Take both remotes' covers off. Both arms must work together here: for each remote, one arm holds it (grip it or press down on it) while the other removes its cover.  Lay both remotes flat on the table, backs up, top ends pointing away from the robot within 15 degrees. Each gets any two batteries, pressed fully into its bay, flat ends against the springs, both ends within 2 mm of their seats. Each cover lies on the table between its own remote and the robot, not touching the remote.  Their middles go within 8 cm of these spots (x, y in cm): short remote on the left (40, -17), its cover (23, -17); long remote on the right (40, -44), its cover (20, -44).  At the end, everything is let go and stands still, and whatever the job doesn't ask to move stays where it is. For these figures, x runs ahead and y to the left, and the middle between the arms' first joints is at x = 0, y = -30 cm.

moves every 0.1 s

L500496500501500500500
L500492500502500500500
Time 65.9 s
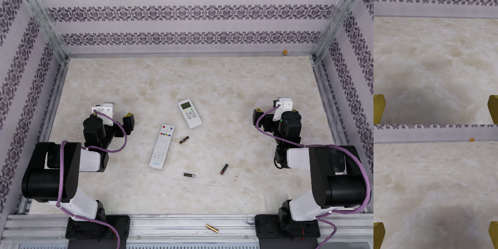C561 R575718388500538592600502499093 L430720386513538591599493489093

L507489494500501500500
L515486488497502501500
L528487479491503503500
L535494473485504504500
L538505467478503505500
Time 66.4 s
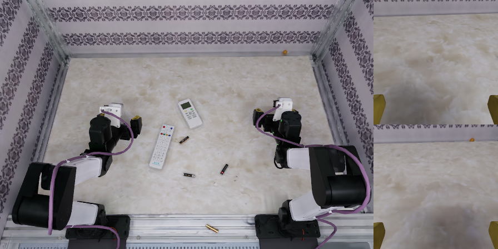C561 R575718388500538592600502499093 L438715381518542589598495483093

L537510466474502506500
L541510461471501507500
L543511456468501508500
L540511455468500509500
L533510456470499509500
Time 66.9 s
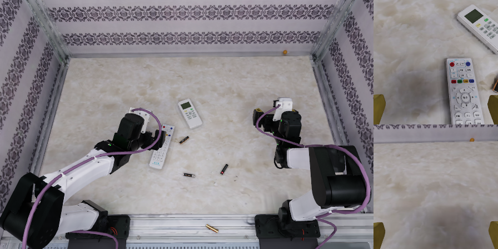C561 R575718388500538592600502499093 L460717367523569569596496472093

L523512462473497509500
L516513466476496509500
L508509474482496507500
L504504482488496505500
L499500489493496503500
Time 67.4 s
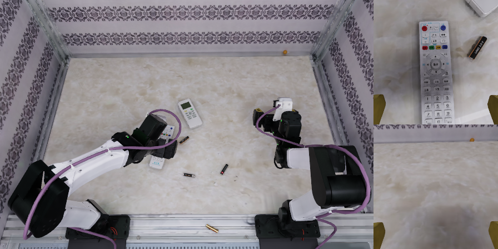C561 R575718388500538592600502499093 L470720356517586547596497472093

L499498495496497502500
L499496498498497502500
L501495500
L501494501
L501494501
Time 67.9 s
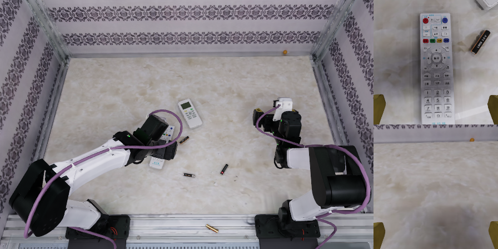C561 R575718388500538592600502499093 L469721354515588545596497473093

L501495501
L500498500
hold
hold
hold
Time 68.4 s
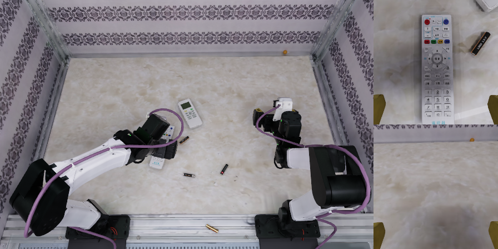C561 R575718388500538592600502499093 L469720354513588545597498475093

hold
hold
L501503502500500500477
L501507503499500500477
L503517506498500501488
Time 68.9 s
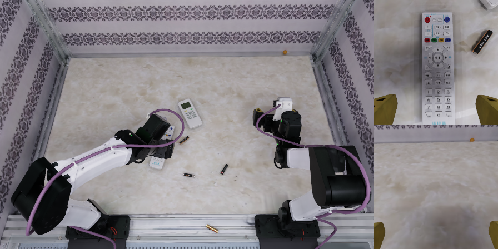C561 R575718388500538592600502499093 L469722354512589544597499475071

L504524510498499501500
L505519510
L505516511500499499500
L506514512
L505516512500499498500
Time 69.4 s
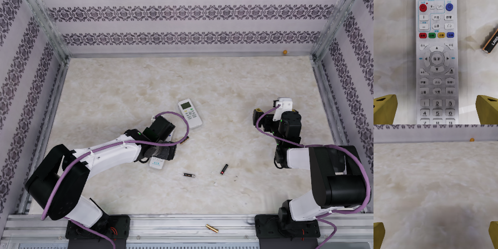C561 R575718388500538592600502499093 L470730356508591540597502475071

L504512510
L504509509
L503507510501499497500
L502509509
L501509508
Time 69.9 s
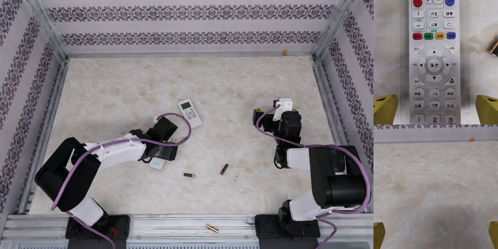C561 R575718388500538592600502499093 L471735357507592538597503475071

L502508508500499498500
L502508508
L501507508
L501503507501499497500
L501500507501499497500
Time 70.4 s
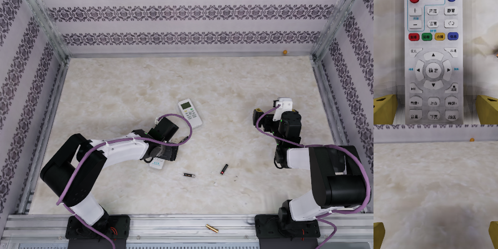C561 R575718388500538592600502499093 L472737358506592538597504475071

L501500506501499497500
L501500506501499497500
L501500506501499497500
L501501504
L501501502
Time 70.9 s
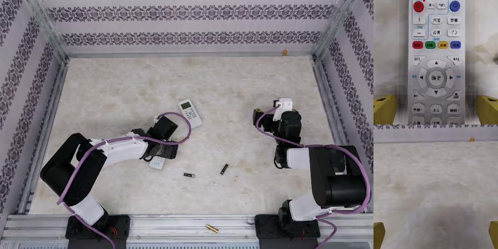C561 R575718388500538592600502499093 L471737359507592539597503476071

L501501500
L500502498
L500502498
L499502498
L499502497
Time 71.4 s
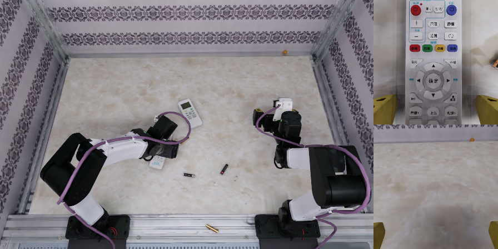C561 R575718388500538592600502499093 L472737360509592539597501476071

L499502498
L498502498
L498502498
L499502498
R500500500500500500487 L498502498499500501464
R500500500500500500487 L498502498499500501464
R500500500500500500493 L499501498499500501482
L499501498500500501488
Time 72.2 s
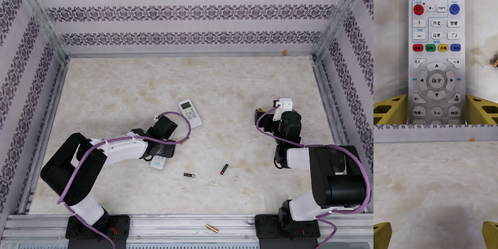C561 R575718388500538592600502499081 L472737360509592539597501476048

L499501498500500501488
L498501498499500501488
L498501498
L498501498
R499499499499499501500 L499497498
R497498499499499503500 L499493498
R494495497497497507500 L498482498
R490489496497495511500 L499470500
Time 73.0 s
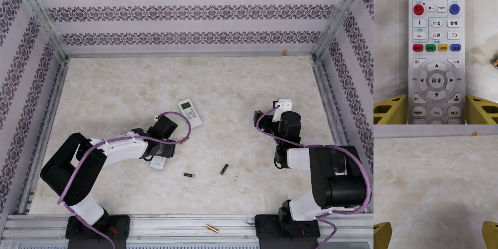C561 R574719386498542591600504501081 L472737359508592538597501476048

R486481495496493516500 L501456500500500499490
R483476495495492521500 L505444502501501496490
R478473494492489525500 L517439506499503485490
R474473491490487529500 L526442506495505476490
R470474487488486532500 L533450504490506468490
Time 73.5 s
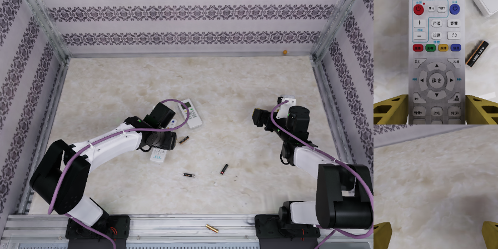C561 R568713384478546586595530509081 L475723360518593533597490476048

R467475484486485534500 L539455501488509463490
R465474483485484535500 L546455500488511459490
R465470483485483536500 L550452501488512456490
R465467482485483537500 L554449503489512454490
R465465481486482537500 L556449506489511452490
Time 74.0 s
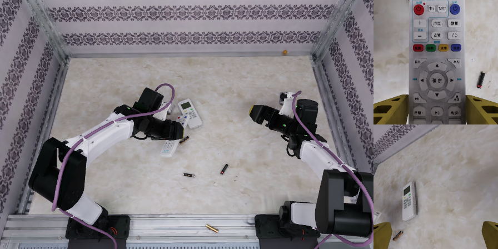C561 R557706378445544572573567515081 L486714360557581512581446477048

R466464480486482537500 L556447507489511451490
R467464481486482536500 L555444508489510450490
R468465482486483535500 L553440509490510450490
R470465484487483534500 L550439508491511450490
R473466486489485532500 L543444505492511454490
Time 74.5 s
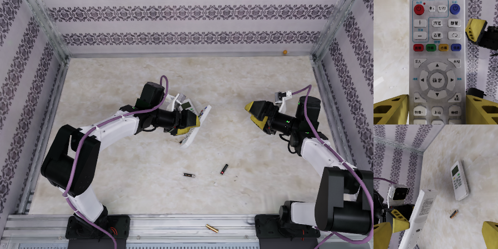C561 R546697373420525554536593509081 L504704363590543496542410489048

R475468487491485529500 L537448502492511457490
R478475486492486525500 L531449500495511463490
R481478487493487521500 L527448497498510467490
R486481489497490515500 L521452493502510473490
R489483491499492511500 L514458490504509479490
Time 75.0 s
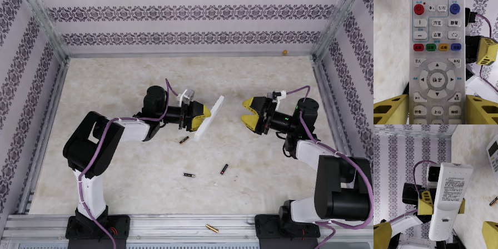C561 R539691370410508544510600502081 L513698366599510490510401503048

R493487493501495507500 L506465490506507485490
R495492494501496504500 L503472491507505490490
R496496495501497502500 L502479491507505493490
R497499496500497501500 L502485492506504495490
R497500496 L502487493506504496490
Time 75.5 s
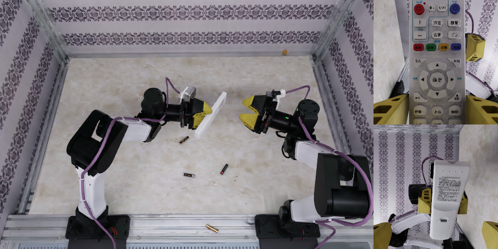C561 R538687369409503541504600503081 L514692365599500487500400502048

R497501496 L503489493506503497490
R498501497 L503491494505503497490
R499502498 L502492496504502498490
L501494499503501498490
L500496501
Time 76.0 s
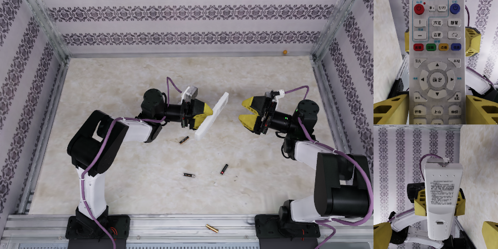C561 R537688368408502539504600503081 L515690363599498484498400498048

L500497502
L500498502
L500499502
L500499502
L500499502
L500499502
L500499502
L500499502
L500499502
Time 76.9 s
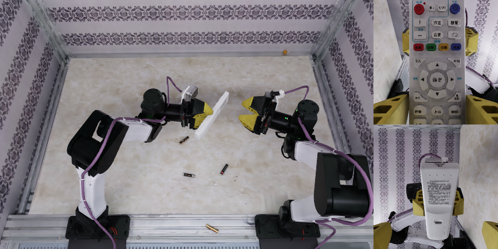C561 R537688368408502539504600503081 L515689364599497484497400497048

hold
hold
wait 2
R498500503500500500490
R496501506500500500490
R490501514500500500495
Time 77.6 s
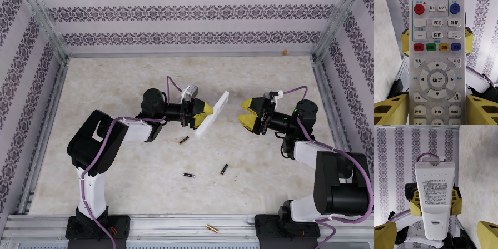C561 R536689368408503538504600500071 L515689364599497484497400497048

R485499521
R489493520
R490488523504502499500
R491487523504503500500
R489489524503503500500
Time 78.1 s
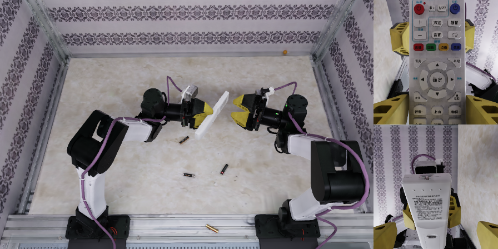C561 R531691373406504535504600499071 L515689364599497484497400497048

R493493519502503500500
R494491516503503500500
R494489515503503500500
R492489515503503500500
R492489514503503500500
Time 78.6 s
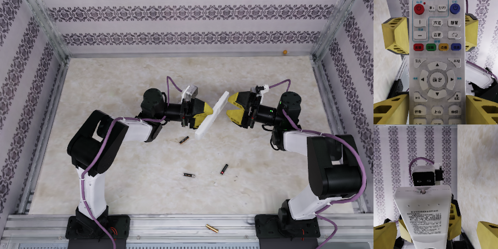C561 R527691375407505535504600499071 L515689364599497484497400497048

R492491514503503500500
R492491514502503500500
R494491514502503500500
R497490513503503500500
R500490512502503501500
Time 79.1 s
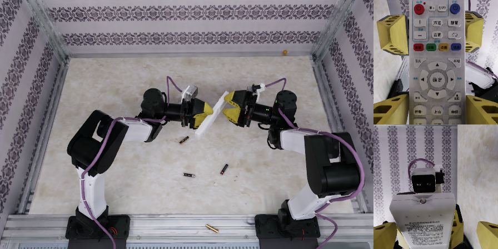C561 R525692376407505535505600499071 L515689364599498484497400497048

R500491511502503501500
R500490510502503501500
R500489510503503500500
R500490508503502500500
R500493505
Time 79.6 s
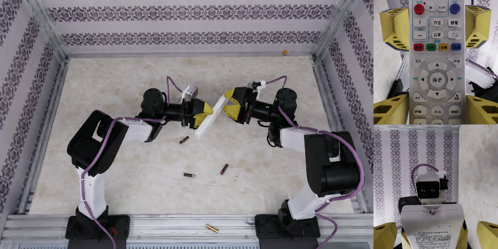C561 R525690379407504538504600500071 L515689364599498484497400497048

R500498501
hold
R500500499500500500463
R500500499500500500463
R500500499500500500482
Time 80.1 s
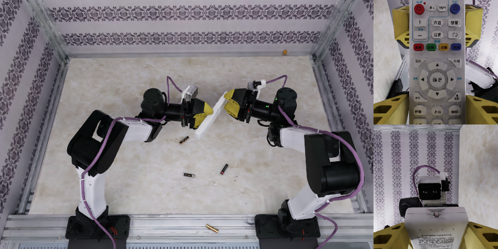C561 R525689379408504538504600501047 L515689364599498484497400498048

R500500499500500500488
R500500499500500500488
R500500499500500500488
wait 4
L500500500500500500519
L500500500500500500519
L500500500500500500514
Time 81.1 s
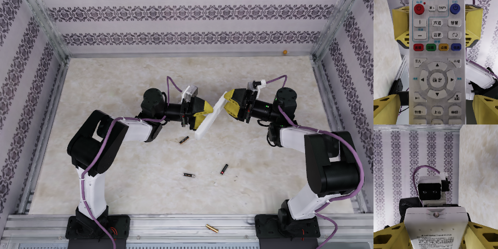C561 R525689379408504538504600501047 L515689364599498484497400498065

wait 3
L496500500
L493500501
R504500498 L482501501
R508500496 L472501502
R515503493497501497490 L466504501503501503500
R521506491494502494490 L465508496505502506500
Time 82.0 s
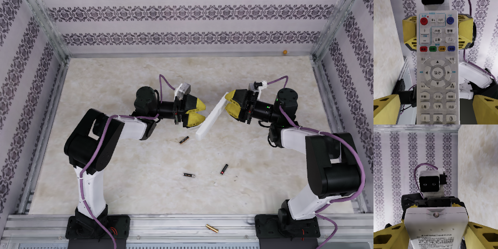C561 R527690379408506540506600499047 L508690367599499486499400497066

R522513490488504488490 L478509488510505510500
R518523489481504484490 L488509482513506512500
R514533490473506479490 L496513479516507515500
R514536493470509475490 L499516481517507517500
R515540491467511472490 L501520480518507519500
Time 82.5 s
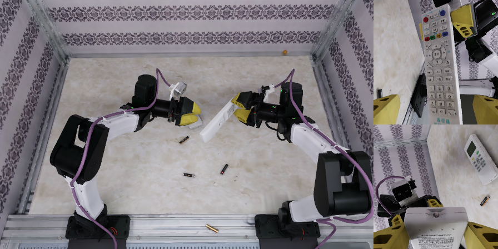C561 R533696377417534544525594475047 L505693366597516483513403479066

R516543487465511470490 L502523477518507521500
R515543484464510470490 L502524474518507522500
R517543484464511470490 L501522475519507522500
R518547484462512470490 L501519476521507522500
R520548482461513470490 L501516478522508522500
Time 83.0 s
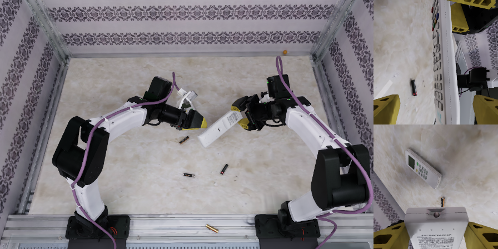C561 R537709374442575532548564440047 L508703361588544483534416458066

R520545482461514470490 L500513481522508521500
R521542482462514470490 L500511483523507521500
R520540481465513473490 L499511484523507521500
R519539480467513475490 L499510484523506521500
R517539480473510481490 L500508487523506520500
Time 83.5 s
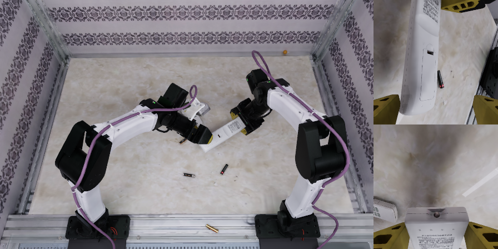C561 R542723372471596506552521417047 L511711355572569490548441435066

R513539482478508485490 L499507489523506520500
R510534484484505490490 L499507490523506520500
R507530488488504494490 L499507491523506520500
R505524489490503496490 L500507493522505519500
R503523490491502497490 L500507495521505519500
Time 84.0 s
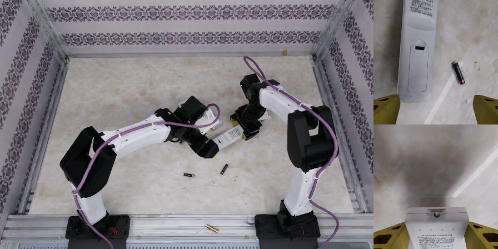C561 R544732370480598497550507413047 L514717350553584504552471419066

R503523489491502497490 L502508499519504517500
R503523489492502498490 L503512501517503516500
R503520488492501498490 L505518504514502515500
R503517488492501498490 L506524505511502515500
R503515489492501498490 L508522508508501511500
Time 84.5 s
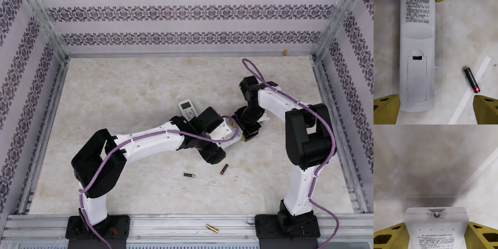C561 R544734370480598496549507413047 L518720350542589517551493414066

R503514488492501498490 L509518509505501507500
R503513488492501498490 L509513508504501504500
R503513488492501498490 L510510507503501503500
R502511489493501498490 L509507505502501502500
R502506490495501499490 L509506504
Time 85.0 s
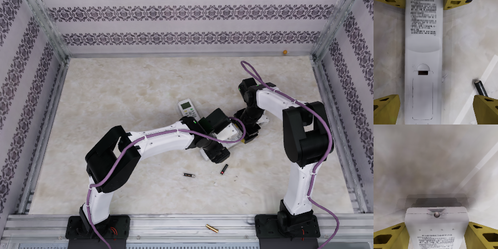C561 R544737369481598493549503413047 L522726353537591520551498414066

R502502492496501499490 L505505501
R502502492496501499490 L503504500
R502501493497500499490 L501503499
R501501495 L501502499
R501500497 L501503499
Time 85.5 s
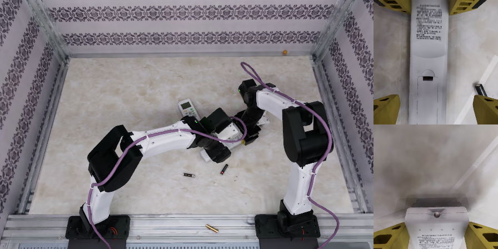C561 R545738368481598490548500413047 L523726354537591520551498414066

L501503499
L501502499
L501502499
hold
hold
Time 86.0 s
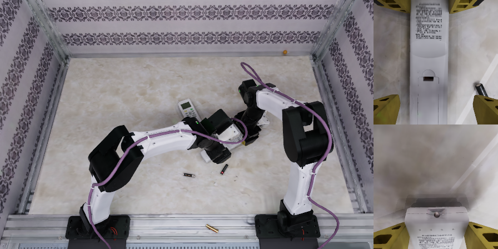C561 R545738367482598489548500413047 L523727353536591521550500413066

hold
hold
L502502500502501500460
L504504500503501501460
L508508501507501503477
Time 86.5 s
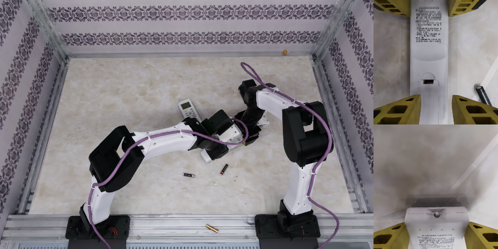C561 R545738367482598489548500413047 L524727353536590523549502413026

L509512501510500505500
L508509503509500504500
L507506505509500503500
L505504508508499502500
L505502508507499501500
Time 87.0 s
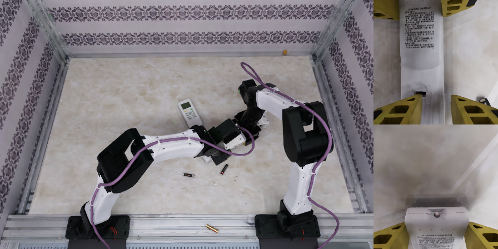C561 R545738367482598489548499413047 L527732353532590531547513413024

L503503505505499501500
L502503503503499501500
L501504503
L500506502
L500506502500499501500
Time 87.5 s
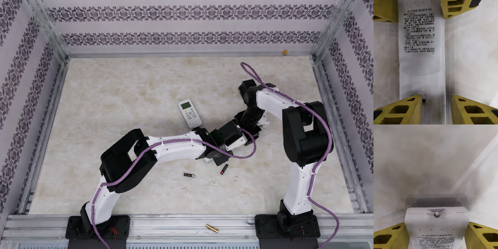C561 R545738367482598489548499413047 L528733354531589533547516413024

L499505501
L499505501
L498504500
L497504500
L497503500
L497503500
L497503500
L497503499
L497503499
L497503499
L497503499
L497503499
L497503499
L497503499
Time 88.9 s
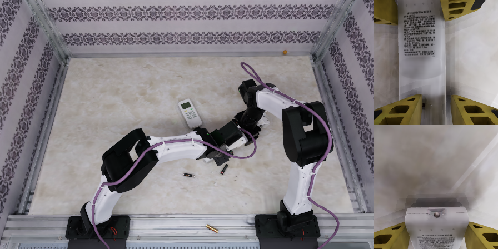C561 R545738367482598489548499413047 L528734354531589534548516414024

L497501499499500501475
L497499499500500501475
L498498498499500500486
L498496497499500500487
L499499495497501499500
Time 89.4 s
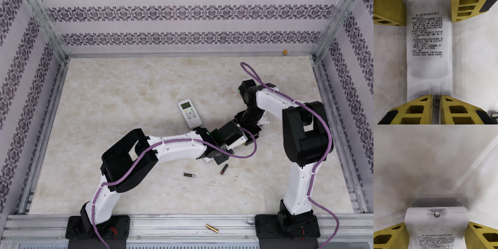C561 R545738367482598490549500413047 L528733356530588537549519415005

L499499494497501499500
L499499494497501499500
L499499495497501499496
L499499494497501499496
L499499495497501499496
L499497495
L500495495
L500493496498501499496
L501491496498501498496
L502487497499501497496
L502482497499502497496
L502480497500502496496
L502477497500502496496
L502477498500501496496
R499500502 L502477498501501496496
R500500503 L503478499501501496496
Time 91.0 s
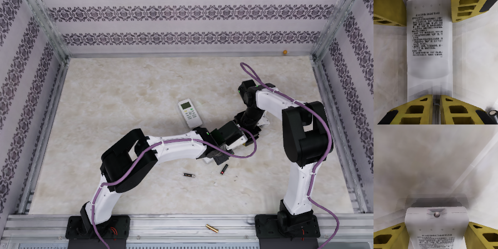C561 R545738367483598489549499413047 L528733355530588536548518414005

R500500503 L503477499501501496496
R500500503 L503478499501501496496
R499500503 L503477499501501496496
R499500503 L503479499501501496496
R500500503 L504484500501501496496
R500500503 L504492502
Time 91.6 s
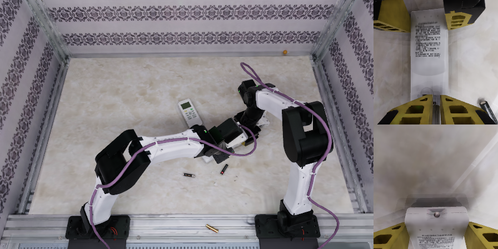C561 R545738367482598489548499412047 L528727354533588535548517414005

L503500503
L502501503
L502501503
L502501503
L502501503
L502501503
L502501503
L502501503
L502501503
L502501502
L502502502
L501503501
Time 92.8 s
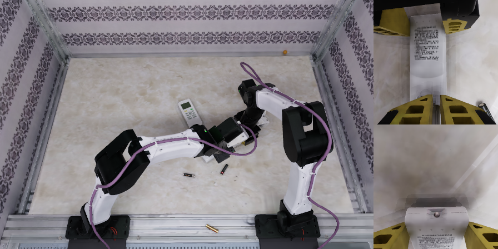C561 R544738367482598490549500413047 L529726354534587536548516414005

L500503500
L499504500
R500501499 L496503498
R500502500 L492501496499500503496
L495500489497497502496
L497498482496494501496
L508498473494488499496
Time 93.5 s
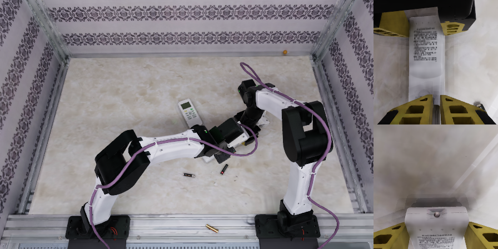C561 R544738367482598489549500413047 L529726354534587535549516414005

L519497467492483497496
L528497464491478495496
L529502464490475495496
L519513470490475498496
L510519475491477500496
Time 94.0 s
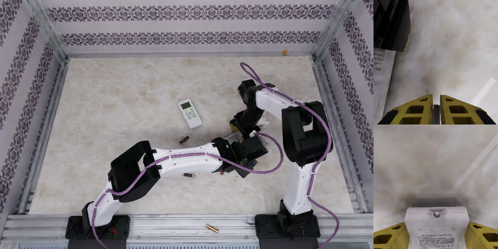C561 R544738367482598489549500413047 L545724339538586534566501424005

L499523486493482503496
L492524494495486505496
L489523498497490506496
L489522499498493506496
L490522499498495506496
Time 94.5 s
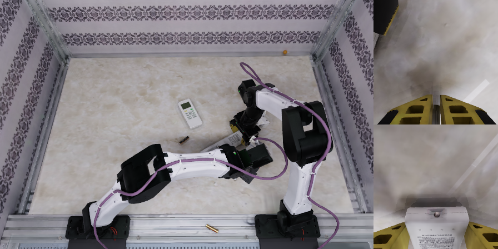C561 R544738367482598489549500413047 L546731337533589533573498432005

L491523499499495506496
L492522499499496506496
L492519499499496505496
L494512500500497503496
L495506500500497502496
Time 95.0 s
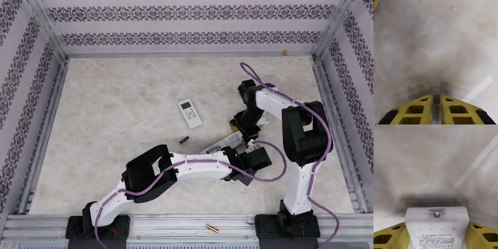C561 R544738367482598489549500413047 L545737336529590532574500433005

L495504500501497502496
L495504500501497502496
L495504500501497502496
L495504500501497502496
L495504500500497502496
L495504499
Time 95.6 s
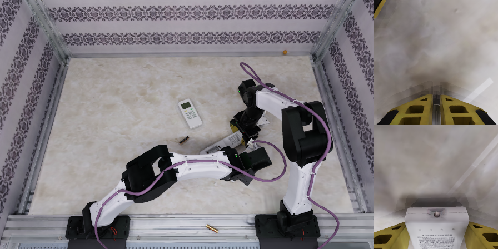C561 R544738367482598489549500413047 L545736337528590533575500434005

L496505498
L496504498
L496504497
L497503498
L496502498
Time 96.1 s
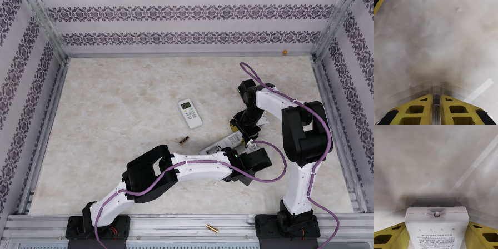C561 R544738367482598490549500413047 L545737337528590534576501435005

L497502499
L497502499
L498502499
L498502499
L498502499
L498501499
L498502499
L498501499
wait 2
R500501499 L499501500500500501514
R500502500 L499501499500500500508
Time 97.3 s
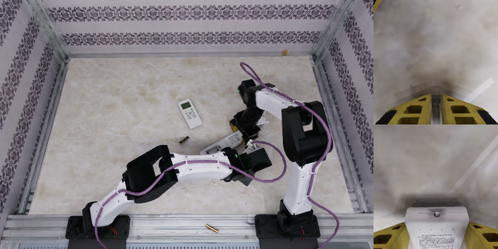C561 R544738368482598490549500413047 L544737337526591533576502435011

L499497500
L502491500501501498500
L502479500502501496500
L502467501503501495500
L503453501503501493500
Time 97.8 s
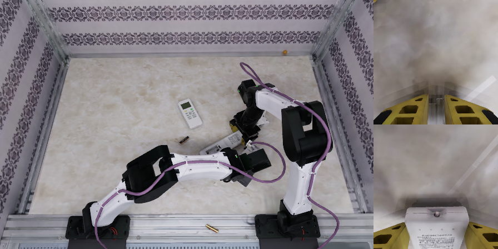C561 R544738368482598490549500413047 L543738336525591533576503435013

L504439501504502491500
L499435500506501489500
L493437498507500488500
L479455493509498489500
L471471492510496489500
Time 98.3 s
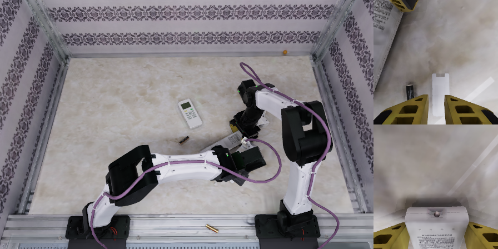C561 R544739368482598490549500413047 L535726333527589536576503435013

L468480492511494488500
L473480494511493485500
L484480499511493484500
L492481502510493483500
L504483506508494485500
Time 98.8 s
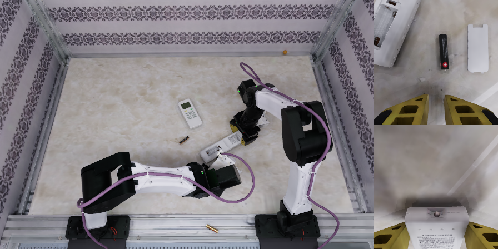C561 R544739368482598490549500413047 L519731328525587543579508439013

L511485507506495487500
L517480508505497487500
L516479507504498488500
L513481506503498490500
L511482505503498491500
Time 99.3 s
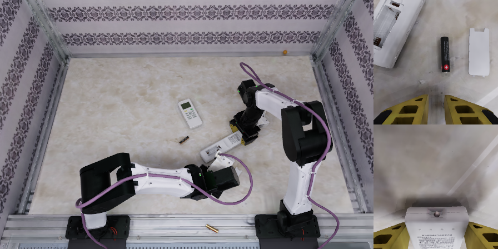C561 R544739368482598490549500413047 L519731328528584546581506441013

L510482505503498491500
L510482505503499491500
L509484504503499492500
L507485504502499494500
L505489503502499496500
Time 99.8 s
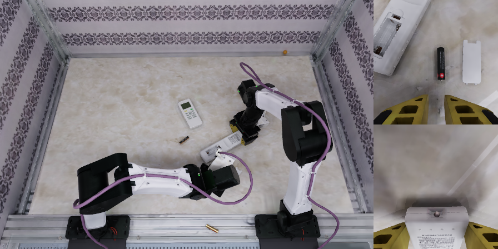C561 R544739368482598490549500413047 L521728329532581548582502442013

L502494501
L501497501
hold
hold
hold
L503502501500501500512
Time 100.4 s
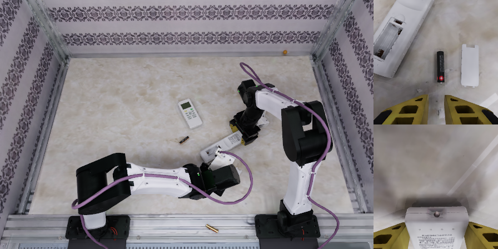C561 R544739368482598490549500413047 L522728330533581549582501443015

L505505503500501500512
L509513508499501500507
L512519512
L513522512
L512525511499501503500
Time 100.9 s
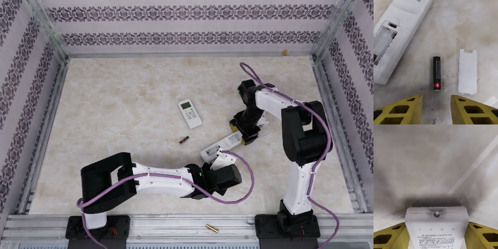C561 R544739368482598490549500413047 L524730331534580550582500443024

L511523511499501503500
L511520509499502502500
L508520509498502502500
L506520508498502503500
L506520507498502503500
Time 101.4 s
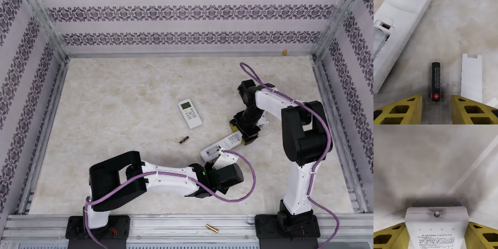C561 R544739368482598490549500413047 L526733333533580550583500444024

L506521505498502503500
L505521505498502503500
L505519505498503503500
L504516504498503503500
L504514504498502503500
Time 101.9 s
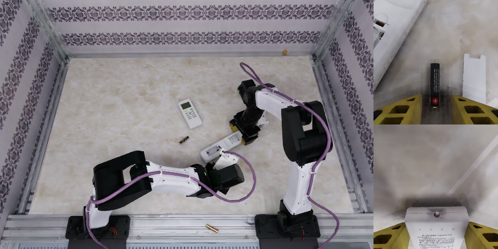C561 R544739368482598490549500413047 L526736333533580550583501444024

L504513504498502503500
L503514504498502503500
L502515503498502503500
L500514502498502503500
L501508501498502502500
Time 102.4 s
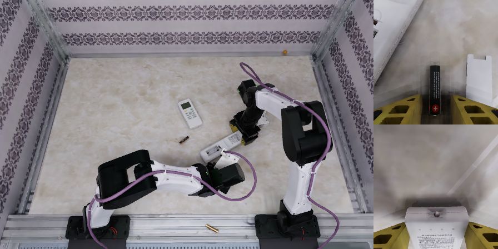C561 R544739368482598490549500413047 L527738334532581549583502444024

L502503500
L500503499
L498503499
L498503499
L498502499
L498502499
L498502499
L498502499
L498502499
L498502499
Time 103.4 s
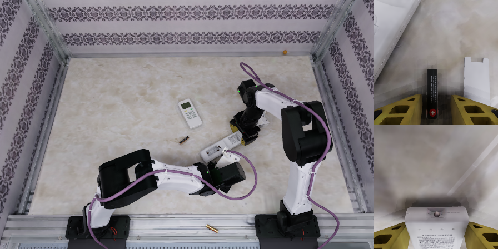C561 R544739368482598490549500413047 L528738335532581548582501443024

R500501500 L497502499500500501475
R500502500 L497502500500500501475
L495502501500500501491
L495502501500500502492
L495498500500500501492
L495495500
L496484500502500499492
L496474500502500498492
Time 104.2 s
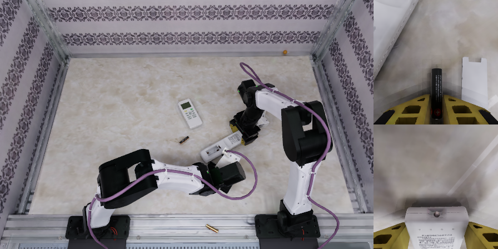C561 R544739368482598490549500413047 L528738334533582548581501442009

L496462500503501496492
L497450500504501494492
L499442503505502492492
L498441505504504493491
L493455511500509499492
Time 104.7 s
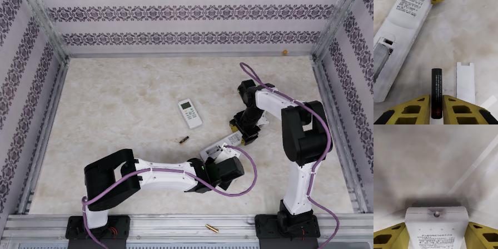C561 R544739368482598490549500413047 L526727335536580547580500439009

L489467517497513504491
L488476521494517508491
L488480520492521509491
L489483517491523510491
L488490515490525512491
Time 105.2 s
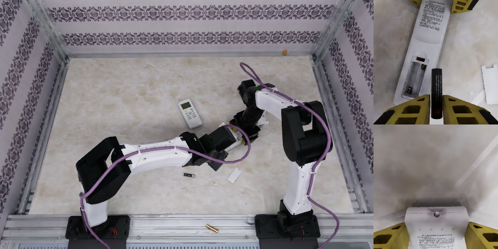C561 R544739368482598490549500413047 L521721347533588534568502427009

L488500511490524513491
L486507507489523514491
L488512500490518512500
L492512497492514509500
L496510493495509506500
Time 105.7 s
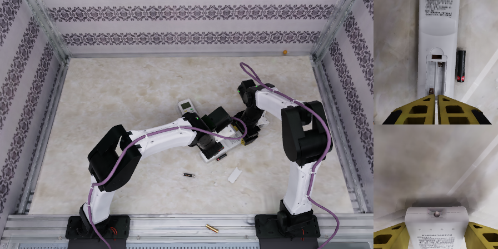C561 R544739368482598490549500413047 L517726352524595517552502415000

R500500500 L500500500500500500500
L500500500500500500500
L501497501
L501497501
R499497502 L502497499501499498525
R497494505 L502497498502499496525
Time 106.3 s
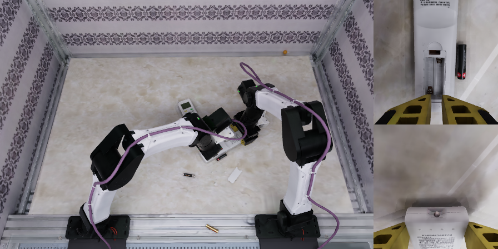C561 R544739368482598489549500413047 L516728352523596515551502414016

R494493511 L503496494505499492517
R491493515 L504495491507499489500
R492493511 L507487493507499488500
R492493508 L514475496510498483500
R492494508 L517476493511498482500
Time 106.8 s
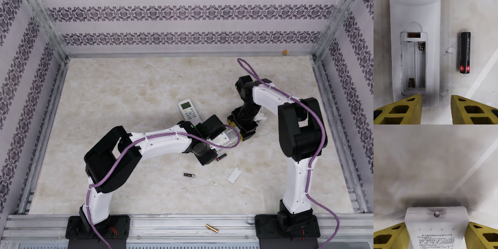C561 R543738373482598490549500413047 L513733349527595518551502414024

R491495508 L516477490511498481500
R493495505 L517474495510498483500
R494497503 L518472499511497482500
R494498503 L518472499511496482500
R493500503 L516473496510497483500
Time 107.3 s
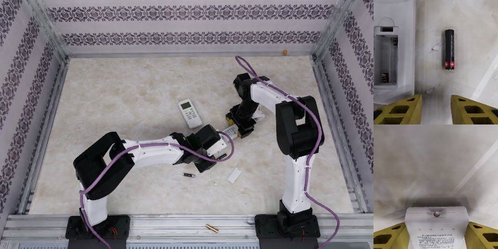C561 R542738375482598490549500413047 L514733346537590523552501414024

R494500502 L516473497510497484500
R495500501 L515472500510497485500
R495500500 L513473501508497487500
R495500500 L512474502507497489500
R495500500 L511474503506497490500
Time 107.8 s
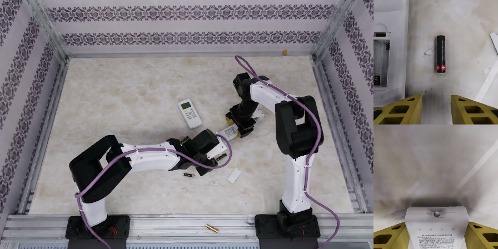C561 R541739375482598490549500413047 L516732344544586527552500415024

R495500500 L509475502506497491500
R495500500 L508476501505497492500
R495500500 L508477501505498492500
R495500500 L508479501505498493500
R495500500 L505486502503499495500
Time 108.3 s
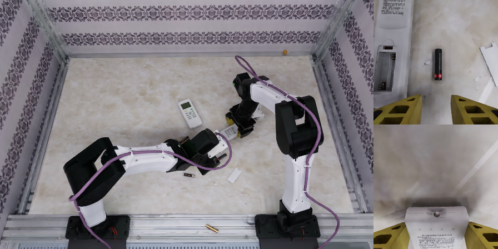C561 R541739375482598490549500413047 L518727344549582531553501415024

R495499500 L502496501
R495500500
R495500500 L499503500
R495500500 L499502500
R495499500
R495500500
R495500500
R495500500 L499502500
R495500500
R495499500
R495500500
R495499500 L502505501
R495500500 L505508502
R495500500 L511515506
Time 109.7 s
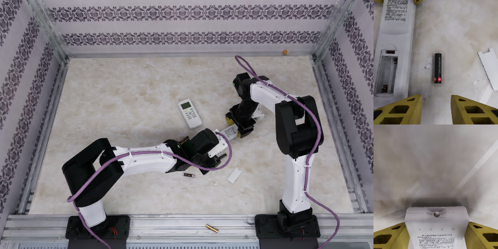C561 R541739375482598490549500413047 L518727344550581532554500416024

R495500500 L515520508
R495500500 L517519509
R495500500 L519512510
R495500500 L520505511502501496500
R495500500 L519504510502501496500
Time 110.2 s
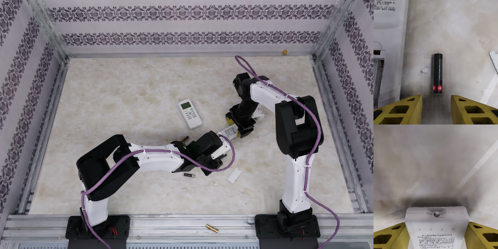C561 R541739375482598490549500413047 L521734346548582531554501416024

R495500500 L515506508502501497500
R495500500 L513507507
R495500500 L512506507501500499500
R495500500 L511507506
R495500500 L511507506
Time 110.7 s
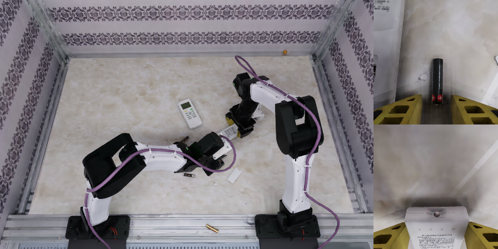C561 R541739375482598490549500413047 L522737347548582531554501416024

R495500500 L510505505
R495500500 L510503505
R495500500 L510500505
R495500500 L510500505
R495500500 L509500505
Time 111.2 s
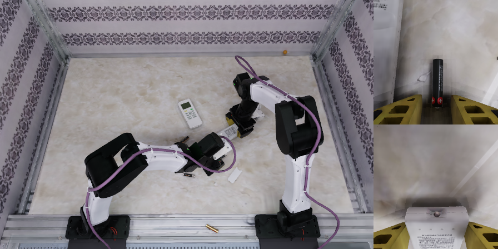C561 R541739375482598490549500413047 L523738347548582531554501416024

R495500500 L509501505
R495500500 L507501504
R495500500 L504500502
R495499500
R495500500
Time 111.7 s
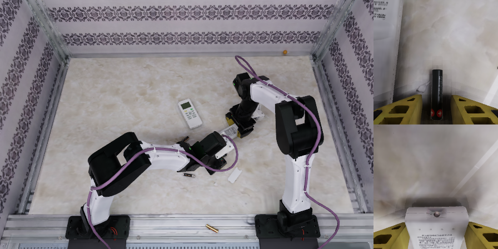C561 R541739375482598490549500413047 L525738348549581532554500416024

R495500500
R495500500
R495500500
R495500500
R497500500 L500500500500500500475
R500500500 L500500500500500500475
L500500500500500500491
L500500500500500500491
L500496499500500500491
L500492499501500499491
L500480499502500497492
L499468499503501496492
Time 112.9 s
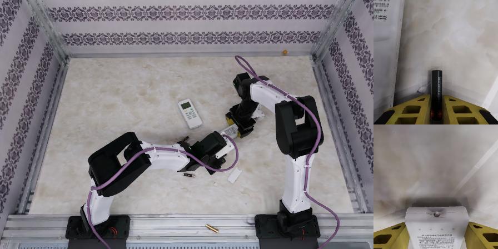C561 R541739375482598490549500413047 L525738348549581532554501416009

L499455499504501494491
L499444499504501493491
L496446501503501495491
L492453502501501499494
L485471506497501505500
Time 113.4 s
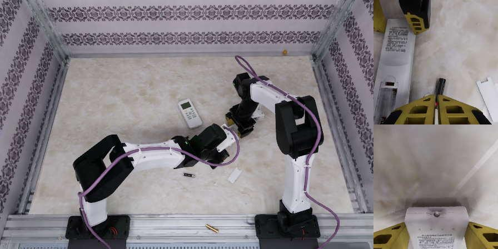C561 R541739375482598490549500413047 L527723349554576535554500416000

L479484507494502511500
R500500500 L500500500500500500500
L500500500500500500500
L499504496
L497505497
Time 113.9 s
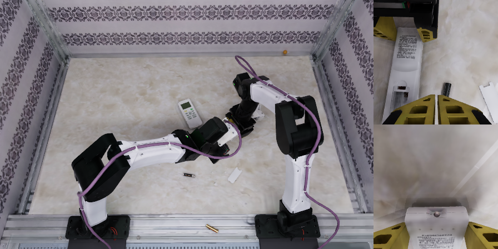C561 R541739375482598490549500413047 L527719352553577536555501416000

L497505498
L497504497
L495506495498501501525
L493508492498502502525
L487512485498505503517
L482516478497508504500
L478517473497510504500
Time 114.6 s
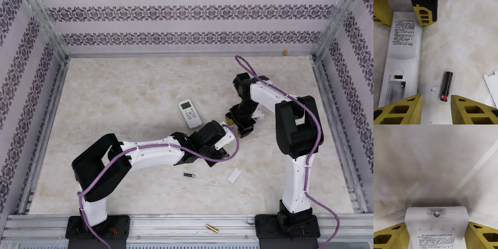C561 R541739375482598490549500413047 L523725349549580533553502415024

L482508473498512501500
L489497477500512498500
L494491480501511496500
L495491482501510496500
L494493482500510497500
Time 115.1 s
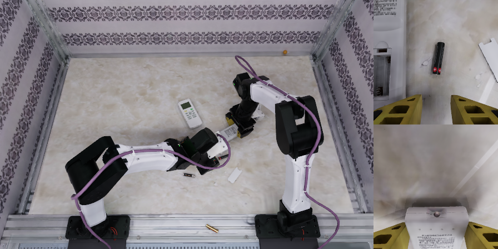C561 R541739375482598490549500413047 L517729344549583527546501411024

L494494483500509498500
L495494484500508498500
L496493486500507498500
L496493486500507497500
L495493486500507497500
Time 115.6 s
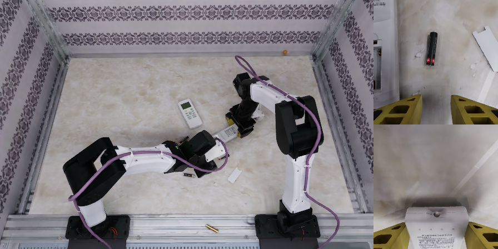C561 R541739375482598490549500413047 L516731341550583525543501410024

L495493486500507498500
L497492488500506497500
L499491490500506497500
L498491490500505497500
L498491491500505497500
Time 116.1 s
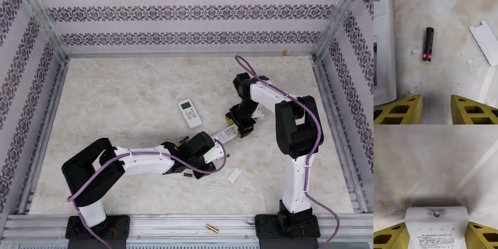C561 R541739375482598490549500413047 L515731340550583524541501409024

L498491491500505497500
L500492493500504498500
L501496496500503499500
L500500497
L499501498
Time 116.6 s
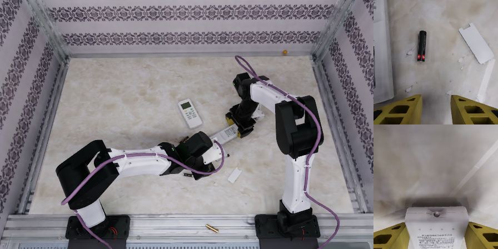C561 R541739375482598490549500413047 L515728338553582522537500407024

L498501499
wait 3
L502501503
L504502506
L511502512500500499500
L517503519
L522504525501501499500
L524506527
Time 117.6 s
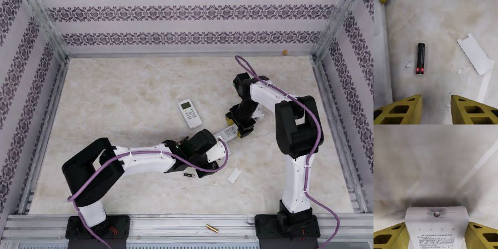C561 R541739375482598490549500413047 L520728340555581521535500406024

L520510526
L517513524
L513518518
L510521515
L507516513
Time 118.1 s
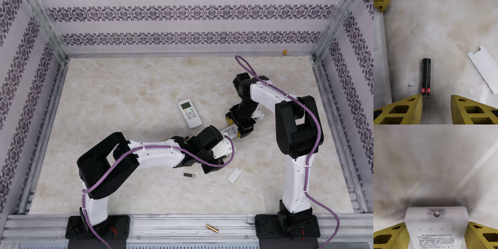C561 R541739375482598490549500413047 L524732344554582520534501406024

L508514513
L509512514500499499500
L509512513
L508514513
L507513513
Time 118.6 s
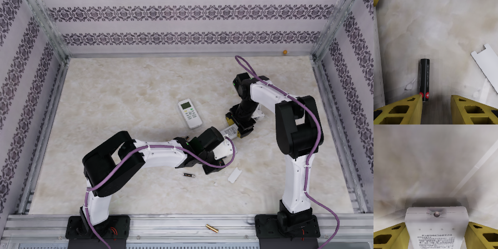C561 R541739375482598490549500413047 L525735345554582519533500406024

L508512513
L508513513500499500500
L507515513
L505515512
L502515510
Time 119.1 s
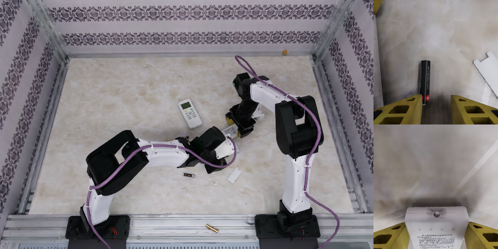C561 R541739375482598490549500413047 L527736346555581520533501406024

L500515509499498502500
L500515509499498502500
L500515509498498502500
L500515509498498502500
L498515507498498503500
L495515502498499504500
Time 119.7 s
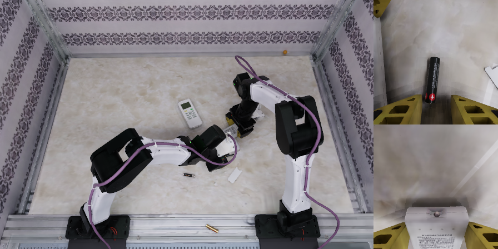C561 R541739375482598490549500413047 L528738348556581521534501406024

L496509498498499503500
L500500500500500500500
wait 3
L500498500
L501497501500501500500
L503496502500504499500
L505496504500506499500
L506496505500507499500
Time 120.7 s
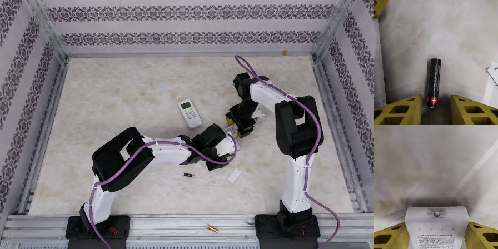C561 R541739375482598490549500413047 L529738349557580519531500405024

L507496505500508500500
L505498503500507500500
L504499502500505501500
L501501501500504501500
L500502501
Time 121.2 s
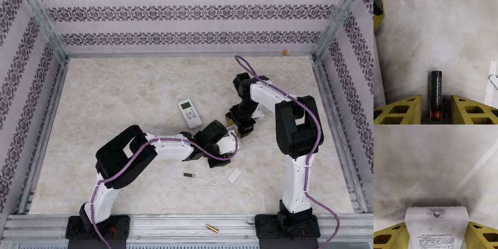C561 R541739375482598490549500413047 L531738350558580515525500403024

L499502500
L498502500
L498502500
L498502500
L498502500
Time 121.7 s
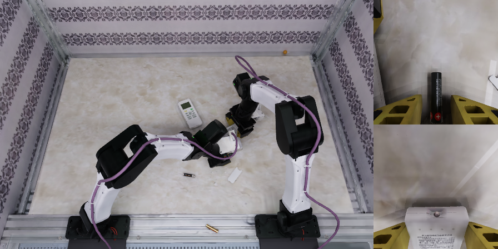C561 R541739375482598490549500413047 L531738351559580515524500403024

L498502500
L497502500
L497502500
L498502499
L498502499
L498502499
L498502500
L498501500
L498502500499499501475
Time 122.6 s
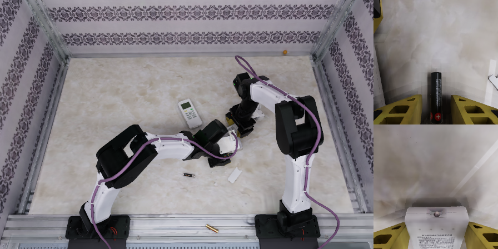C561 R541739375482598490549500413047 L531738351558580514523500403017

L498501500499499501475
L498502500500499501491
L498501499500499501491
L499501499500499501491
L499501499
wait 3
L500497499
L499493499500500499491
L499482500501500497491
L499471499502499496491
L499459499503499494491
L500448500504499492491
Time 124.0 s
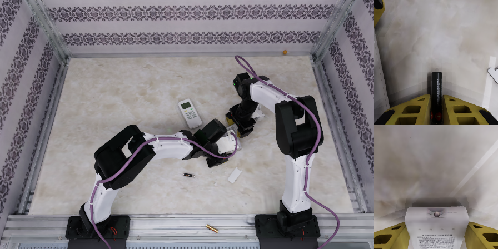C561 R541739375482598490549500413047 L529737350556582514524500403009

L503440503504498491491
L504435505505498490491
L499446509502495495491
L497453514501492499491
L494461518500490502491
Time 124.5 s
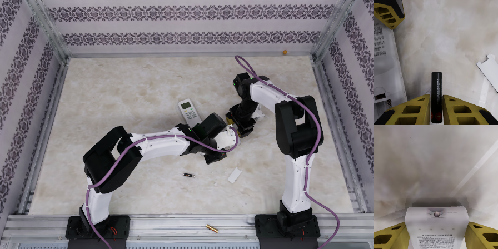C561 R541739375482598490549500413047 L526728350551584515528500404009

L491468518499489505491
L488475516497489507491
L487480515496489508491
L486489514495489509491
L484497513495489511491
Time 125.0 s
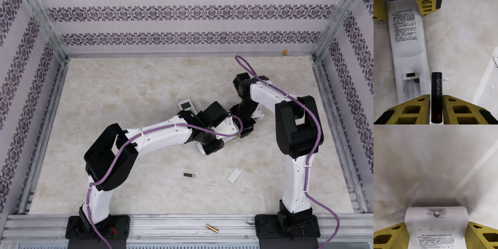C561 R541739375482598490549500413047 L520723356537592517540501408009

L484501512494489512491
L486499511495490510491
L492495510497492506491
L495496507498494503491
L499497506499496501491
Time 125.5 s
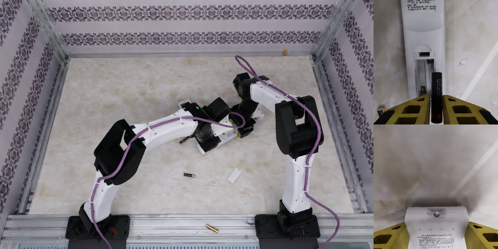C561 R541739375482598490549500413047 L515727357521597512547501412009

L502498507500497500491
L504498508501497499491
L506497509501497498491
L507497509502498497491
L509495509502498496491
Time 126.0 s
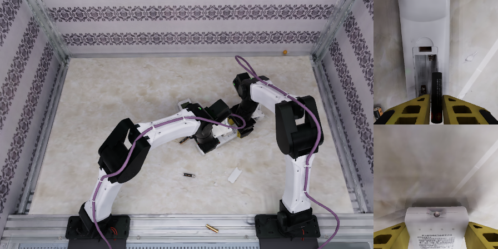C561 R541739375482598490549500413047 L513730357516598510548501412009

L509493509502498495491
L509492509502498495491
L509492508502498495491
L509492508502498495491
L509491508502498495491
L509492507502499495491
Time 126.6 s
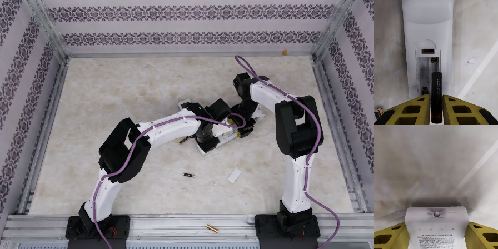C561 R541739375482598490549500413047 L514730358516598511549501413009

L507493506502499496491
L505496503502500497491
L505497502
L504497502
L503497501
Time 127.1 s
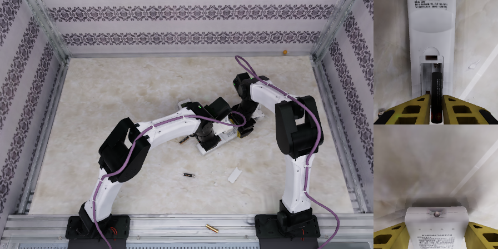C561 R541739375482598490549500413047 L515729359518598512550502414009

L502498500
L501498499
L500498499
L499499498
L499499498
L499499498
L499499498
L499499498
L499499498
L499499498
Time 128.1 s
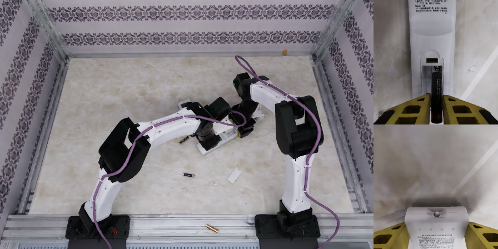C561 R541739375482598490549500413047 L515729360519597513550502414009

L499499498
L500498499
L500497499
L501496500
L501497500
L499499499499500500491
L498501498
L497504497498500501491
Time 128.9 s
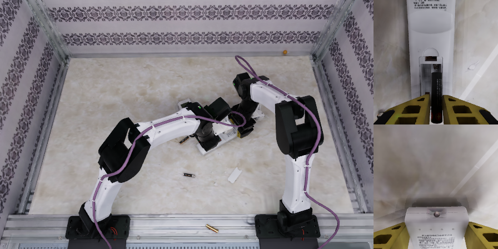C561 R541739375482598490549500413047 L515729359519597512550501414009

L496507497
L497508498
L497509499498500502491
L499508501
L500509501
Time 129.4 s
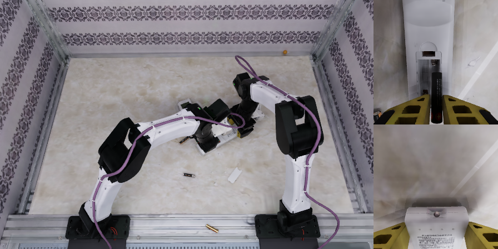C561 R541739375482598490549500413047 L514731358518598511550501413009

L500509501
L500509501
L500509501
L500509501
L500508501
L499508501
L499508501
L499508501
L499506501
L500505499
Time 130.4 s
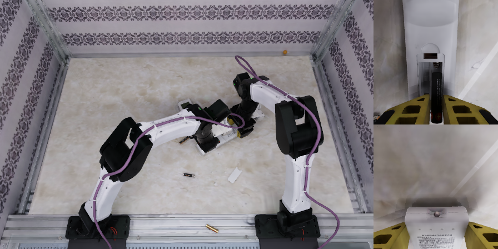C561 R541739375482598490549500413047 L514732359517598511550501414009

hold
L501498500
L501498500
L501498500
L501498500
L501498500
L501498500
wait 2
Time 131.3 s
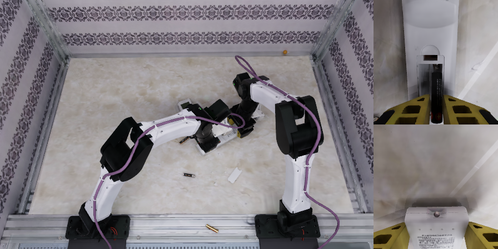C561 R541739375482598490549500413047 L514733359517598511550500414009

hold
L500500499500500500514
L500500499500500500506
hold
hold
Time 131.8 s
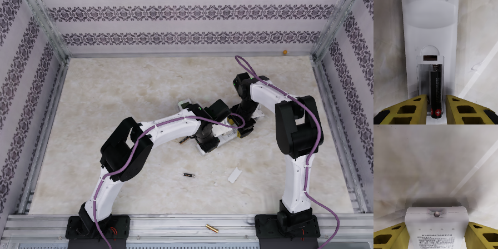C561 R541739375482598490549500413047 L514733359518598510550500414015

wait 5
L499497500
L499494500501500499500
L497493499504500495500
L495491498506500491500
L493489496508500487500
L494486498510499485500
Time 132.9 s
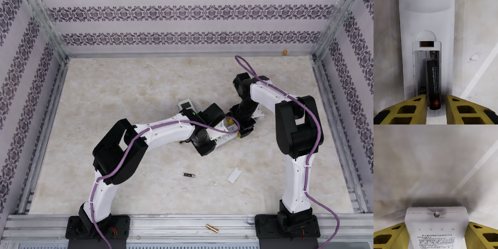C561 R541739375482598490549500413047 L512733357523596513550500414015

L498486502510499485500
L499486503510499484500
L501484506511499483500
L501483506510499484500
L504482507510499486500
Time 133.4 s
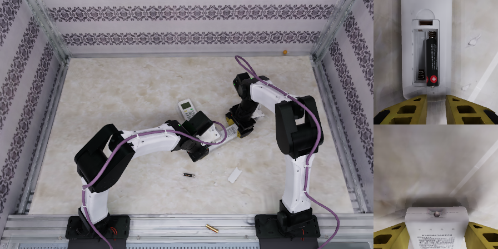C561 R541739375482598490549500413047 L508734354533593519551500414015

L508480510509499488500
L508480510507499490500
L507481509506499492500
L504483507505499493500
L503484506505499494500
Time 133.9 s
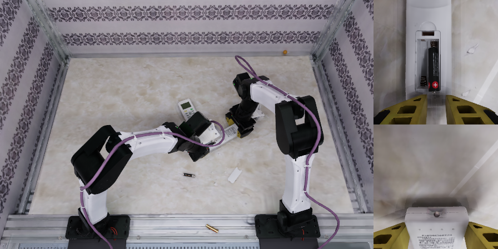C561 R541739375482598490549500413047 L509732355539589523551500414015

L503486505504499495500
L502491504502499496500
L501497502
L499502500
L499502499
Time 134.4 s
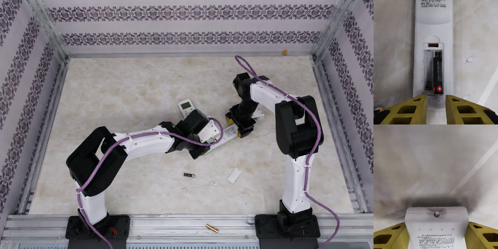C561 R541739375482598490549500413047 L510729357543587526551501414015

L499502499
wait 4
L501501500500500501485
L503503501500501501485
L504504502
L505505503
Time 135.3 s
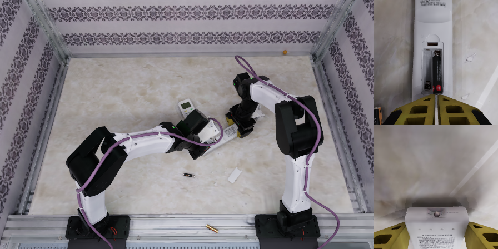C561 R541739375482598490549500413047 L510729357543587526551500414000

L506507504
L507508504
L508509505
L509511506
L510511506
L510510507
L511508507
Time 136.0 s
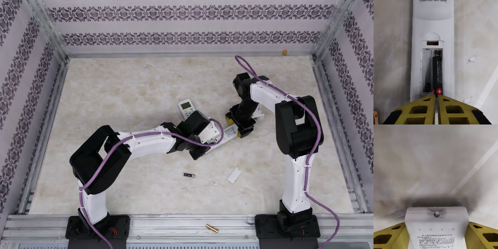C561 R541739375482598490549500413047 L510732357542587525551500414000

L511508507
L510509506
L509511506
L509512506
L508514505
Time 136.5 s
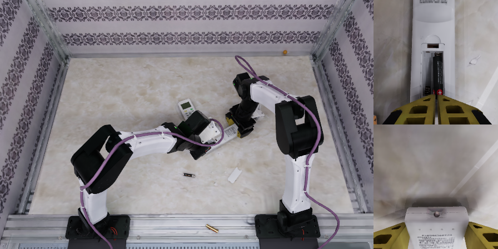C561 R541739375482598490549500413047 L511732357542587526551500414000

L507513505
L507512504
L506511504
L506511503
L506511503
L506511503
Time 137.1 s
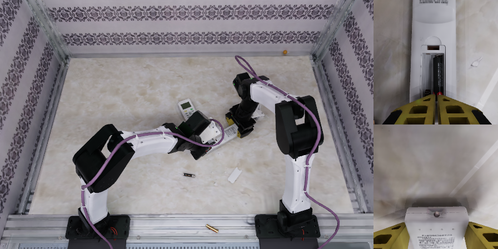C561 R541739375482598490549500413047 L512733358543586526551500414000

L505509503
L502507500
L498506497498500503500
L496506496498500504500
L495506497498500504500
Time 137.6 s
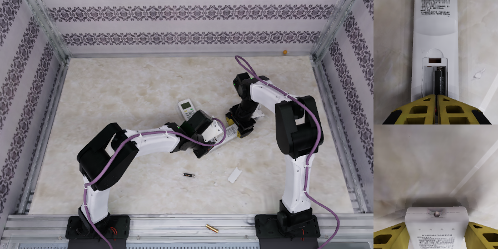C561 R541739375482598490549500413047 L514734360544585527551501414000

L494506496498500504500
L494506496498500503500
L494505496498500503500
L494505497498500503500
L495505497498500503500
L495505497498500503500
L496504497
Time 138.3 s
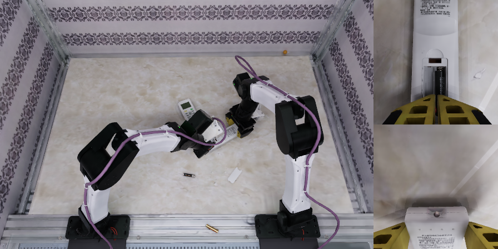C561 R541739375482598490549500413047 L514734360544586527551500414000

L496504497
L496504497
L495501497499500501500
L496497497
L496487497501500499500
L496478496502500498500
L496467496503500497500
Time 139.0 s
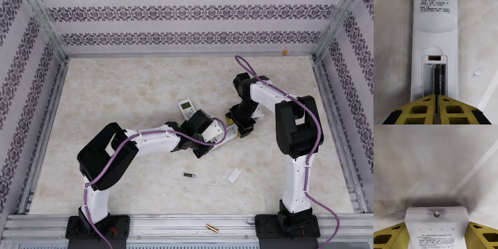C561 R541739375482598490549500413047 L513734359542587525551500414000

L498457498505500495500
L500450497507503494500
L501446495508506494500
L501450490508513497500
L500457484508519500500
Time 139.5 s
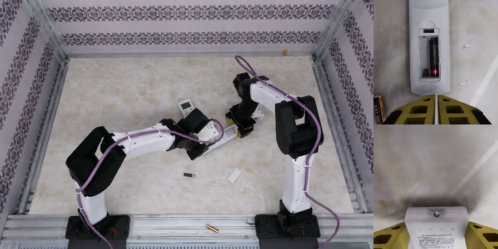C561 R541739375482598490549500413047 L506728354536591520547501412000

L499463476507527504500
L500465469506532507500
L501464466506536507500
L500464464506537507500
L499467468505534506500
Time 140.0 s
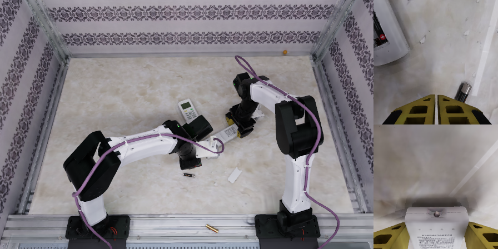C561 R541739375482598490549500413047 L500727339520598505511503401000

L499470472505531506500
L502477482505524503500
L504484489505519501500
L508488497505513498500
L512491503505508496500
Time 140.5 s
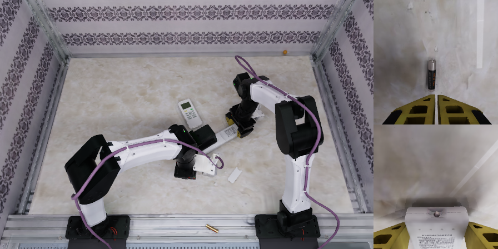C561 R541739375482598490549500413047 L495727331507600499485500401000

L514490506505505494500
L516490507505503493500
L516488507505503492500
L517487507505503492500
L517487507505503492500
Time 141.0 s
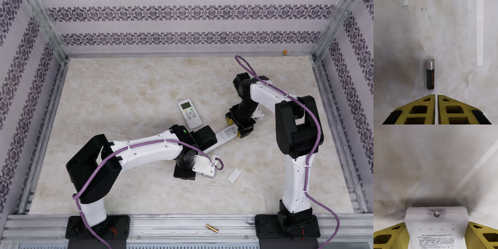C561 R541739375482598490549500413047 L495728331506600499484500401000

L517487507505502492500
L516487507505502492500
L515488506505501493500
L511490506504501494500
L508491504503500495500
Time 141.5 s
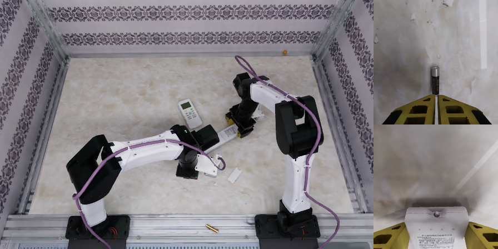C561 R541739375482598490549500413047 L498726331509600501482502402000

L505493503502500496500
L502494502501500497500
L501496501
hold
hold
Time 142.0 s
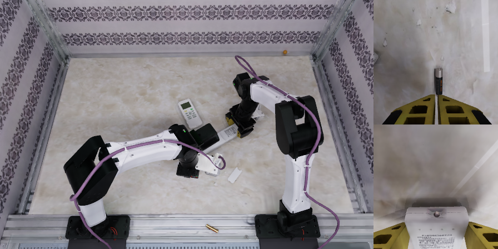C561 R541739375482598490549500413047 L499725332512599503481505402000

hold
L499505499499499501525
L500509499499500502525
L500519499498500503517
L500527498497500504500
L499531497497500505500
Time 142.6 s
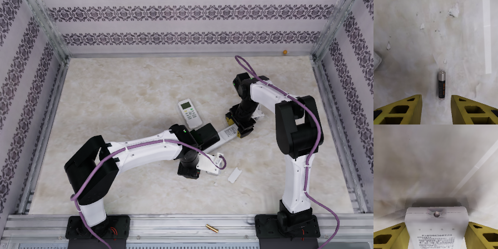C561 R541739375482598490549500413047 L500725333514599503481506402025

L497535496496500507500
L495535494495500507500
L493532493495500507500
L493530492496500507500
L492529492496500507500
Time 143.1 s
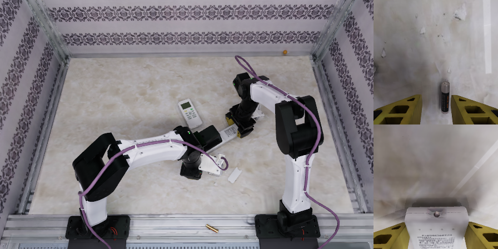C561 R541739375482598490549500413047 L502730334512599503481505402025

L491530491495500507500
L490531491495500508500
L489531491495500508500
L489528491495500507500
L489525490496500507500
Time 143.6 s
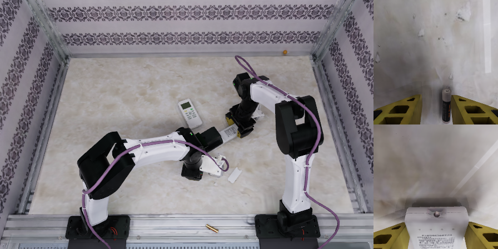C561 R541739375482598490549500413047 L502733334511599502481504402025

L489523490496500507500
L489522490496500507500
L489522490496500507500
L488522490496500507500
L489519492496500506500
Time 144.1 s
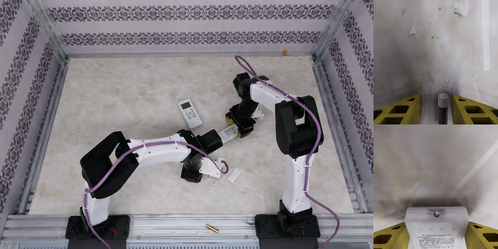C561 R541739375482598490549500413047 L501737332508600500480502402025

L493511495497500504500
L498503499
hold
hold
L499501499500500500475
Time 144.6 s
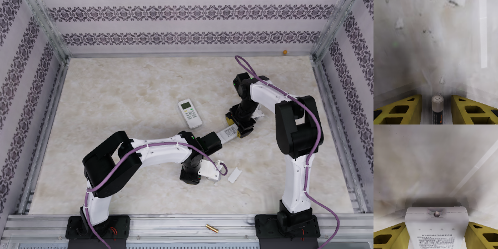C561 R541739375482598490549500413047 L500739332506600499480500402017

L499502499500500500475
L499502499499500500491
L499502499499500500492
L499502499499500500492
L499502499
L499502499
L499502499
L499501499
L499502499
L499502499
L499502499
L499501499
L499501498
L500501498
L500497498500500500492
L499493499500500499492
L499483499501499497492
L499472499502499496492
L499461498503499494492
L500451500505499493492
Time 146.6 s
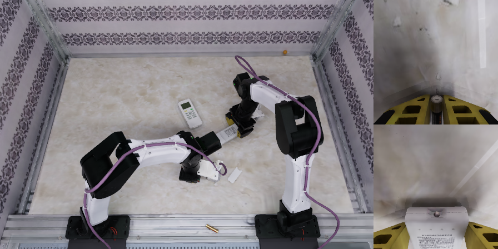C561 R541739375482598490549500413047 L500736331508600499480500402009

L504445507506496490492
L506445512506493489492
L513455525505486487492
L521460537505479485492
L529464552505470481492
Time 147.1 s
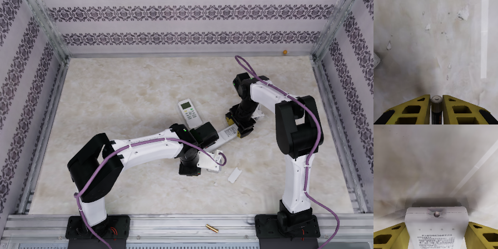C561 R541739375482598490549500413047 L501727336516599502492504400009

L536467562505464478492
L540472565505463477492
L541475566505462477492
L539474559505466478492
L537472555506469479492
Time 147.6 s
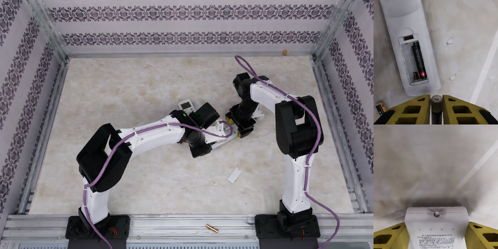C561 R541739375482598490549500413047 L511726354530594513533502406009

L531477545506476483492
L525483538505481487492
L518487530505487491492
L515488525506491493492
L513482522507493493492
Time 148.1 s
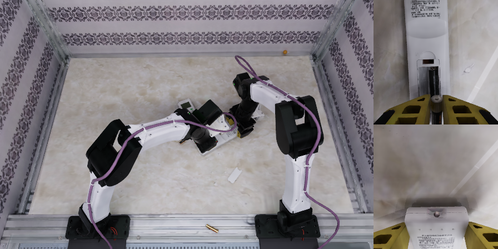C561 R541739375482598490549500413047 L515729359533593516547498412009

L512478521508494493492
L511476521508495494492
L510477520507495494492
L510477519507495494492
L510477519507495494492
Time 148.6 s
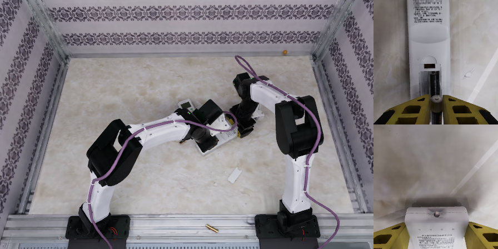C561 R541739375482598490549500413047 L517728360535592517549498413009

L509479518507496495492
L506483514506497497492
L502489508504498498492
L500494503
L499496501
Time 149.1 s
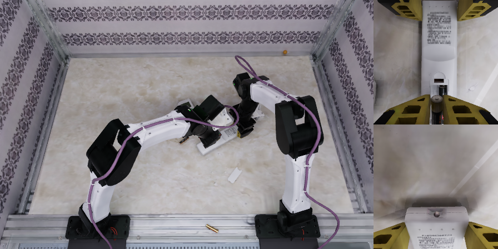C561 R541739375482598490549500413047 L519725364538590523551500414009

L499497500
L499497499
L499497499
L499497499
L499497499
L499497499
L499497498
L499498498
hold
L499503498
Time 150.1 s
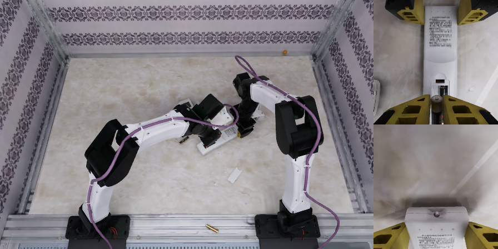C561 R541739375482598490549500413047 L519723365538589524552501414009

L499504498
L499503499
L499503499
L499503499
L500506499499501501492
L501508501499501502492
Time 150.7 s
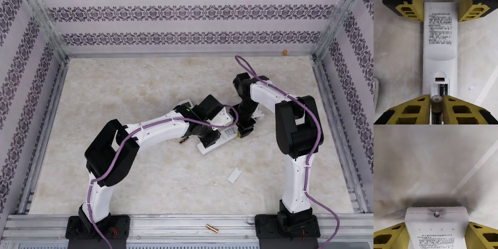C561 R541739375482598490549500413047 L518724364538590523552500414009

L502513502
L502517502498501503492
L502517502498501503492
L502521502497501504492
L502523503497501504492
L503524503497501504492
L503521503498501504492
L503519504498501503492
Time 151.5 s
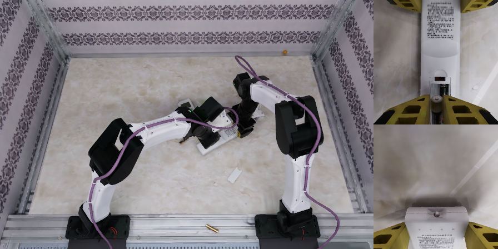C561 R541739375482598490549500413047 L518728364535591521552500414009

L503518504498501503492
L504518504498501502492
L504516504
L504513505
L504511504
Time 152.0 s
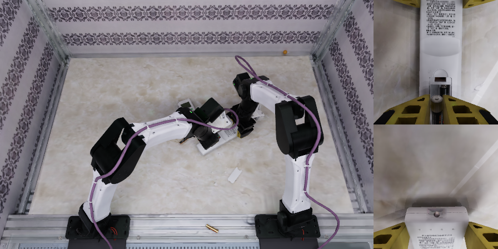C561 R541739375482598490549500413047 L518730364535592521552500414009

L504511504
L504512504
L504512504
L503510503
L502504502
hold
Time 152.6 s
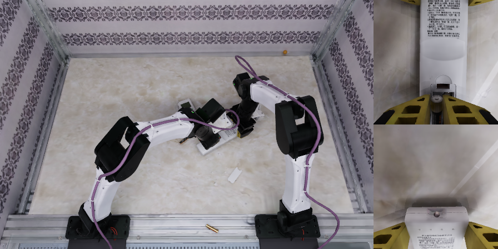C561 R541739375482598490549500413047 L519733365534592520552500414009

hold
L501500500500501501514
L500500499500500501507
L499501499500500501505
L498502498
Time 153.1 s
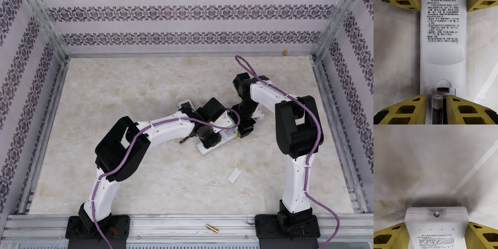C561 R541739375482598490549500413047 L519732365534592520551500414016

L497502497
L497502497
L497502498
L497502498
L498502498
L498498497
L498494497500500500500
L503491500
L507490503501500499500
L511488505
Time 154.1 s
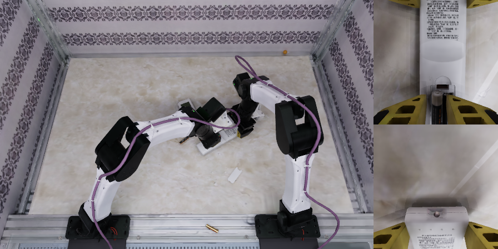C561 R541739375482598490549500413047 L519732365533592519551500414016

L511489506502500498500
L509496505
L507503503
L508505504
L507505504
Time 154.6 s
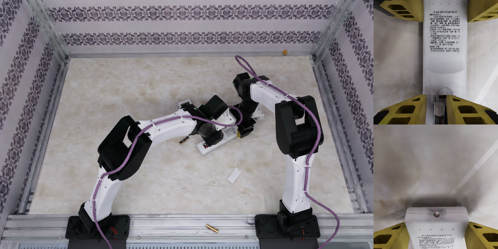C561 R541739375482598490549500413047 L521731367534592521551500414016

L506504503
L506501502
L506500502
L506499502
L506499502
L506499502
L506499502
L506499502
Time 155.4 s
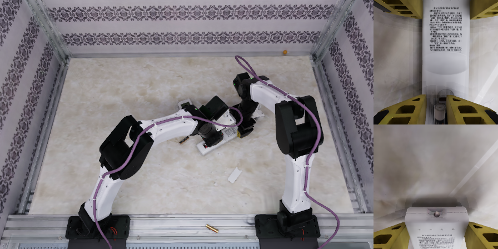C561 R541739375482598490549500413047 L521733367533592520551500414016

L506497502
L506496502
L505496502
L504497501
L502499500
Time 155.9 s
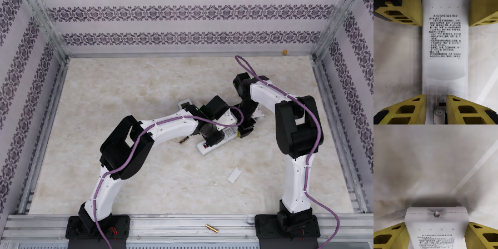C561 R541739375482598490549500413047 L522732368535591521551501414016

hold
hold
hold
hold
L499500500499500501490
L500500500499500501490
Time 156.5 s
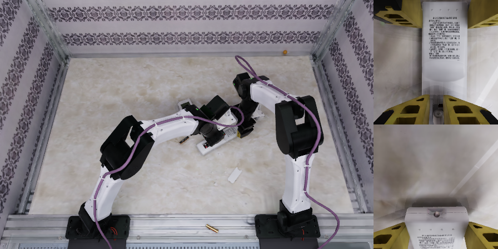C561 R541739375482598490549500413047 L523732368535591522551501414007

hold
L497502497
L496504497
L496504497
L496503495
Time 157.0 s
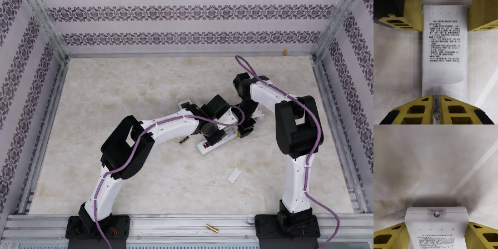C561 R541739375482598490549500413047 L523732368535591521551501414003

L496503494
L495502494498500502500
L493502493
L492503493498500503500
L491503493498500502500
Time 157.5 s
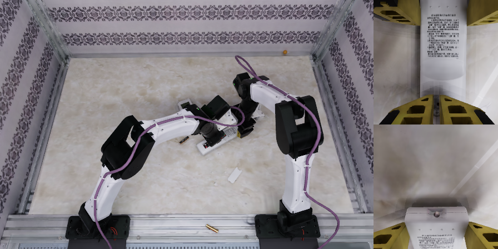C561 R541739375482598490549500413047 L523732367534592520551500414003

L490503493498500503500
L489504493498501503500
L488504492498501503500
L488505492498501503500
L486505492497500504500
L484506491497500504500
L483507490497500504500
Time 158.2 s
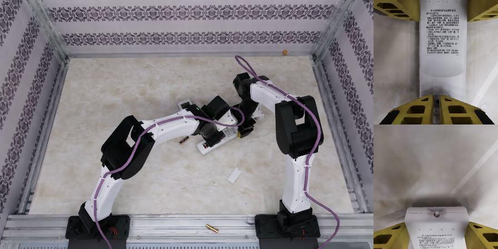C561 R541739375482598490549500413047 L522733367533592520551500414003

L482507489496501505500
L482506490496500505500
L482506490496500505500
L482506490497500505500
L482506490497500505500
L482506490496500505500
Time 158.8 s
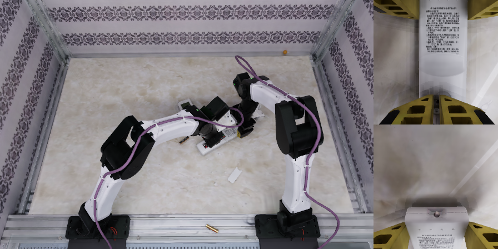C561 R541739375482598490549500413047 L522733366533592520551500414003

L484504490496501505500
L487503491497501504500
L490503492497501504500
L496502497
L499502500
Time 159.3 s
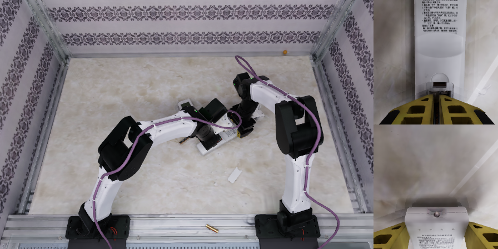C561 R541739375482598490549500413047 L518734364530594517551499414003

hold
hold
L500503500500500501496
L500504499
L500505498498500500500
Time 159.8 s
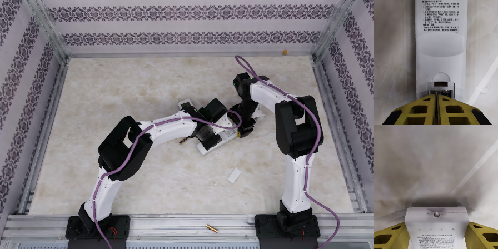C561 R541739375482598490549500413047 L518734364529594517550500414000

L500506497
L501506497
L501506497
L501506497
L501506497
L501506497
L500506497
L500506498
L500506498
L500506497
L501506497
L500506498
L500506498
L500506498
L500505498
L500505498
L500505498
R500496500 L500502498
R500492500501500500490 L500498498
R500490500 L500488498500500499500
R500488500 L500478498501500498500
R500487500 L500467499502499496500
R500485500 L499457499503499495500
R500481500 L495447500504498493500
R500478500 L494436504506496489500
R500468500502499500490 L487431509506492484500
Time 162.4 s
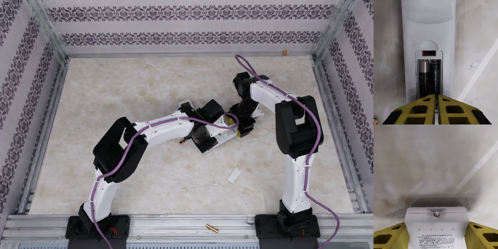C561 R541738376482598490549500413047 L512731358526596510551495414000

R500460499503498501490 L480429515505488480500
R500459501503490501490 L467430517502483477500
R500460504503482501490 L461432516500481475500
R499466509503472500490 L456431513499480474500
R500477509501465499490 L454429512499480473500
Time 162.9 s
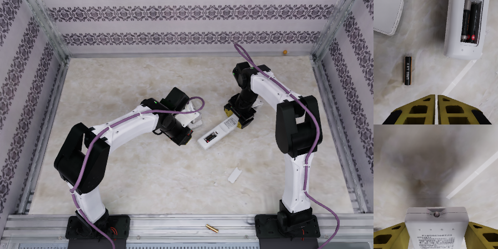C561 R540730382482598493562506422047 L491719359539592507568477430000

R501490505498460498490 L452429510498480472500
R503494503496457497490 L450431508497480473500
R502491503497456497490 L450435505497481474500
R501488504498455498490 L450437503497483475500
R501487500497459498490 L454441501498485478500
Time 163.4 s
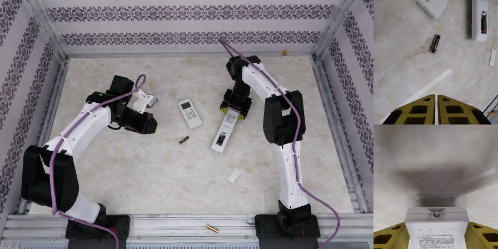C561 R540734389489598486589504455047 L468706361557582509576452457000

R502488498497463498490 L458444500499487480500
R503490495496470498490 L468448499503492483500
R504491493496476498490 L475448501507495486500
R503492492496483498490 L485450505511498490500
R502493491497488498490 L490454507514499493500
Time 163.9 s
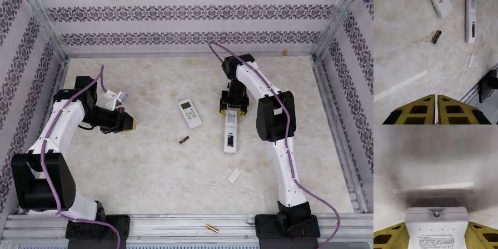C561 R541738392495598482599502488047 L452698359569571508572432483000

R501493491497492498490 L496460507515501495500
R501495492498494499490 L498465508515502497500
R502497493498495499490 L500466510516502499500
R502499494498496498490 L500467512517502500500
R501499494498496498490 L500468513517502500500
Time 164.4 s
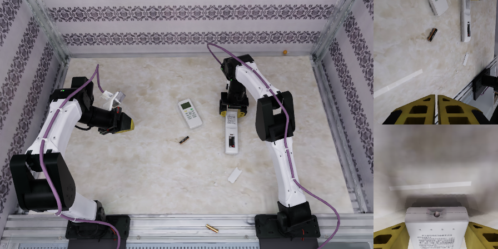C561 R540738392496598480600502491047 L451696358572569507570430484000

R501499494498497498490 L499468513517502500500
R502499494499497498490 L500471511516501500500
R502499494499497498490 L499480506512501500500
R501499494498497498490 L499490504507500500500
R501499494498497498490 L499498505
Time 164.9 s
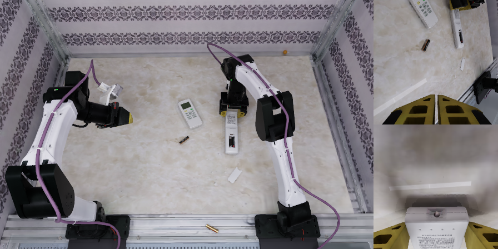C561 R540738392496598480600502491047 L452688360572567515569432474000

R501499494499497499490 L499501505
R502499494498497499490 L499501504
R502499495 L500501503
R502499495 L500501503
R501499495 L500502502
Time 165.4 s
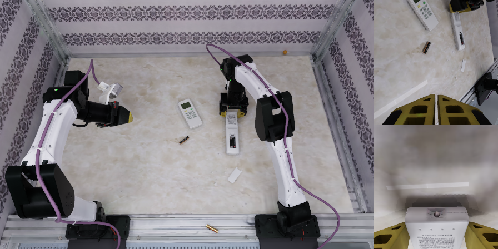C561 R540738391498598480600501494047 L451688361572567517569433473000

R501499495
R501499495
R501499495
R501499495
R501499496
R502499496
R501499496
R501499496
R501496496499501499522
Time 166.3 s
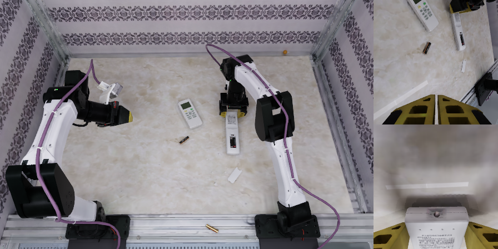C561 R541739391498598480600501495050 L451689361572567517569433473000

R501492496499501499522
R501485497500501500516
R499476503503501501500
R498466506506501502500
R497455508510501504500
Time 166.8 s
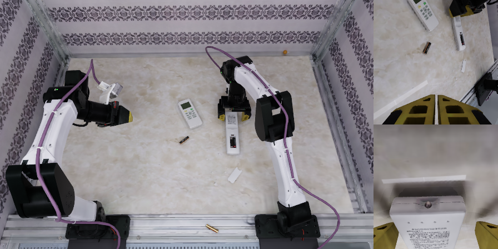C561 R542739387500597474600499495068 L451689361572567517569433473000

R496442511514501505500
R495428513517501506500
R486428511521499507500
R477435509523495507500
R463454508527491507500
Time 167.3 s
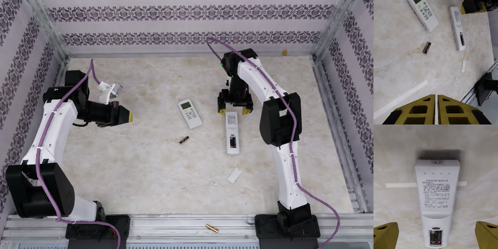C561 R539725386498599484600502498068 L451689361572567517569433473000

R452470514531487508500
R440481519536484510500
R432483528541482512500
R431479534543482514500
R431472538543483515500
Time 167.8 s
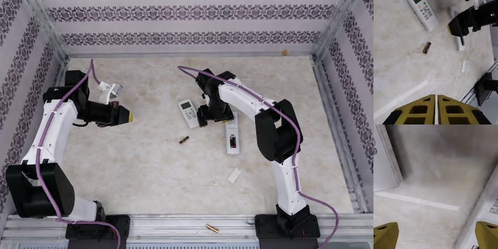C561 R522730380498600504598501522068 L451689361572567517569433473000

R440466541540486516500
R447462540537489515500
R457459539531493515500
R464456536527495514500
R472454534523498514500
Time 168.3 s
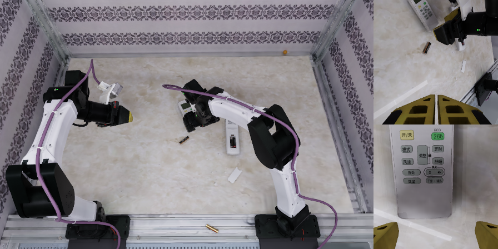C561 R508734383490596526592499539068 L451689361572567517569433473000

R479455530519499513500
R481454527517500512500
R482454526516501512500
R483454525515501512500
R483455524515501512500
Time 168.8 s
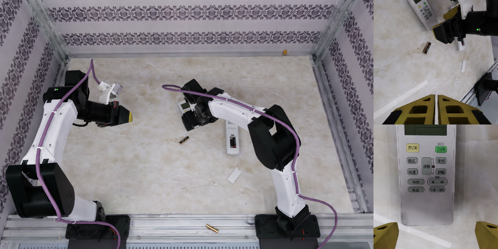C561 R507732385488594531592499540068 L451689361572567517569433473000

R484458522514501511500
R487468519511501509500
R491481514507501505500
R494492509503501503500
R496496506
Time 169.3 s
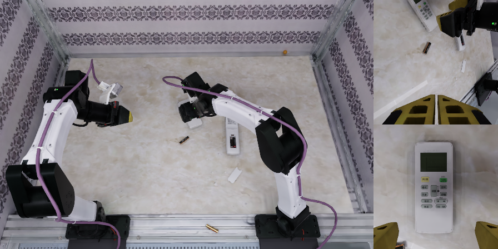C561 R503722390481589541592502540068 L451689361572567517569433473000

R498500503
R499503500
R500504499
R500504499
R500504499
R500504499
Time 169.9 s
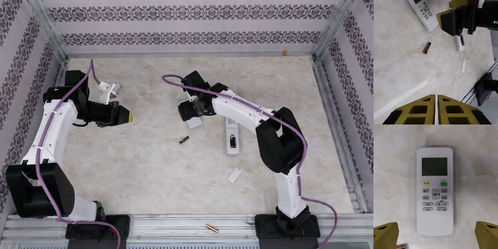C561 R503721390480589542592502540068 L451689361572567517569433473000

R500504499
R501505499
R501505499
R501505499
R500504499
R500504498
R500504499
R501504499
R501503499
R500501498
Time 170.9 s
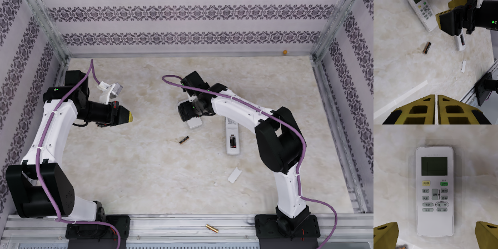C561 R502722390480589541592502539068 L451689361572567517569433473000

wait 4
R500504500500500499507
R499507501500500499507
R498517504499500499500
R497525506498500498500
R496520507
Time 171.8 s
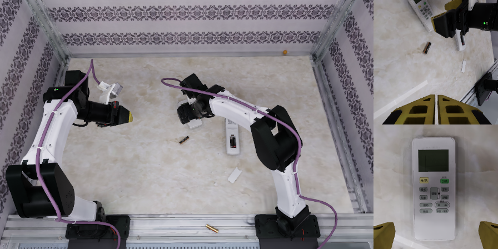C561 R503728390483591538592501539075 L451689361572567517569433473000

R494517508
R493511510
R492510511503500502500
R493509510
R494508509
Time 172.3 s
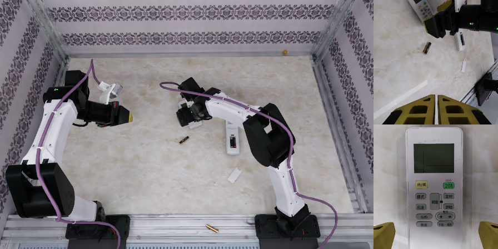C561 R502735391484592536592500539075 L451689361572567517569433473000

R494506508
R494505508503500501500
R495506508
R496507508
R496507508
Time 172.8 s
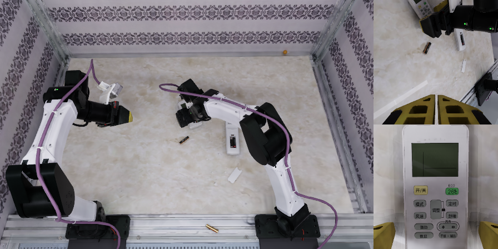C561 R501738392484592536592500539075 L451689361572567517569433473000

R496505508
R496502507
R497500507
R497499506
R497499506
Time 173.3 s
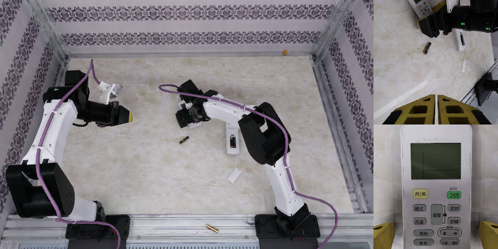C561 R501739392484592536592500539075 L451689361572567517569433473000

R497499506
R498499505
R499500504
R500499503
R501499502
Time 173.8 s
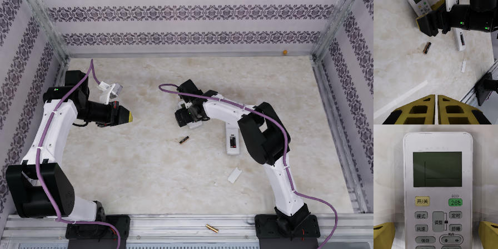C561 R500739394483591538592501539075 L451689361572567517569433473000

hold
hold
hold
R500500500499500500465 L500500500500500500540
R500500500499500500465 L500500499500500500540
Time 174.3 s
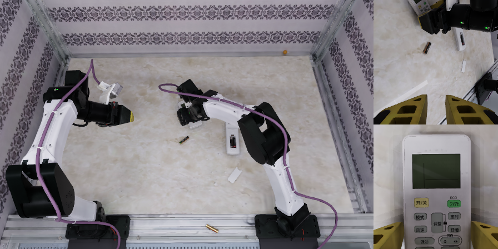C561 R500739394483591539592500539056 L451689361572567517569433473027

R500500499499500500482 L500500499500500500540
R501501497499500500487 L500500500500500500540
R501501497499499500487 L500500500500500500533
R501501497499499500487 L500499500500500500513
R501501497
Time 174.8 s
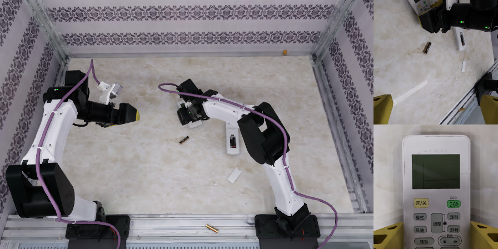C561 R500738395483591539592500539053 L451689361572567516569433473079

R501501497
R501501497
R501501497
R501501497
R501497498 L501499501500500499500
R501493498 L502498502500500498500
R502481498 L504497503499500497500
R501469498 L506496504499500495500
R501455499 L509493506498500492500
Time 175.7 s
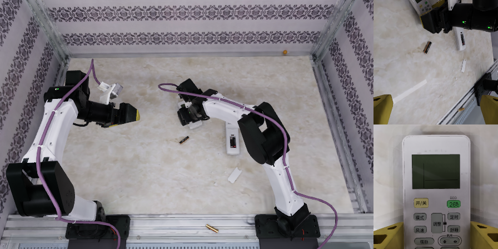C561 R500738393484592536592500540053 L452689362573567515569432475079

R500442500 L512489508499499490500
R497430498499500511490 L516485510499499487500
R497423493497499520490 L519481513500500485500
R498425487492499530490 L523480514499500483500
R497431483490499537490 L525478516500500481500
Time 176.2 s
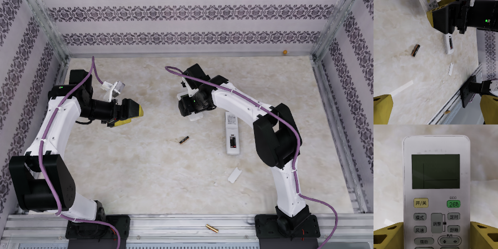C561 R500722392473591533591513540053 L455689364579560514562424481079

R495441477486498541490 L527474518500500479500
R491449472484497543490 L529472519500500477500
R485447475485496546490 L530473519499500476500
R483441476487496548490 L530474518498500476500
R483434478489496550490 L528476516497500477500
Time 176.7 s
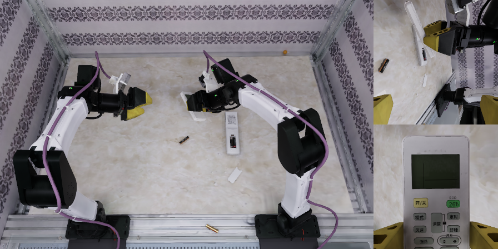C561 R502709383431571514572564528053 L465683370591540514541410487079

R484429479490495551490 L525477516498501478500
R485427480491495551490 L523476515499501480500
R487426480492494550490 L521475514500501481500
R489427480493494547490 L519476511501502483500
R491426482496494544490 L517476510502502485500
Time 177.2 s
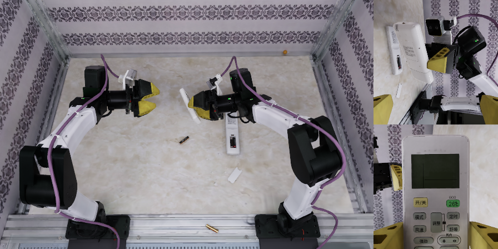C561 R498697375405529508529595509053 L472679375596522515522403495079

R494428485499494539490 L514477508503502487500
R497430486502495535490 L512481506504502490500
R500439487504495528490 L510484504504502492500
R501452487504495522490 L509486503504503493500
R501468490504496514490 L507489501504503495500
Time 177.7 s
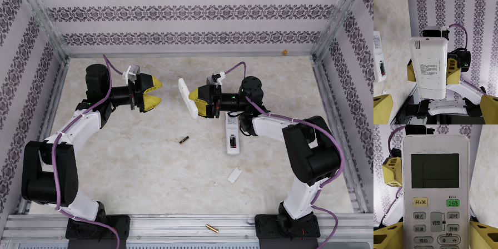C561 R496681373400497505497600505053 L475675378598512516512401496079

R501480493503497509490 L506492499504503497500
R501487495503498505490 L504494497504502498500
R501493496503499503490 L504495497504502498500
R500496497502499502490 L504496497504502499500
R500497498 L504496497504502499500
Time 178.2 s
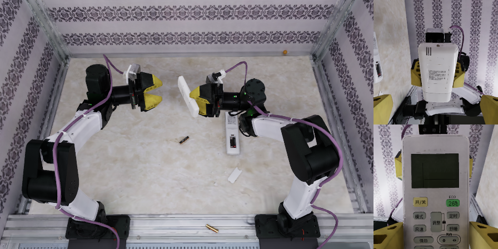C561 R496677371400492503492599507053 L476674378598510516511401496079

R500497498 L503496497504502499500
L502497498503501499500
hold
hold
hold
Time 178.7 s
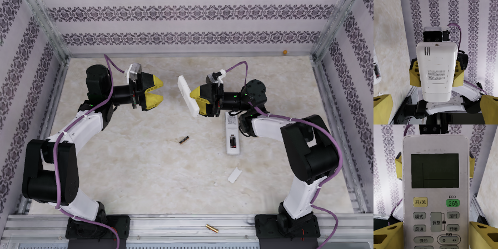C561 R496676371400491502491599508053 L477673377599508514509401492079

hold
hold
L503501502
L505501504499501500500
L513501510500502500500
L519500517
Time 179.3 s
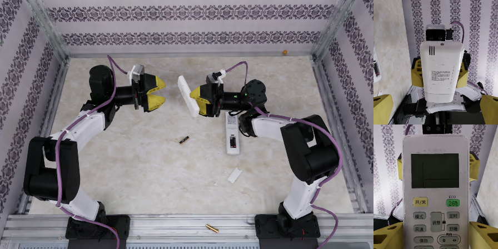C561 R496676371400491502491599508053 L479676377599509512509401495079

L515495517
L515489518504500499500
L513487519505498499500
L515488520504498499500
L511490516503498499500
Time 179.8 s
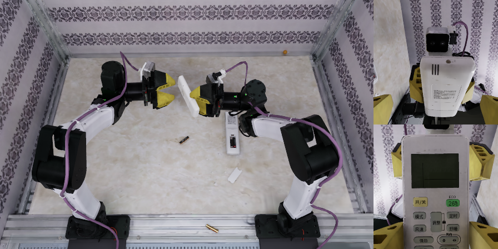C561 R496676371400491502491599508053 L486676380599508507508400495079

L509490514503497499500
L508490513504496499500
L509490513504496500500
L509490513504496500500
L509490514504496500500
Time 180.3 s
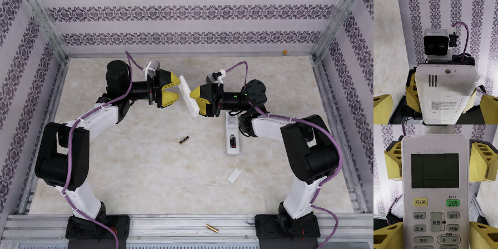C561 R496676371400491502491599508053 L490676381599508507508400494079

L509492514503496500500
L507493513502496500500
L504492512503496500500
L501491512503496500500
L500491512503496499500
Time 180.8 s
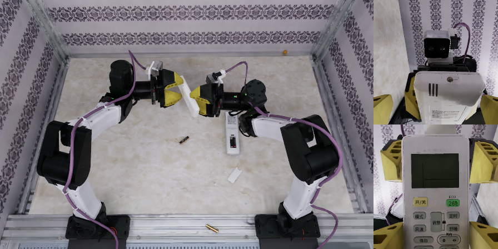C561 R496676371400491502491599508053 L492677381599508507508401495079

L501491512503496499500
L500491512503496500500
L500492509503497500500
L500495506
L499500502
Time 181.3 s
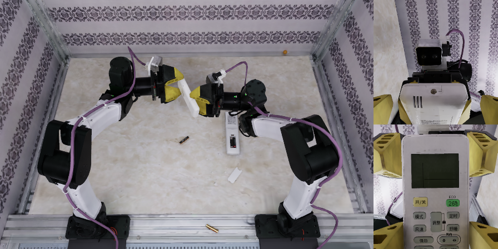C561 R496676371400491502492599508053 L492674384599507509508401492079

L499502501
L499502500
hold
hold
hold
L500501500500500500460
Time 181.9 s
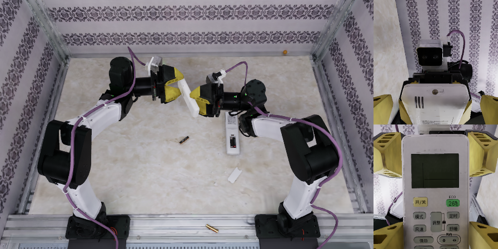C561 R496676371400491502492599508053 L492674384599507510508401492070

L500501500500500500460
L500501500500500500480
L500500500500500500487
L500500500500500500487
L500500500500500500487
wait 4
R500501501500500500519
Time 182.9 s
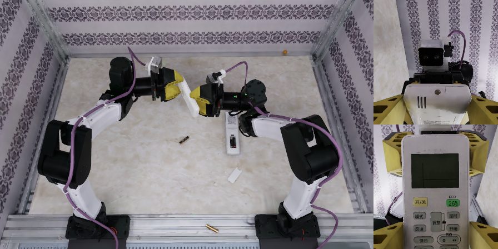C561 R496676371400491502491599508055 L492674384599507510508401493053

R500501500500500500519
R500501500500500500514
hold
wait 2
R504501500
R508501500
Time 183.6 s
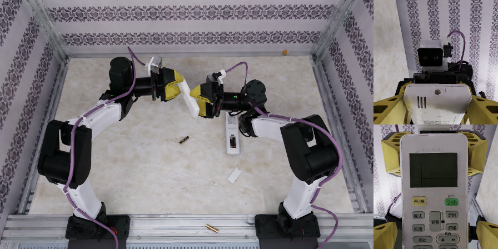C561 R497677371400491502492599508071 L492674384599507510508401493053

R519501500 L496500500
R529500500 L492500499
R531501496503500498500 L483504497498499503490
R528502491506498494500 L475508495497499507490
R511504484510497488500 L470518493492498515490
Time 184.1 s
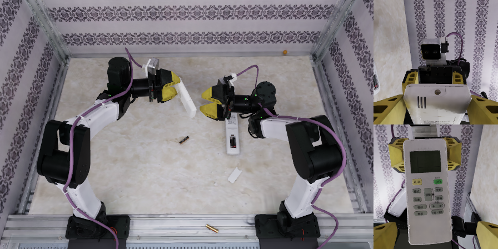C561 R506683372400497506497600504071 L488679386598513512514401497053

R499503480513497484500 L470521488490499521490
R489508478515497480500 L473523483488499527490
R482515479515498477500 L472533480485498532490
R479521480515499473500 L469545477480497536490
R480523480515500471500 L466555477476496538490
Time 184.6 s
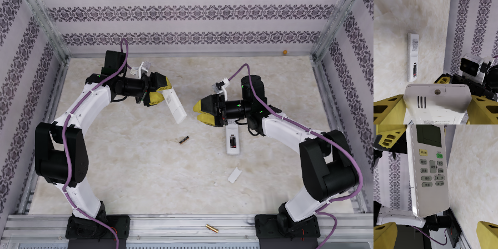C561 R500690365403522504522596517071 L479688385587548514547412510053

R481521481517501469500 L464562479474495540490
R482518482519501469500 L463564479473494540490
R483515484520501469500 L464559478473494540490
R483512487520502470500 L464554479474494540490
R483510490520502471500 L467550479475495539490
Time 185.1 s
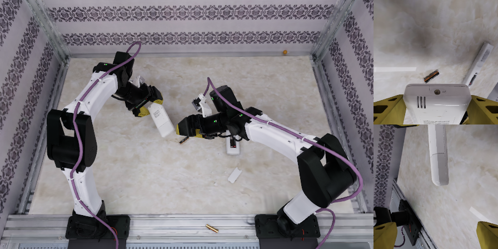C561 R491704355419559507557575532071 L466710384552585502580450534053

R483510492520503471500 L467548478475494539490
R483513495520503471500 L469546478477493535490
R483518496518504470500 L470543479478492532490
R485522497517505469500 L477539480482493524490
R485520497517505470500 L483535483486494517490
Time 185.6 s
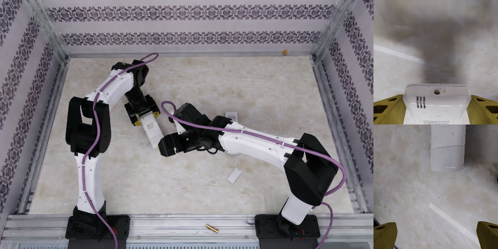C561 R481713347446582518579541546071 L458728382518597485590490543053

R486517498517505471500 L490528484489496511490
R486515500517505473500 L494524485491496507490
R488514507514506478500 L497521485492497505490
R490514514512506482500 L498520486493497504490
R493512520509506487500 L498519485493497503490
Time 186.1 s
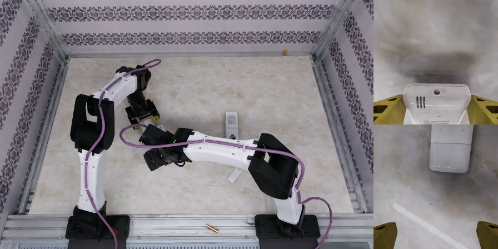C561 R473724346473591531586508551071 L457735382513598482590496544053

R492509523507506491500 L498518484493497503490
R492505522505505495500 L498514484493497503490
R492502521504503498500 L499513485493497503490
R494499519503503500500 L499513485493497503490
R496497518503503500500 L499513486493497503490
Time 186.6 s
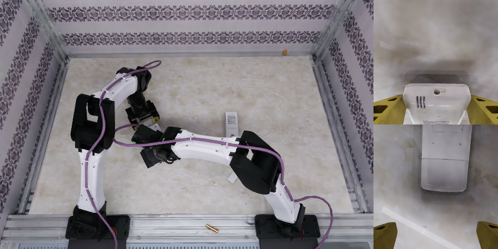C561 R471730351480592534588501548071 L457735382513597482590497544053

R496494515503502501500 L499513485493497503490
R496492511503501501500 L499512485493497503490
R496491509503501501500 L499511486494498502490
R496491509503501501500 L499507490496499502490
R496491509503501501500 L499503494
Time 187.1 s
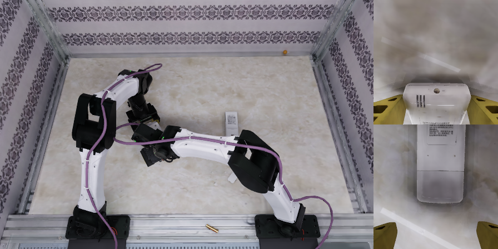C561 R471730352480592534588501548071 L457738379512597478589500546053

R496491509503501501500 L499503494
R498492507503502501500 L499503495
R500496505 L499503495
R501499502 L499503495
L499503495
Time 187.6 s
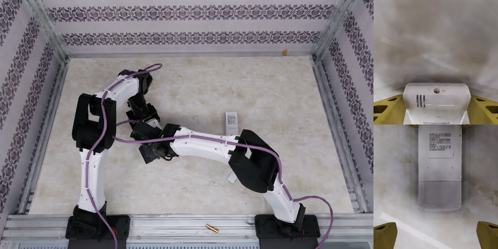C561 R470728354480590538588500547071 L457738379511597478588500547053

L499503495
L499503495
L499503495
L499503495
L499503495
L499503495
R499502502 L499503495
R498504505 L499503495
R496509511 L499503495
R494512515500500502500 L499503495
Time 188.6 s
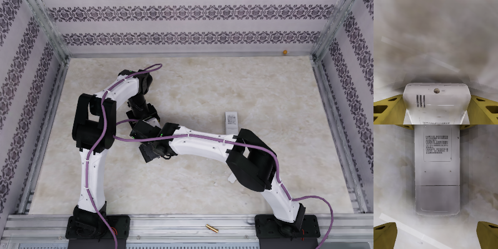C561 R470730356481591537589499546071 L457738379511597478588500547053

R494511514 L499503495
R492510511 L499503495
R488507508501498503500 L499503495
R486505506501497504500 L499503495
R488505504501497504500 L499503495
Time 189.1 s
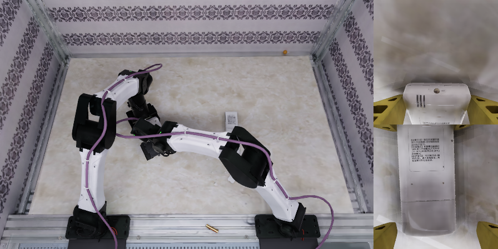C561 R470735360484591537590498544071 L457738379511597478588500547053

R490505502501498503500 L498503495
R491505502501498503500 L499503495
R492507502500498503500 L499503495
R492507502500498503500 L499503495
R492505501500498503500 L499503495
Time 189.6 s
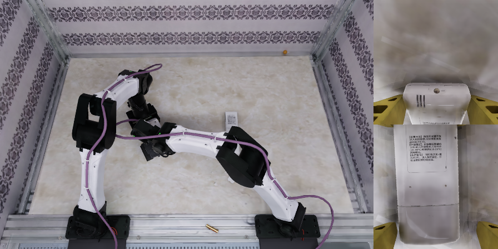C561 R470737360484592537590498544071 L457738379511597478588500547053

R492503501500498503500 L499503495
R492501501501498503500 L499503495
R492499501501498504500 L498503495
R492498501501498504500 L499503495
R492499501501498504500 L499503495
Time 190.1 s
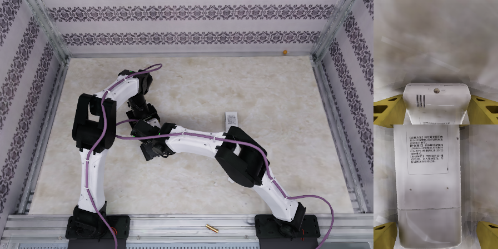C561 R469738361483591537590498544071 L457738379511597478588500547053

R494499500500498503500 L499503495
R496500499 L499503495
R498501498 L499503495
R500501498 L499502495
R501501498 L499503495
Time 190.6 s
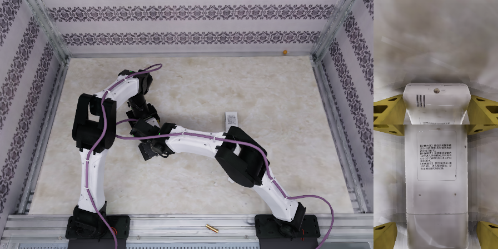C561 R467738361480591537589500546071 L457738379511597478588500547053

R502502498 L499503495
R502502499 L499502495
R502501499 L499503495
R502501499 L499503495
R502501499 L499502495
R502501499 L499503495
R502501499 L499503495
L499503495
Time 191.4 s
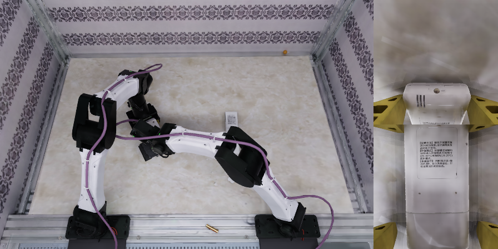C561 R468738360481591537589500546071 L457738379511597478588500547053

L499503495
R500499500500500500469 L499502495
R500499500500500500469 L499502495
R500499500500500500484 L498503495
R500499500500500500488 L499503495
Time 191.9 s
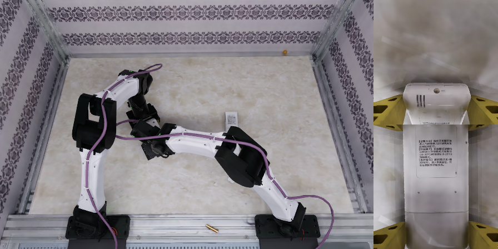C561 R468738360481591537589500546052 L457738379511597478588500547053

R500499500500500500489 L499503495
R500499500500500500489 L499503495
L499503495
L499503495
L499502495
L499503495
R501499498 L498503497
R503498496 L497502498
R504498493 L497502500
R506498490 L496502502
R509498485 L496502504
R513497480 L495502506
R515496475 L494503508
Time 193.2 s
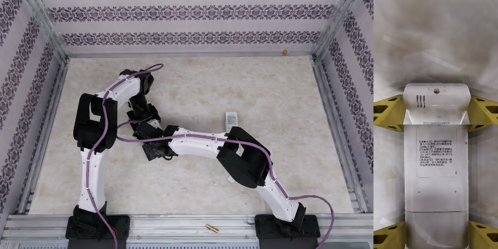C561 R468738360478590538589502546052 L457738379510597476588502547053

R517496470499501497490 L493503510
R518494468499500497490 L492503512
R519490465498500496490 L490503515503501500490
R517479469498500497490 L488503518505501501490
R500500500500500500490 L500500500500500500490
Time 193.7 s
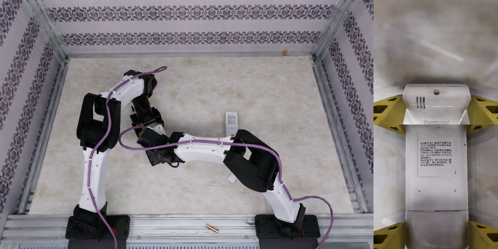C561 R471738355476589540589504545052 L460738374513594468589504545053

R500500500 L500500500500500500490
L498500502
R498500498 L497500503
R499500499500500500514 L495500504
R499500499500500500509 L496500504
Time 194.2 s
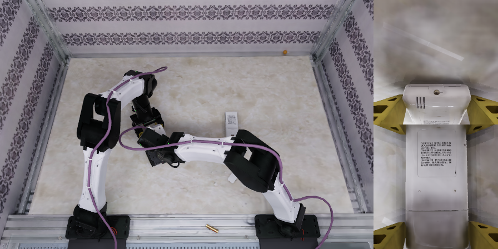C561 R472737355476589539589504545058 L461738373513594467589504545053

R499500499500500500505 L496500504
R499500498 L496500504
L496500503
L498500503
L498500503
R500498500 L498500503
R500496500 L498500503
R500497500 L498500503
R500497500 L498500503
R500497500 L498500503
R500497500 L498500503
R499497500 L498500502
R499497500 L498500502
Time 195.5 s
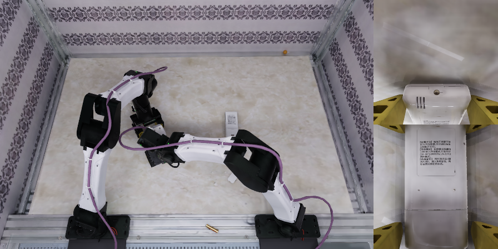C561 R472737354477589539589503545061 L461738374513594467589504545053

R499496500 L498500502
R498496501 L498500502
R497496501 L499500502
R497496501 L499500502
R497496501 L499500502
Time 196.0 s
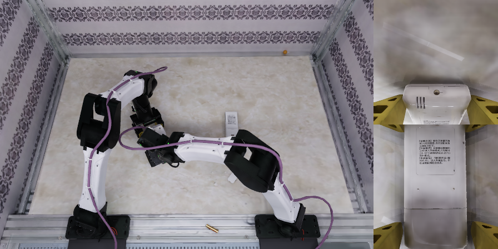C561 R472737354477589539589503545061 L461738374513594467589504545053

R498497501 L498500502
R499498501 L498500502
R499498500 L499500502
L498500502
L499500502
R499499500501500500481 L498502503
R499499500501500500481 L497503503
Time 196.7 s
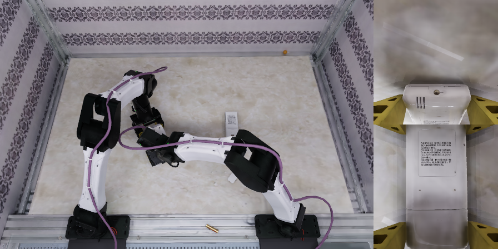C561 R472737354477589539589503545052 L461738374513594467589504545053

R500499500501500500490 L496504504
R500499500501500500490 L495505504
R500499500501500500490 L495505504
L496505504
R500499499 L496505504
R501499497 L496505504
R502499495 L495505505
R504499493 L494505507
R505500490 L494505508
R506500488 L493505510
R507499486 L492505511
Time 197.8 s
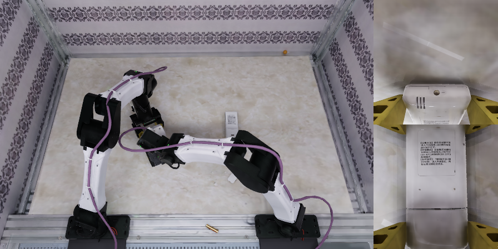C561 R471737354476588541589503545052 L460738374513593467589504545053

R508499484 L491505513
R509499483498499498490 L491505514
R510500481497498497490 L490505515
R510500481497498497490 L490505514503498501490
R510501482496498497490 L490505514503498501490
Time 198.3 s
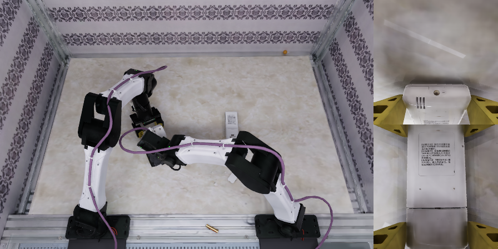C561 R471736354475587543590504544052 L460737374513593464590504544053

R510501482496498497490 L490505514504498501490
R510502482496498497490 L490505515504498501490
R510502482496498497490 L491505515504498501490
R510502482496498496490 L491505515504498501490
R508502485496498497490 L491505514504498501490
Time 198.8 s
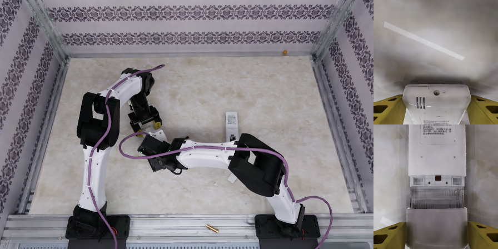C561 R473736349477588541588502547052 L458738376513593467589504546053

R504503499 L497505510
R503505505 L501505505
R502503507 L503504501
R501502507 L503504501
R500502506 L503504501
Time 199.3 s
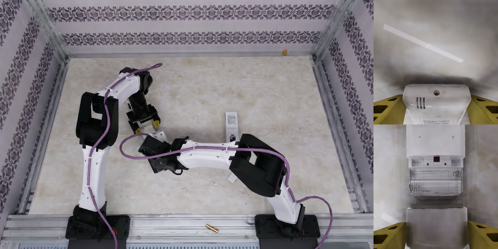C561 R474736348477589539589503546052 L457738377513594468589504546053

R499501503 L503504501
R498501501 L503504501
R497501501 L503504501
R497501501 L503504501
R497501501 L503504501
R498501501 L503504501
R498501501 L503504501
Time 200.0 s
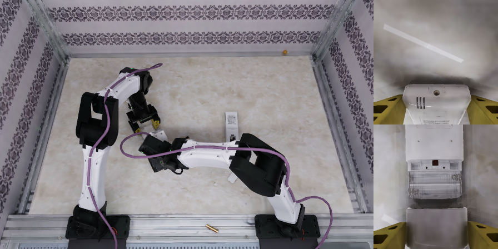C561 R474736349476589539589503546052 L457738377513594468589504546053

R499502500 L503504501
R500502500 L503504501
R500502500 L503504501
R500502500 L503504501
R501499498 L503504501
R502496496 L503504501
R504489492 L503504501
R505483488500499499490 L503504501
R499484481500494500490 L503504501
R492484475501490500490 L503504501
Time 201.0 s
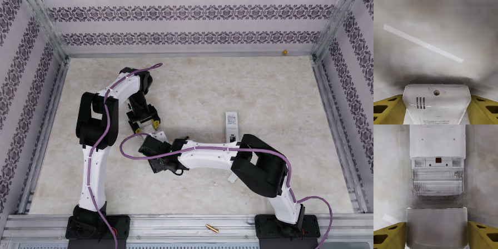C561 R473735347475589539588504547052 L457738377513594468589504546053

R486488472501486500490 L503504501
R484492474501485500490 L503504501
R486493480501487501490 L503504501
R487496485501489501490 L503504501
R488498488501491501490 L503504501
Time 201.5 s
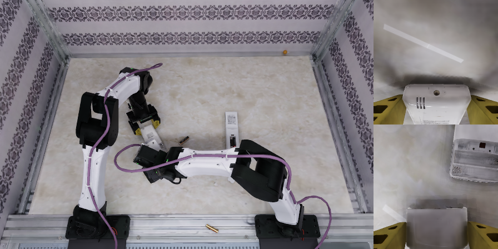C561 R468735339471589535581503559052 L457738377513594468589504546053

R489500489501492501490 L503504501
R491503491500494500490 L503504501
R494507493500495500490 L503504501
R496509495500496499490 L503504501
R497512496499497498490 L503504501
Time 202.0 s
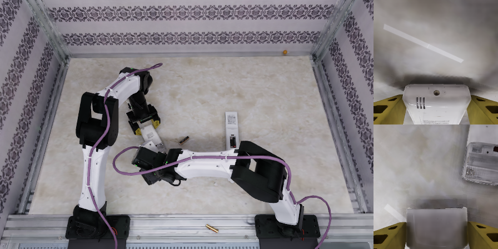C561 R466734338468588535579505562052 L457738377513594468589504546053

R498516495499497497490 L503504501
R499515495499497497490 L503504501
R498510496500497498490 L503504501
R498506496 L503504501
R498506496 L503504501
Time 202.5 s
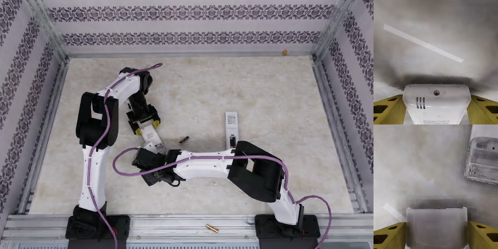C561 R466736338468589534579504562052 L457738377513594468589504546053

R499507496500498498490 L503504501
R499507495500498498490 L503504501
R499506496 L503504501
R499504497 L503504501
L503504501
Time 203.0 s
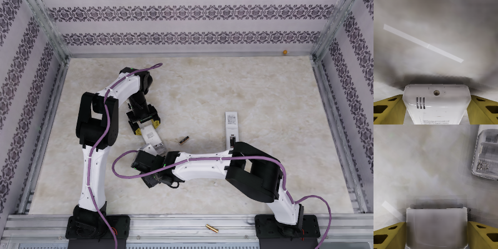C561 R466738337469589533577503563052 L457738377513594468589504546053

L503504501
L503504501
L503504501
L503504501
R500499501500500500514 L503504501
R499499500500500500514 L503504501
R499499501500500500510 L503504501
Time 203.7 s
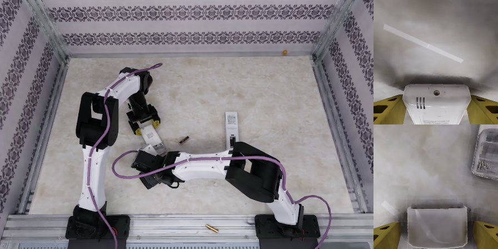C561 R466738337469589533577503563064 L457738377513594468589504546053

L503504501
L503504501
R499498501 L503504501
R499498501 L503504501
R499498501 L503504501
R499494501 L503504501
R499490500500500502500 L503504501
R501479500501499503500 L503504501
R502469499502499504500 L503504501
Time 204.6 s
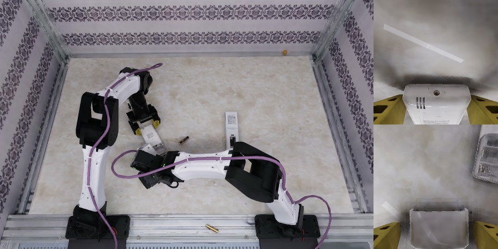C561 R465738337469589534577503564064 L457738377513594468588504546053

R502456499502499506500 L503504501
R502443499503499508500 L503504501
R507442494503498508500 L503504501
R513448489503497506500 L503504501
R526465478501495503500 L503504501
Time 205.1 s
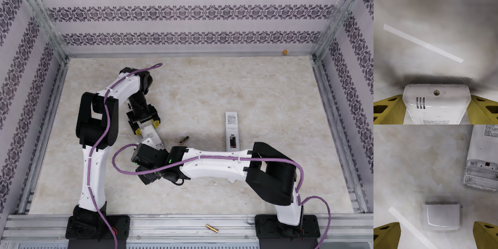C561 R465722336461585536575507565064 L457738377513594468588504546053

R538482468500494499500 L503504501
R553494457499492495500 L503504501
R557495452499490495500 L503504501
R562492449499489496500 L503504501
R564490448499489496500 L503504501
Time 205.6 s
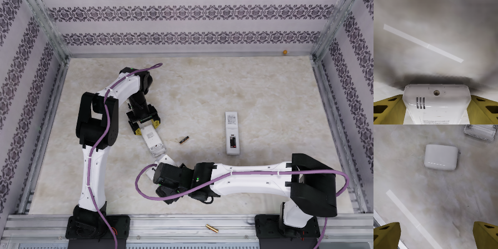C561 R483719318461587531567504574064 L457738377513594468588504546053

R565492447499489496500 L503504501
R567496447498489495500 L503504501
R567500451498491494500 L503504501
R567502456499494493500 L503504501
R560504464499496493500 L503504501
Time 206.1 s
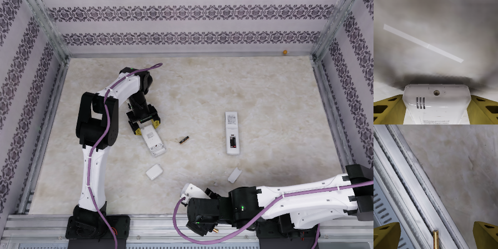C561 R503715295457588520550504586064 L457738377513594468588504546053

R555506472500498493500 L503504501
R548513482501501493500 L503504501
R542518488502502494500 L503504501
R531521498502504495500 L503504501
R522519505502505497500 L503504501
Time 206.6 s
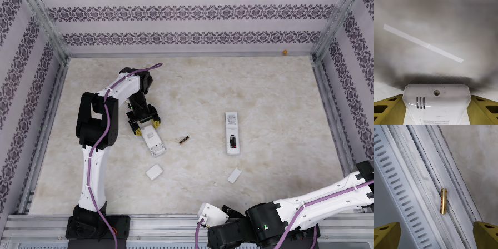C561 R516719285462591517544502590064 L457738377513594468588504546053

R514512509502506499500 L503504501
R510507508502505500500 L503504501
R506503507501504502500 L503504501
R506503507501504502500 L503504501
R506503506501504501500 L503504501
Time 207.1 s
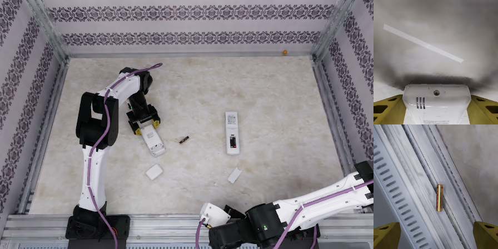C561 R517721285464591518546501589064 L457738377513594468588504546053

R506503506501503501500 L503504501
R505502505501503501500 L503504501
R503501504 L503504501
R501500502 L503504501
L503504501
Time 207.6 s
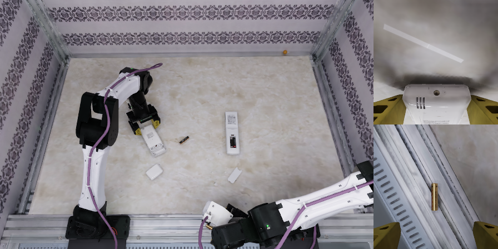C561 R519722286463591520548501588064 L457738377513594468588504546053

L503504501
L503504501
L503504501
R498504500499499499460 L503504501
R497507501499499498460 L503504501
R491516503496499494480 L503504501
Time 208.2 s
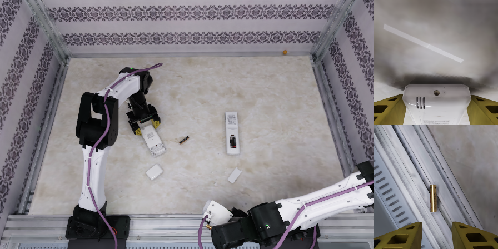C561 R518722287464591520550501587025 L457738377513594468588504546053

R486525504494499491500 L503504501
R482530502492497489500 L503504501
R480526498490495491500 L503504501
R480519495490494494500 L503504501
R479513493491495497500 L503504501
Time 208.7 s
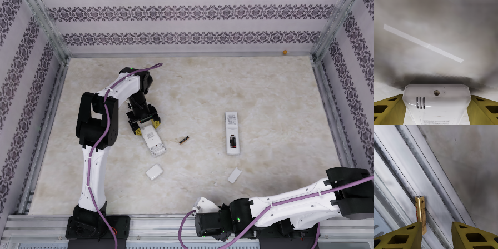C561 R517734291480597516552497585025 L457738377513594468588504546053

R478508492492495499500 L503504501
R480505493494496500500 L503504501
R483504494495496500500 L503504501
R486504494496497500500 L503504501
R488505495496497500500 L503504501
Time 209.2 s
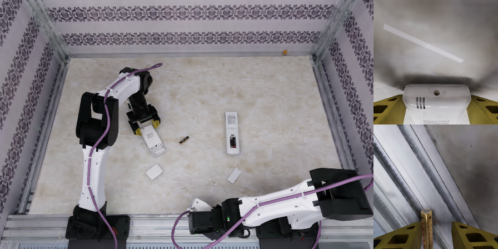C561 R514738291482598513551498586025 L457738377513594468588504546053

R488505495496498500500 L503504501
R489506495496498500500 L503504501
R490506495496498499500 L503504501
R491504495496498499500 L503504501
R492501495496498500500 L503504501
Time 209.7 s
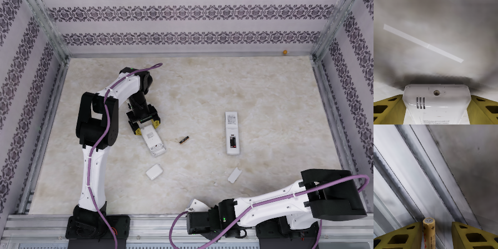C561 R513741291483598512551498586025 L457738377513594468588504546053

R492500495497497500500 L503504501
R492500495497497500500 L503504501
R493500495497498500500 L503504501
R494500496497498500500 L503504501
R496499497 L503504501
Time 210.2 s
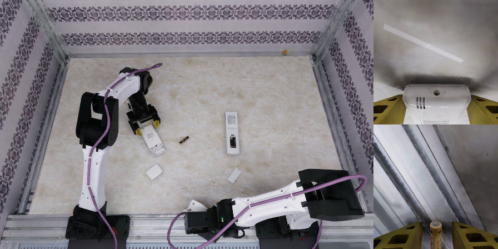C561 R511741290483598510550500587025 L457738377513594468588504546053

R498499498 L503504501
L503504501
L503504501
L503504501
L503504501
L503504501
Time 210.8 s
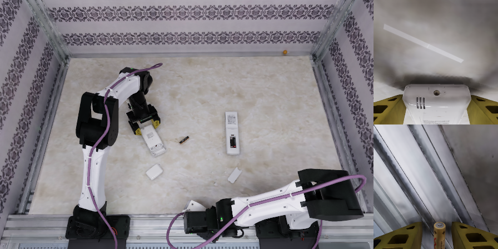C561 R511740290483598509549501587025 L457738377513594468588504546053

R501501501500500500474 L503504501
R501502502500500500474 L503504501
R501502501500500500492 L503504501
R501502501500500500492 L503504501
R501502500500500500492 L503504501
R501502500 L503504501
R501502500 L503504501
R501502500 L503504501
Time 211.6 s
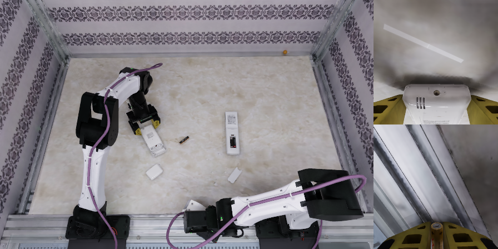C561 R511740290482598509549501587009 L457738377513594468588504546053

R502502500 L503504501
R502502500 L503504501
R503502500 L503504501
R503502500 L503504501
R503502500 L503504501
R503502501 L503504501
R503502500 L503504501
R503498500 L503504501
R503494500500500501492 L503504501
R503484500500500503492 L503504501
R503474500500500505492 L503504501
R502465500500500508492 L503504501
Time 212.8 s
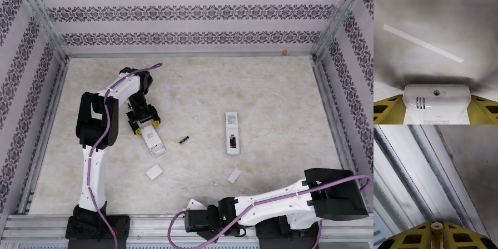C561 R510737290478597508549504587009 L457738377513594468588504546053

R503461501500499508492 L503504501
R504461501501499507492 L503504501
R503460501501499506492 L503504501
R495462509502496506492 L503504501
R487465517503493507492 L503504501
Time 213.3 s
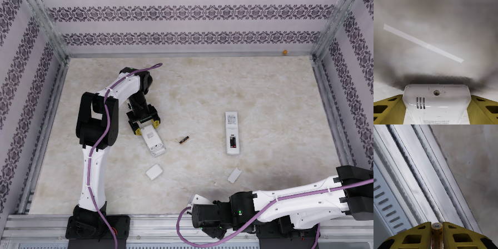C561 R510726291470595509547507588009 L457738377513594468588504546053

R478474529504488507492 L503504501
R473481535505484506492 L503504501
R464486540506479506492 L503504501
R456488543507475507492 L503504501
R450487545508472509492 L503504501
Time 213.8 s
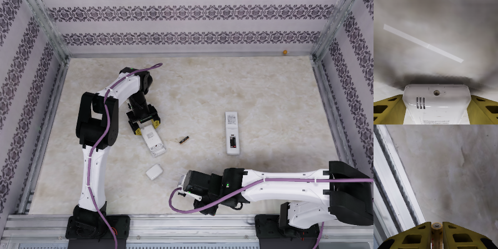C561 R505725306469595509536503593009 L457738377513594468588504546053

R447485547508471511492 L503504501
R445484548509470512492 L503504501
R446485548509470511492 L503504501
R447485548509470511492 L503504501
R448486549509471511492 L503504501
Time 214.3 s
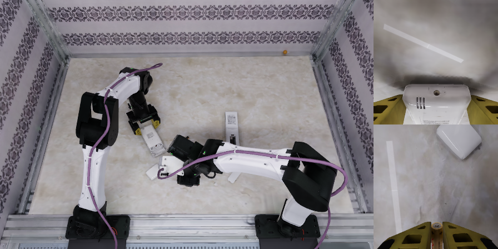C561 R488726329462592504505497600009 L457738377513594468588504546053

R449486549509472510492 L503504501
R450487549509472510492 L503504501
R453488545508473509492 L503504501
R459490542507474507492 L503504501
R468493533505476505492 L503504501
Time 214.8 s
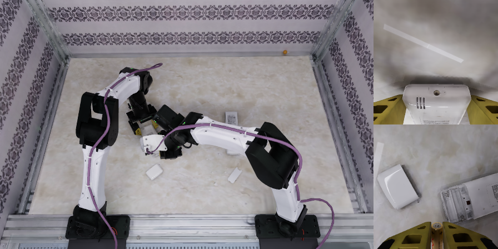C561 R470725351453588502477485596009 L457738377513594468588504546053

R473495527504479503492 L503504501
R482502515501483501492 L503504501
R488508507499487500492 L503504501
R495510498497491499492 L503504501
R497509496497494499492 L503504501
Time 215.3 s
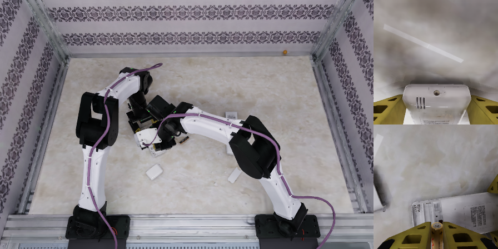C561 R465729358453588497462483591009 L457738377513594468588504546053

R496502497498497500492 L503504501
R495496498498498501492 L503504501
R495494498 L503504501
R494494498 L503504501
R495494498 L503504501
R495494499 L503504501
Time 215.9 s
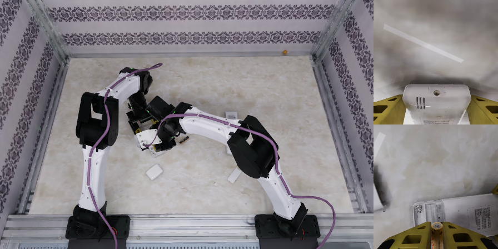C561 R465730358454589496461483591009 L457738377513594468588504546053

R496495498 L503504501
R498498498 L503504501
R500500498 L503504501
L503504501
L503504501
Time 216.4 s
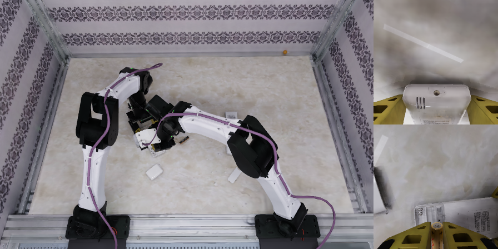C561 R464729357453588494460485590009 L457738377513594468588504546053

L503504501
L503504501
L503504501
L503504501
R498502500 L503504501
R496504499 L503504501
R494508498500499500492 L503504501
R492510497 L503504501
R493507498 L503504501
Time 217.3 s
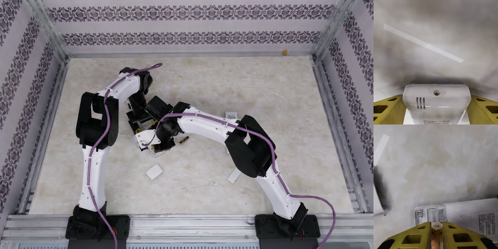C561 R464732357454589493460486591009 L457738377513594468588504546053

R493506498500499501492 L503504501
R491505498 L503504501
R491504498 L503504501
R492505498 L503504501
R492504498501498502492 L503504501
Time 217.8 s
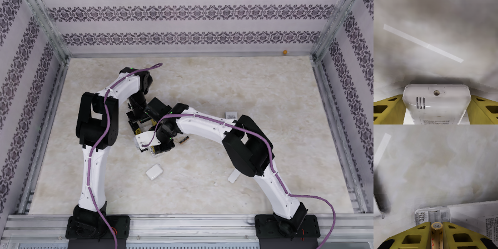C561 R464734357455589492460488591009 L457738377513594468588504546053

R492504498 L503504501
R492506498 L503504501
R494505499 L503504501
R495505499 L503504501
R496504499 L503504501
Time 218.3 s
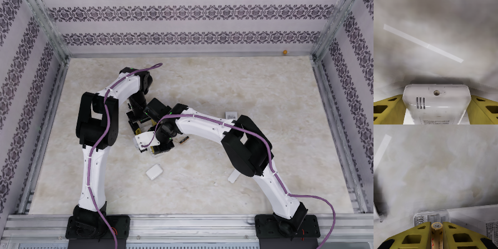C561 R463734357455589491459488590009 L457738377513594468588504546053

R496504499 L503504501
R496504499 L503504501
R496504499 L503504501
R497503499 L503504501
R498503499 L503504501
R499503500 L503504501
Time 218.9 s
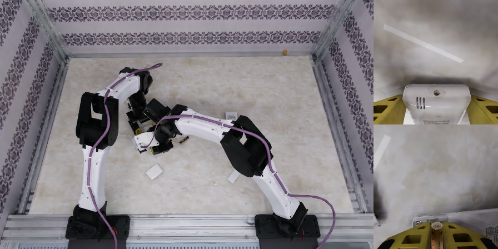C561 R462735357454588492458487590009 L457738377513594468588504546053

R500503500 L503504501
R501503500 L503504501
R501503501 L503504501
R501502501 L503504501
L503504501
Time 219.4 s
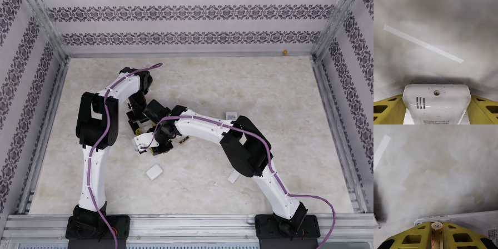C561 R462735356454588492458486590009 L457738377513594468588504546053

L503504501
L503504500
R501500501500501499514 L503504500
R501500501500501499508 L503504500
R501500501500501499505 L503504500
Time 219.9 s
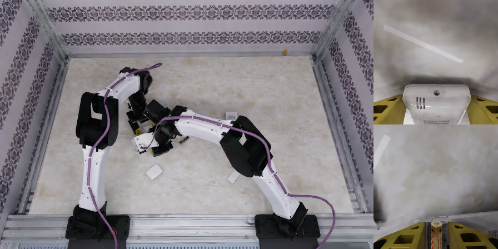C561 R462735357453588492458486590018 L457738377513594468588504546053

L503504500
L503504500
L503504500
L503504500
L503504500
L503504500
R501495500 L503504500
R501491500500500500500 L503504500
R497489498501499500500 L503504500
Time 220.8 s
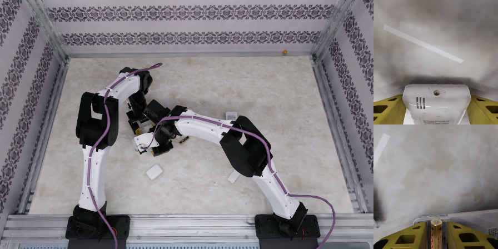C561 R462736357454589493458486590017 L457738377513594468588504546053

R492488495502498500500 L503504500
R489486494503497500500 L503504500
R489491492502497500500 L503504500
R491497491501497499500 L503504500
R494502493 L503504500
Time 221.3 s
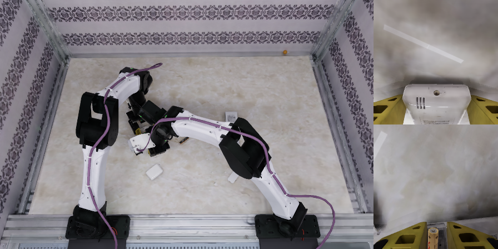C561 R459733356455589495457483588017 L457738377513594468588504546053

R496504495 L503504500
R497502496499498499500 L503504500
R497499497 L503504500
R496496497 L503504500
R497495497 L503504500
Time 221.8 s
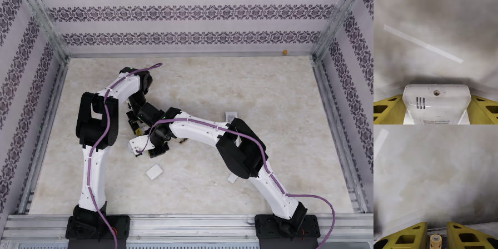C561 R459736356457590494456485588017 L457738377513594468588504546053

R497494497 L503504500
R497495496 L503504500
R497495496 L503504500
R498495496 L503504500
R498496497 L503504500
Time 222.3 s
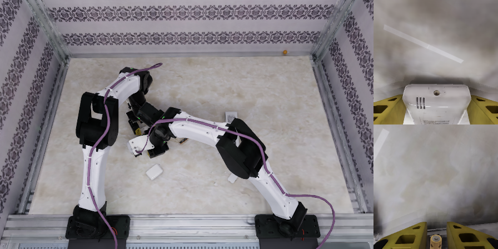C561 R459736355457590494455485588017 L457738377513594468588504546053

R498497498 L503504500
R498497499 L503504500
R499498499 L503504500
R499499498 L503504500
R499499498 L503504500
L503504500
L503504500
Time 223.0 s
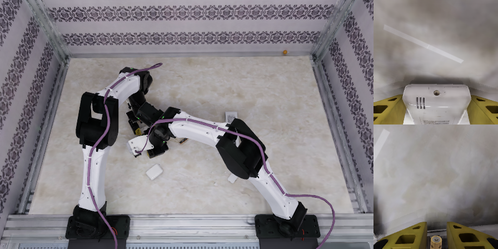C561 R458735355457590493455485588017 L457738377513594468588504546053

L503504500
L503504500
L503504500
R500499500501500501490 L503504500
R501499500501500501490 L503504500
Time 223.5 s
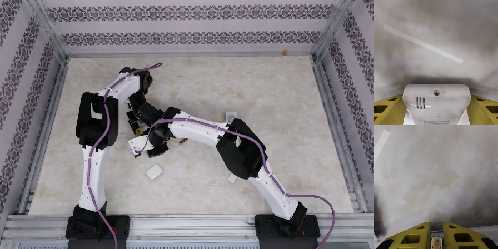C561 R458735355457590493455485588007 L457738377513594468588504546053

R500500500 L503504500
L503504500
L503504500
L503504500
R500497502501500501500 L503504500
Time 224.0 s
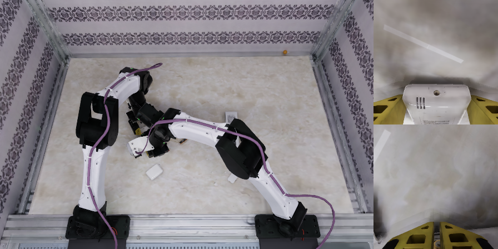C561 R458736354457590493454485588004 L457738377513594468588504546053

R502497503 L503504500
R504497504500501499500 L503504500
R506497505 L503504500
R507497505 L503504500
R508498505 L503504500
R510498505 L503504500
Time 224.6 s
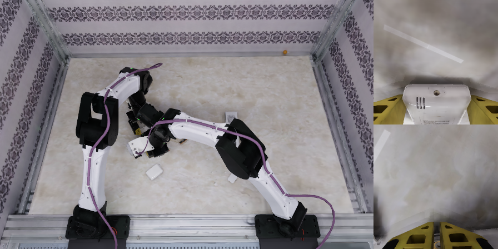C561 R458736354456590493454485587004 L457738377513594468588504546053

R511499506499501498500 L503504500
R513499507499501497500 L503504500
R514500508499502497500 L503504500
R516500509499502496500 L503504500
R517501509499502495500 L503504500
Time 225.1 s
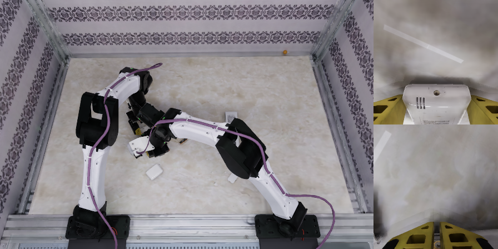C561 R458736354455589492453484587004 L457738377513594468588504546053

R518501510499503495500 L503504500
R519502511500503495500 L503504500
R518502510500503495500 L503504500
R518502510500503495500 L503504500
R517499509500504495500 L503504500
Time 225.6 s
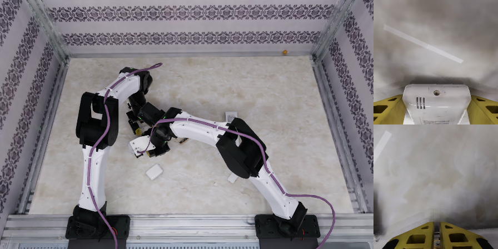C561 R458736355455589491452484586004 L457738377513594468588504547053

R516497509500504496500 L503504500
R515494509500504496500 L503504500
R514492509501504496500 L503504500
R516494509500504496500 L503504500
R517496509500504495500 L503504500
R517498509500504495500 L503504500
R517501509500504495500 L503504500
R516503509500504495500 L503504500
R516505508500503494500 L503504500
R515507508499503494500 L503504500
R515508508499503494500 L503504500
R515508508499503494500 L503504500
R515508508499503494500 L503504500
R515508508499503494500 L503504500
R515508508500503494500 L503504500
R515508508500503494500 L503504500
R513508507500503495500 L503504500
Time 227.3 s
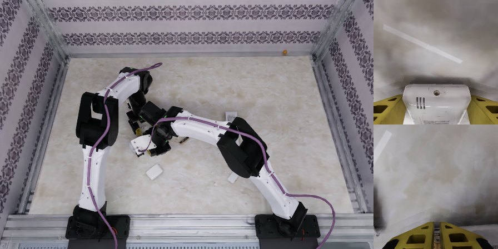C561 R460736355456589491452485587004 L457738378513594469588504548053

R511507505500503495500 L503504500
R509507503500502496500 L502504498
R507506502500502496500 L502504497
R506506501500501497500 L501504497
R505505501500501497500 L501504497498502501490
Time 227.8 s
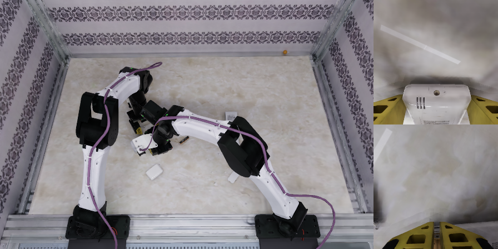C561 R461736356457590492453486587004 L458738379514594470587502548053

R504505501 L501504497498503501490
R504505500 L500504496498503501490
R501504499 L499504495498503501490
R501504498 L499504494498503502490
R501503498 L499504494498503502490
R501503498 L499504494498503502490
R501503498 L499504494498503502490
R500503498 L499504494498503502490
R501503498 L499504494498503502490
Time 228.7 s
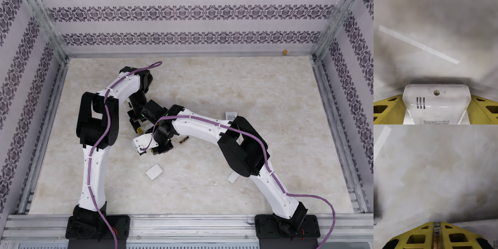C561 R462737357458590492454486588004 L458738379515594470587501549053

R501503498 L499504494498503502490
R500503498 L499504494498503502490
R501503498 L499504494498503502490
R500499498 L499504496499502501490
R501495498500500500500 L499503498500501501490
R500484498501500502500 L499503500500500501490
R501473498501501503500 L499502500501499501490
R501462498502501505500 L499502500
R500451498503501506500 L499502500
R503441500503501508500 L499502500
R500434503504500512500 L499502500
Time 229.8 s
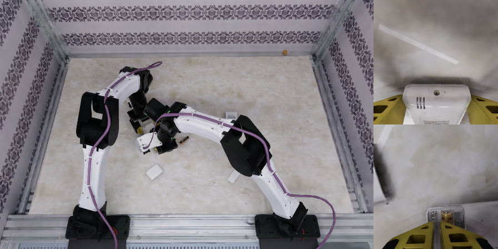C561 R468735357465593492456491589004 L458738379515594470587502550053

R500436509502497517500 L499502500
R504443512501494519500 L499502500
R515455516497490520500 L499502500
R524463517494487521500 L499502500
R528465518493485522500 L499502500
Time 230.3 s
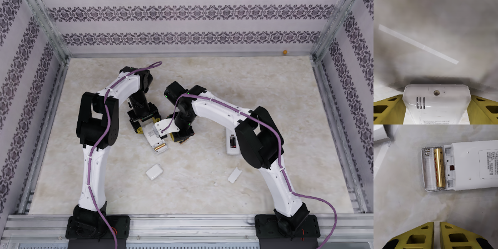C561 R482730366463592487457495590004 L458738379515594470587502550053

R528466517493483523500 L499502500
R521469513494483522500 L499502500
R512472512495483521500 L499502500
R502482508496484520500 L499502500
R497489504496486518500 L499502500
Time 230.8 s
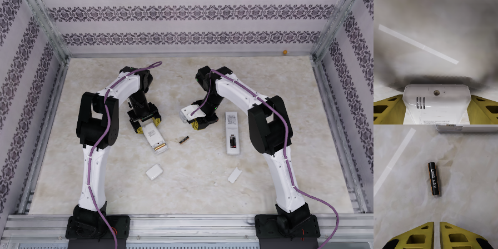C561 R502729375457586472448502586004 L458738379515594470587502550053

R488491499498489516500 L499502500
R481489499500492515500 L499502500
R475482499503494515500 L499502500
R473478502504496515500 L499502500
R473476503505497515500 L499502500
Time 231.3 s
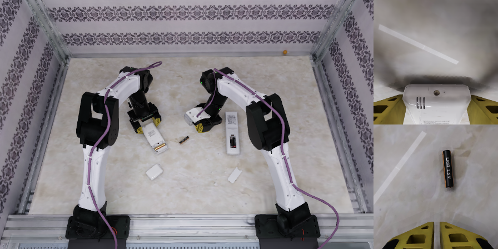C561 R506734374458583463442507581004 L458738379515594470587502550053

R473476503505498514500 L499502500
R473477503504498514500 L499502500
R473477503504498514500 L499502500
R476478505505499513500 L499502500
R480481503504499511500 L499502500
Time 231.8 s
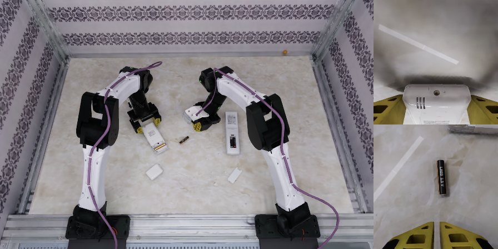C561 R503732374455581464442504581004 L458738379515594470587502550053

R484485503504499509500 L499502500
R490486504504500507500 L499502500
R495488504503500504500 L499502500
R498490503503500502500 L499502500
R500493502 L499502500
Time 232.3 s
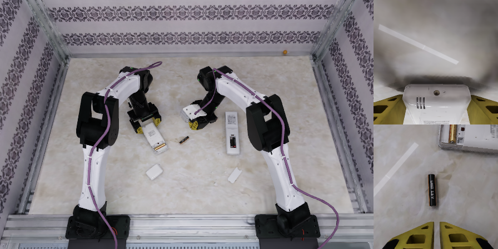C561 R499728375449578465441497581004 L458738379515594470587502550053

R501497501 L499502500
R501499501 L499502500
L499502500
L499502500
L499502500
L499502500
L499502500
R501502500 L499502500
R501502499 L499502500
R501502499 L499502500
R501502499 L499502500
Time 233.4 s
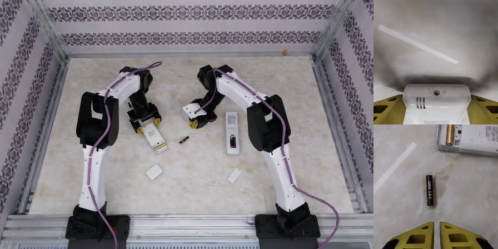C561 R499727375448579466441496581004 L458738379515594470587502550053

R499505497499500499521 L499502500
R497508495499499499521 L499502500
R492515490497498498511 L499502500
R488520486497498498500 L499502500
R488523486496498498500 L499502500
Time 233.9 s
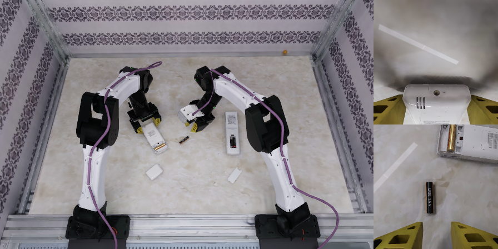C561 R496728373449579465439495579024 L458738379515594470587502550053

R492528487495499497500 L499502500
R496530489494500496500 L499502500
R498532489493501496500 L499502500
R500532490493501496500 L499502500
R501534489493501495500 L499502500
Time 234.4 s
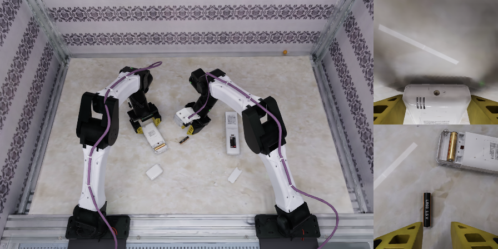C561 R493728372449579465437493577024 L458738379515594470587502550053

R502535490492501495500 L499502500
R502536490492501495500 L499502500
R502538490492501495500 L499502500
R502537490492501495500 L499502500
R502534490493501495500 L499502500
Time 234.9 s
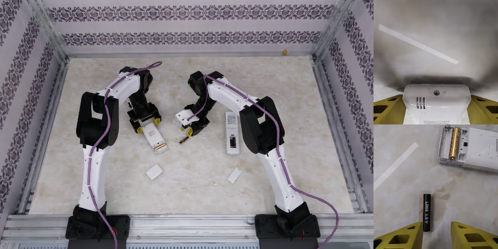C561 R492732371450579464436495577024 L458738379515594470587502550053

R503532490493501495500 L499502500
R503529491493501495500 L499502500
R504529491493501495500 L499502500
R504529491493501495500 L499502500
R504528491493502495500 L499502500
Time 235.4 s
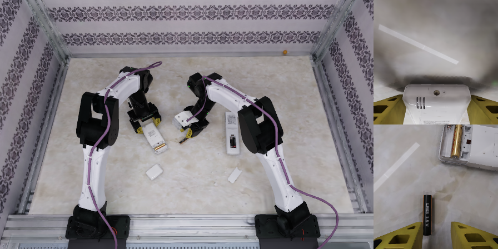C561 R492735371451579463436497577024 L458738379515594470587502550053

R504524492494501496500 L499502500
R503514494496501497500 L499502500
R501505499 L499502500
L499502500
L499502500
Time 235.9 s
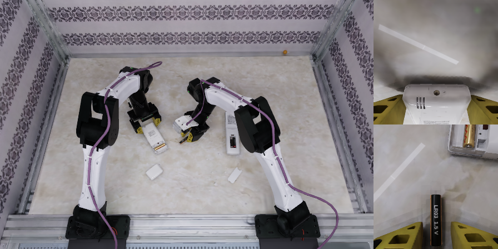C561 R493739369453578460437502578024 L458738379515594470587502550053

L499502500
L499502500
L499502500
R500501500500500500476 L499502500
R500503500500500500476 L499502500
R501503499500500500492 L499502500
R501503499500500500492 L499502500
R501503499500500500492 L499502500
R501503499 L499502500
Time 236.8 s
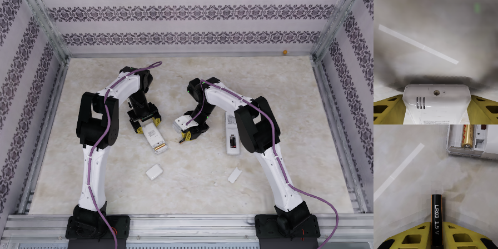C561 R493739369452578460438502578009 L458738379515594470587502550053

R501503499 L499502500
R501503500 L499502500
R502503500 L499502500
R502503500 L499502500
R502503500 L499502500
R502503500 L499502500
R502503500 L499502500
R502503500 L499502500
R502503500 L499502500
R502498500 L499502500
R503494500 L499502500
R502484500502501500492 L499502500
R502473500503501501492 L499502500
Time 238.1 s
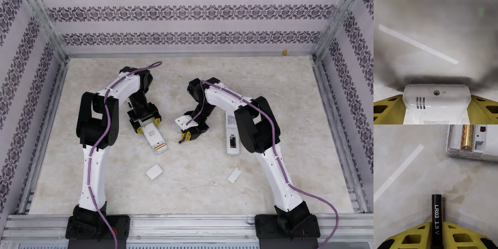C561 R492739369451578460438502578009 L458738379515594470587502550053

R502462500503502501492 L499502500
R501451501504502503492 L499502500
R497441500506503504492 L499502500
R495435498507504504492 L499502500
R484444492509505503492 L499502500
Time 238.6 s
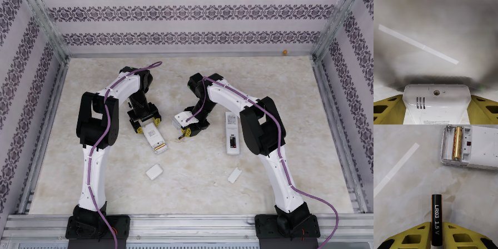C561 R492730369450580465440498580009 L458738379515594470587502550053

R474458485511506501492 L499502500
R465472483513507500492 L499502500
R460477489516509500492 L499502500
R470475502515508503492 L499502500
R473473509515509504492 L499502500
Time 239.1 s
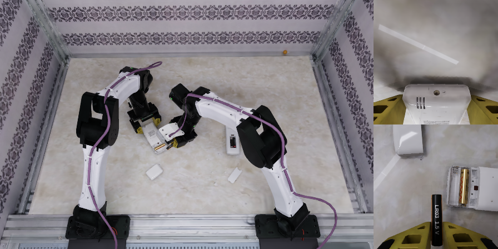C561 R482730359455585473442495581009 L458738379515594470587502550053

R475472510515509505492 L499502500
R476472508514508505492 L499502500
R478470506512505505492 L499502500
R481472507510503506492 L499502500
R486474510509503506492 L499502500
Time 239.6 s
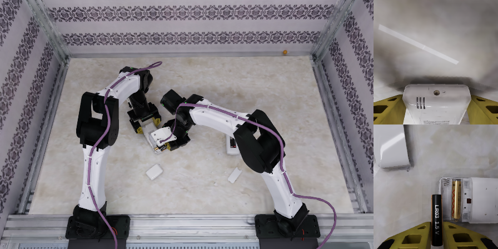C561 R476731358457589484448490585009 L458738379515594470587502550053

R487476510508503506492 L499502500
R488479508507502505492 L499502500
R488478506506501506492 L499502500
R489480506506500505492 L499502500
R491483507505500505492 L499502500
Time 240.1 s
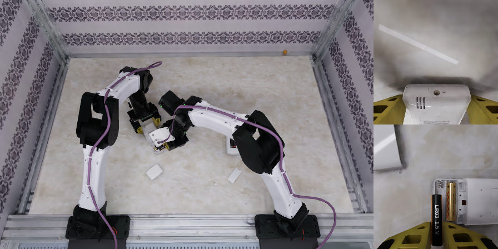C561 R475732359457589487449488585009 L458738379515594470587502550053

R492485507504500505492 L499502500
R492485506504500505492 L499502500
R492485506504500505492 L499502500
R493484505503500505492 L499502500
R492483506503500505492 L499502500
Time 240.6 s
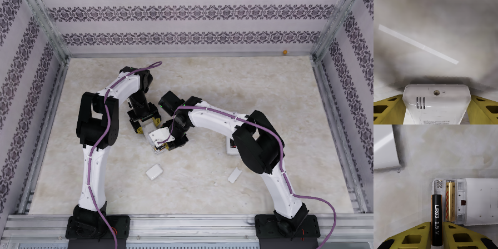C561 R475732359457589488449487585009 L458738379515594470587502550053

R492483506503500505492 L499502500
R492483506503500505492 L499502500
R492483505503500505492 L499502500
R493484505503500504492 L499502500
R494484504503500504492 L499502500
R494484504503500504492 L499502500
R495485504502500503492 L499502500
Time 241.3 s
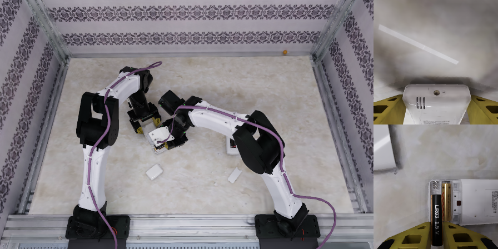C561 R474731360455589490450485585009 L458738379515594470587502550053

R495487503502499503492 L499502500
R497493501 L499502500
R501499498 L499502500
R502503497 L499502500
R502503497 L499502500
R502503497 L499502500
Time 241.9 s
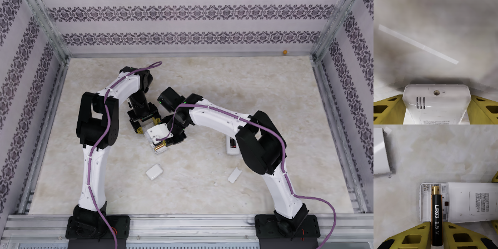C561 R473727361453588492450481585009 L458738379515594470587502550053

R502503497 L499502500
R502503498 L499502500
R502504498 L499502500
R502504498 L499502500
R502504498 L499502500
R502503498 L499502500
R502507498 L499502500
R502509497499500497492 L499502500
R501514497499499496492 L499502500
R501517497499499496492 L499502500
R501517498498499495492 L499502500
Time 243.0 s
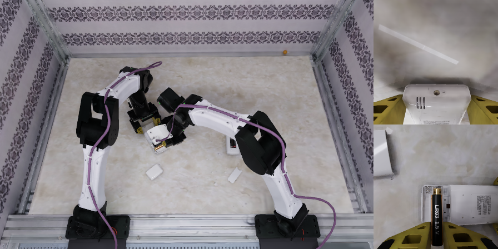C561 R472728361453588491449481584009 L458738379515594470587502550053

R502520499498499495492 L499502500
R502523499498499494492 L499502500
R501524500498500494492 L499502500
R501525500498500494492 L499502500
R500525500498500494492 L499502500
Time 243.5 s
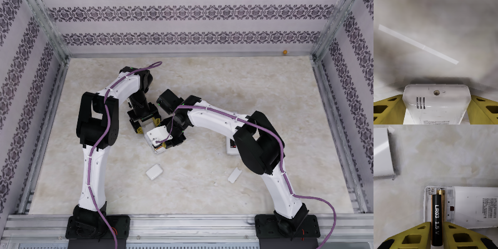C561 R472729360454588490448483584009 L458738379515594470587502550053

R500523501499500495492 L499502500
R500523502499500495492 L499502500
R501521503499500495492 L499502500
R501520503499501495492 L499502500
R501519503499501496492 L499502500
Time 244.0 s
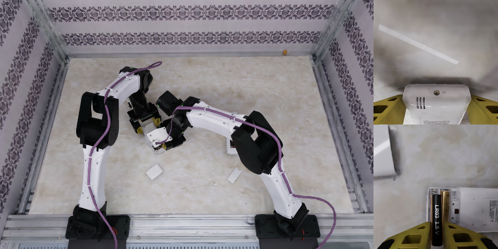C561 R472731359455589489447484583009 L458738379515594470587502550053

R500517503500501496492 L499502500
R500517503500501496492 L499502500
R501517503499501496492 L499502500
R501515503500501496492 L499502500
R501509502 L499502500
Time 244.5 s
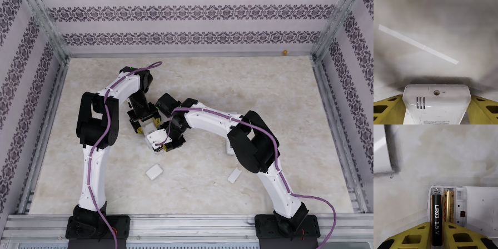C561 R473736360458590488447486584009 L458738379515594470587502550053

R500502502 L499502500
R499499502 L499502500
R499499501 L499502500
L499502500
L499502500
R500500500499500500514 L499502500
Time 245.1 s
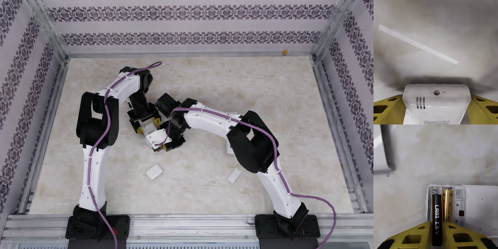C561 R473736360458590489447486584009 L458738379515594470587502550053

R500500500499500500506 L499502500
L499502500
L499502500
R501502498 L499502500
R501501499 L499502500
L499502500
L499502500
L499502500
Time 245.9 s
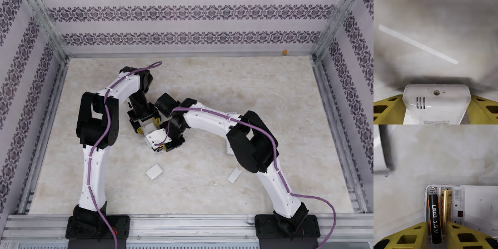C561 R472736360458590489447486584015 L458738379515594470587502550053

R501496499 L499502500
R501493500500501502500 L499502500
R504491502500502503500 L499502500
R506488503499503505500 L499502500
R508487503499503506500 L499502500
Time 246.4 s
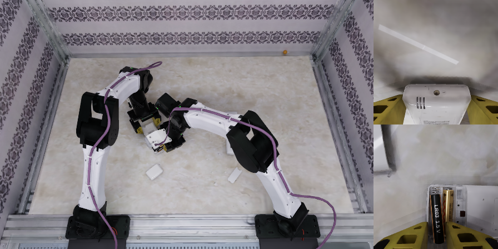C561 R473736360458590487447488584015 L458738379515594470587502550053

R510485504499504506500 L499502500
R507483505501503506500 L499502500
R502481505503502506500 L499502500
R499480503503501506500 L499502500
R498480503504501506500 L499502500
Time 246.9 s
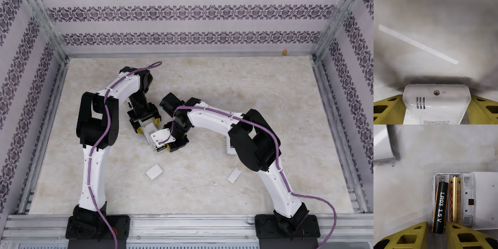C561 R476737360458590486449490586015 L458738379515594470587502550053

R498480503504501506500 L499502500
R498480503504501506500 L499502500
R498481503503501505500 L499502500
R498486504502501504500 L499502500
R499495503 L499502500
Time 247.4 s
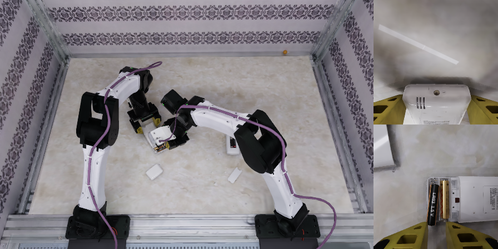C561 R475731361453588489451484586015 L458738379515594470587502550053

R501502501 L499502500
R501504499 L499502500
R501503499 L499502500
R500503499 L499502500
R500503499 L499502500
R500502500 L499502500
R500502499 L499502500
R500502499 L499502500
R500502499 L499502500
R500502500 L499502500
R499504498500499499506 L499502500
R498505496499499499506 L499502500
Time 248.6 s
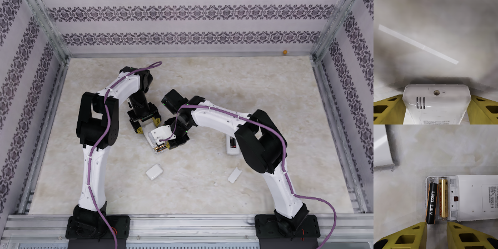C561 R475731361453587489451484586018 L458738379515594470587502550053

R497508495 L499502500
R497510495 L499502500
R497513496499499498500 L499502500
R497515495498499498500 L499502500
R497514495498498498500 L499502500
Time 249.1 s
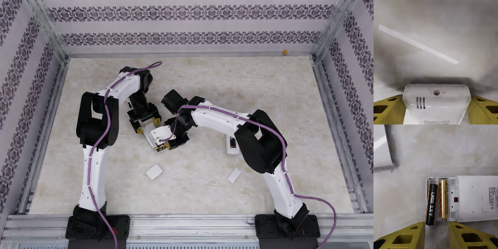C561 R475732361453587489452484586020 L458738379515594470587502550053

R498514496 L499502500
R498514496 L499502500
R498513496 L499502500
R498513496 L499502500
R498513496 L499502500
R497510497 L499502500
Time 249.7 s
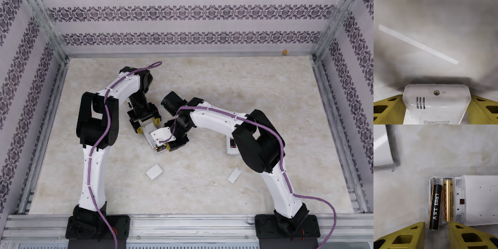C561 R475735360454588487451487586020 L458738379515594470587502550053

R497505498 L499502500
R497499500 L499502500
R498496502 L499502500
R498496502 L499502500
R498496502 L499502500
R498496502 L499502500
R499497502 L499502500
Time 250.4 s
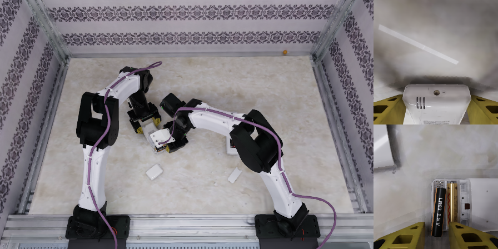C561 R474736360455588487450487586020 L458738379515594470587502550053

R499498501 L499502500
L499502500
L499502500
R500499502501501500491 L499502500
R499499502501501500491 L499502500
R499499503501501501495 L499502500
R498499504 L499502500
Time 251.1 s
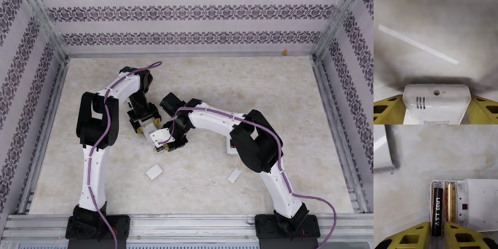C561 R474735360454588487450486586012 L458738379515594470587502550053

R499499504 L499502500
R499500503 L499502500
R500501502 L499502500
R500501502 L499502500
R501500502 L499502500
R501498502 L499502500
R501496502 L499502500
R501495502501501500500 L499502500
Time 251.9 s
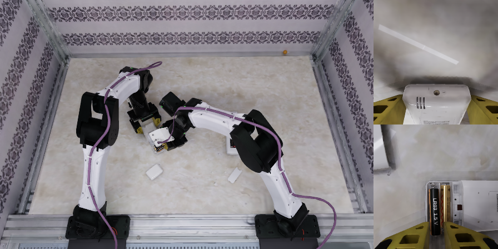C561 R473735361453588488450485585012 L458738379515594470587502550053

R503494502 L499502500
R506493502 L499502500
R507492502 L499502500
R508491502 L499502500
R508491501 L499502500
R508491501 L499502500
R508491501 L499502500
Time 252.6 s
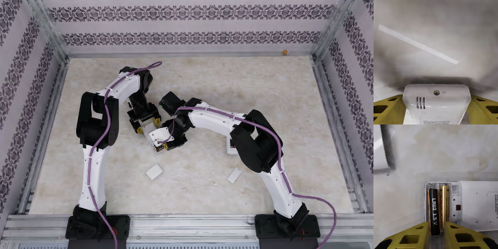C561 R473734361453588488450485585012 L458738379515594470587502550053

R508491501 L499502500
R508491501 L499502500
R506491501 L499502500
R505491499 L499502500
R504494498 L499502500
R503498498 L499502500
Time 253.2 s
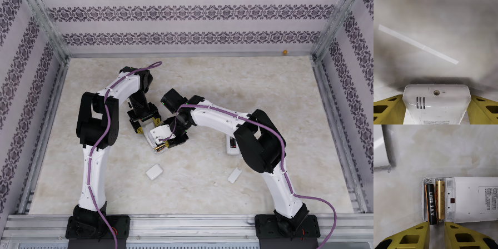C561 R474731362452587490451483585012 L458738379515594470587502550053

R503503498 L499502500
R502505498 L499502500
R502505498 L499502500
R502505499 L499502500
R501504499 L499502500
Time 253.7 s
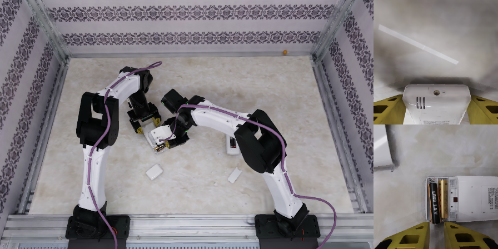C561 R475731361453587489451484586012 L458738379515594470587502550053

R500502500 L499502500
R500502500 L499502500
L499502500
R500502500 L499502500
R500502500 L499502500
L499502500
L499502500
L499502500
L499502500
L499502500
R499503500 L499502500
R498505500500501500500 L499502500
R498506499 L499502500
R497507499 L499502500
R495507501 L499502500
R493506502 L499502500
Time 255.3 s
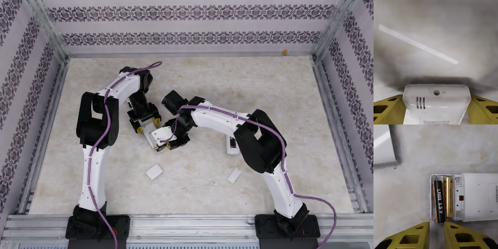C561 R476733361454588489451485586012 L458738379515594470587502550053

R493508500 L499502500
R493509499500500501500 L499502500
R492510498 L499502500
R491510498 L499502500
R492512498499500500500 L499502500
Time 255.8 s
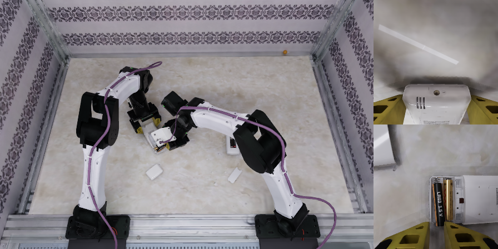C561 R475733360453588489450485586012 L458738379515594470587502550053

R493514498 L499502500
R494515498 L499502500
R494517498498500499500 L499502500
R494516498 L499502500
R495515498 L499502500
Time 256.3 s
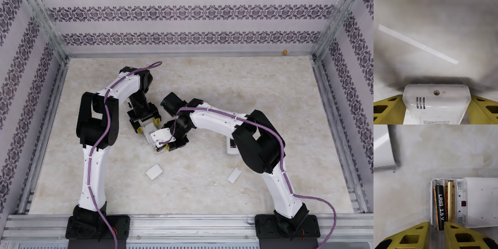C561 R475734360454588488450485585012 L458738379515594470587502550053

R495513498 L499502500
R495513498 L499502500
R495513498 L499502500
R495513498 L499502500
R496513498 L499502500
R497512497 L499502500
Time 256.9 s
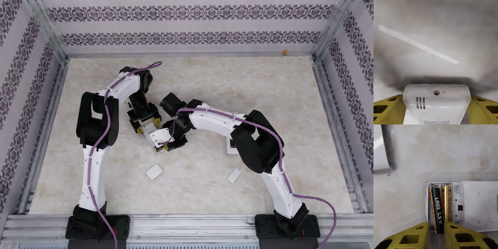C561 R473735361452587489450483585012 L458738379515594471587502550053

R500510497498500498500 L499502500
R503507496497500497500 L499502500
R504504496498500497500 L499502500
R504504496498500497500 L499502500
R504503496498500497500 L499502500
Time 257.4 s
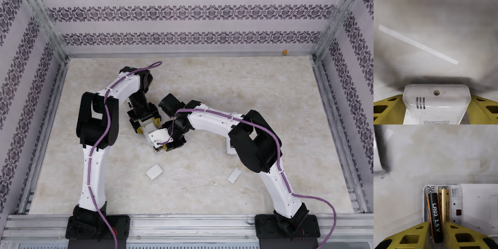C561 R472736361452587489451483585012 L458738379515594471587502550053

R504503496498500498500 L499502500
R504503496 L499502500
R504503496 L499502500
R504503496 L499502500
R504503496 L499502500
R504503496 L499502500
R504503496 L499502500
R503504496 L499502500
R502504496 L499502500
R501505495 L499502500
R500505495 L499502500
R498506494 L499502500
R497507494 L499502500
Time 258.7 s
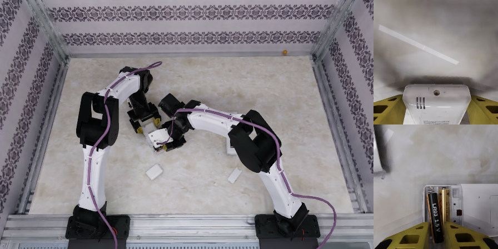C561 R472736361452587489451484586012 L458738379515594471587502550053

R496507493 L499502500
R495508493 L499502500
R494508492499498499500 L499502500
R493509492 L499502500
R492509492 L499502500
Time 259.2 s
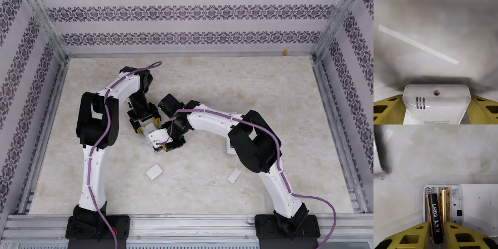C561 R472736361453587489451484586012 L458738379515594471587502550053

R491509491 L499502500
R492510492 L499502500
R493510492 L499502500
R495510494 L499502500
R495510494 L499502500
R495510494 L499502500
R495510494 L499502500
R495509494 L499502500
R495509494 L499502500
R495509494 L499502500
R495509494 L499502500
R495509494 L499502500
R495509494 L499502500
R495509494 L499502500
R495509494 L499502500
R495509494 L499502500
R495510494 L499502500
R494510493 L499502500
R493510492 L499502500
R492510491 L499502500
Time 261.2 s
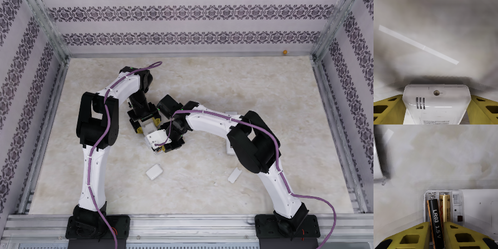C561 R471736360453588489451484586012 L458738379515594471587502549053

R491510491 L499502500
R491511490 L499502500
R492511491 L499502500
R494511493 L499502500
R495511493 L499502500
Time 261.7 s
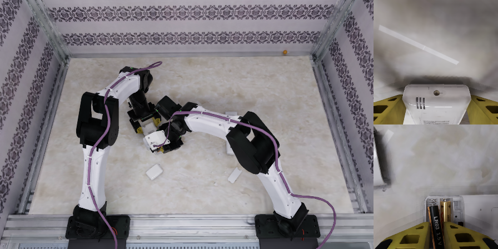C561 R470736359453587489451484586011 L458738379515594471587502549053

R495511493 L499502500
R495511494 L499502500
R495511493 L499502500
R495511493 L499502500
R495511493 L499502500
R495511493 L499502500
R495511493 L499502500
R495511493 L499502500
R495511493 L499502500
R495511493 L499502500
R495511493 L499502500
R495511493 L499502500
R497509495 L499502500
R498506496 L499502500
R500503498499499500500 L499502500
R501500499 L499502500
R503498501500500500500 L499502500
R505495503 L499502500
R506495503 L499502500
R508494504 L499502500
R510494505 L499502500
R511493505 L499502500
R512493504 L499502500
R513493505 L499502500
R513493505 L499502500
R513493505 L499502500
R513491505 L499502500
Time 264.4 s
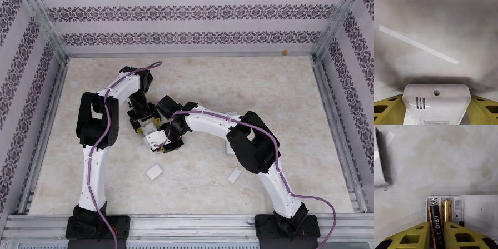C561 R470736359452587488451485586011 L458738379515594471587502549053

R513490505 L499502500
R513488506 L499502500
R514486506 L499502500
R515484507501501499500 L499502500
R516483508 L499502500
R517482509502502499500 L499502500
R518480510502502500500 L499502500
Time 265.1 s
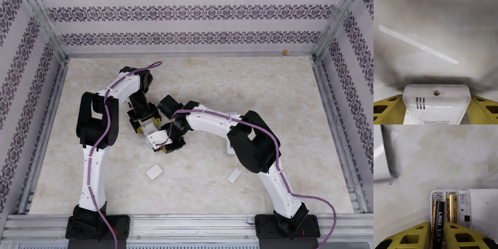C561 R472737359453587486451487586012 L458738379515594471587502549053

R513479511504501501500 L499502500
R509478509504501502500 L499502500
R507478508504500502500 L499502500
R507478508504500502500 L499502500
R507477508504500502500 L499502500
R507477508504500502500 L499502500
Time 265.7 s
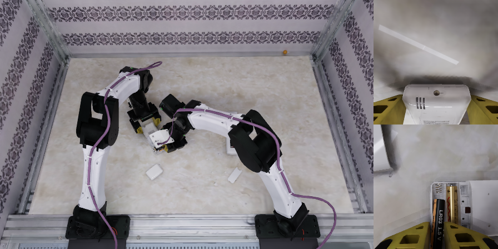C561 R474737360454588487452488587012 L458738379515594471587502550053

R505478507504500502500 L499502500
R500481506504499503500 L499502500
R495485506505499504500 L499502500
R489486510506500507500 L499502500
R487487511506500507500 L499502500
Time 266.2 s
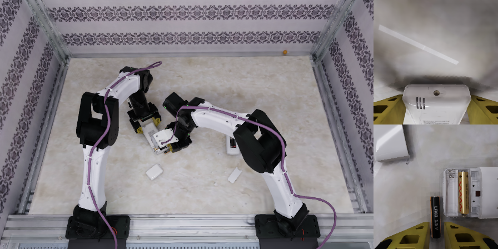C561 R479734358458589485451491587012 L458738379515594471587502550053

R487489511506500507500 L499502500
R488492511505500506500 L499502500
R489494509504500505500 L499502500
R491495507503500504500 L499502500
R494495505502500503500 L499502500
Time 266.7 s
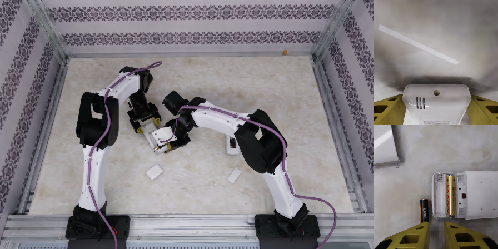C561 R476733360454588489451486586012 L458738379515594471587502550053

R495496503 L499502500
R497497502 L499502500
R497497501 L499502500
R498497501 L499502500
R498498500 L499502500
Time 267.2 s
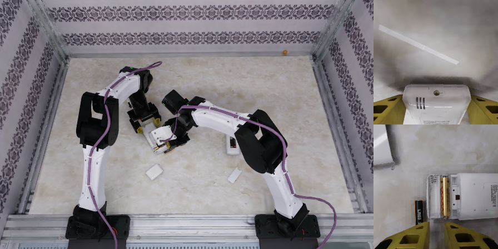C561 R476732361453588490452484586012 L458738379515594471587502550053

L499502500
L499502500
L499502500
R501501499498500501510 L497501501
R503501498496499501510 L495500501
R506502498492499502506 L492500502501499501490
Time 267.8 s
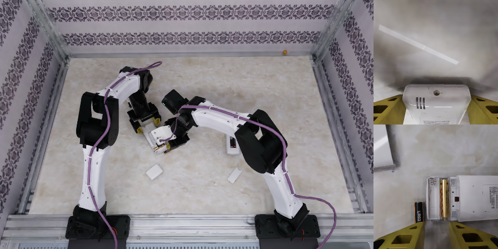C561 R475731361452587489452484586021 L458738379515594471587502550053

R511504498488498503500 L489500503
R515508497484498503500 L488502503
R518514492480497501500 L487503502
R516521487480496499500 L490503501
R514528484481495498500 L493502500
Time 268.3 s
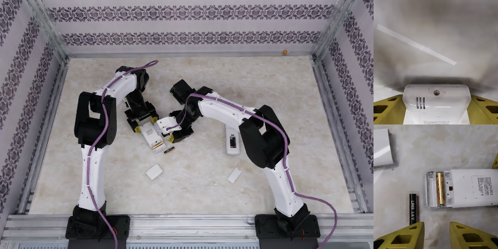C561 R477727364444580480452488587021 L456738381517594471585501552053

R512532481484496496500 L494502499
R509531483487497495500 L494502499
R507530485490498495500 L494502499
R507530487491498494500 L494502499
R506532487491498494500 L494502499
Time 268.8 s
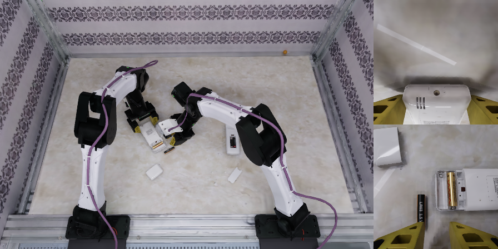C561 R478730363444579474449493586021 L456738381517594471585501552053

R506533488491498494500 L494502499
R506532488491499494500 L494502499
R505530488492499495500 L494502499
R505526489493499495500 L494502499
R505525490493499495500 L494502499
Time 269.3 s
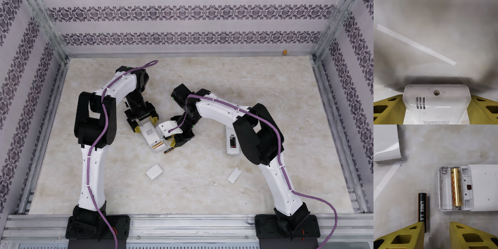C561 R478733362445579472449495586021 L456738381516594471585501552053

R505525490493499495500 L494502499
R505524490493499495500 L494502499
R506523489493499496500 L495502499
R506523489493499496500 L495502499
R506520490494499496500 L494502499
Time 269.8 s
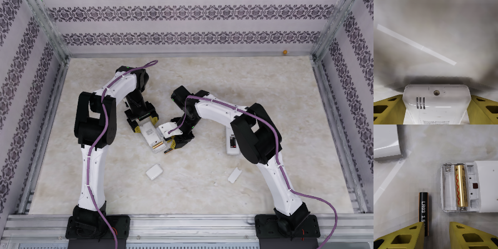C561 R478736362446579470449498586021 L456738381516594471585501552053

R505514492495499497500 L494502499
R505511493497500496500 L494502499
R506511494497500496500 L494502499
R506510496498500496500 L495502499
R506510496498500496500 L495502499
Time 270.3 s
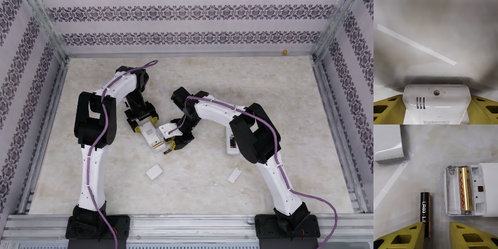C561 R478737361446577468448499586021 L456738381516594471585501552053

R506510496499500496500 L494502499
R506510497499500496500 L494502499
R506510497499500496500 L494502499
R506509497499500496500 L495502499
R506509497499500496500 L494502499
R506509497499500496500 L495502499
R506509497499500496500 L494502499
R506509497499500496500 L495502499
R506509497499500496500 L495502499
R506509497499500496500 L494502499
R505506497499500496509 L494502499
R504503498499500497509 L494502499
R504500498500500498505 L494502499
R503495499500500499500 L495502499
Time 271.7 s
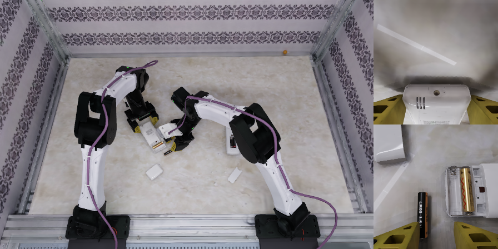C561 R478737360446577467448500586030 L456738381516594471585501552053

R502492500 L495502499
R501488501501501501500 L495502499
R501486501502501501500 L494502499
R499481500503500503500 L494502499
R500479499503500503500 L495502499
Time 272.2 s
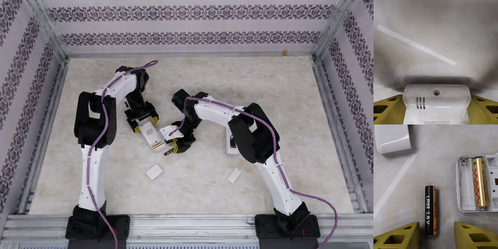C561 R480739359449579465448504586030 L456738381516594471585501552053

R501478498503500503500 L495502499
R500478498503500503500 L494502499
R500478499503500503500 L494502499
R499478500503501503500 L495502499
R499478500503501503500 L495502499
R499478500503501503500 L495502499
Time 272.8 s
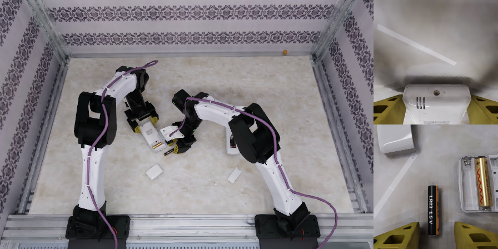C561 R481739358450579465448505585030 L456738381516594471585501552053

R499478500503501503500 L495502499
R498478502504500503500 L494502499
R496479504504500504500 L494502499
R494480505504500504500 L494502499
R494485505503500504500 L495502499
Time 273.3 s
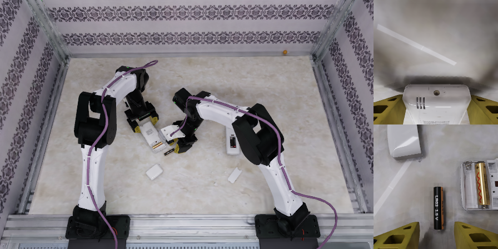C561 R481735358449580467448502585030 L456738381516594471585501552053

R496492503501500503500 L495502499
R496497502 L494502499
R497498502 L494502499
R497498502 L495502499
R497498502 L494502499
R497498502 L494502499
R497498502 L494502499
R497498502 L495502499
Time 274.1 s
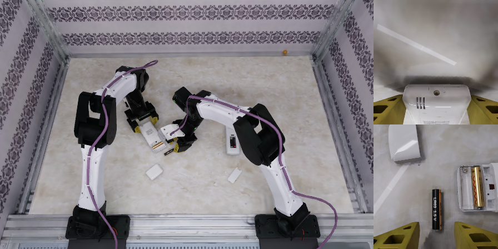C561 R481734358448579467448501585030 L456738381516594471585501552053

R498499502 L495502499
R499501502 L494502499
R500502501 L495502499
R500502501 L495502499
R500502501 L495502499
R500502501 L494502499
R500502501 L494502499
R499502500 L495502499
L495502499
L494502499
R500502501 L495502499
R500504500500501499492 L495502499
R499506499500501499492 L495502499
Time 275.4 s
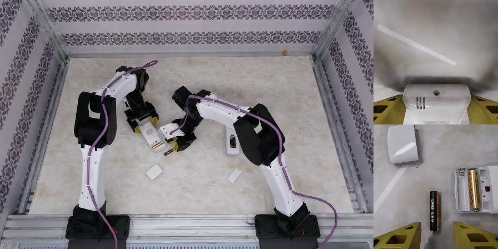C561 R480733358447579467448500585025 L456738381516594471585501552053

R499509498500501499495 L495502499
R499512496 L494502499
R500515494 L494502499
R502518492498500497500 L495502499
R504520491497500496500 L495502499
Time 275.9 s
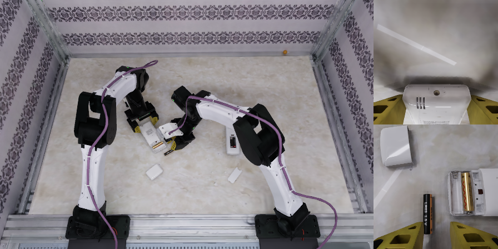C561 R478733359446578469448498586023 L456738381516594471585501552053

R504522491497500496500 L495502499
R505524491496500495500 L495502499
R506526490496500495500 L494502499
R506525490496500495500 L494502499
R506522490496500495500 L495502499
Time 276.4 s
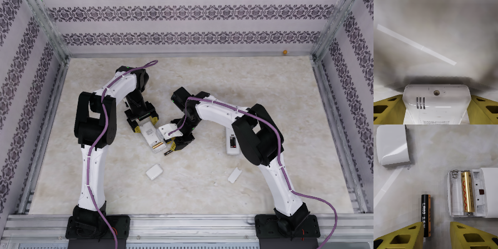C561 R478735359446578469448498586023 L456738381516594471585501552053

R506520490496500495500 L495502499
R506520490496500495500 L494502499
R506519490496500495500 L495502499
R506519490496500495500 L495502499
R506517491497500495500 L495502499
R505511495498500497500 L495502499
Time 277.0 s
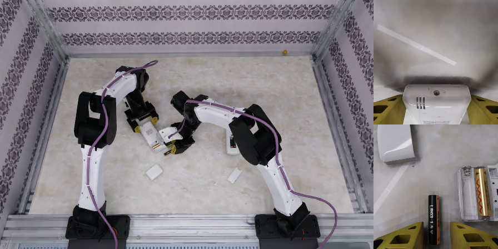C561 R479739357448579467448502586023 L456738381516594471585501552053

R503505499 L494502499
R502501502 L495502499
R502501502 L495502499
R502501501 L495502499
R502501501 L495502499
R502501501 L494502499
R502501501 L494502499
L495502499
L494502499
R501502500501500499477 L494502499
R501504500501500499477 L495502499
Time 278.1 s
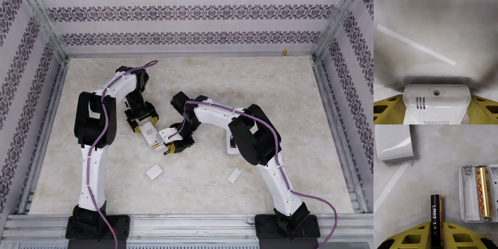C561 R479739357448579467448501586009 L456738381516594471585501552053

R503504498500500498492 L495502499
R503504499500500498492 L495502499
R503504499499500498492 L494502499
R503504499 L495502499
R503503499 L495502499
R503503498 L494502499
R503503499 L495502499
R503503499 L495502499
R503503499 L494502499
R503503498 L495502499
R502503498 L495502499
R502503498 L495502499
R502503498 L495502499
R503499499500500499492 L496502499501501501490
R502495499 L497502500
R502487498500501500492 L498502501501500501490
R502479498500501501492 L499503502501499501490
R501472499502502501492 L499503502
R500464499503502501492 L499503502
R493462503509501500492 L499503502
R485460507514500500492 L499502502
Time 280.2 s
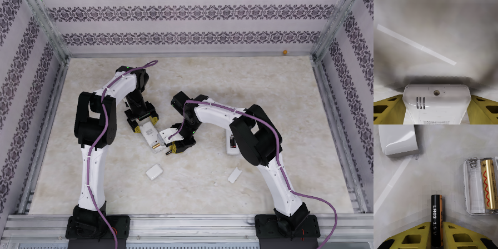C561 R481739357452582469449503586009 L456738381516594471585501552053

R476459510518499501492 L499503502
R473459512519498502492 L499503502
R473459514518499503492 L499502502
R478461514514500505492 L499503502
R480464513512500506492 L499503502
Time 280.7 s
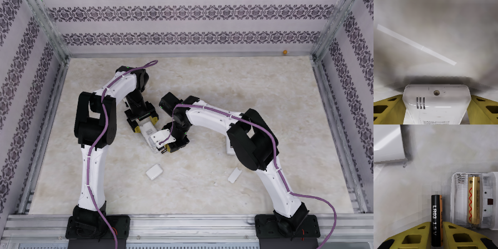C561 R476737358460590480446494584009 L456738381516594471585501552053

R480467512511500506492 L499503502
R478468510511500507492 L499503502
R477471509508499508492 L499502502
R479475507506499508492 L499503502
R480475509505500509492 L499503502
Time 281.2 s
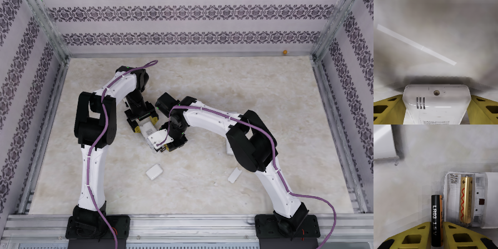C561 R475736360464592487445490583009 L456738381516594471585501552053

R482477507504500509492 L499503502
R482478506503500509492 L499503502
R481478505503500510492 L499502502
R481478505503500510492 L499503502
R481477505503500510492 L499503502
R482478504502499509492 L499503502
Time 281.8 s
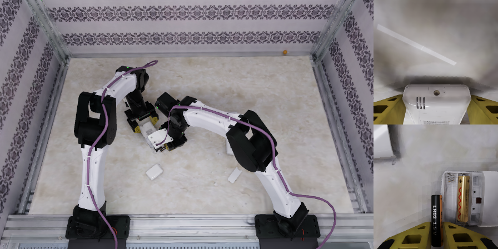C561 R475736360464592488445490583009 L456738381516594471585501552053

R484479504502499509492 L499503502
R486481504502499508492 L499503502
R491486505502500506492 L499503502
R496489503502500503492 L499503502
R499492501 L499503502
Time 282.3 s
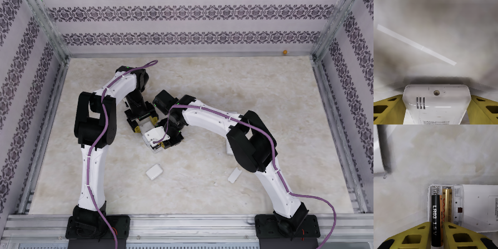C561 R471733361458590489445485583009 L456738381516594472585501552053

R501493501 L499503502
R501493501 L499503502
R501494500 L499503502
R501497500 L499503502
L499503502
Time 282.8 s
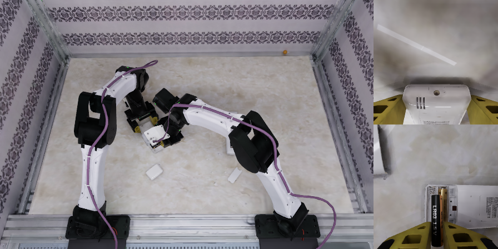C561 R471730362457590490446483582009 L456738381516594472585501552053

R502503499 L499503502
R502503499 L499503502
R502503499 L499503502
R502503499 L499503502
R502503499 L499503502
R502503499 L499503502
R502503499 L499503502
R502503499 L499503502
R502505500 L499503502
R502508501 L499503502
R502511501499500498492 L499503502
R501514501 L499503502
R501514501 L499502502
R501516501 L499503502
R501518501498500498492 L499503502
R501520501498500497492 L499503502
R500522501498500497492 L499503502
R501522501498500497492 L499502502
R501521501498500497492 L499503502
R501521501498500497492 L499503502
R501522501498500497492 L499503502
R501522501498500497492 L499503502
R500518501 L499503502
R499509502 L499503502
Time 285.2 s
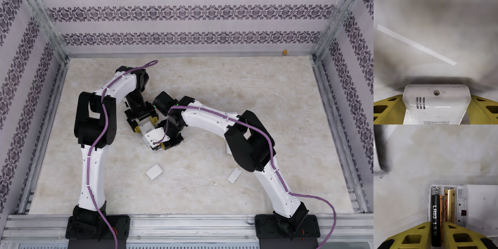C561 R471736361459590488445486583009 L456738381516594472585501552053

R499501502 L499503502
L499502502
L499503502
L499503502
L499503502
L499503502
L499503502
R500501500500500500514 L499503502
R500502500500500500506 L500503502
L499503502
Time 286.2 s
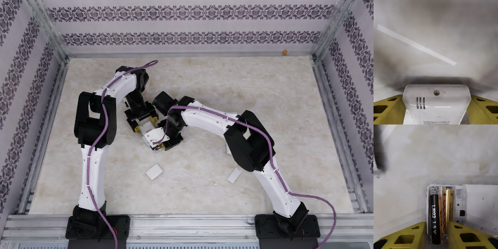C561 R471736362459590488445486583016 L456738381516594472585501552053

L499503502
L499503502
L499503502
L499503502
L499503502
R500499500 L499502502
R500497500 L499503502
R502494501500500501500 L499503502
R503492501500501502500 L499503502
R505490502499501503500 L499503502
R507488502498502505500 L499503502
R510487503497502505500 L499503502
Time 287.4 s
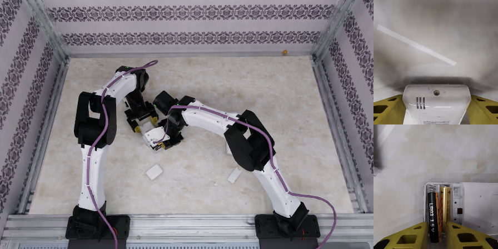C561 R471736363458590489446485583015 L456738381516594472585501552053

R510485501497503506500 L499502502
R509485499498502504500 L499502502
R507485498499501503500 L499502502
R506485498 L499503502
R506485498 L499503502
R506485498 L499503502
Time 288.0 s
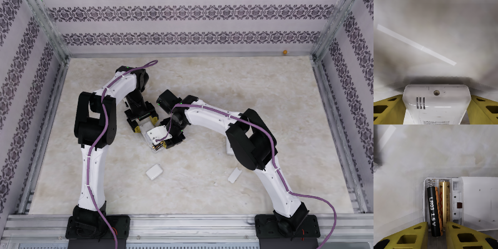C561 R472736363455589487448486584015 L456738381516594472585501552053

R506485498 L499503502
R504485499 L499503502
R500486498 L499502502
R499491496 L499503502
R500498495 L499503502
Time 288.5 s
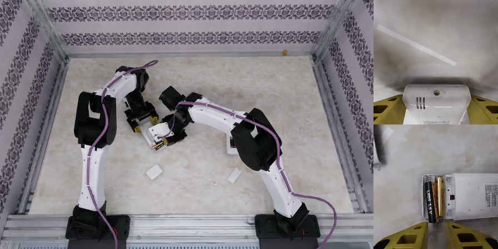C561 R473732364453587489449483584015 L456738381516594472585501552053

R500502496 L499503502
R501503497 L500503502
R500502498 L499503502
R500502498 L499502502
R500502498 L499503502
R501502499 L499503502
R501502500 L499502502
R501502500 L499503502
L500503502
R500501500500500500492 L499502502
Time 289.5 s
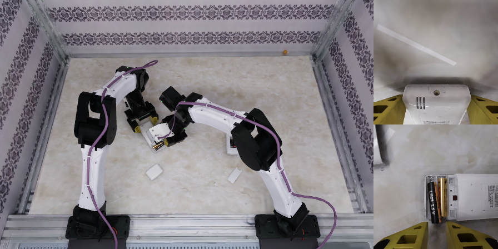C561 R473732364453587488449484584012 L456738381516594472585501552053

R500501500500500500492 L499502502
L499503502
L499503502
L499502502
L499502502
L499503502
L499503502
L499503502
L499502502
L499503502
L499503502
L499503502
L500503501
L499502502
L499503502
L499503502
L499502502
L500502502
R499502500 L499503502
R498504501 L499503501
R497505500 L499502502
R496507500 L499503502
R495508499 L499503502
R494510499 L499503502
R494512498 L500503502
R493513497 L499503502
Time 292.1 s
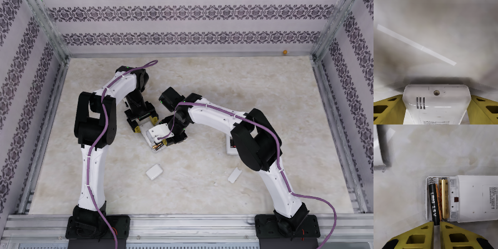C561 R473732363453587488448484584004 L456738381516594472585501552053

R494515497499500499500 L499502502
R493515497 L499503502
R494516498 L499503502
R495517498499500498500 L500503502
R496519498 L499503502
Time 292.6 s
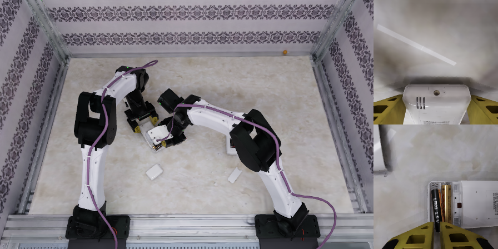C561 R472733362453587487448484584004 L456738381516594472585501552053

R497520497498500498500 L499503502
R497518498 L499503501
R497516499 L499502502
R497516499 L499503502
R497516499 L499503502
R497516499 L499503502
R497516499 L499503502
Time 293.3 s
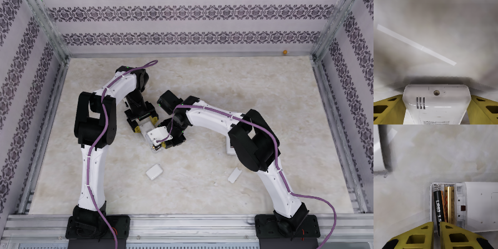C561 R472734361453587486447485584004 L456738381516594472585501552053

R498513499 L499502502
R500512500 L499502502
R501511500499501497500 L499502502
R502511500500501497500 L500503502
R502511500500500497500 L499503501
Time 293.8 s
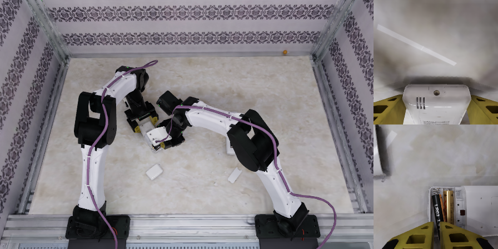C561 R471735361452587486448485584004 L456738381516594472585501552053

R502511500500500497500 L500503502
R502511500500500497500 L499502501
R502511500500500497500 L500502501
R503510500500500497500 L500502502
R503510500500500497500 L500503501
R502510501500500497500 L500502501
R503510500500500497500 L500502501
R502507501 L499502501
R502504501 L500503501
R502499501501501498500 L500503501
R502495501 L500502502
R504493503502501499500 L500502501
R505492505 L500503501
R506492508 L500503501
R507492510503501499500 L500503501
R507492510503501499500 L500502501
R507492511503501499500 L500503501
R509492513503501499500 L500502501
R508492512503501499500 L500503501
R508492513503501499500 L500503501
R508492513503502500500 L500503501
R508492513503502500500 L500502501
R508492512503502499500 L500502501
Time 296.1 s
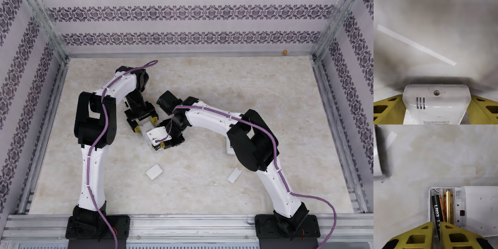C561 R471735361452587486448485584004 L456738381516595472585501552053

R508492512503501499500 L500503501
R508492512503501499500 L500503501
R506493510503501499500 L500502501
R504494506 L500503501
R499493499 L500503501
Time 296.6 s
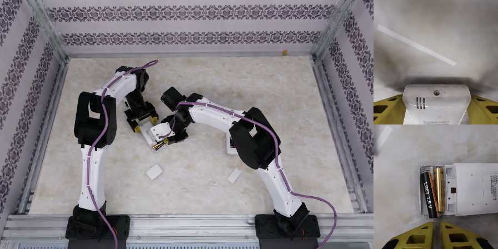C561 R475735366454588489451484586004 L456738381516595472585501552053

R494492494 L500503501
R493492495500498503500 L500502501
R493492496500499503500 L500502501
R493492496500499503500 L500502501
R494492496500499503500 L500503501
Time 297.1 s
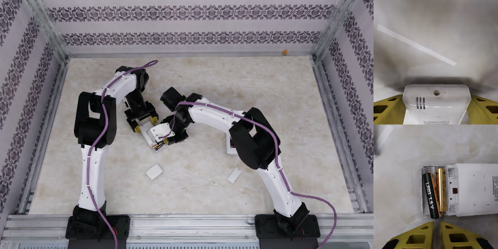C561 R474735365454588489450485585004 L456738381516595472585501552053

R495493498 L500502501
R496493500 L500503501
R497493500 L500503501
R498494501 L500503501
R499494501 L500502501
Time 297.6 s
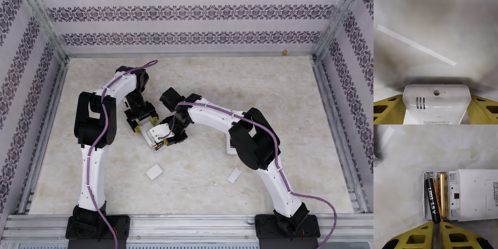C561 R474735364454588488449485585004 L456738381516595472585501552053

R499495501 L500502501
R500496501 L500503501
R500498501 L500502501
L500503501
L500502501
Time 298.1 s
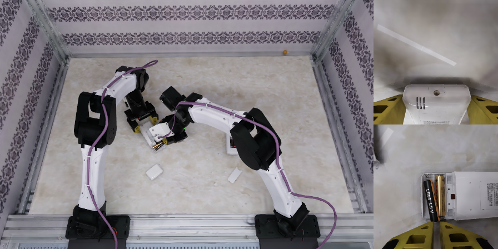C561 R473733365452587489449484585004 L456738381516595472585501552053

L500502501
L500502501
L500503501
L500503501
L500502501
L500503501
L500503501
R500503500 L500503501
R499504500 L500503501
R499505500 L500503501
R499506499 L500502501
R499508498499499499500 L500502501
R499509498 L500503501
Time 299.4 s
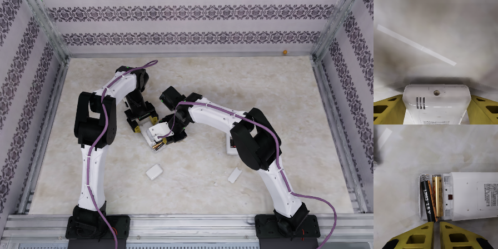C561 R473733365452587489450483585004 L456738381516595472585501552053

R499509497 L500503501
R499509497 L500502501
R500509496 L500503501
R500509496 L500502501
R501509495498499497500 L500503501
R501509494498499497500 L500503501
R502509493498499497500 L500503501
R502510492498499497500 L500503501
R503510493498499497500 L500503501
R503510493498499497500 L500502501
R503509494498499497500 L500502501
R503510494498499497500 L500503501
R503510494498499497500 L500503501
R503510494498499497500 L500502501
R504509495498499497500 L500503501
R504509496498500497500 L500503501
R504509497498500497500 L500503501
R504509497498500497500 L500503501
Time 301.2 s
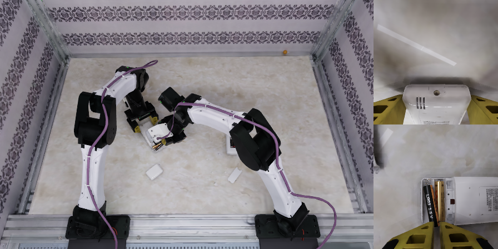C561 R472733364452587489449483584004 L456738381516595472585501552053

R504508497 L500502501
R503508498 L500503501
R503507499 L500502501
R502505499 L500503501
R501502500 L500503501
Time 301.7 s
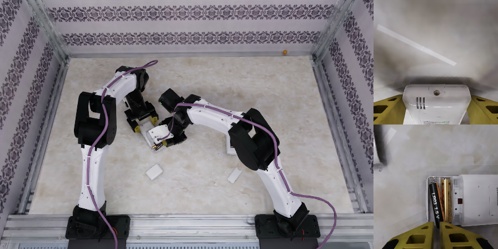C561 R473735363454588487449486584004 L456738381516595472585501552053

L500503501
L500503501
R499501500 L500503501
R499502499 L500503501
R498503498 L500503501
R497505497 L500503501
R496505496 L500503501
R496506495499499500500 L500503501
R495507493 L500503501
R494508492 L500502501
R493509491 L500503501
R492509490 L500502501
R493509490 L500502501
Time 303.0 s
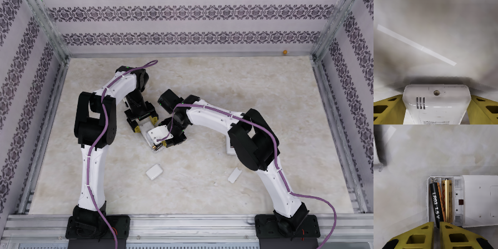C561 R473735363455588488448485584004 L456738381516595472585501552053

R494509491 L500503501
R494509492 L500503501
R494509492 L500502501
R494509491 L500502501
R494509492 L500502501
R495508492 L500503501
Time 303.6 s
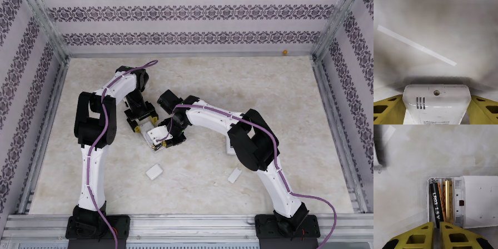C561 R472735362455589488448486584004 L456738381516595472585501552053

R495508492 L500503501
R495505496 L500503501
R499504501 L500503501
R503504504 L500502501
R504503505 L500502501
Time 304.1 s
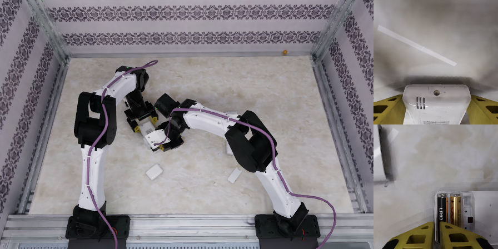C561 R470736359454588486447486583004 L455738381516595472585501552053

R504503505 L500503501
R503503504 L500503501
R503503504 L500503501
R503503504 L500503501
R504503504 L500503501
R504503504 L500503501
R504503504 L501503501
R503503503 L500502501
R503503503 L500503501
R503503502 L500503501
R503503502 L501503501
R503503502 L501502501
R503503502 L500503501
R503503502 L500503501
R503503502 L501502501
R503503502 L501503501
R503503502 L500502501
R503503502 L500502501
R503499502 L501498501
R503495502 L501494501
R503484502501501500500 L501493501
R503474502502501501500 L500491501501499500490
R502462503503502503500 L500490501
R502450503504502504500 L501488502
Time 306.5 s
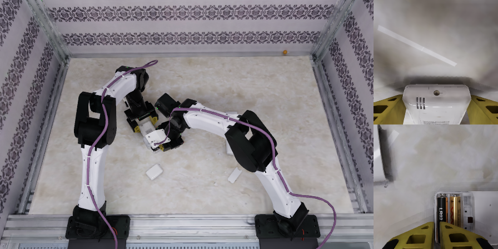C561 R470736359454587485447487584004 L455738381516595472585501552053

R507441503504505505500 L501484502
R512432502505508506500 L501481502503499499490
R524430503505515506500 L501471502503500499490
R535435504504521506500 L502461502503500498490
R548442506503529505500 L506459505504508499490
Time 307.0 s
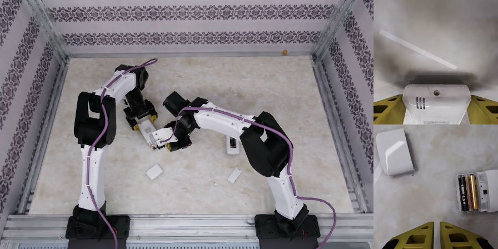C561 R480728355454588488459492591004 L454736384513596476586502552053

R553447509503534504500 L512459505502515497490
R557446511504538504500 L518468500498525497490
R559444512505541505500 L521482494493532498490
R562446511505543504500 L523492486490534499490
R564448510505544504500 L524493482489534499490
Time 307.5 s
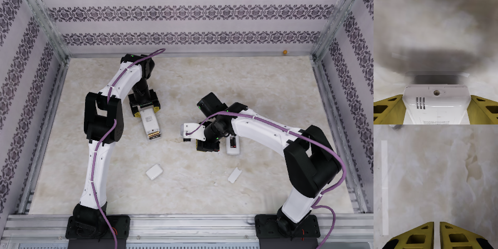C561 R504722353457590502501498600004 L456734394506598482595500532053

R566452509504544503500 L520490479490528498490
R569456505502544501500 L515491481491523498490
R573459501501543500500 L510494479491517499490
R575462497499543499500 L508497480491512499490
R577464493499542498500 L508499480492509499490
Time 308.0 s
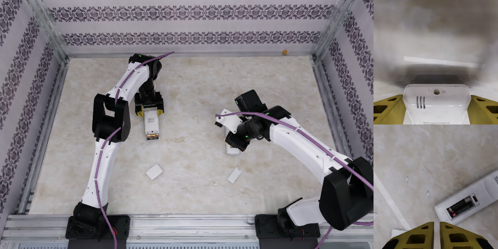C561 R531712355465591522554501584004 L459737394501597477599501510053

R576465491498542498500 L509500482492508499490
R570468489498538497500 L509501482493507499490
R565471488498535497500 L509502483493506499490
R554472488500529497500 L509502483493506499490
R546470491502524497500 L509501483493506499490
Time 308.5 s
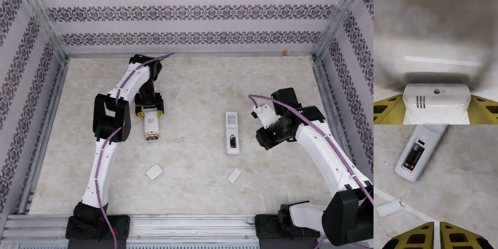C561 R560708351482595525589505545004 L459738394500597476600502509053

R532469494505517498500 L509501483493506499490
R523468497507512498500 L509501483493506499490
R514468499509506498500 L509501483493505499490
R509468501510503498500 L509501483493505499490
R507468502511502498500 L508501483493505499490
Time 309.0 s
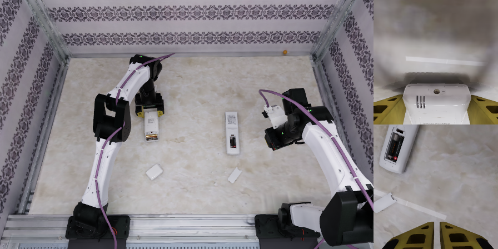C561 R565708350485596523594506535004 L460738394500597476600501507053

R506468503511502499500 L508501484493504499490
R506468503511502499500 L508501484493504499490
R505468503511502499500 L507501484493503499490
R504473503510501499500 L507501484493502499490
R503483500507501499500 L507501485493501499490
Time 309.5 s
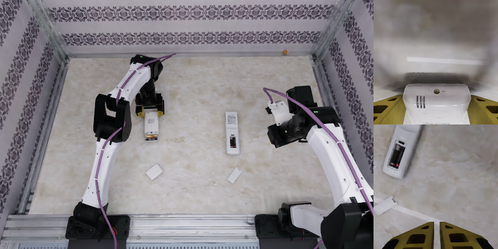C561 R566701350486594530594503534004 L460738393500597476600502505053

R502493499 L507501485494501499490
R502499500 L506501486494501499490
R501500501 L505501488495501499490
L505501488495500499490
L505501489495500499490
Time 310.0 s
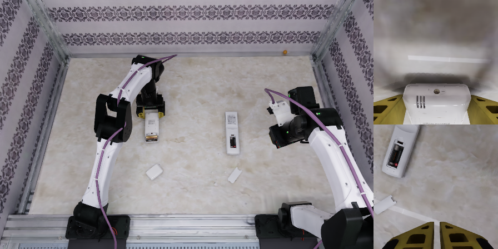C561 R567701350487594531594502533004 L460738392499597475600502504053

L503501490495500499490
L503501490496500499490
L503501491496500499490
L502501491496500499490
L502501491496500499490
L502501491496500499490
L502501491496500499490
L502501491496500499490
L502501491496500499490
L502501491496500499490
L503501491496500499490
L502501491496500499490
L502500491496500499521
L503501491496500499521
L503499493497500499515
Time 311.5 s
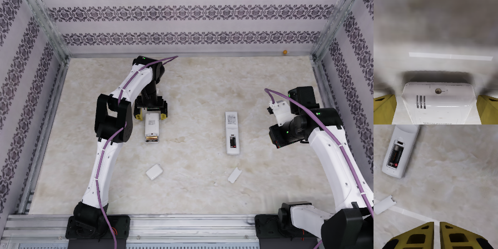C561 R567700350487594532594502533004 L460738390498596472600503503073

L503499497
L503498498
L502499499
L502495500
L502491500
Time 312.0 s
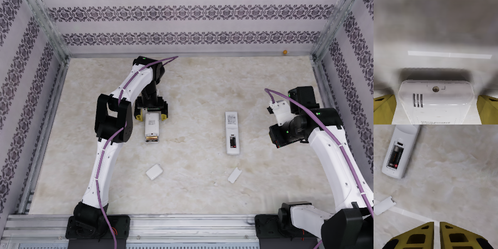C561 R567700350487594532594502533004 L461738390499596471600502503073

L501484501
L501476502503499498500
L500463505507499497500
L499450507510498496500
L498434506514498495500
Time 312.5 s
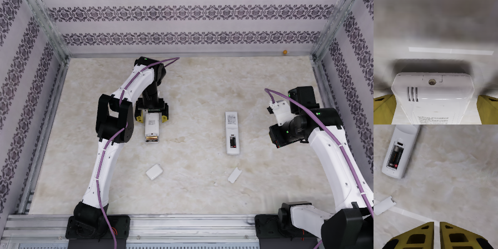C561 R567700350487594532594502533004 L461738387498595468600503502073

L496418505518499494500
L489414496522502493500
L481420488525505493500
L471433477529509494500
L465443480534512493500
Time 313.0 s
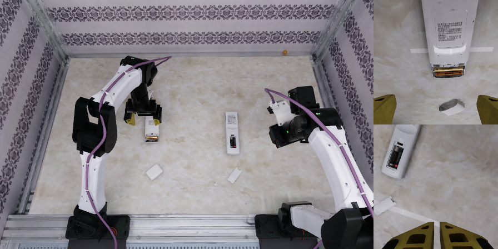C561 R567700350487594532594502533004 L455720372500597476600499495073

L460447480539515493500
L455447483543516493500
L456448487543515494500
L460450489542515495500
L467455497537514497500
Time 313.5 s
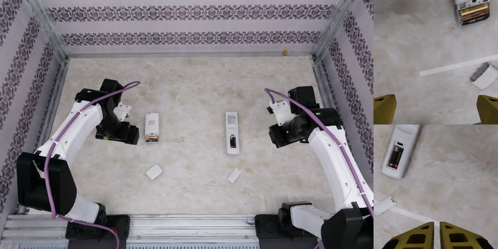C561 R567700350487594532594502533004 L439709352507600505597494476073

L472461498533512498500
L480465505527509499500
L486469509524507499500
L493471515520504498500
L496474516518502498500
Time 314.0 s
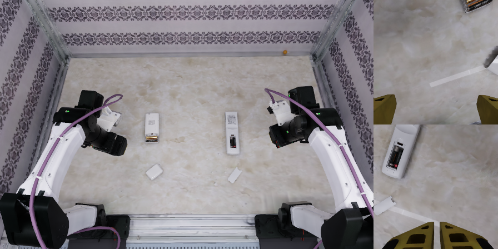C561 R567700350487594532594502533004 L432706347509598516594497466073

L497474518517500498500
L497474518517499498500
L497473518517499497500
L497473518517498497500
L498475517516499498500
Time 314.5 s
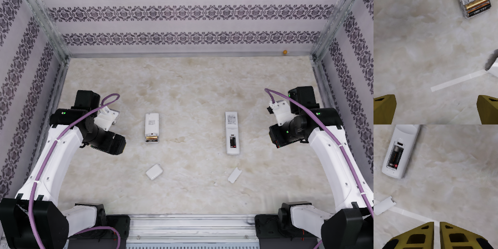C561 R567700350487594532594502533004 L431703348510597522594498465073

L500480514512499499500
L500486511508500499500
L500491508505500499500
L500494505503500500500
L500496502
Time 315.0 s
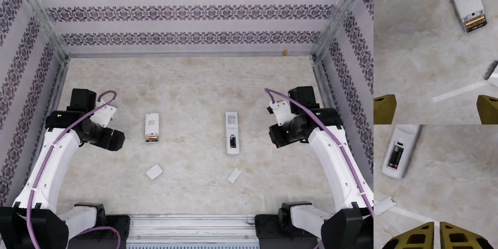C561 R567700350487594532594502533004 L431700351511595530594500465073

L500498501
hold
hold
hold
hold
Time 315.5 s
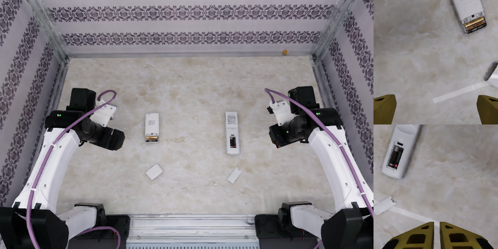C561 R567700350487594532594502533004 L432699351511595530594500465073

hold
hold
hold
hold
hold
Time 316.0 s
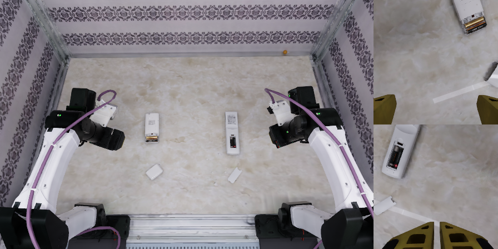C561 R567700350487594532594502533004 L432699351511595530594500465073

hold
hold
hold
hold
hold
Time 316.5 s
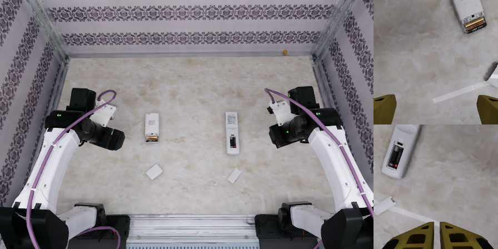C561 R567700350487594532594502533004 L432699351511595531594500465073

done
